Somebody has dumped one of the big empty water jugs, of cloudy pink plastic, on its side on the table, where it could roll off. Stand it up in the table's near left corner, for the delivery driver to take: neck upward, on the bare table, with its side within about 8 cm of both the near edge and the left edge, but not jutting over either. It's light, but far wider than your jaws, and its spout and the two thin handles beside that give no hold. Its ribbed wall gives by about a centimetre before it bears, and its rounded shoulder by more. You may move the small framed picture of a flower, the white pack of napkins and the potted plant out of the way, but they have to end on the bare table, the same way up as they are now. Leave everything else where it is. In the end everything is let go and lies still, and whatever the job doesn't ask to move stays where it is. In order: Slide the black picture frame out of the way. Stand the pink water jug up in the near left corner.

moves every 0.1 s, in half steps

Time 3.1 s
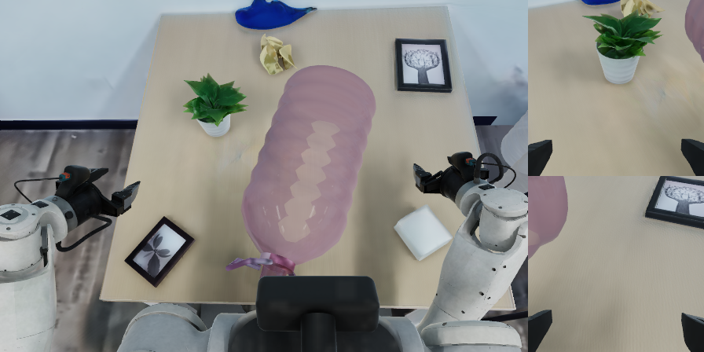C563 R584717369482559579597499523079e560712257 L409685350533560573591500458080e399674230

L499512496498498499500e504502493
L498548480496494499500e519508473
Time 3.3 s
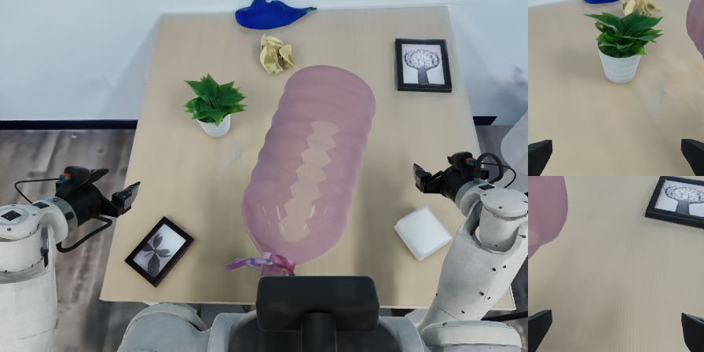C563 R584717369482559579597499523079e560712257 L409687349532560573591500460080e400675229

L497594457490488499500e541512446
L501628433484482499500e561510423
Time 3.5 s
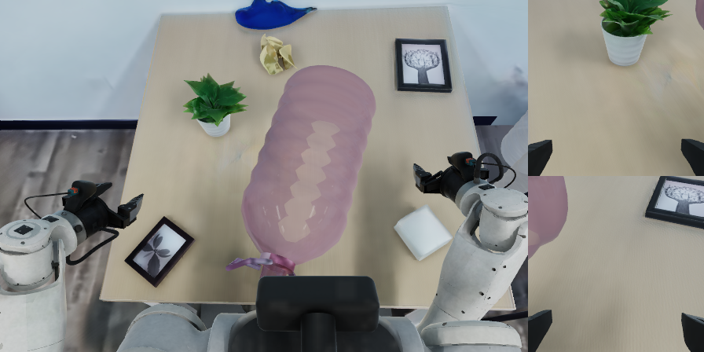C563 R584717369482559579597499523079e560712257 L408698344528563573594499465080e405676223

L508642410484478497500e579502406
L515644387482472496500e597488395
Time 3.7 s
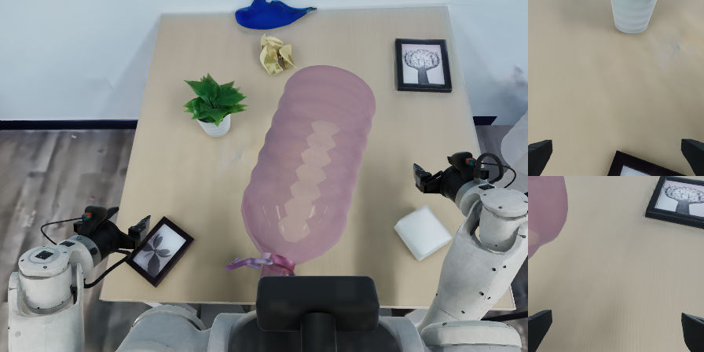C563 R584717369482559579597499523079e560712257 L408708338524565572596497471080e411677216

L518630371482468498500e607470396
L521606368483468501500e613454404
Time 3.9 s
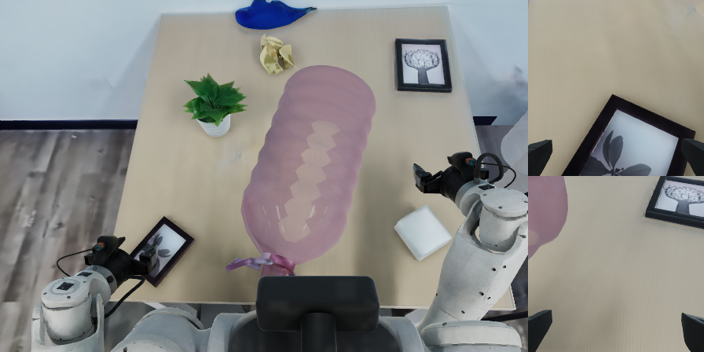C563 R584717369482559579597499523079e560712257 L410725322513570570599496486080e425673202

L518582371485466501500e612442419
L517556383487468502500e607436436
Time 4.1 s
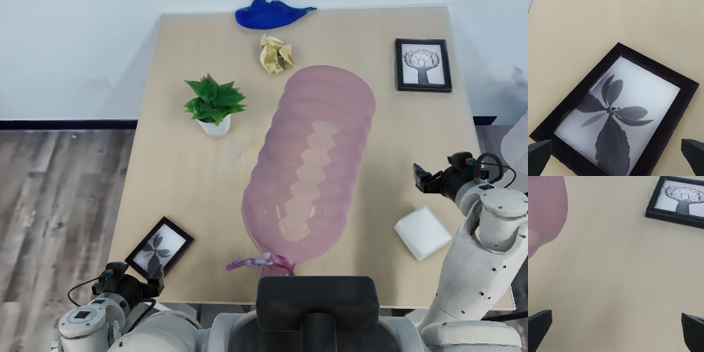C563 R584717369482559579597499523079e560712257 L411731312506573569600496496080e434669196

L511534401488470505500e593438454
L505518426492476504500e572448471
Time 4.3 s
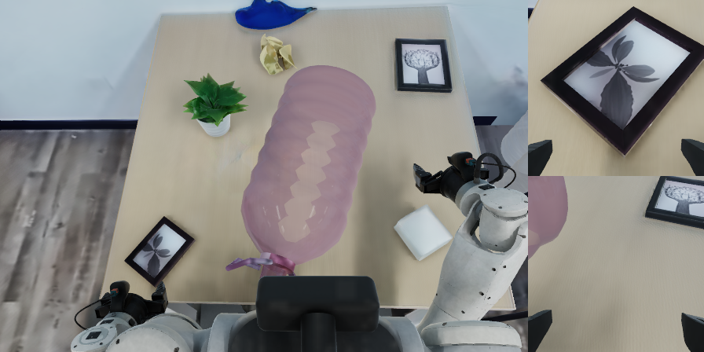C563 R584717369482559579597499523079e560712257 L411735300495576565600499509080e445662191

L506508456495486503500e545468485
L502504480e519486493
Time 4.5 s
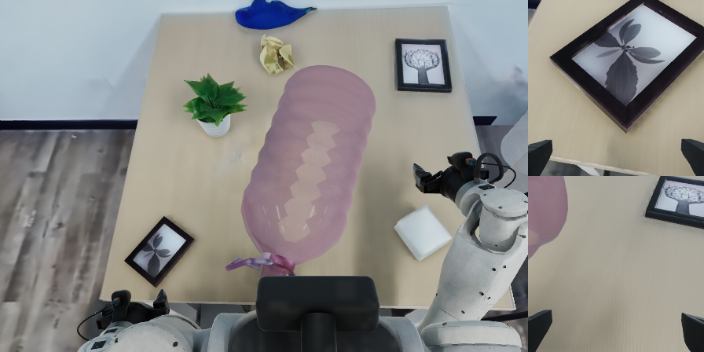C563 R584717369482559579597499523079e560712257 L412736297492577564599500513080e449659189

L501500496
hold
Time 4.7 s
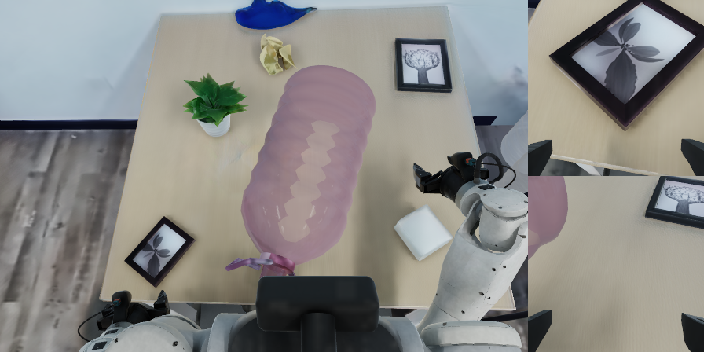C563 R584717369482559579597499523079e560712257 L412736296492577564599500513080e449659189

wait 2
L500508506
L500518515
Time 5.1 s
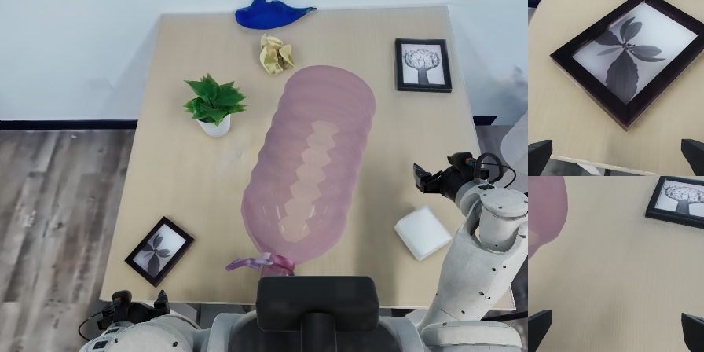C563 R584717369482559579597499523079e560712257 L412737297491577563599500513080e449660189

L502524520
L502524520e504542514
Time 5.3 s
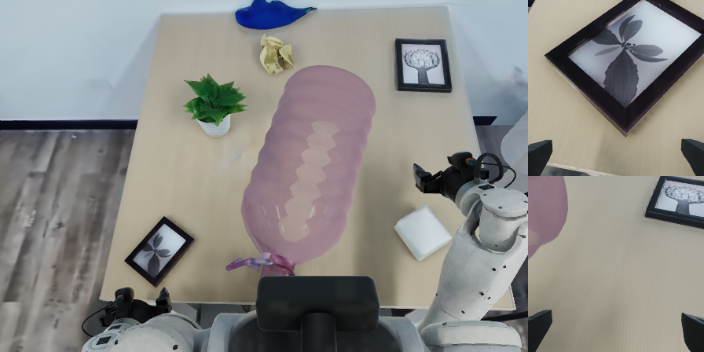C563 R584717369482559579597499523079e560712257 L412739299491577563599500513080e448663191

L502524520501502498500e506542514
L501522523
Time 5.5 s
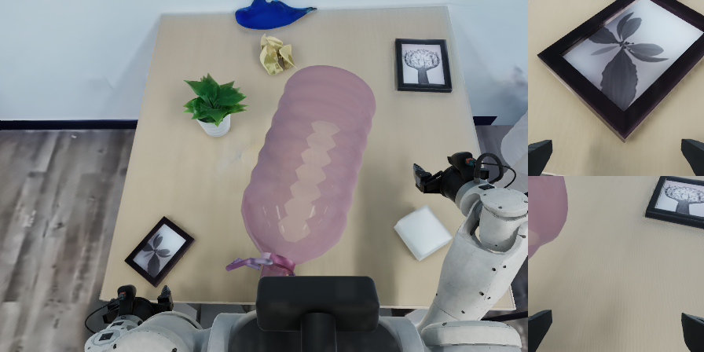C563 R584717369482559579597499523079e560712257 L412741301492577564599500513080e448667192

L500522521
L500514515
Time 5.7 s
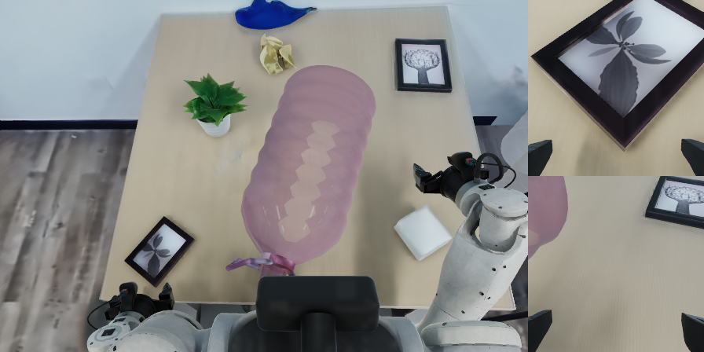C563 R584717369482559579597499523079e560712257 L412743303492577564599499513080e447669193

L501514515
L500516521
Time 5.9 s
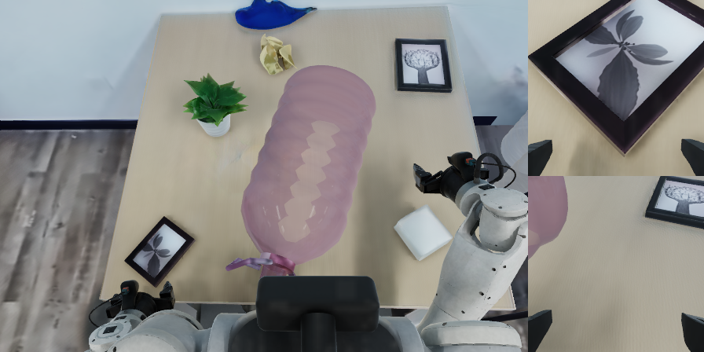C563 R584717369482559579597499523079e560712257 L412745304492577564599499513080e446671194

L502516526502502501500
L500516525
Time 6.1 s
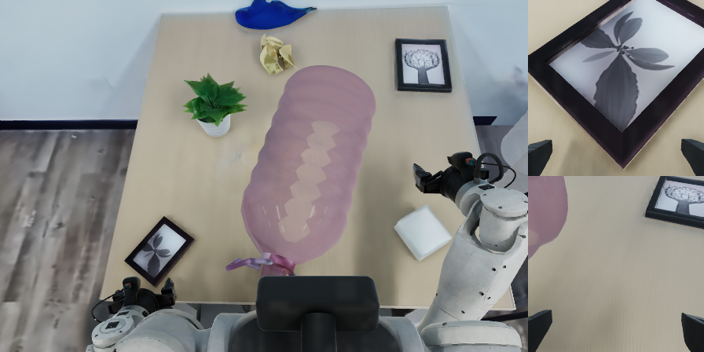C563 R584717369482559579597499523079e560712257 L412746307492576564599500512080e445674196

L501512515
L498504518500502500500
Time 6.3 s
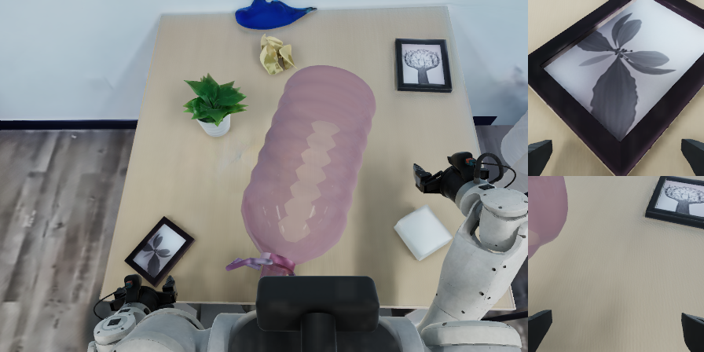C563 R584717369482559579597499523079e560712257 L412747308493576564599500512080e444675197

L496502526500504500500
L494500532504504501500
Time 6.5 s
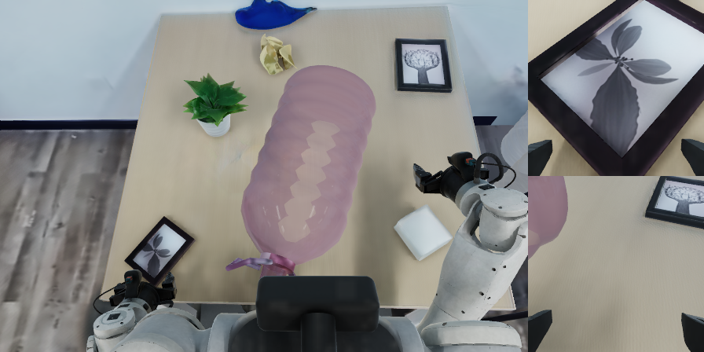C563 R584717369482559579597499523079e560712257 L411747311493576565599500510080e442677198

L497500530504504501500
L497500530503504499500
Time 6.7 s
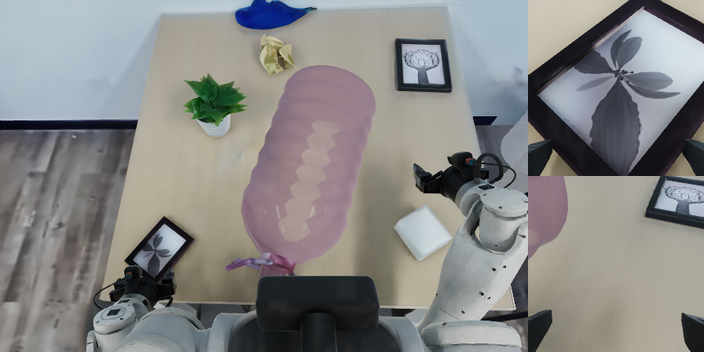C563 R584717369482559579597499523079e560712257 L411747314494575565600500509080e440679200

L494502532503506499500
L494500532
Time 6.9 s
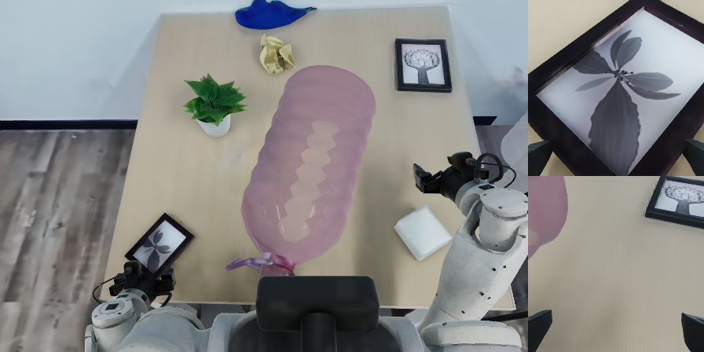C563 R584717369482559579597499523079e560712257 L410748317496575566600500507080e438681202

L494500532502504501500
L499500523
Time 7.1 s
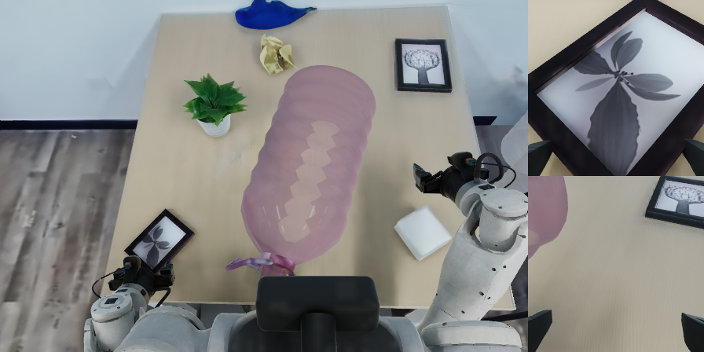C563 R584717369482559579597499523079e560712257 L409747319496575567600500506080e436682204

L497500522503504499500
L496500526504506499500
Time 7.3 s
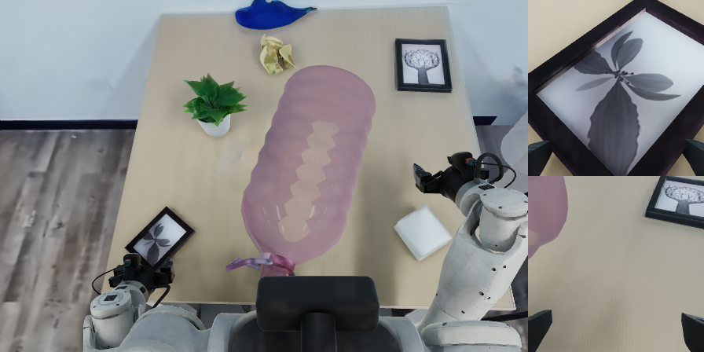C563 R584717369482559579597499523079e560712257 L409748321497574567600500504080e435683205

L495500530504506501500
L497500530504506501500
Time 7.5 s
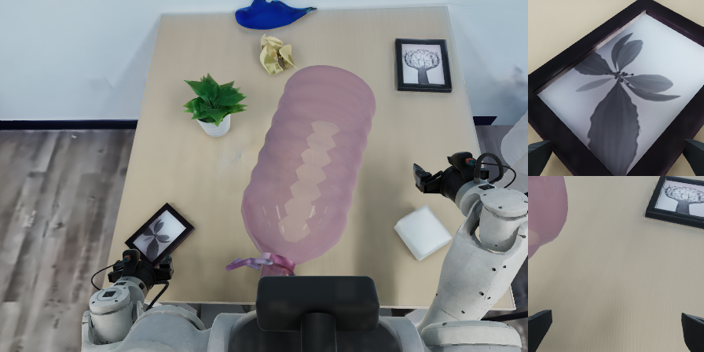C563 R584717369482559579597499523079e560712257 L409748324498573568600500502080e433685207

L496500532504508499500
L496500532504508499500
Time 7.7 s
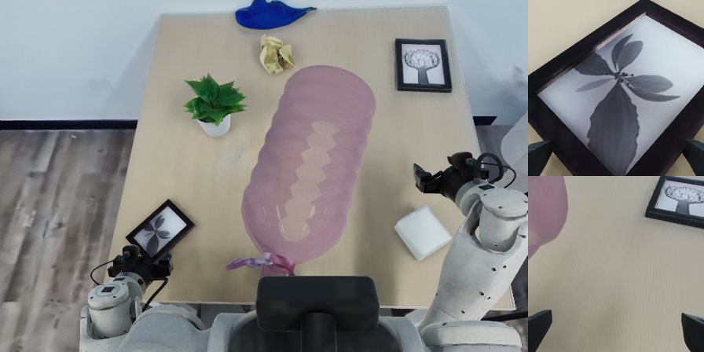C563 R584717369482559579597499523079e560712257 L408748327500572569600500500080e431685209

L495500530504506499500
L497500530504506499500
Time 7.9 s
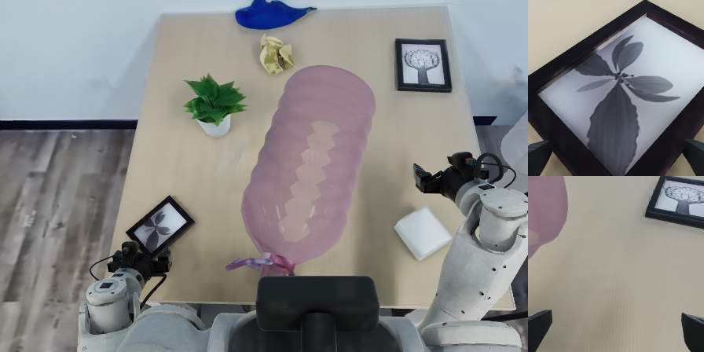C563 R584717369482559579597499523079e560712257 L407748330502571570600500498080e428687211

L497500522
L499498523503504499500
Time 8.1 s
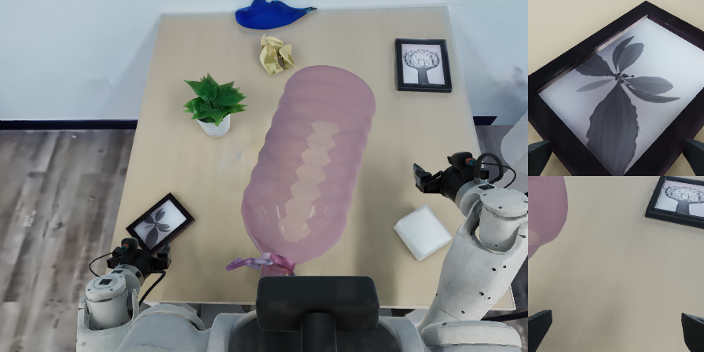C563 R584717369482559579597499523079e560712257 L407748332503571571600500496080e427687213

L500500527503506499500
L498498531504508499500
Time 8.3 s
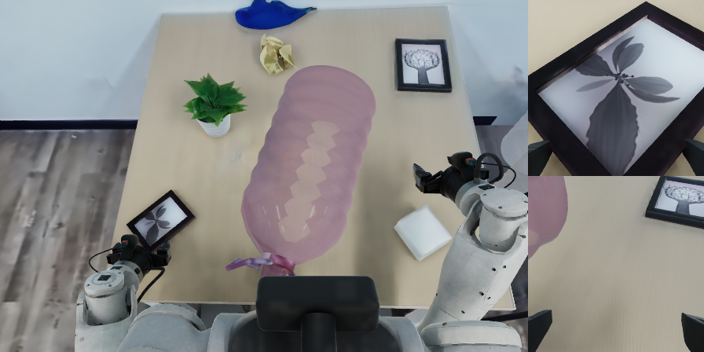C563 R584717369482559579597499523079e560712257 L407748335505570571600500494080e425688215

L498498533504508499500
L497500530504506499500
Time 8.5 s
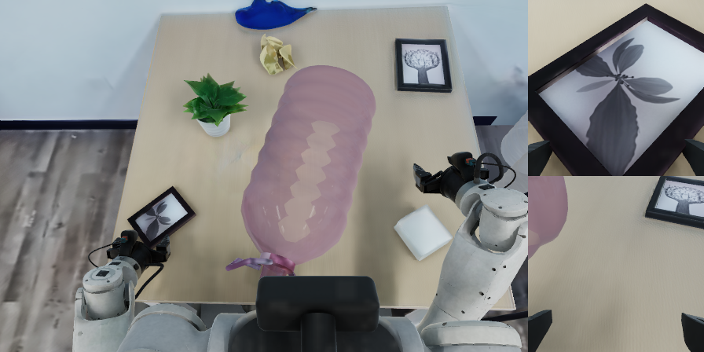C563 R584717369482559579597499523079e560712257 L407748337506569572600500492080e424689217

L497500530504506499500
L497500530504506499500
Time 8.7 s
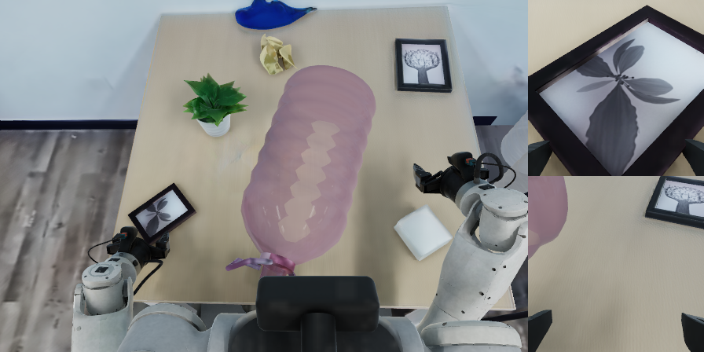C563 R584717369482559579597499523079e560712257 L406748341508568573599500489080e422690219

L496498532504506499500
L499500523
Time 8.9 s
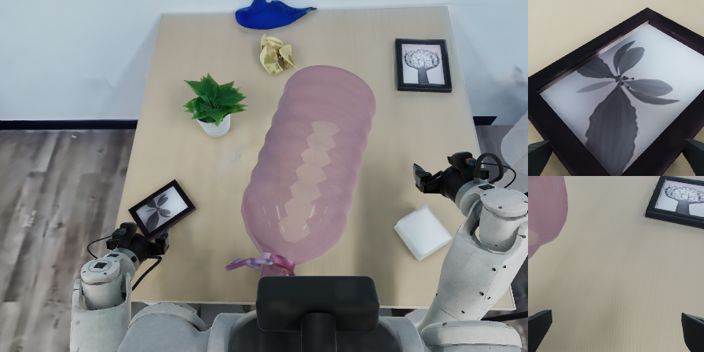C563 R584717369482559579597499523079e560712257 L405748344509567574599500488080e420690222

L499500523503504499500
L500500527503506499500
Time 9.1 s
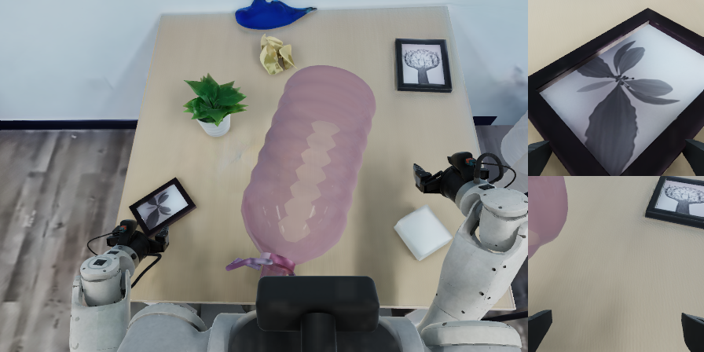C563 R584717369482559579597499523079e560712257 L405748345510567574599500487080e419691223

L498498531504508499500
L498498531504508499500
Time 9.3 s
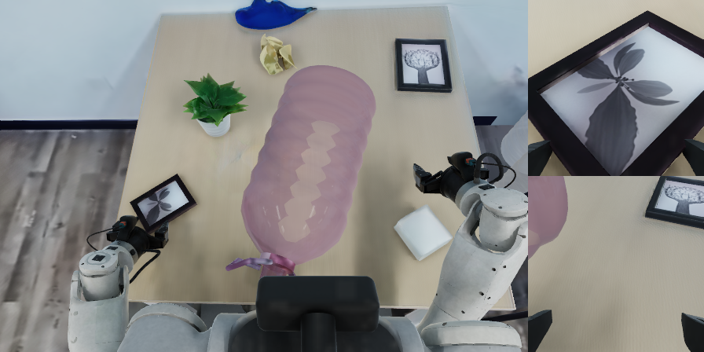C563 R584717369482559579597499523079e560712257 L405748349513565575599500483080e417691226

L498500531503506499500
L498498531504506499500
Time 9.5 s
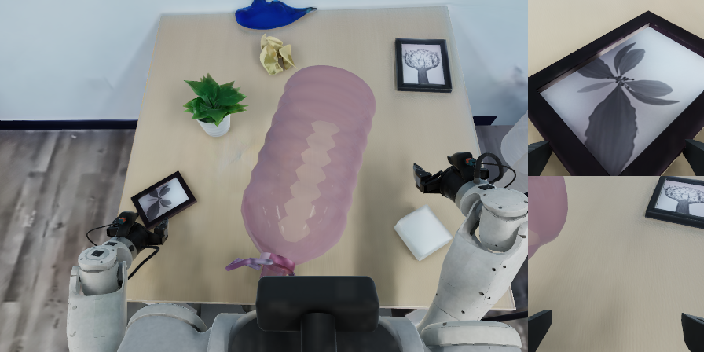C563 R584717369482559579597499523079e560712257 L405748352515564575598500481080e416692229

L498498531504506499500
L498500531503506499500
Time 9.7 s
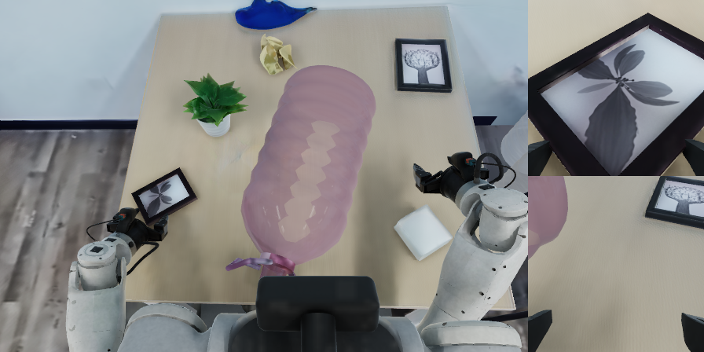C563 R584717369482559579597499523079e560712257 L405748354516564575598500480080e415692231

L499498523
L499498523504504499500
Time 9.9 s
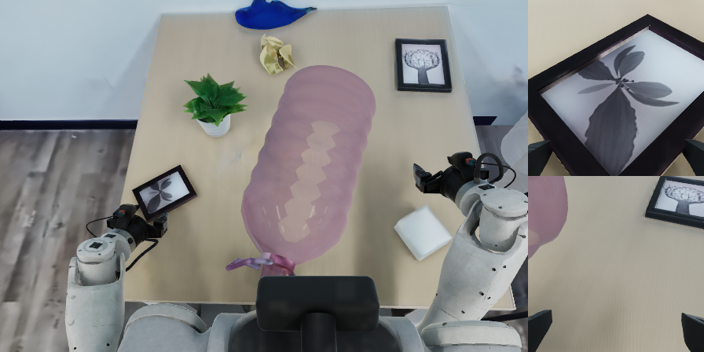C563 R584717369482559579597499523079e560712257 L404748357517563576598500478080e413692233

L500500527504506499500
L498500531503506499500
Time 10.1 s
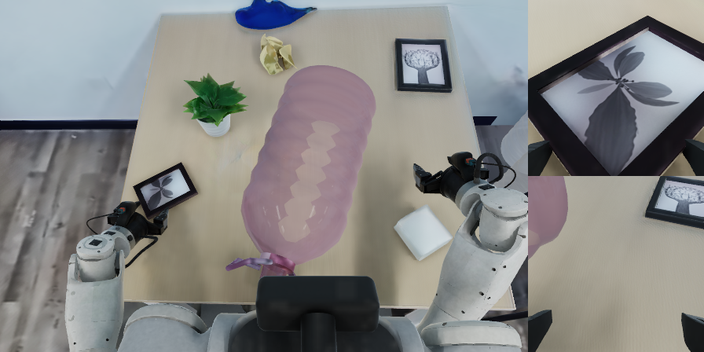C563 R584717369482559579597499523079e560712257 L404748360519562576597499476080e413693236

L498498531504506499500
L498498531504508499500
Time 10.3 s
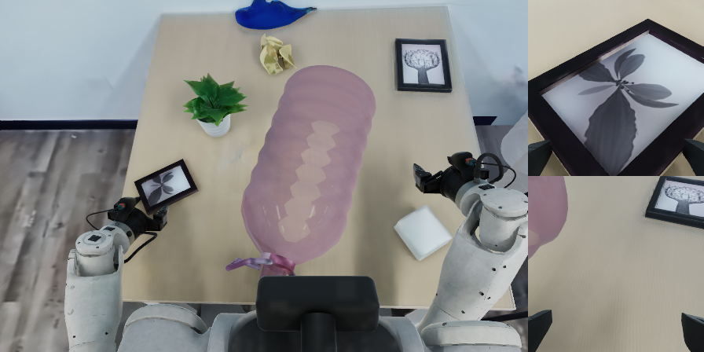C563 R584717369482559579597499523079e560712257 L404748363521560577596499474080e411693239

L498500531503508499500
L496498532504506499500
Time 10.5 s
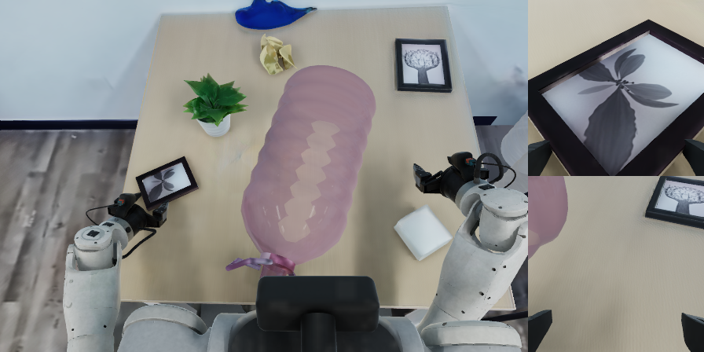C563 R584717369482559579597499523079e560712257 L404748366524559577596499471080e410693242

L498498531504506499500
L500500521
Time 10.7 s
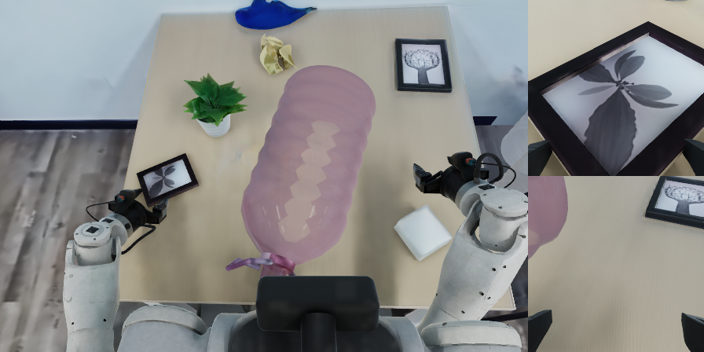C563 R584717369482559579597499523079e560712257 L404748368525558577595499469080e410693245

L498498520502504501500
L500500521
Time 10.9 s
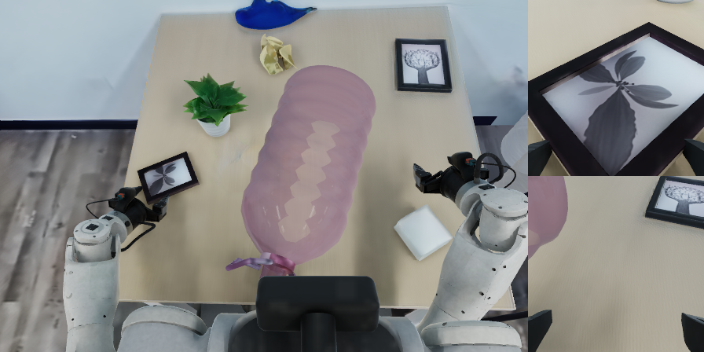C563 R584717369482559579597499523079e560712257 L404748370526558577595499468080e409693246

L499498523502504501500
L501498521503506499500
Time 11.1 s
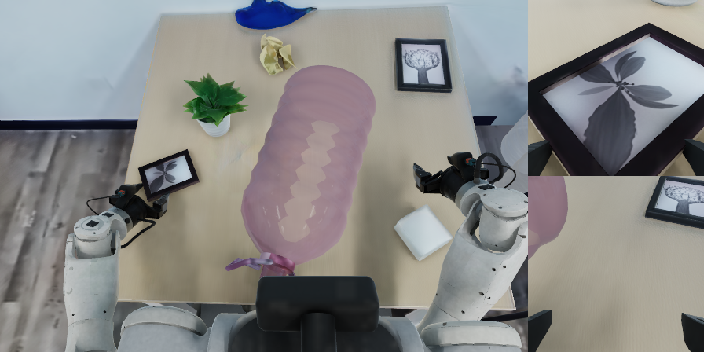C563 R584717369482559579597499523079e560712257 L404748372527558577594500467080e409693248

L498498518
L498500518502502501500
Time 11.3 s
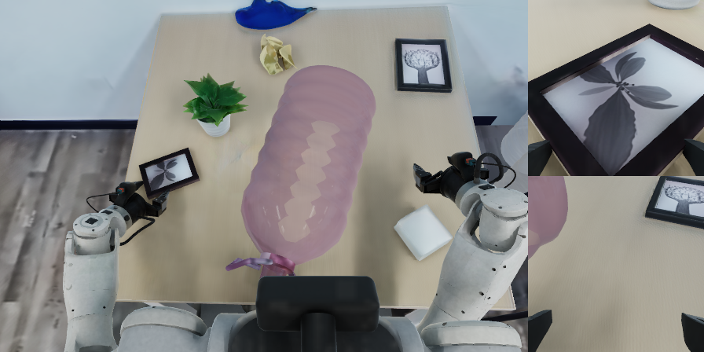C563 R584717369482559579597499523079e560712257 L404748374528557577594499466080e409693250

L499498516502504501500
L500498515
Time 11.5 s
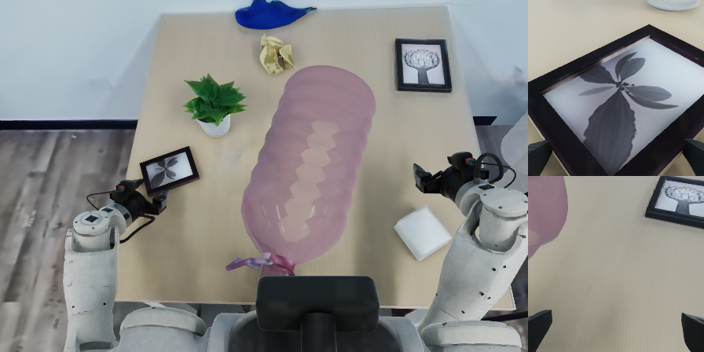C563 R584717369482559579597499523079e560712257 L404748375529557577594499465080e408693252

L498498512502502501500
L501500511
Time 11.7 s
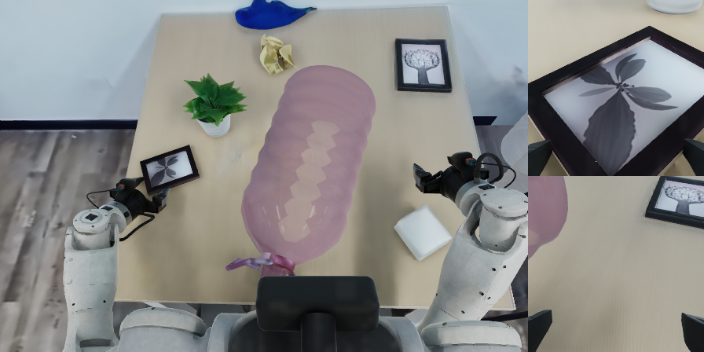C563 R584717369482559579597499523079e560712257 L404748376530556577593500464080e408693253

L499500510503502499500
L501498511
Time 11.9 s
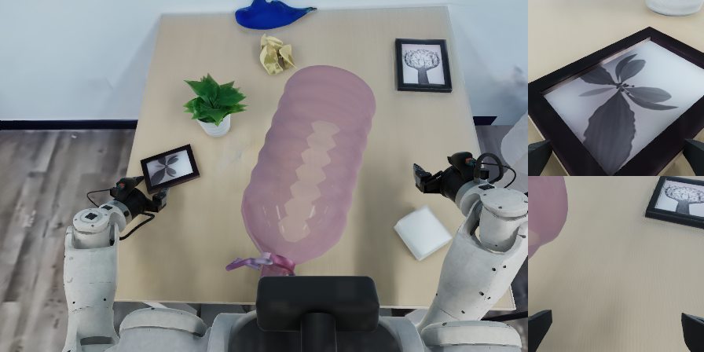C563 R584717369482559579597499523079e560712257 L404748377531555577593500463080e408693254

L499500510500502500500
L501500511
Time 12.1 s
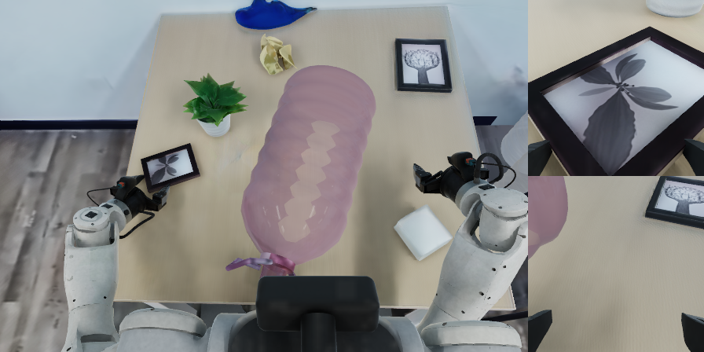C563 R584717369482559579597499523079e560712257 L404748378531555577593499463080e408693255

L499498510502504501500
L499498510
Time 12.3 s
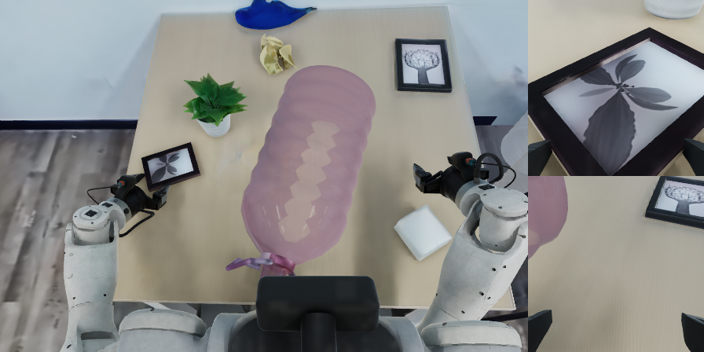C563 R584717369482559579597499523079e560712257 L404748379532555577592500462080e408693256

L498500512
L501500511500502500500
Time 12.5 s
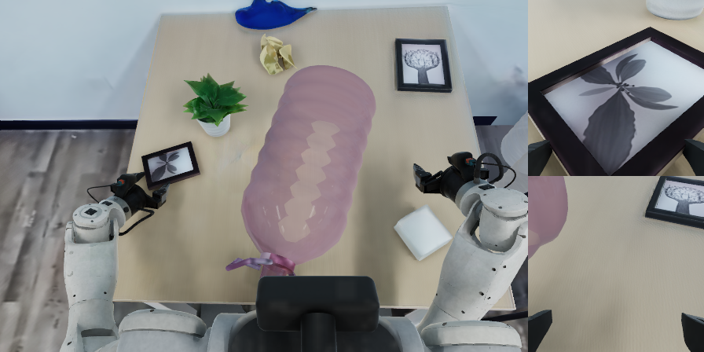C563 R584717369482559579597499523079e560712257 L404748380532555577592500461080e408693258

L501498511
L498498508
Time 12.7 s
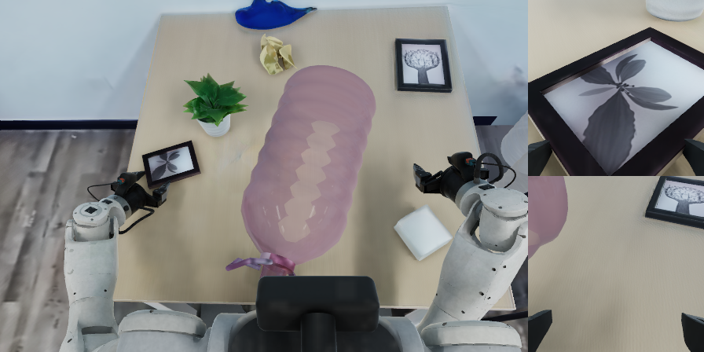C563 R584717369482559579597499523079e560712257 L404748381533555577592499461080e408693259

hold
hold
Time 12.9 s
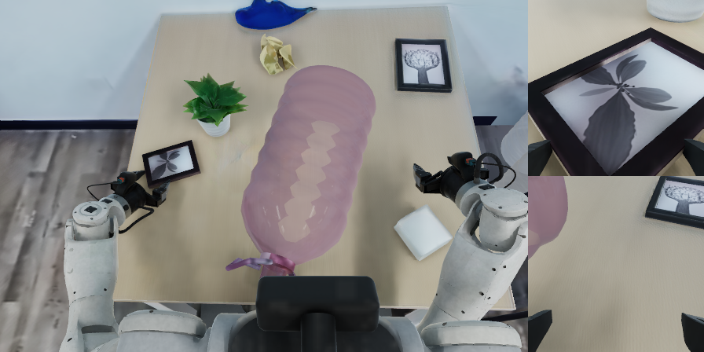C563 R584717369482559579597499523079e560712257 L404748381533555577592500461080e408693259

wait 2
R498500499503498497500 L499488497502502501500
R494500498506498496500 L497476495504504501500
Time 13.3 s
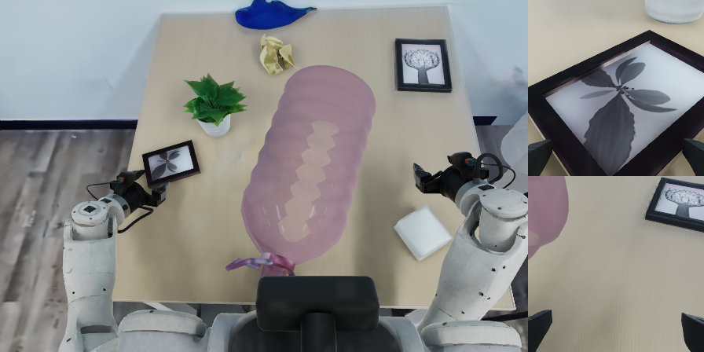C563 R584716369483558580597497523079e560712257 L404746381533554577592500460080e408693259

R492502498506498496500 L496470492
R492502498506496494500 L499472491504502501500
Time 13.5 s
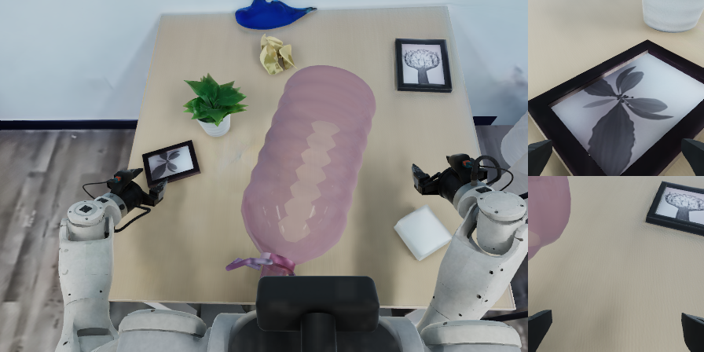C563 R583716369483556581597495524079e558712256 L403743381534553577591501459080e407692258

R494502498504498495500e477500501 L500484494
R494502498504498495500e472500502 L509488497504502501500
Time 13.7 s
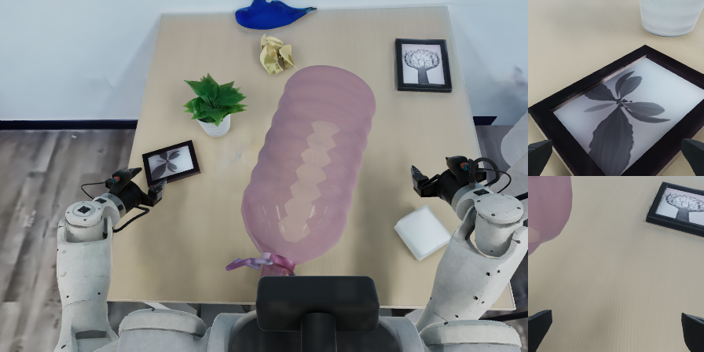C563 R583717368484556581597492525079e556712255 L404741380534553578591502459080e406692256

R491496501508496494500 L521484499506504502500
R491496501509496492500 L525484500508504502500
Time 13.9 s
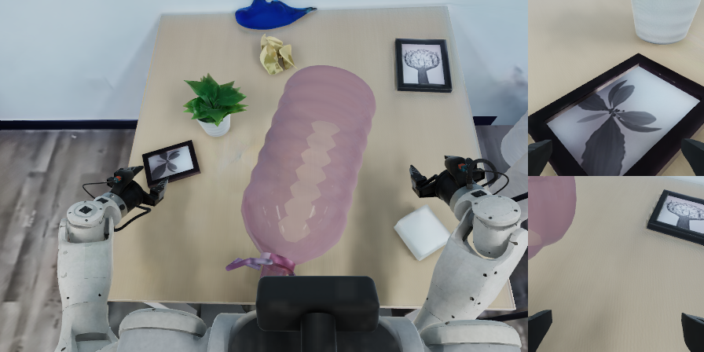C563 R582716369484554582596490526079e555712255 L405740380535552578590504458080e406692256

R492502498506496494500 L525486500508504502500
R490502499506496494500 L526486498506504502500
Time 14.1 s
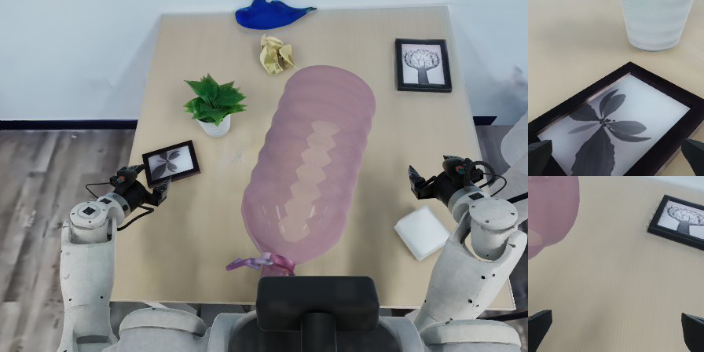C563 R582716369484552584595486527079e553712254 L408738380535549579590506456080e407692254

R490502499507496492500 L526484498505502504500
R490500497504496495500 L517490499
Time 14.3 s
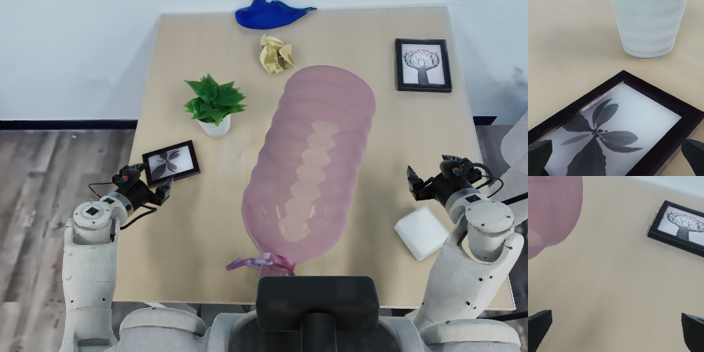C563 R581716369485551585595483527079e552712253 L410736381535549580589508456080e407692253

R494500498504496495500 L518492497506502502500
R494500500506496494500 L520488498508504502500
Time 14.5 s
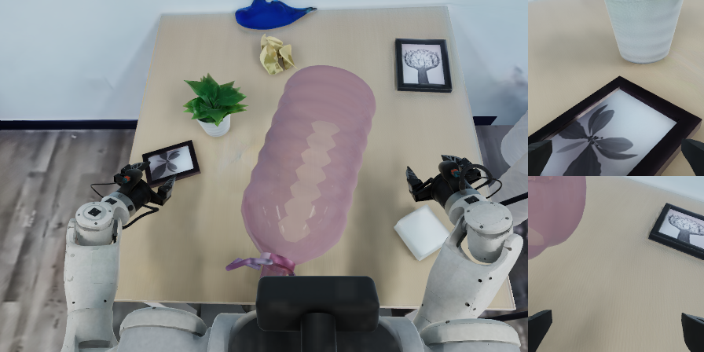C563 R581716369484550585594481528079e552712252 L412735381536547581589510455080e408693252

R492500498506496494500 L526486498507504504500
R490500497506496494500 L525484500507502504500
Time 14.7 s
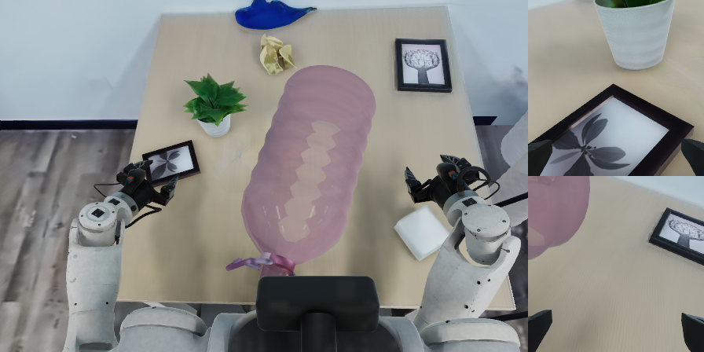C563 R580716368484549586593478529079e551712251 L415733381536546581588513454080e408693251

R492500498506496494500 L526484498508504502500
R492502498506496494500 L524484497507504504500
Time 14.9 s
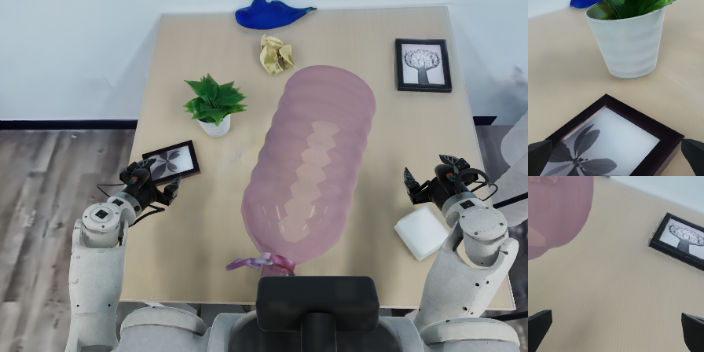C563 R579716368484547587592475530079e550712250 L417731381537544582587516453080e409693250

R492500498506496494500 L523486499507502504500
R492500498504498495500 L521488499506502502500
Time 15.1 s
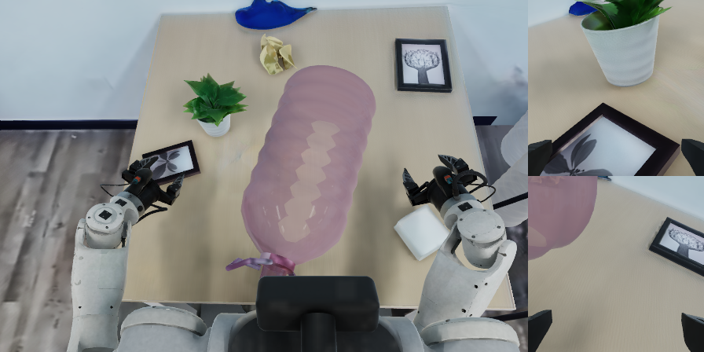C563 R579716368484546588591473530079e550711249 L419730381536542583586518453080e409693249

R494500500504498495500 L521490499506504502500
R494500500506496494500 L523486499507504504500
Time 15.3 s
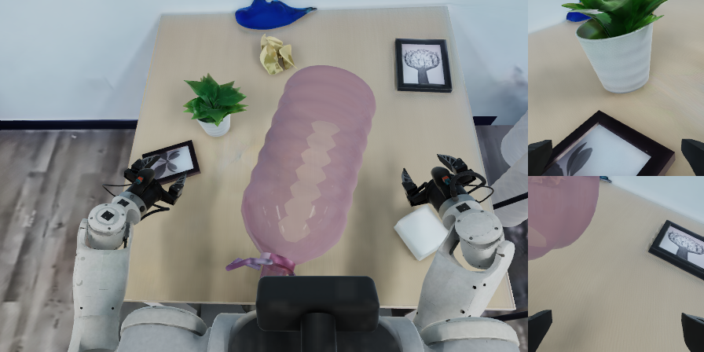C563 R578716368485545588590470531079e549711248 L421728381537541583585521452080e409693249

R492500498506496494500 L526486498507504504500
R492502498506496494500 L528484498509504505500
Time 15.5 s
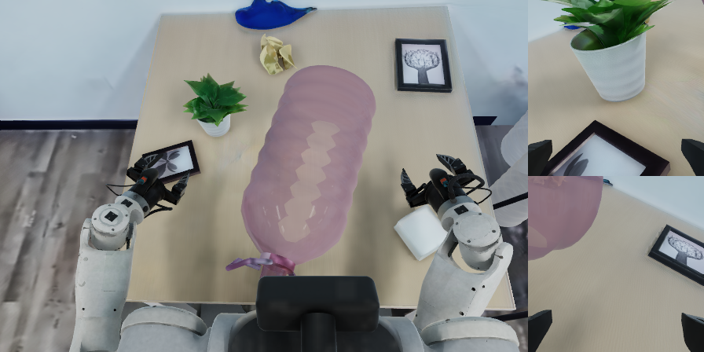C563 R578716368484544589590469531079e549711247 L423727381538540584584523451080e409694248

R492500498506494494500 L526486498509504505500
R492500498504494493500 L528486498507504504500
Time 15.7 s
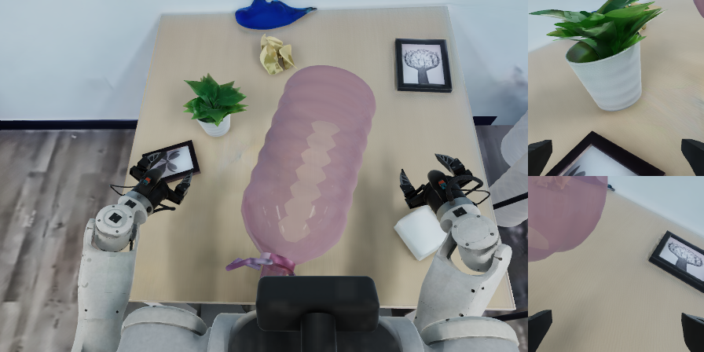C563 R577716368483541589588465532079e549711246 L426725381538537585583527451080e410694248

R492500498504496493500 L526486498507504504500
R494500498504498493500 L520490498506502502500
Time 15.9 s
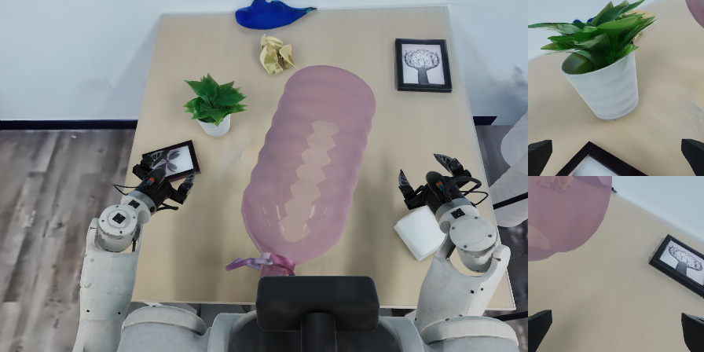C563 R576716368483541590587463533079e549711245 L428723381538536585582530451080e410694247

R494500498506496494500 L520490498508502502500
R492500499506494494500 L523486499509504505500
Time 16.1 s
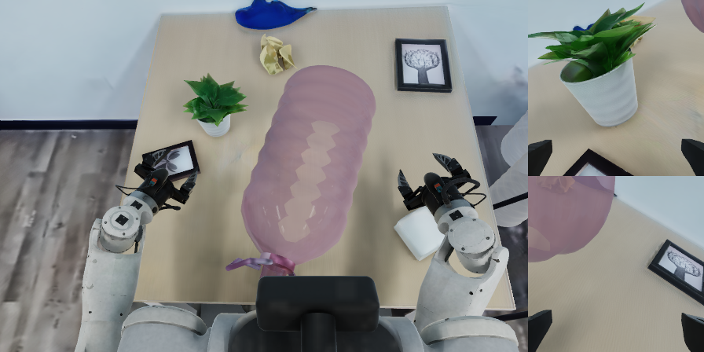C563 R576715368483539591585460533079e549711244 L430722381539534586581533451080e411694246

R492502498506496494500 L526486498509504505500
R492500498507496492500 L526484498511504506500
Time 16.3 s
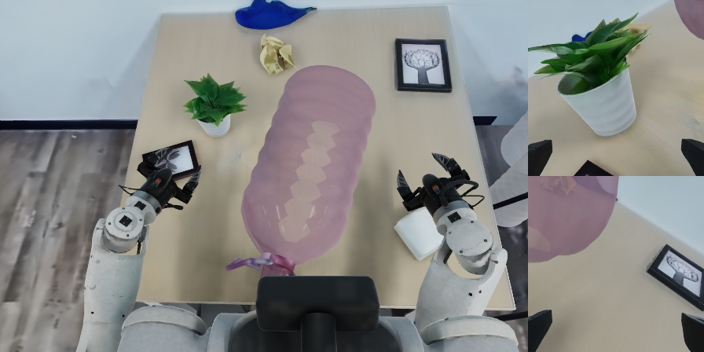C563 R575715368483537591584457534079e549711243 L433720381539531587579536451080e411694246

R490502497507494492500 L528484498511504506500
R492500498507494492500 L526484498509504505500
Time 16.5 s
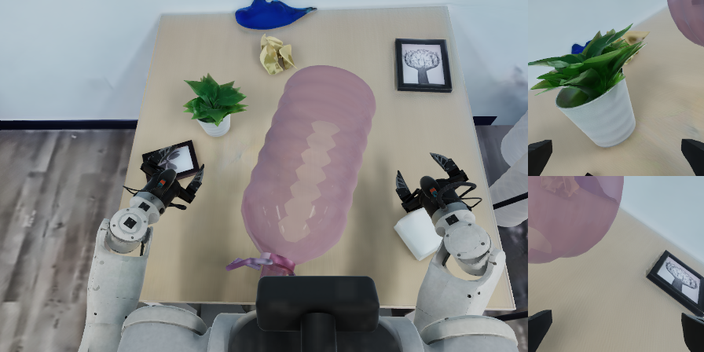C563 R574715368482536592582454534079e548710242 L435719381540529587578539451080e411695246

R494502498504496495500 L518492497505502504500
R494500498504496493500 L518492497507504504500
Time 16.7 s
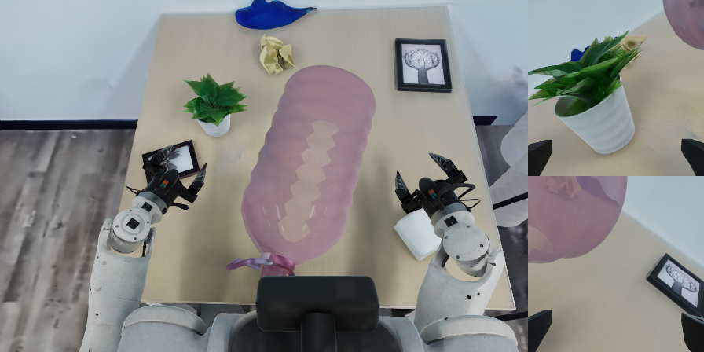C563 R574715368481534592580451534079e549710241 L437717381540527587576543451080e411695245

R492498499507494492500 L524486497511506506500
R490500497509492490500 L526484498513504506500
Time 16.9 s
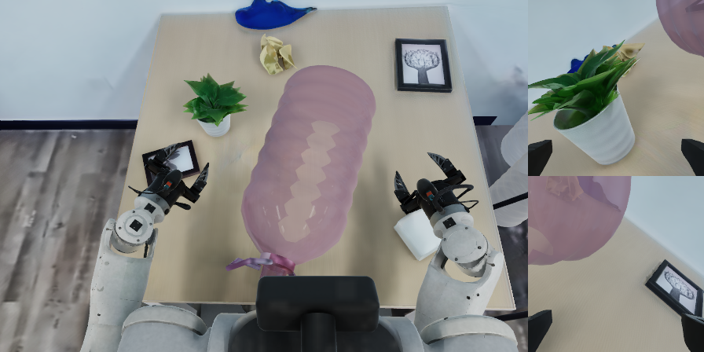C563 R573714368480532593578448535079e549710240 L439715381541525588574547452080e412695245

R490502497509492490500 L526484498513504506500
R490504497507494492500 L524486497511504506500
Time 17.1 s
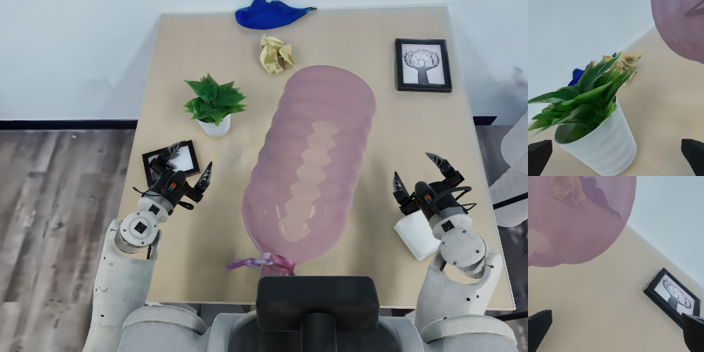C563 R572714368479530593575444535079e549710239 L442713381542522588572551453080e412695245

R486500498510490489500 L523486499514506509500
R484498497514488483500 L526486498516508509500
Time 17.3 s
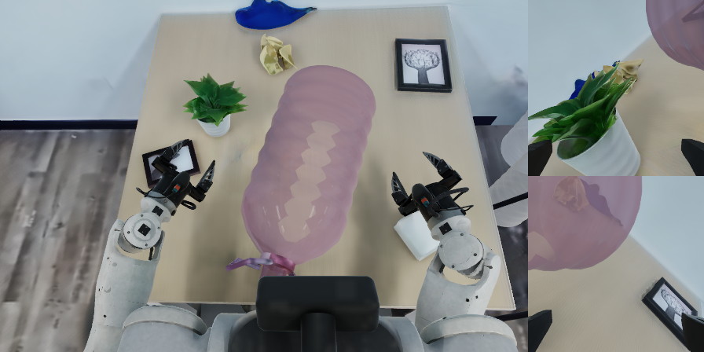C563 R571714368477526594571439535079e550710238 L444712381544518588569557454080e412695245

R487500496511488485500 L523488499514506509500
R483502494514486483500 L521488500516506509500
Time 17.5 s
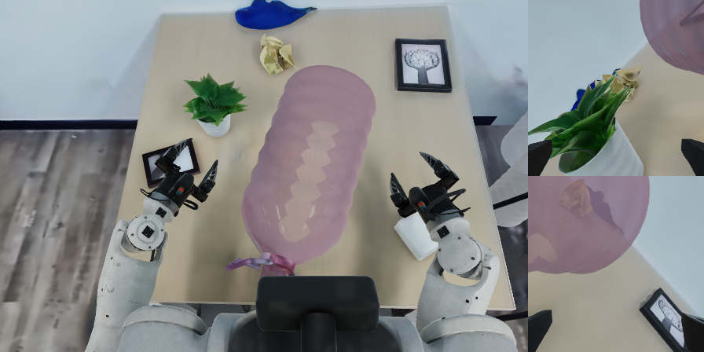C563 R569714367475524594567435535079e551709237 L446711381545516588566560456080e412695245

R478498495517482478500 L523486499520508511500
R477502493517480478500 L523490499522510511500
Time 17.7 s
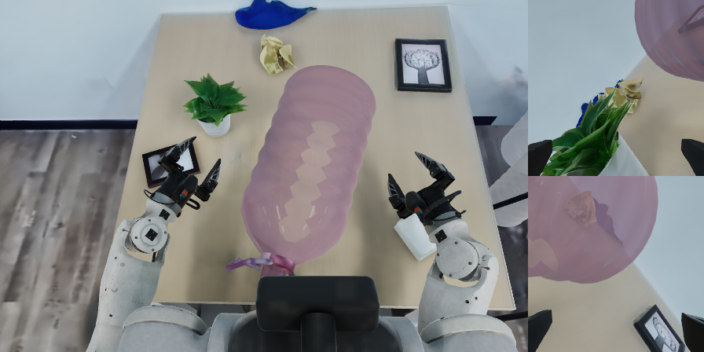C563 R567713367471520593560428534079e552709235 L448709381547511588562566458080e413695245

R479500493517480480500 L523492499523514514500
R477504493517480480500 L523496501527516515500
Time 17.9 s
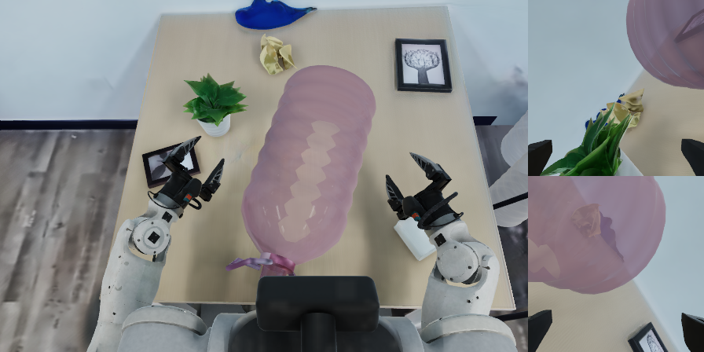C563 R564712366464515592550420533079e556709234 L452708380553504585554575463080e413696246

R477500495519478481500 L521498500529518516500
R477502495516478482500 L519506500527520515500
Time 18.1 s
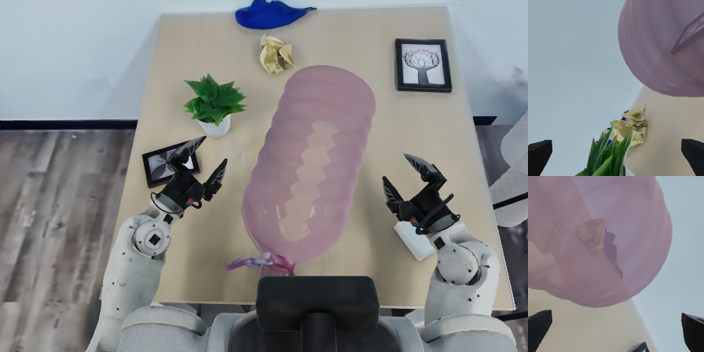C563 R562712366459512590544416531079e557709234 L454708380557500582549581466080e413696248

R478502495516478482500 L518510502525522514500
R476498496518476485500 L518512504523522514500
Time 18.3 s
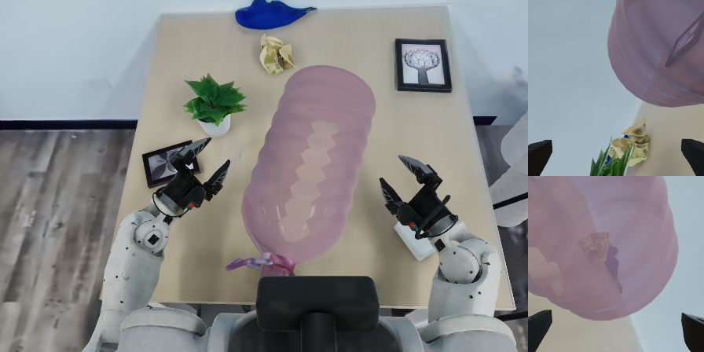C563 R559713365451509586534410528079e561709235 L456709379566495575539587471080e413697253

R478500497517476487500 L518512504523522514500
R478500497517476487500 L520512504519524512500
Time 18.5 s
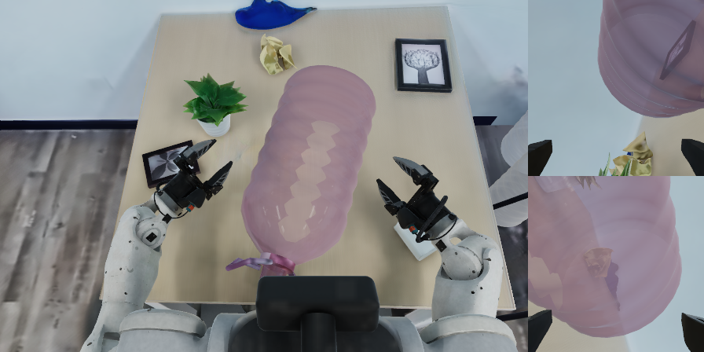C563 R557713364444506582527407526079e565709237 L459710379573493568532592475080e413697258

R478500497517476487500e561492511 L520512504516522509500e494494553
R480500498516476488500e570488512 L520510504516520509500e492490552
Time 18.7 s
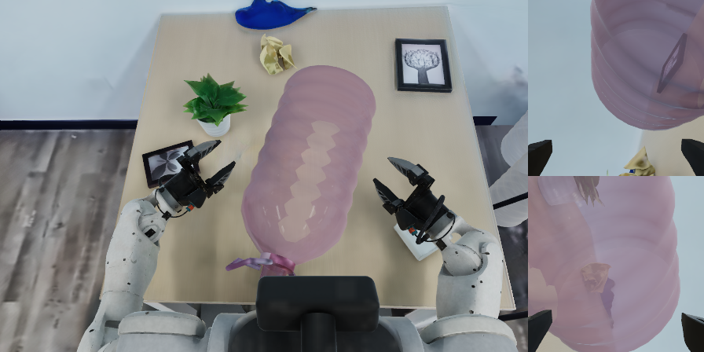C563 R554713364437503578522405521079e570708238 L461711379579491561527594479080e413697263

R481510494513474485500 L520516502513522511500
R480506496512478489500 L518510504512518508500
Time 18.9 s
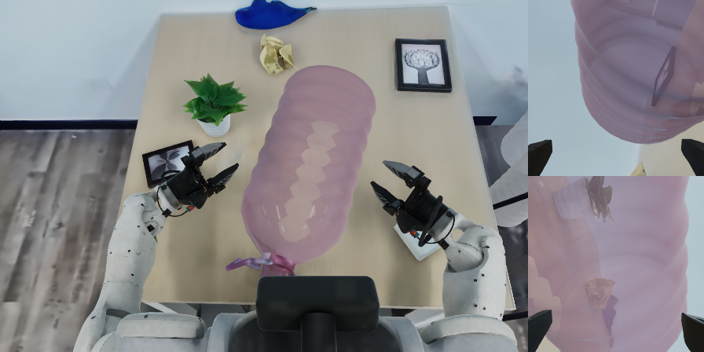C563 R552714363431503572515403519079e575707240 L463713379583491555522596482080e412695268

R482502498511480493500e554486522 L515508505511516506500
R482502496511480493500e581472518 L519512500508518507500e462450559
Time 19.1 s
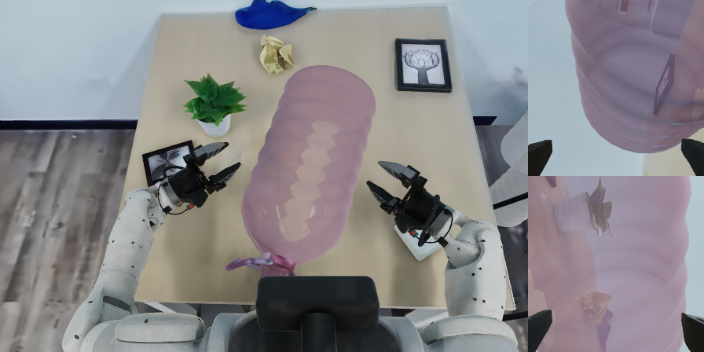C563 R550713363427501568514402516079e577707242 L464713379586490551521597485080e410693272

R487510494509478490500 L521514500507520511500
R487510494509478492500 L523514501509520511500
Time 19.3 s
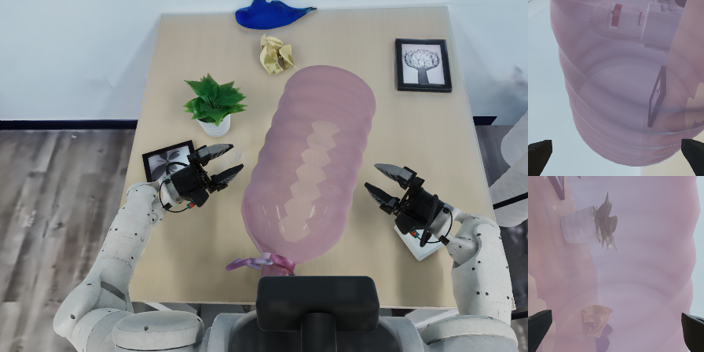C563 R547715363421500561510401513079e587703245 L467715379590492542515598487080e407687279

R489508496509480492500e569464533 L520510502510518507500
R494506498506488494500 L514508502504512506500
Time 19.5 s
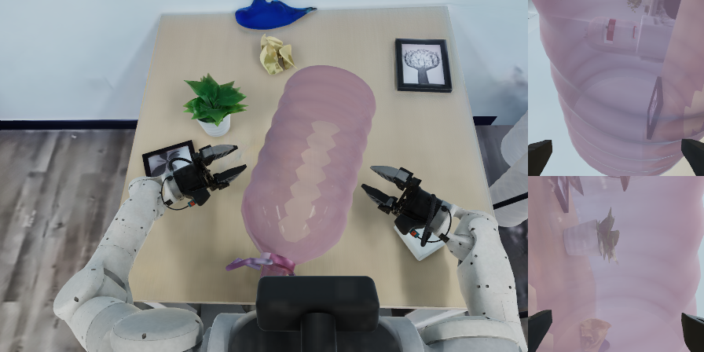C563 R546716362418500557507401510079e593700247 L469716379593493537512599489080e407685285

R496506499504488493500 L511506504504510506500
R489504496505484497500e539474529 L515504500507512504500
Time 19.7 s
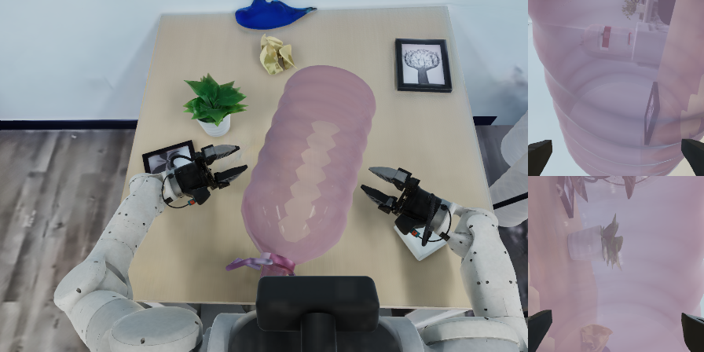C563 R545716362416501554506401510079e595699249 L470717379594494534510599490080e407684287

R490504497505486497500e540472532 L518506502505512504500
R496504499506488496500 L518504502505512504500
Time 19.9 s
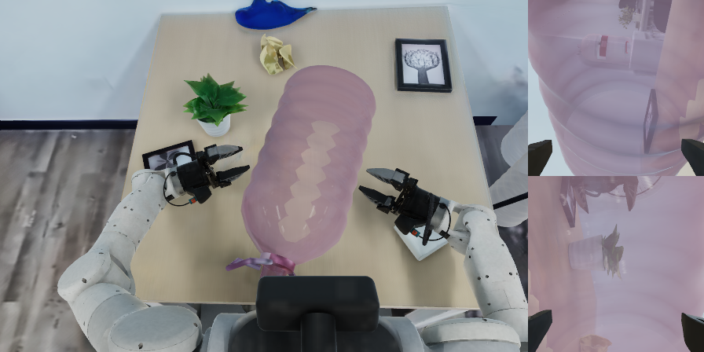C563 R544717361413500549504400507079e599696253 L472717379596495529508599492080e409682291

R494504498506488496500 L514504502505510504500
R492502499505488497500e524480531 L514502502503508503500
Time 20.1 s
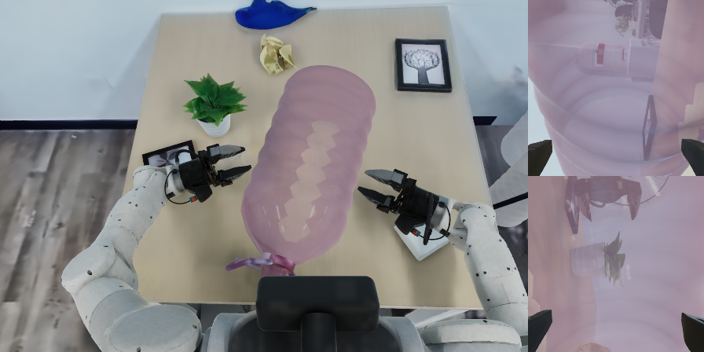C563 R543718361411500545503400506079e601695255 L473718379597496525506600493080e410681294

R492500499504488499500e524478531 L515504500503508503500
R501500503503494497500 L510502501504506501500e507484525
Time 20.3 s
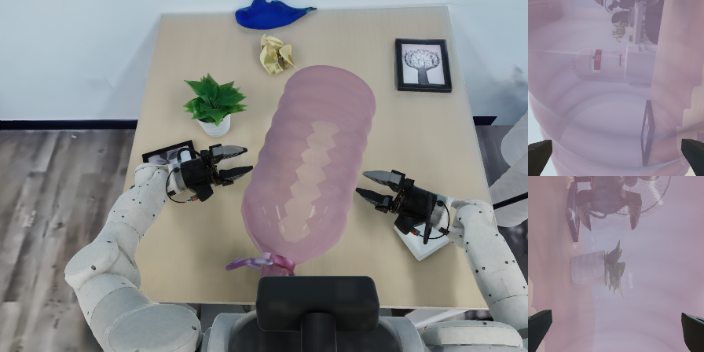C563 R542718361409500542502400505079e603693258 L474718379597496523505600494080e411680296

R499500502503494497500 L508500502502504501500e505482525
R494502498503492499500e518482523 L509504499503506505500
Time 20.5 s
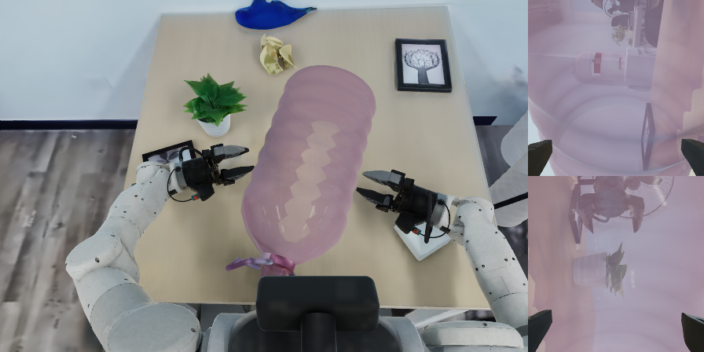C563 R541719360408500540502400504079e603692259 L475719379598497521504600495080e412679298

R494500500502492501500e521476526 L508502501503506503500
R500500500503492497500 L512502502504508501500
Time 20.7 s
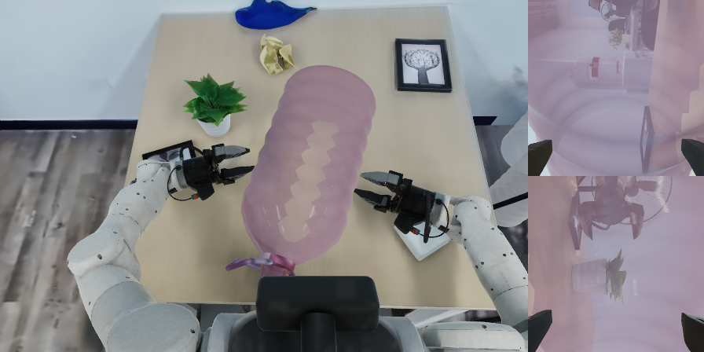C563 R541719360407500538501400503079e605690262 L475719379598498518503600496080e413678300

R497500501503492497500 L512502502504506501500
R496500499502494501500 L510502503502504501500
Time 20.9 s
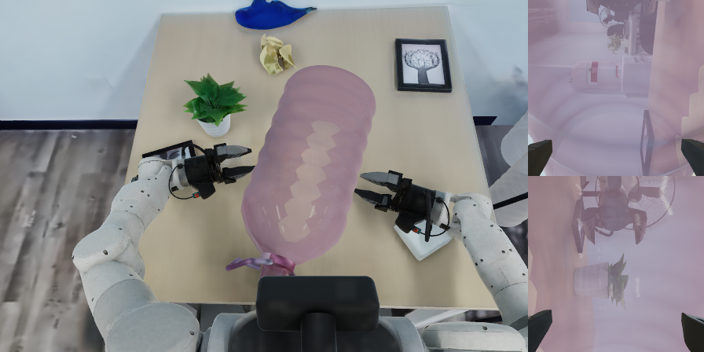C563 R541719360406501535500400502079e606690263 L476719379599498517502600497080e414678302

R494500500502494501500e515478526 L508502501502506501500e512486523
R492502498502492501500e517474531 L510502501503506503500e515484526
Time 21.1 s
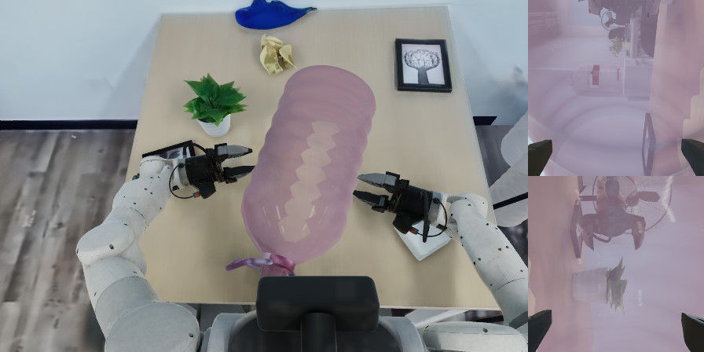C563 R539720360406499534501400502079e606689265 L477719379599498515503600497080e415678303

R503498503503492497500 L511504499503508505500
R501498504503494499500 L513500500504506501500
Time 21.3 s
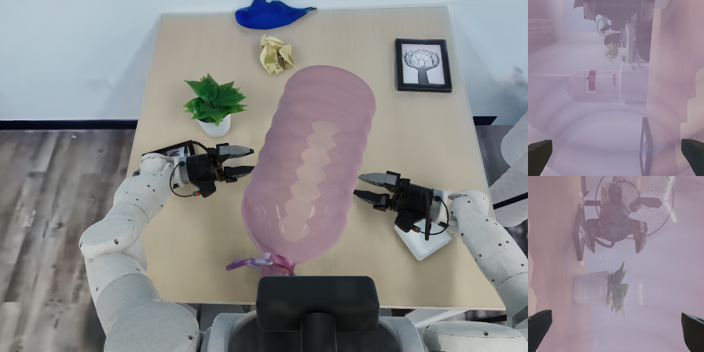C563 R540720360405500531500400500079e607687268 L478720379599500512500600499080e417676305

R496500501502494501500 L510502501504504501500
R496500501e509484518 L506500502
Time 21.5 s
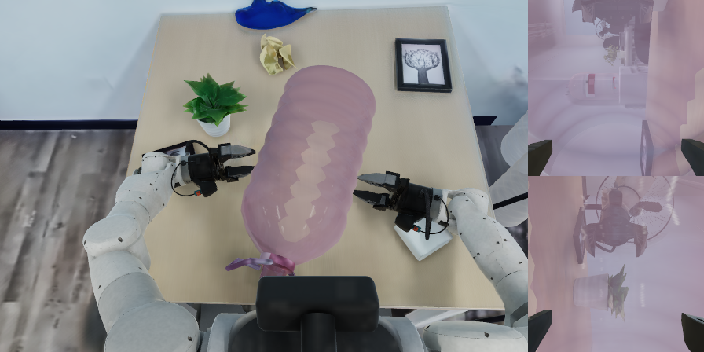C563 R539721360404500530500400500079e607687269 L478720379599500511500600500080e418676306

R497496501e511484512
R505494504
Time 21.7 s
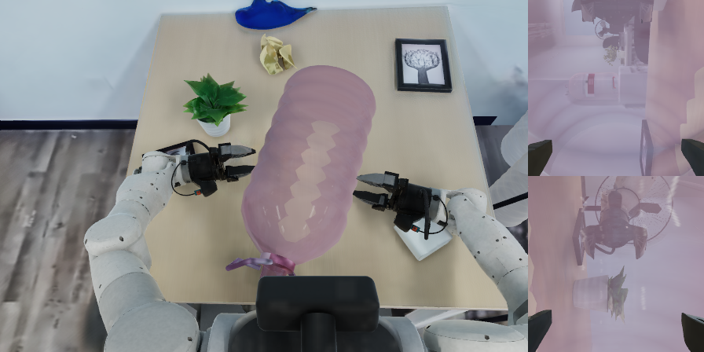C563 R539721360404500529500400500079e608685270 L478720379599500511500600500080e418676306

R502496501
hold
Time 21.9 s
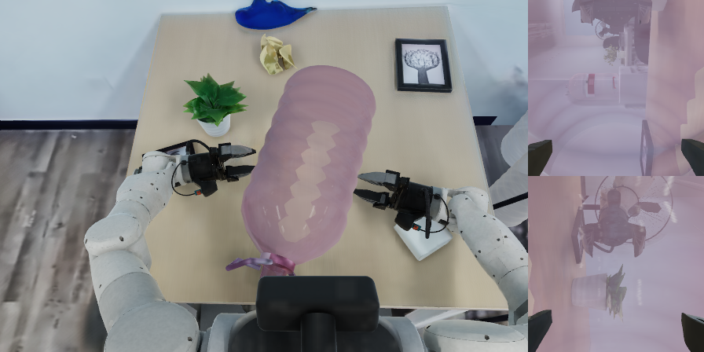C563 R539720360404500529500400499079e608685270 L479720379599500511500600500080e418676306

hold
hold
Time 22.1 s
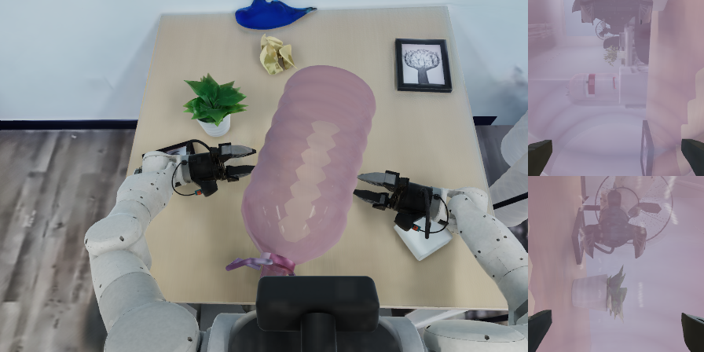C563 R539720360404500529500400500079e608685270 L479720379599500511500600500080e418676306

hold
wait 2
R489500503500508500500 L512500495
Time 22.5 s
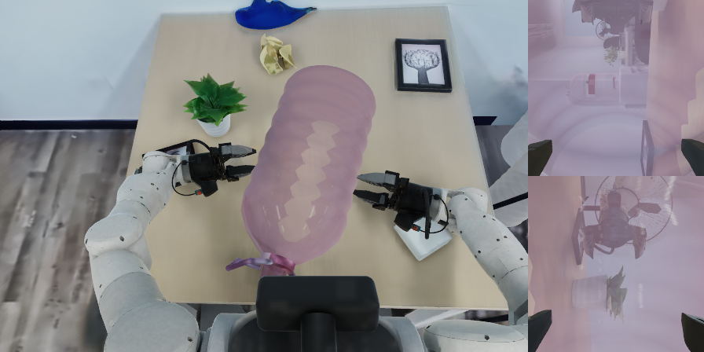C563 R539720360405500530500400500079e608685270 L479720379599500511500600500080e418676306

R475500507500516500500 L526500492500498500500
R474502502500510500500 L524500491
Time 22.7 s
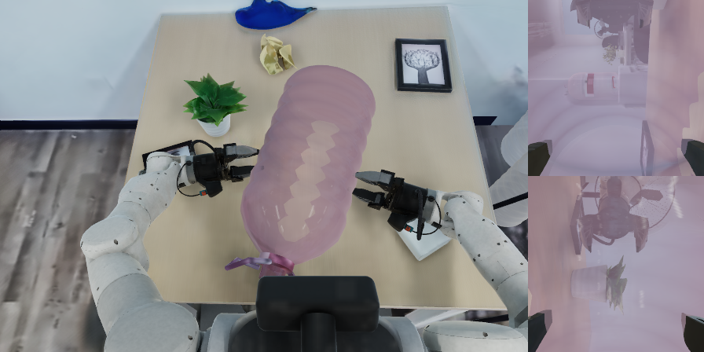C563 R536720361406500535500400500080e608686268 L482720378599500512500600500080e417677305

R484502499e506494502 L513500494
R487498502e504492508 L512502495
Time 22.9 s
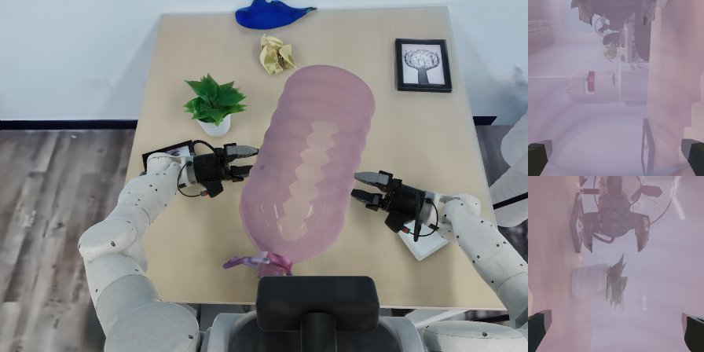C563 R536720361407500536500400500080e609685268 L482720379599500513500600501080e416677304

R487498502 L514502494
R485498501 L517502493
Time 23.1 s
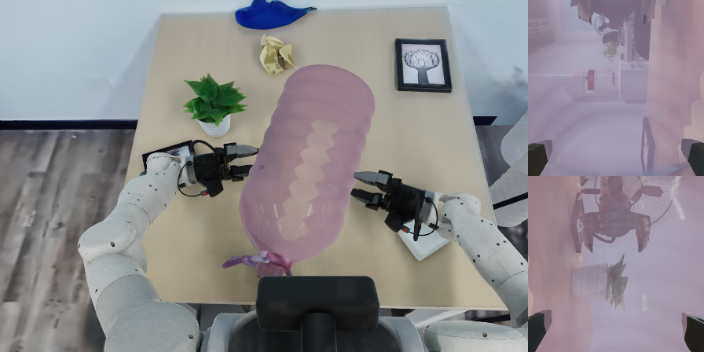C563 R536720361407500536500400500080e609685268 L482720379599500513500600501080e416677304

R485490501 L518494491
R485482500 L520486492
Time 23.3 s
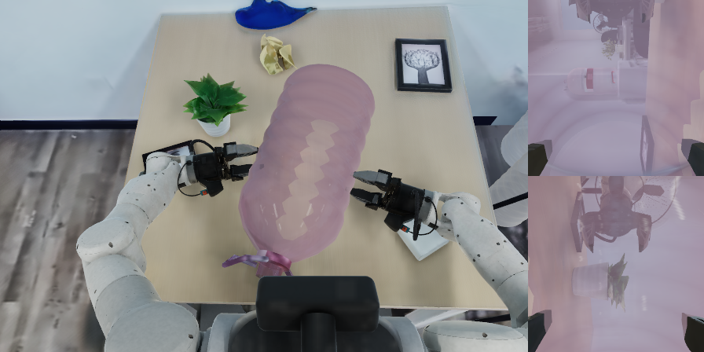C563 R535720362407501537499400501080e609684268 L482719380599501514498600501081e415676304

R485472500497498501500 L522476484494502498500
R487462500494498504500 L523466480490500499500e461470485
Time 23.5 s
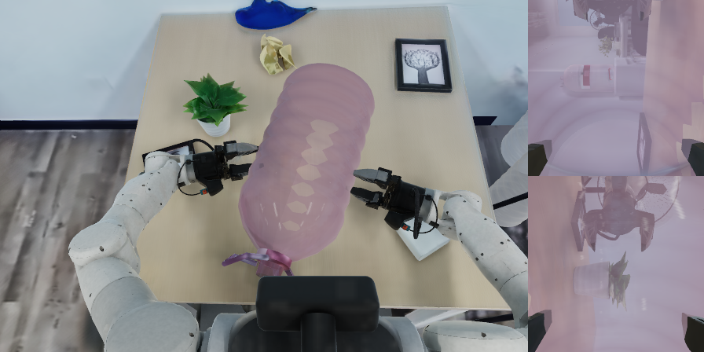C563 R535718362407502537499400503080e610683268 L482718379599503516497600498081e412674302

R487452496491496508500e521470507 L523456474488500498500e454460481
R489446496489496507500e524462510 L524448470488502498500
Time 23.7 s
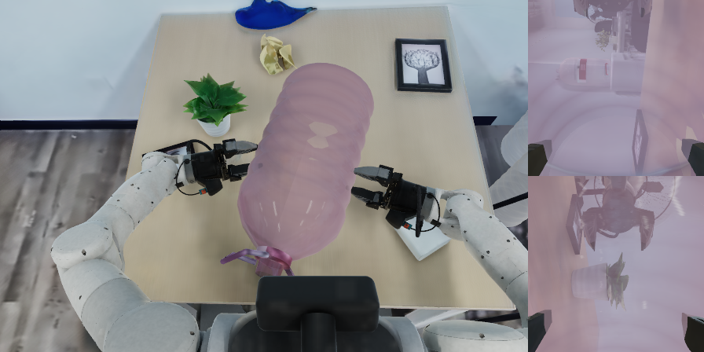C563 R535716362407503537501400509080e612680268 L481715378598506519495600493081e406670300

R490438499490494505500 L525442468486500498500
R489434501489494507500 L527438467484498497500
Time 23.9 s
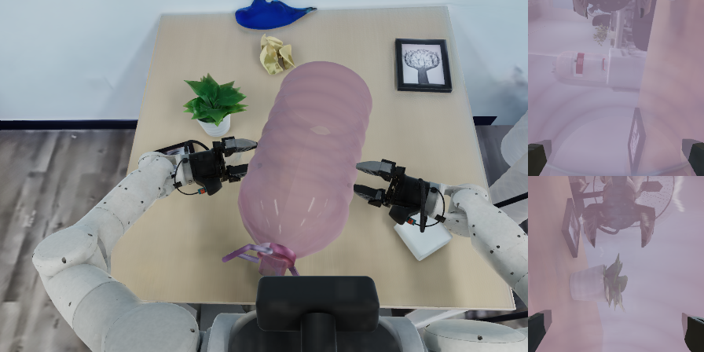C563 R536711362407504536501401514080e615677268 L481711377597508522494599487081e401666296

R488436498487494508500 L526438464482498498500
R488436498485494508500 L527438462480498498500
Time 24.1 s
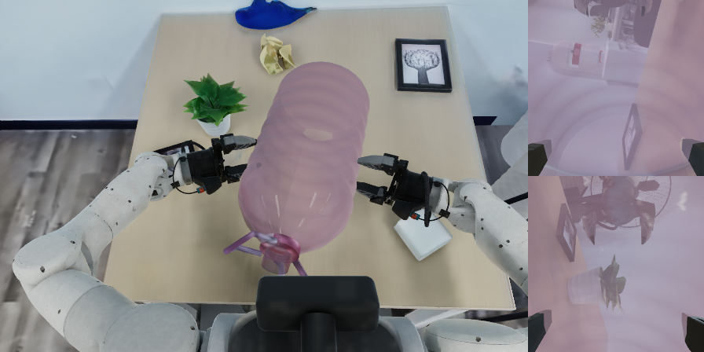C563 R536707362406505535503402521080e616673268 L481706375596512525494598480081e397662292

R486432498484494505500e520456511 L528436459480498498500
R484432497482494505500e520454511 L527434456478498497500
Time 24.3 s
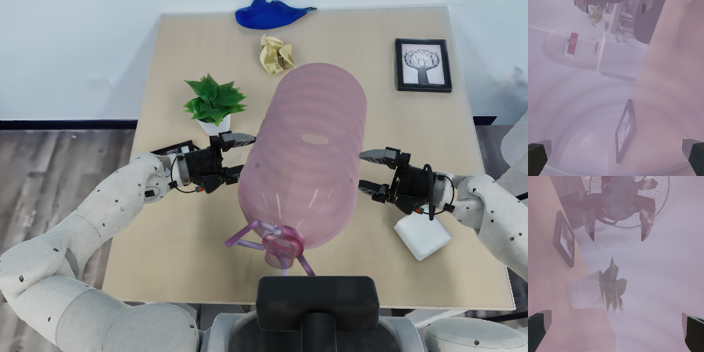C563 R536703362406506534504404527080e618670269 L481703374595514528493596474081e394659289

R486430498482494505500 L527432456478498495500
R486432498482494505500 L527432456478498495500
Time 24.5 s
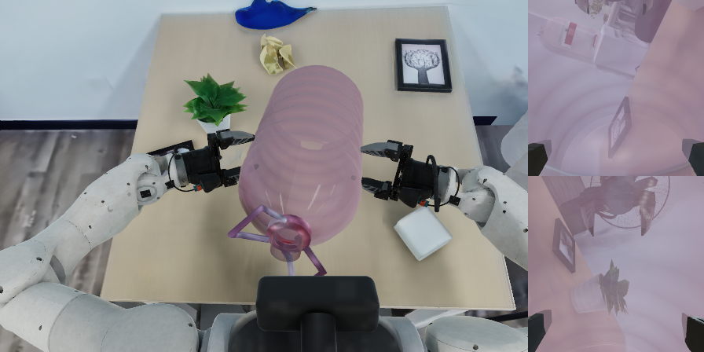C563 R536699362406509533504407536080e620665269 L480698371594518530494593465081e391654285

R482434496480492504500 L527436456477498495500
R480436496480492504500 L525438455477498495500
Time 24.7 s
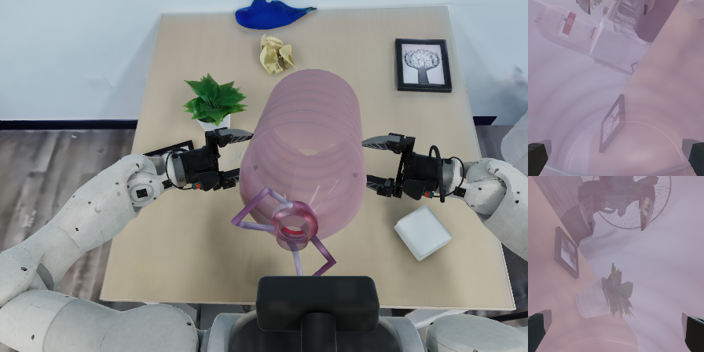C563 R536693362406513530503412547080e621661270 L480693368592522533495589454081e388650280

R477436495479492501500 L523436455475496494500
R474436496475490500500 L521436454472496495500
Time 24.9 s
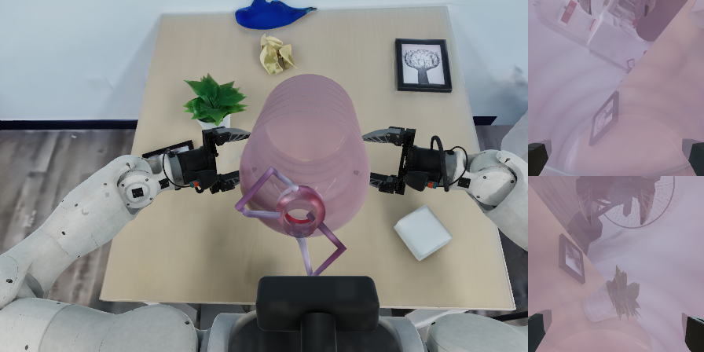C563 R536689362405517528502418557080e622659271 L479689365590526535498583444081e387647276

R470436495473488500500 L519438454471496493500
R466438495473490500500 L517438455471494493500
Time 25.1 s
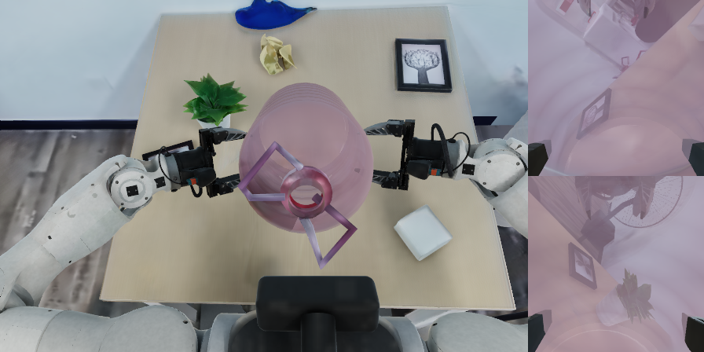C563 R536686362405521524499423564080e622657272 L479686363589529535500577436081e386645273

R458444495473488500500 L512444458471494493500
R454448494473486500500 L507450460471494491500
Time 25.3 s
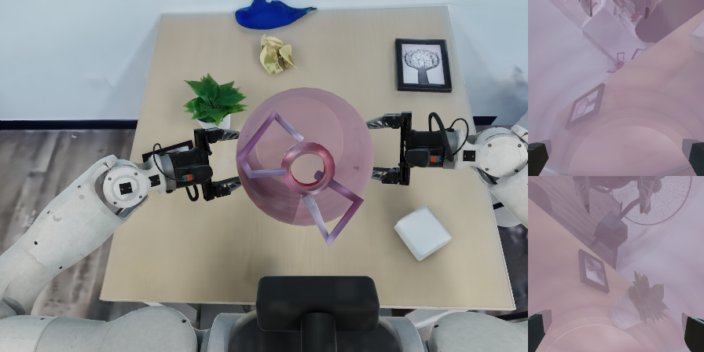C563 R534682362406527518495434575080e621656276 L477682359587534536505566425081e384643267

R451456495477488499500 L505458464476496490500
R451462495481490500500 L506462468480498491500
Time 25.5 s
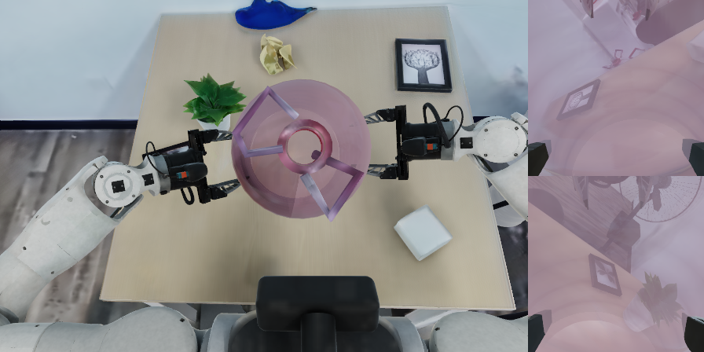C563 R531680362406531514492442581080e620657279 L475680357586536536509558419082e384641264

R452466493480488502500 L507468471482500492500
R450470492482488503500 L505472472484500491500
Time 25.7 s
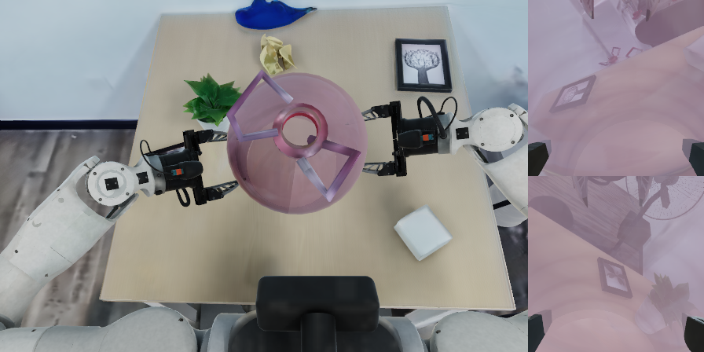C563 R529679362406534509490449585080e618657282 L473679355586538535512551415082e384641262

R447474494483490501500 L500476473484500491500
R446476491483490501500 L500478473482500490500
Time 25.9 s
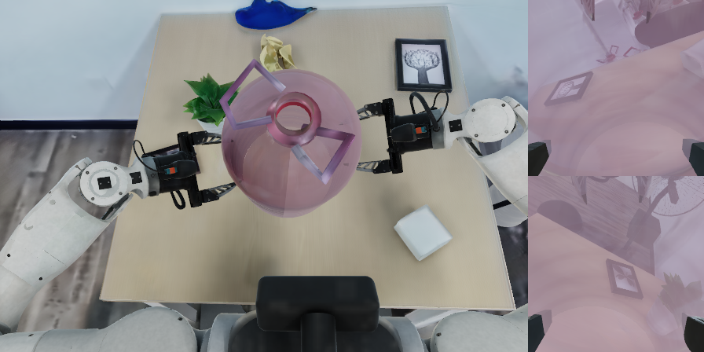C563 R527679362407537505488456589080e617658285 L471678354585539535515545412082e384640259

R452474491488490505500e476516534 L505480478488502492500
R452476491490490505500e477518532 L504482480492502493500
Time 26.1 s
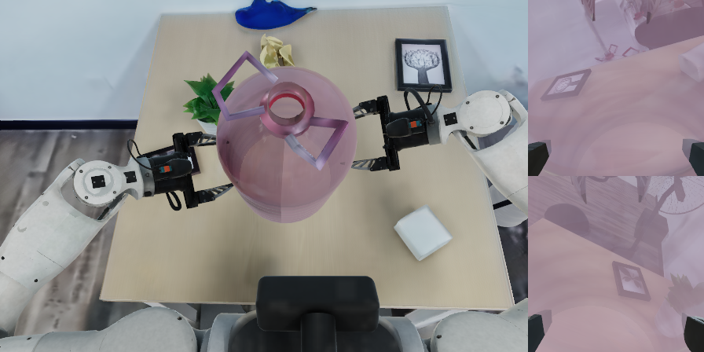C563 R525678362407538502486460591080e615659288 L469678353585539534518540410082e384640258

R446484491488490505500 L499486479490502493500
R444484490488490505500 L495488477488502492500
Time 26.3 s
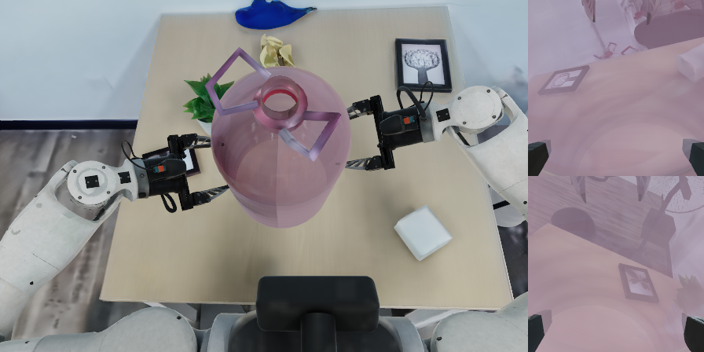C563 R523679362408538499484464592080e614660290 L467678352585540534519537409082e384639256

R446482491488490505500 L495488477488502492500
R449480490488490505500 L499488479488502492500
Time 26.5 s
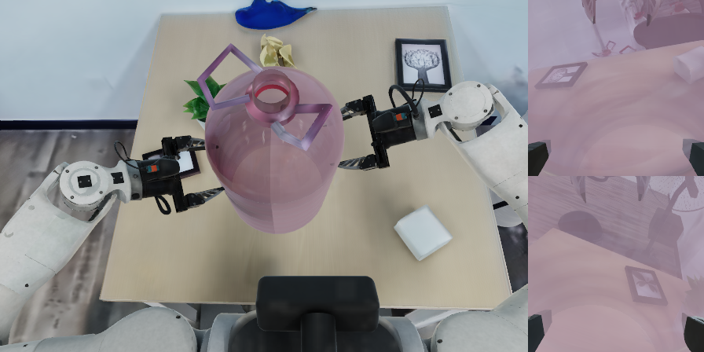C563 R519679362408539495482470594080e611660293 L463678350585541533521531407082e384639254

R448482492490492505500 L497490482490502493500
R448482492492492506500 L495490482492504493500
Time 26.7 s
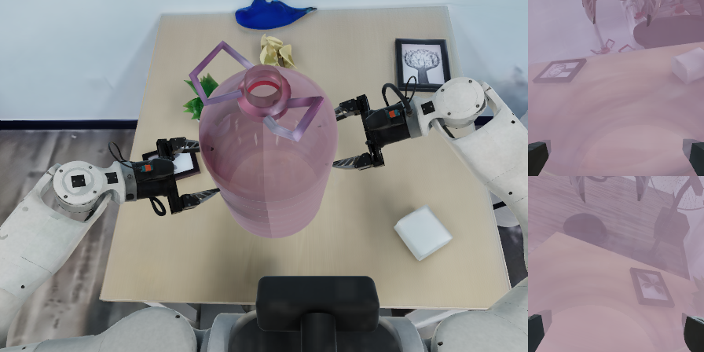C563 R516679362408539492481474595080e609661296 L461678350585541533523527406082e384638253

R447482489492492506500 L493492481492504493500
R447482489492492506500 L495492482492504493500
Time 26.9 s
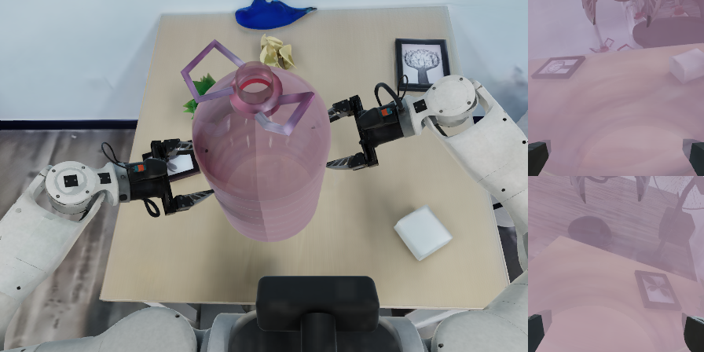C563 R514680361409539491480476595080e608661297 L459678349585541532524525406082e384638252

R449484490492492506500 L495494482492502493500
R449484490492492506500 L495494482494502494500
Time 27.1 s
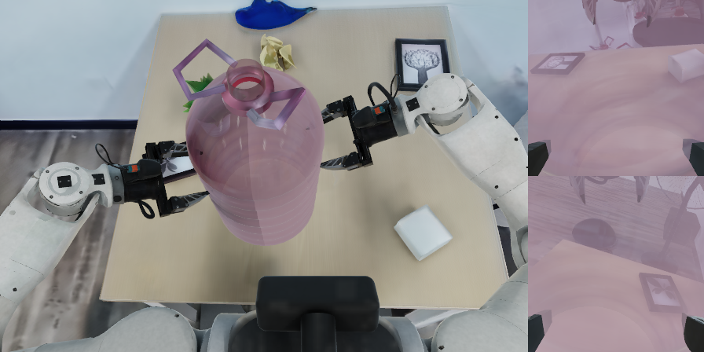C563 R511680361409539488479480596080e606662300 L455679348585542532525521406082e384638251

R447484489492492506500 L493494481492504491500
R447484489494492506500 L493494481494504492500e502486494
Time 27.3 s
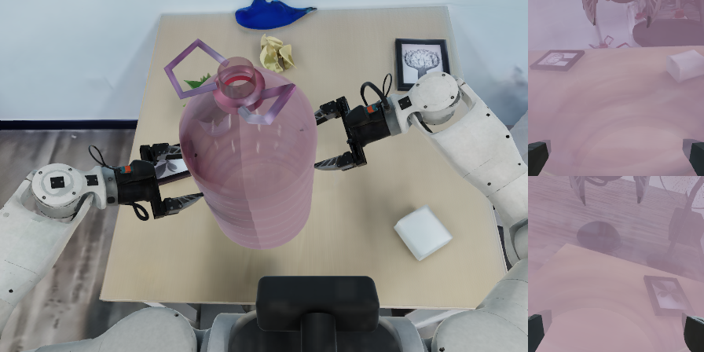C563 R508680361409539486478483596080e604662301 L453679347585542531526518405082e384637250

R449484490496492507500 L495494482496504494500e502484494
R449486490496494507500 L495494482496504494500
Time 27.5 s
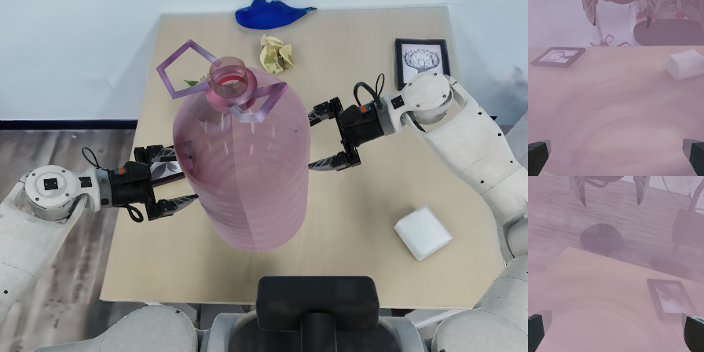C563 R504681361409538483476485596080e602663303 L450680346585542532527516405082e384635249

R449486488494494506500 L495496482496504494500
R449484490494494506500 L495496482496504492500
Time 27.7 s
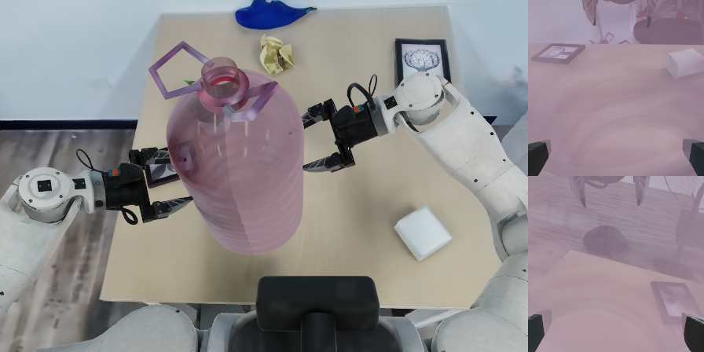C563 R502682360409537482476488596080e600663305 L447680345585542532528514405082e385635248

R449484490496494507500 L495494482496504492500
R449484490496494507500 L495494482496504494500
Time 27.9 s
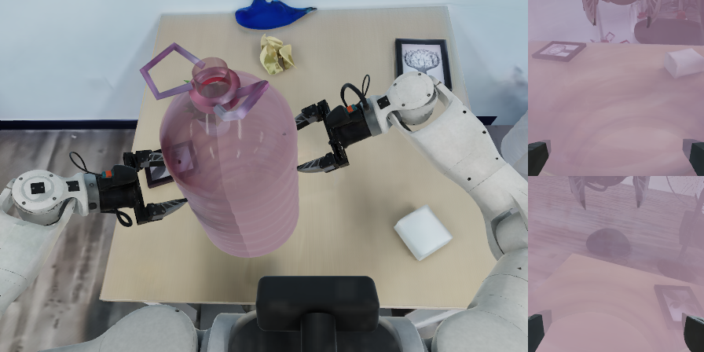C563 R498682360409536480475490596080e598664306 L444681344585542532529512405082e385634247

R457484490496494507500 L505492485496504494500
R457482490498494508500 L505492485498504493500
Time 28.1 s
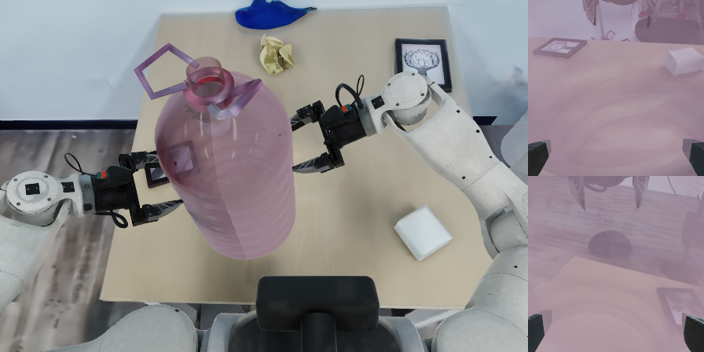C563 R497682360409536479474491596080e597664307 L442681344585542532530511405082e385634246

R453482489498494508500 L500494481498504493500
R449484488496494507500 L496494480498504493500
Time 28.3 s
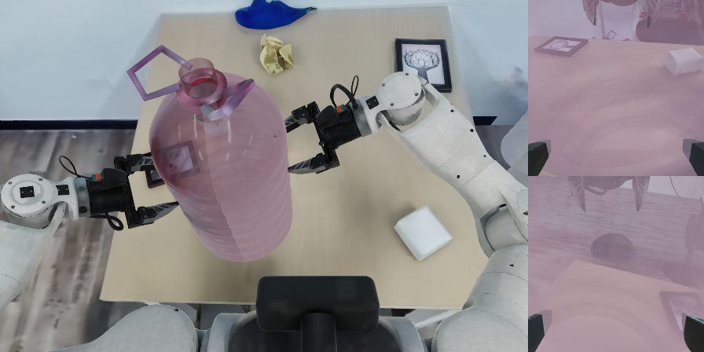C563 R494682359409534477473492596080e595665308 L439681343585542532532509406082e385633245

R449484490496494507500 L497492482498504493500
R449484490498494506500 L497492482498504493500
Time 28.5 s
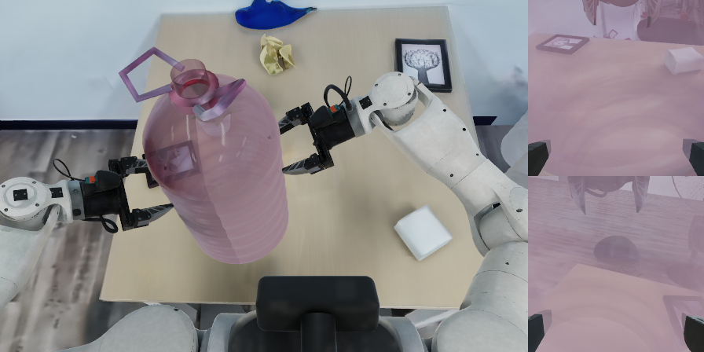C563 R491683359409534475472494596080e593665309 L436682342585542533533508406082e385633244

R449484490498494506500 L497492482498504493500
R451484490498494508500 L497494482498504493500
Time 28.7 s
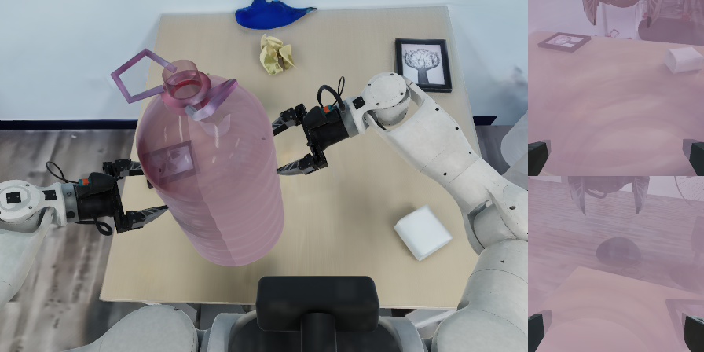C563 R488683358409533474471495595080e591666311 L434682341585542533534506406082e386633243

R459484491498496508500 L505492485499506496500
R458484488498496506500 L505492485499506496500
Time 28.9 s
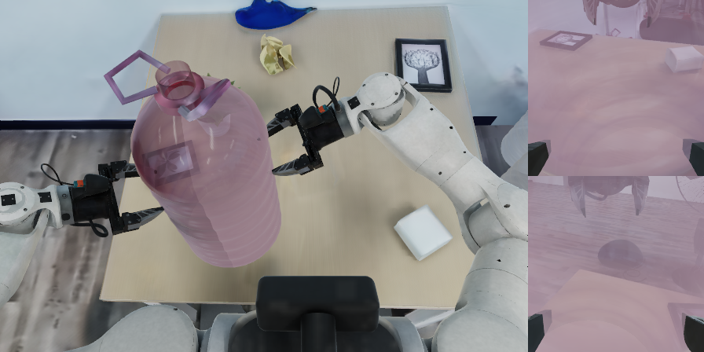C563 R485683358409532473470495595080e589666312 L432682340584542534534506406082e386632242

R454486487498494506500 L502492482500504494500
R449486488498494508500 L498492480500504494500
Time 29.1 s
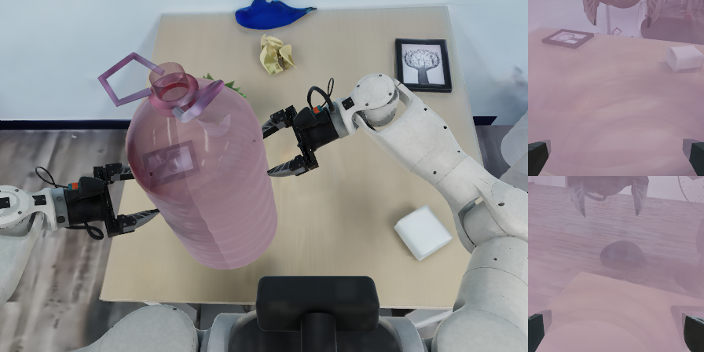C563 R483683358409532472469496595080e588667312 L430682339584542534535505407082e386632242

R451484488498494508500 L498492480500504494500
R451484488498494508500 L499492483500504494500
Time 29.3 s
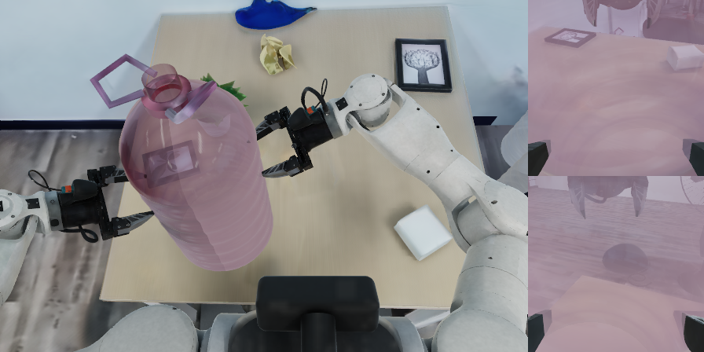C563 R480684357409530470468497595080e585667313 L426682338584542535537504407082e386631240

R449484488498494508500 L499494483497504495500e502486501
R449482488498494508500 L500494481497504495500e502484501
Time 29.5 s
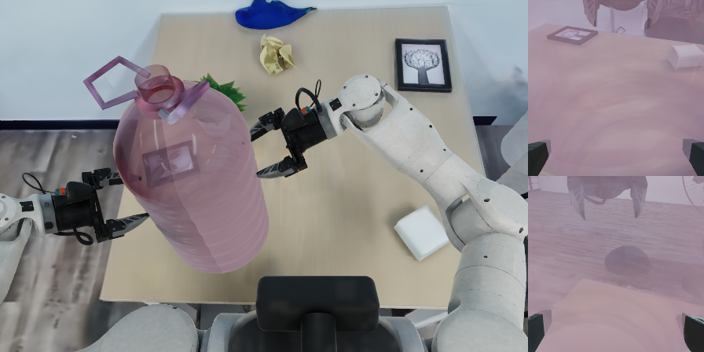C563 R477684357410529469467498594080e583668314 L424683337583542536538503408082e387630240

R458482488500494506500 L506494483499506496500
R458480487500494506500 L507492483502506494500
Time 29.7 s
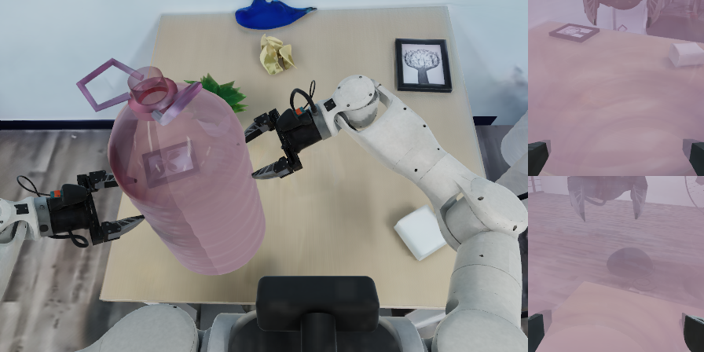C563 R474684356410529468466498594080e581668315 L422683336583542537539503408082e387629239

R456480488499494508500 L504492482502506494500
R452482487498494508500 L500492479500504494500
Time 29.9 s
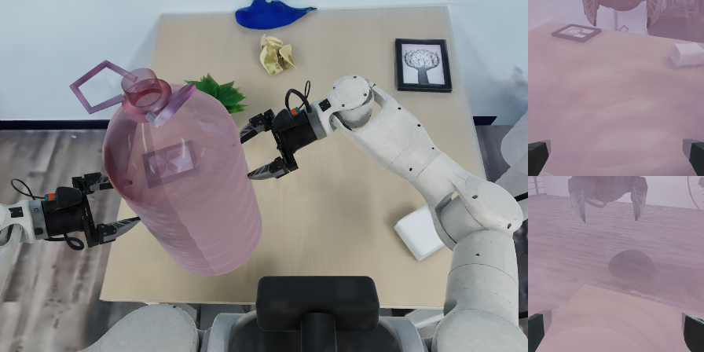C563 R472684356410527466465499594080e579668316 L419683335583542537540503408082e387629239

R452482487498494508500 L500494479499504496500
R452482487498494508500 L500494481499504496500
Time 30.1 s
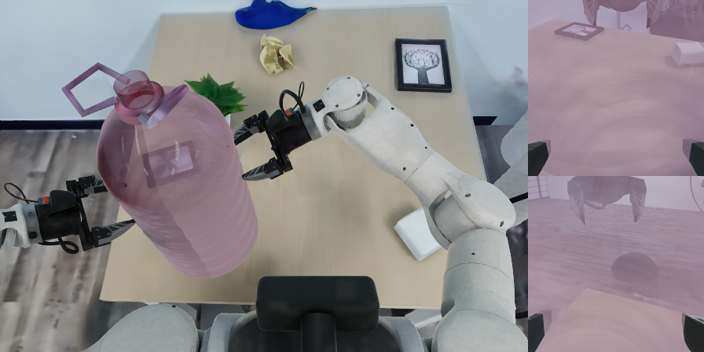C563 R469684356410526465464500593080e576668317 L417683333582542538542502409082e388628238

R452482487499494508500 L500494481500504494500
R451484484500492506500 L500494479500504494500
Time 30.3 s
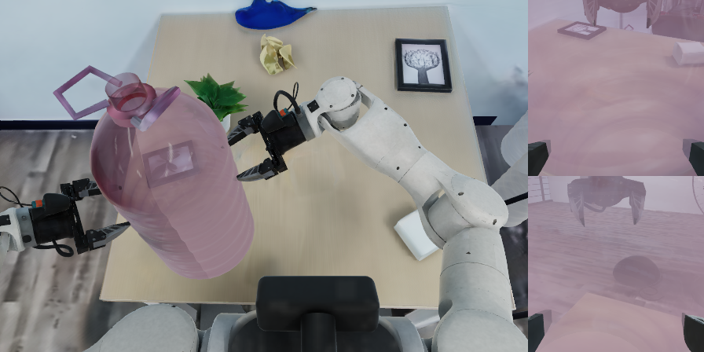C563 R467684355410525464463500593080e574669317 L415683332582542539543502410082e388628237

R458484487500494506500 L507494483499506496500
R458484487500494506500 L507496483501506496500
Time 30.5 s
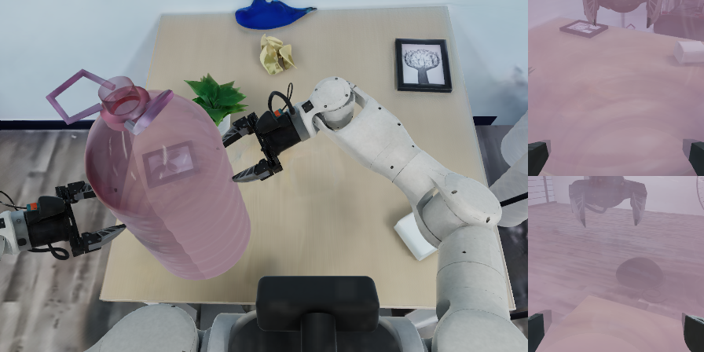C563 R464684354411524462461500592080e571669318 L412683331581542540544501410082e388627236

R456486486498494506500 L506496483501504496500e502484501
R452486485498494506500 L502498480500504494500e504482501
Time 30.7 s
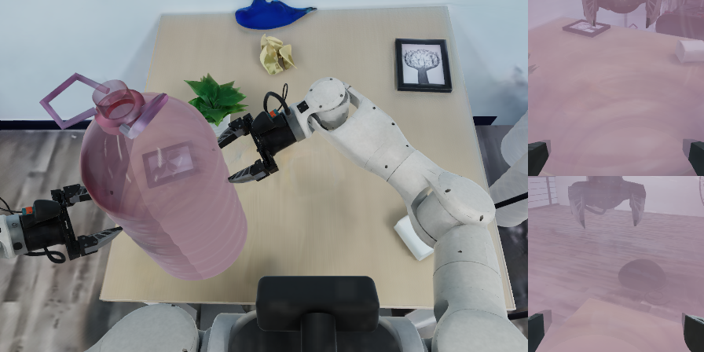C563 R461685354411523461460500592080e569669319 L410683330581542541545501411082e389626236

R452486485500494506500 L502498480499504496500
R452486485500492506500 L502500480499504496500
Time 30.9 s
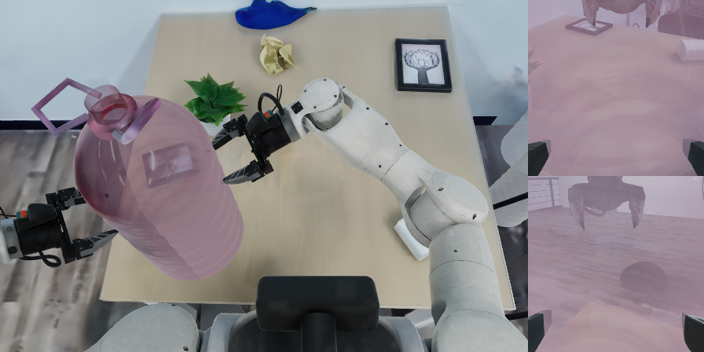C563 R459685353411522459458500591080e566669319 L408684328580542542546501411082e389625235

R452488485498492506500 L502498480499504496500
R454486485498494506500 L502498482501504496500
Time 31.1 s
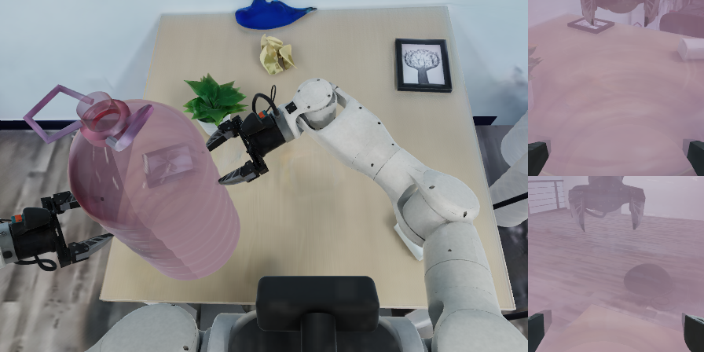C563 R456685353412521457457501590080e563669320 L406684327579543543547501412082e389624235

R459486485500494506500 L505498485501504496500
R463488486500494506500 L508498488502504494500
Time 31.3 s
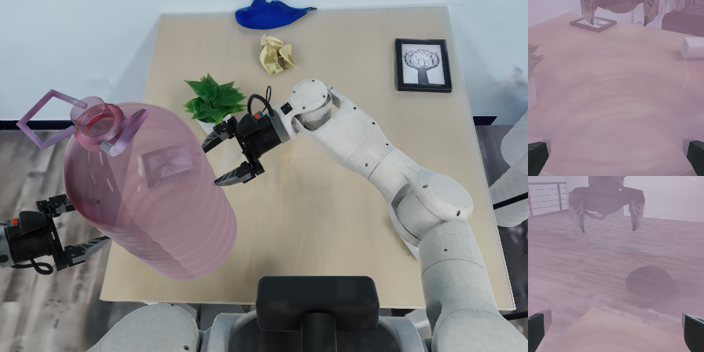C563 R454685353412520456455501589080e561668320 L404685326579542544549501413082e389624234

R464490486501496504500e475488507 L510500489502504494500
R464492486501496504500e477488507 L511502487
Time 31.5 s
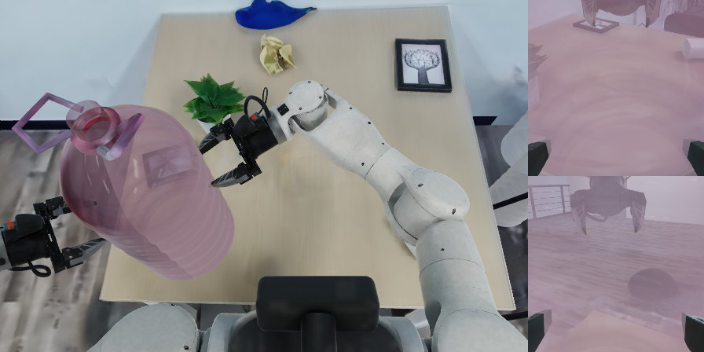C563 R453686352413520455454501589080e559668321 L403685325579542545549501413082e390624234

R466494489 L513504487499506496500e500490506
R466494489499496504500 L514504488499504497500e500488506
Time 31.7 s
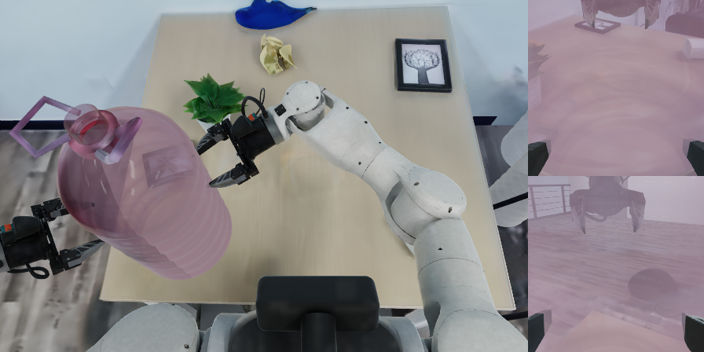C563 R451686352413520455454500589080e558667321 L402685324579541546550501413082e390623234

R466494487 L514506488
R471492486 L514506488499506496500
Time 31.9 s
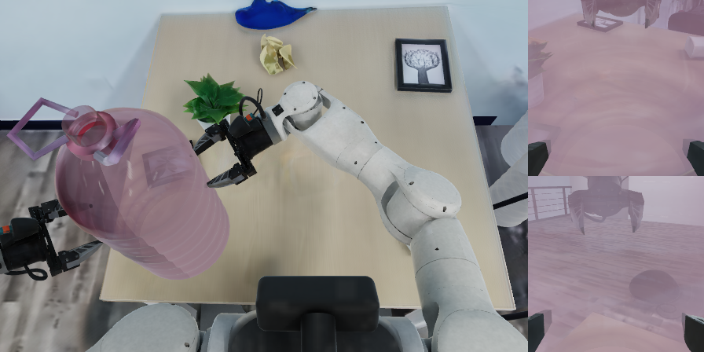C563 R450686352413519454453501589080e556667321 L400685324578542547551501414082e390622234

R473492487 L514506488499506496500
R475494488501496504500 L514506488497506497500
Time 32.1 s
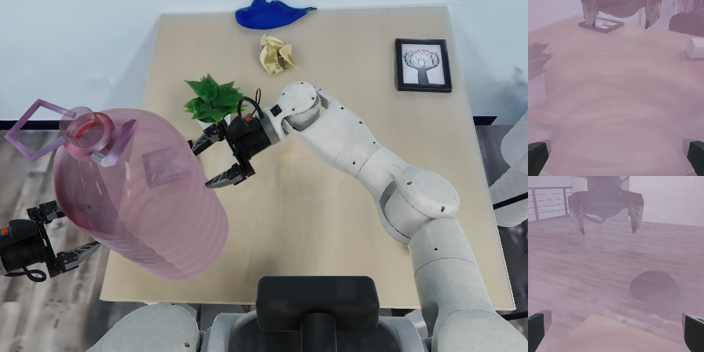C563 R449686352413519454453501588080e555667321 L400685323578541548552502414082e390622234

R476494488 L516508488497506497500
R478496489 L518510489497506497500
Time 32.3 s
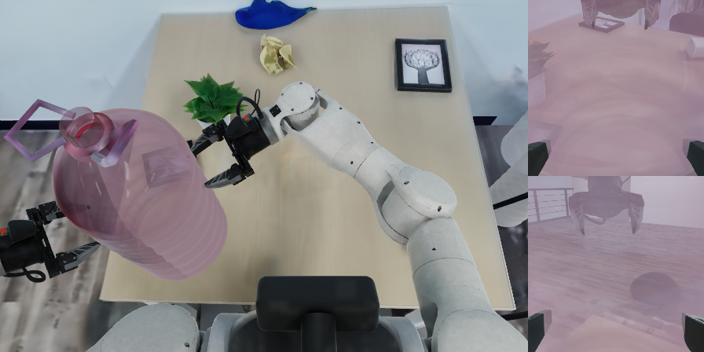C563 R449687352413518453453500588080e554667321 L400685323578541548552501414082e390622234

R481500488 L520514490497508497500
R483502488 L520516492499508497500
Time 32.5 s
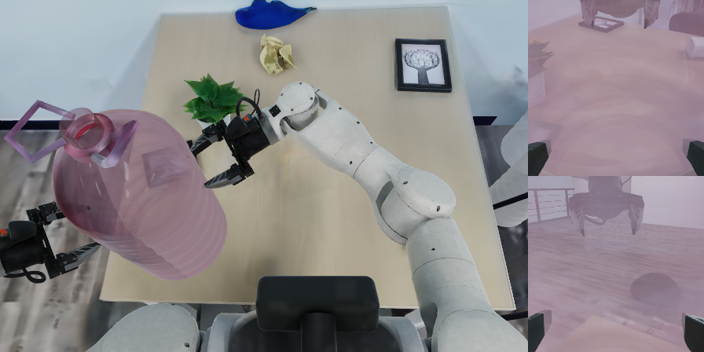C563 R448687352413518453452500588080e554667321 L399686323578541548552502414082e390622234

R484506491e491490503 L521518492499508497500
R484506491e491490503 L521518492497506497500e498494514
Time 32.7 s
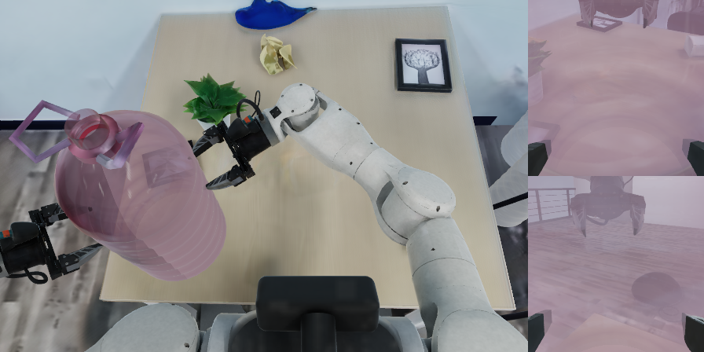C563 R449688351414517453452500588080e554667321 L400687323578541547551502414082e390622235

R482504492e488490505 L521516494497506497500e498492514
R478504491 L519516493497506497500
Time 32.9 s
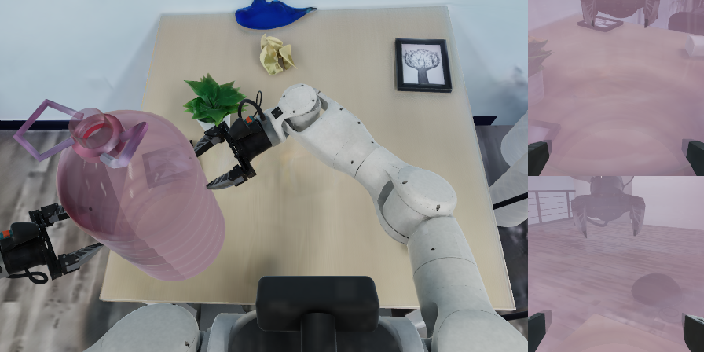C563 R449688352414517453452500588080e554667321 L400687323578541547551502414081e390622235

R472508489e481496500 L527522494497506497500
R475508486 L527518496497506497500
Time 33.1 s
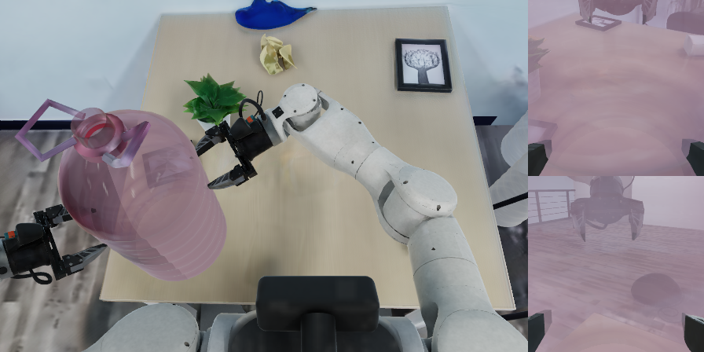C563 R450688352413517453452500588080e554667321 L401689323578541547551501414081e389622236

R465510485e479496501 L518510495
R462510480e479496501 L520506496499506497500
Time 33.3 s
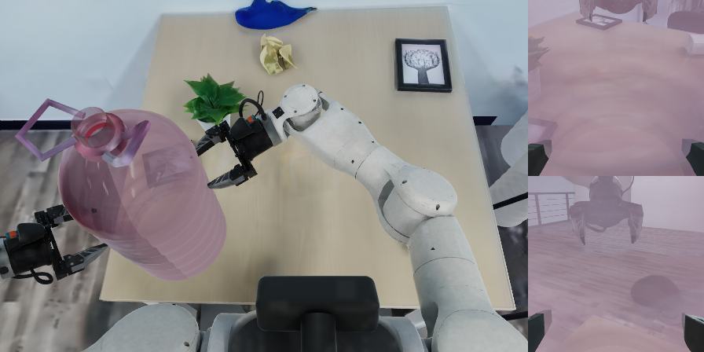C563 R451688353413516453452500588080e554666321 L402690323579541546550500414081e389623236

R468510483 L520506496
R447518475e468498500 L513504498
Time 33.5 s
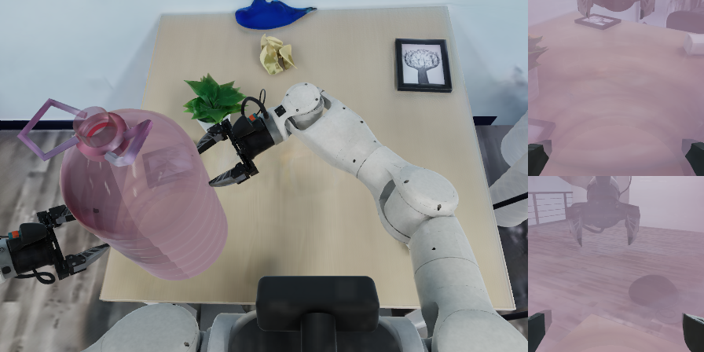C563 R451688353413516454453500588080e555666321 L402690323579541546550500414081e389623236

R500500500500500500500 L500500500500500500500
R500500500 L500500500
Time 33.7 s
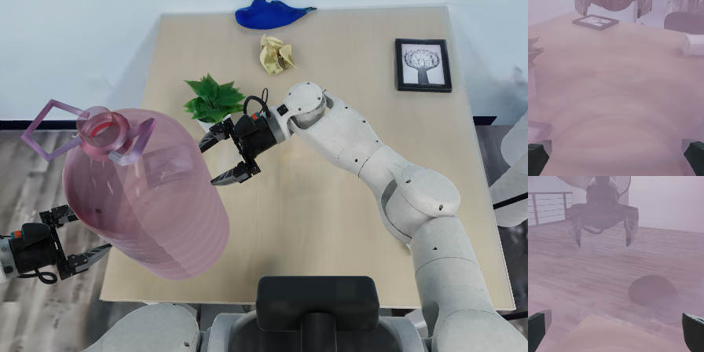C563 R451687353413516454453500588080e556666321 L403691323579541546550500414081e389623236

R499498496
hold
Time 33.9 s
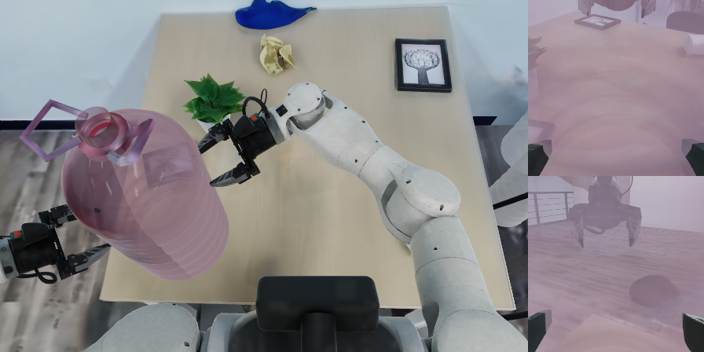C563 R451687353413516454453500588080e556666321 L402691323579541546551500414081e389623236

hold
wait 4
R494498500 L496500499
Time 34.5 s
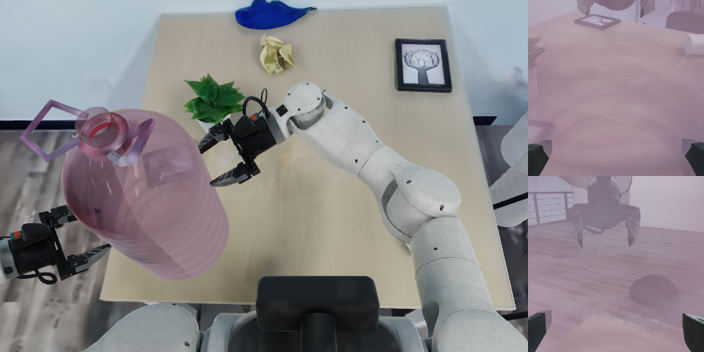C563 R451687353413516454453500588080e556666321 L403691323579541546550500414081e389622236

R490500499 L490500499
R488500498 L487500500
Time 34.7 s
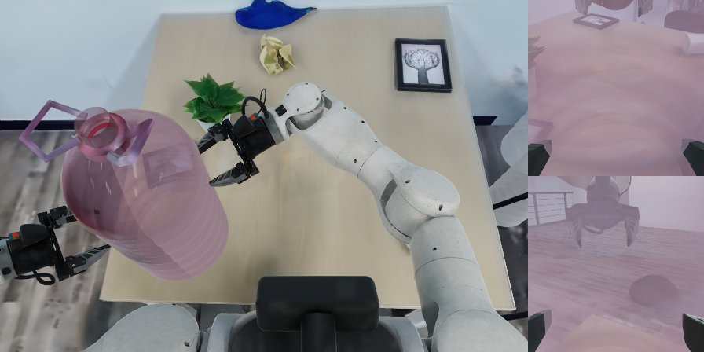C563 R451687353413516454453500588080e555666321 L402691323579541546550500413081e389623236

R486500498 L489500501
R486498498 L489500501
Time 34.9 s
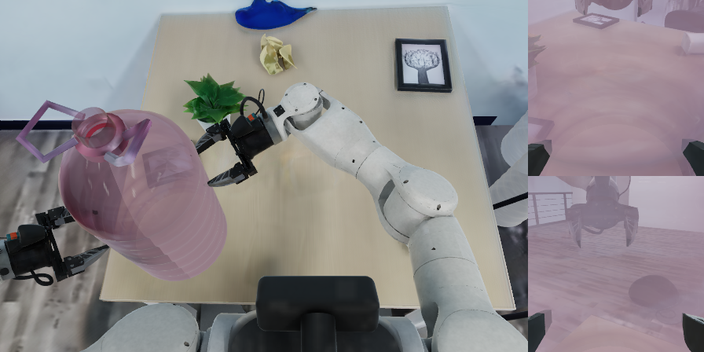C563 R450687353413516454453500588080e554666321 L401691322579541546550500413081e389623237

R488498498 L489500503
R488500498 L489498503
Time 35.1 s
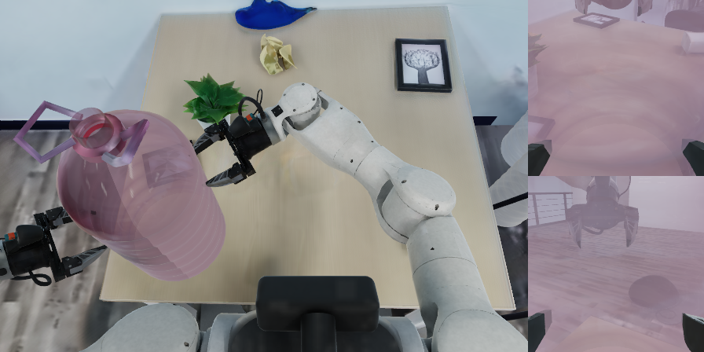C563 R449687353413516454453500588080e553666321 L400691322579541546550500413081e389623237

R486500498 L489498503
R486500498 L489498503
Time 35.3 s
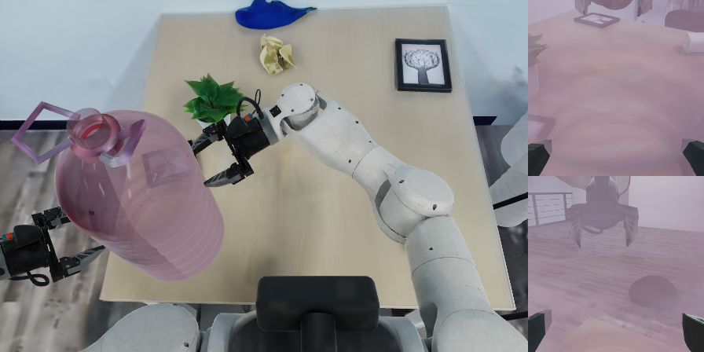C563 R448687353413516454453500588080e553666321 L399691322579541546550500413081e389623237

R489498496 L489500503
R489498496 L489500503
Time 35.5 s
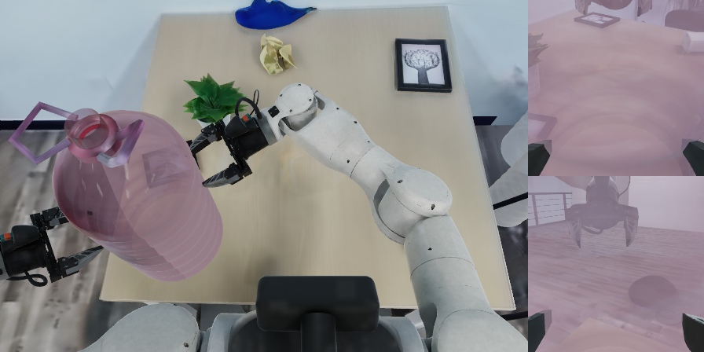C563 R447687353413516454453500588080e552666321 L398691322579541546550500413081e388624238

R486498498 L489498503
R486498498e488486505 L489498503e498496512
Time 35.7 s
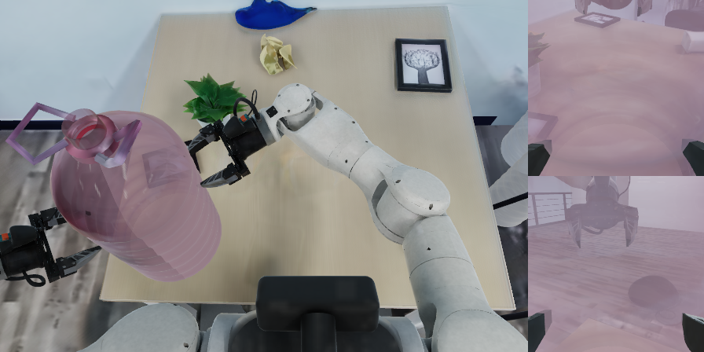C563 R446687353413516454453500588080e551666321 L397691322579541546550500413081e388624238

R490498497e492486504 L491498501e498494512
R496498499 L496502501
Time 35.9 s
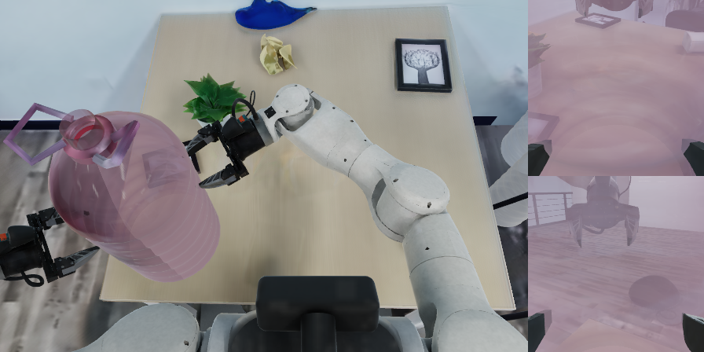C563 R445688352413516454453500588080e551665322 L396691322579541546550500413081e388623239

hold
hold
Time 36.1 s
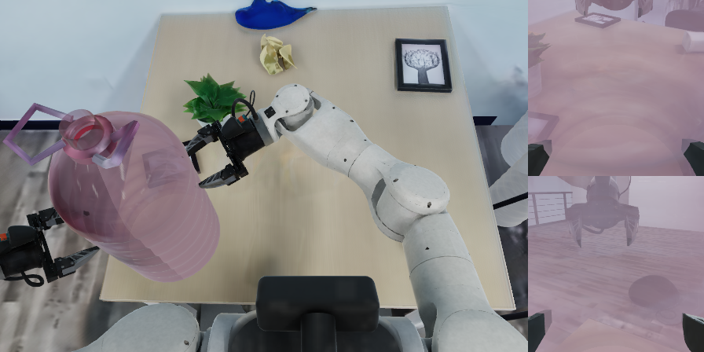C563 R445687352413516454453500588080e551665322 L396691322579541546550500413081e388623239

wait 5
R523482514503500497500 L475484486492500512500
R548466526505500491500 L450468471483500526500
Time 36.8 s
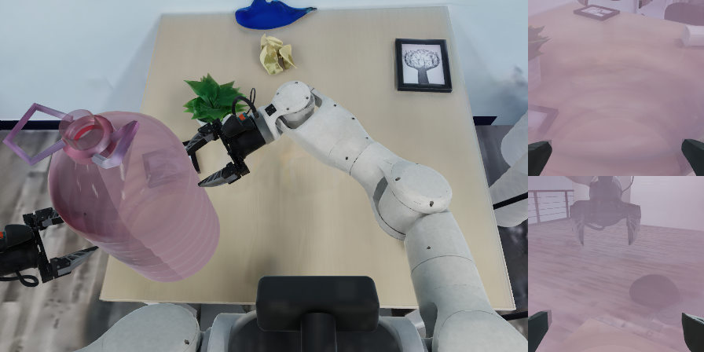C563 R448685353413518453453500588080e553663323 L393689320576548544550499413081e389621238

R566458538506500487500 L437456467483500532500
R565458540508500488500 L441458466483500532500
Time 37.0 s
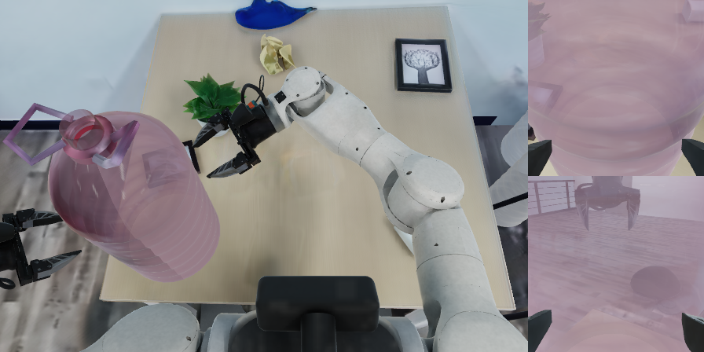C563 R452682356414522453452500588080e555660324 L388686318572556541550499413081e391618236

R538474527506502494500 L464474480491500520500
R517492514 L489490494e505482504
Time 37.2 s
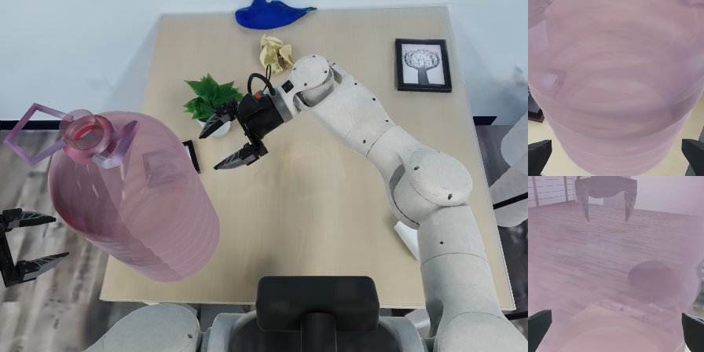C563 R457678359415525454453499588080e557657324 L384682316567564539550501413081e392615235

R506504502 Le501488509
R504504501
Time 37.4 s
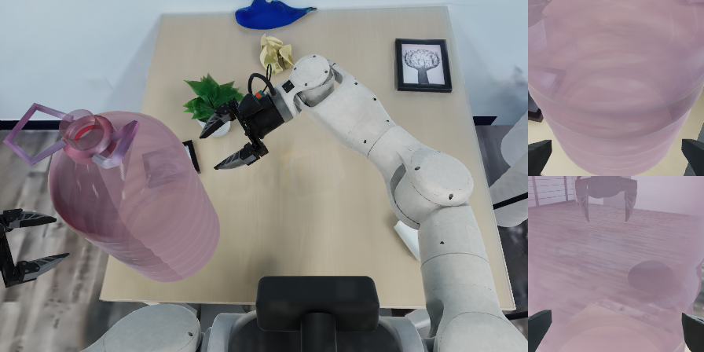C563 R457678359415525454453499588080e558657324 L384683315567564539550500413081e392614236

R504504501
R503504503
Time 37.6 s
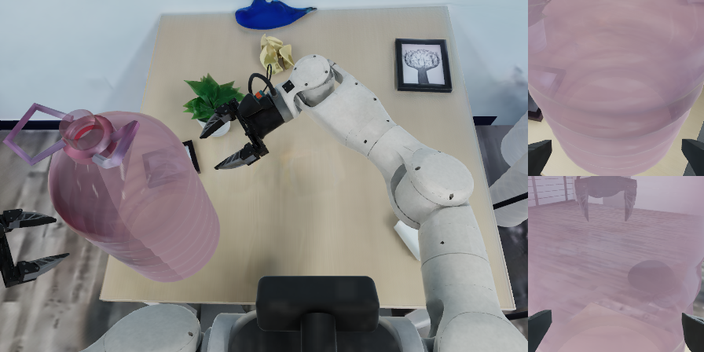C563 R457679359415525455453499588080e558657324 L384683315566564539550500413081e392614236

hold
hold
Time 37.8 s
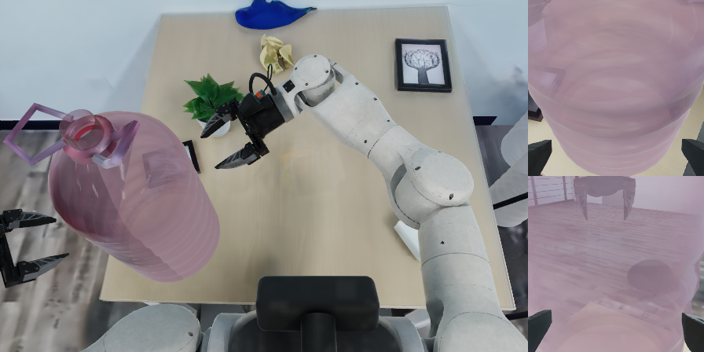C563 R457679359415525455453499588080e558657324 L384683315566564539550500413081e392614236

hold
hold
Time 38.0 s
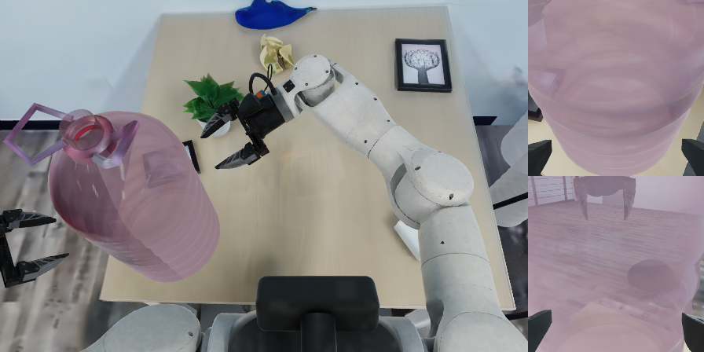C563 R457679359415525455453499588080e558657324 L384683315566564539550500413081e392613236

hold
hold
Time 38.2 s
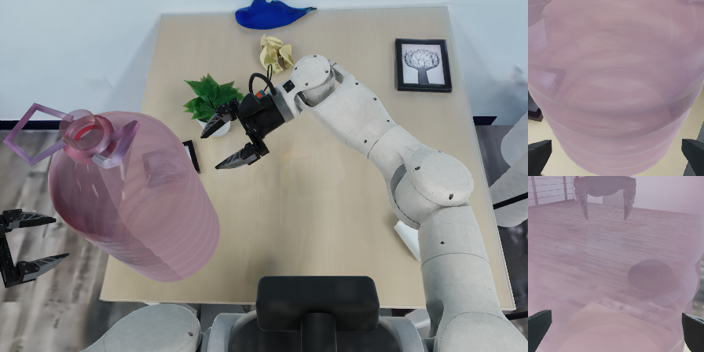C563 R457679359415525455453499588080e558657324 L384683315566564539550500413081e392613236

hold
hold
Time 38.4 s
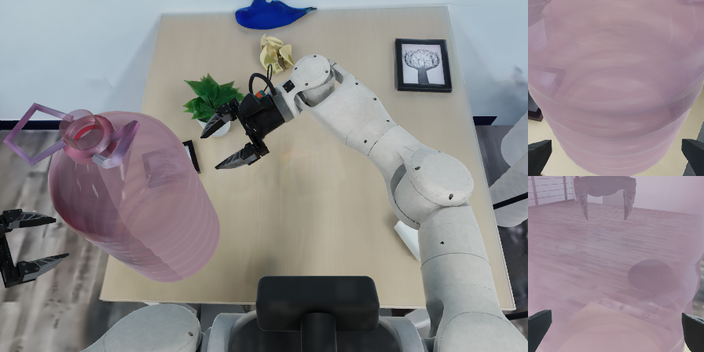C563 R457679359415525455453499588080e558657324 L384683315566564539550500413081e392613236

hold
hold
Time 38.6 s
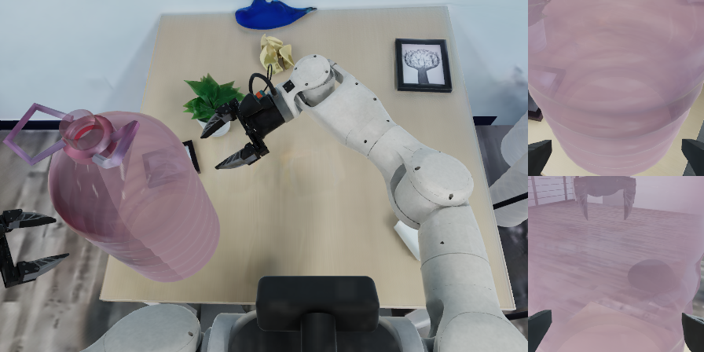C563 R457679359415525455453499588080e558657324 L384683315566564539550500413081e392613236

hold
hold
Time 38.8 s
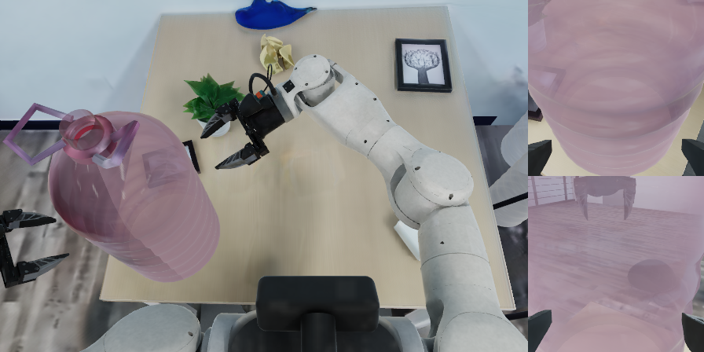C563 R457679359415525455453499588080e558657324 L384683315566564539550500413081e392613236

done
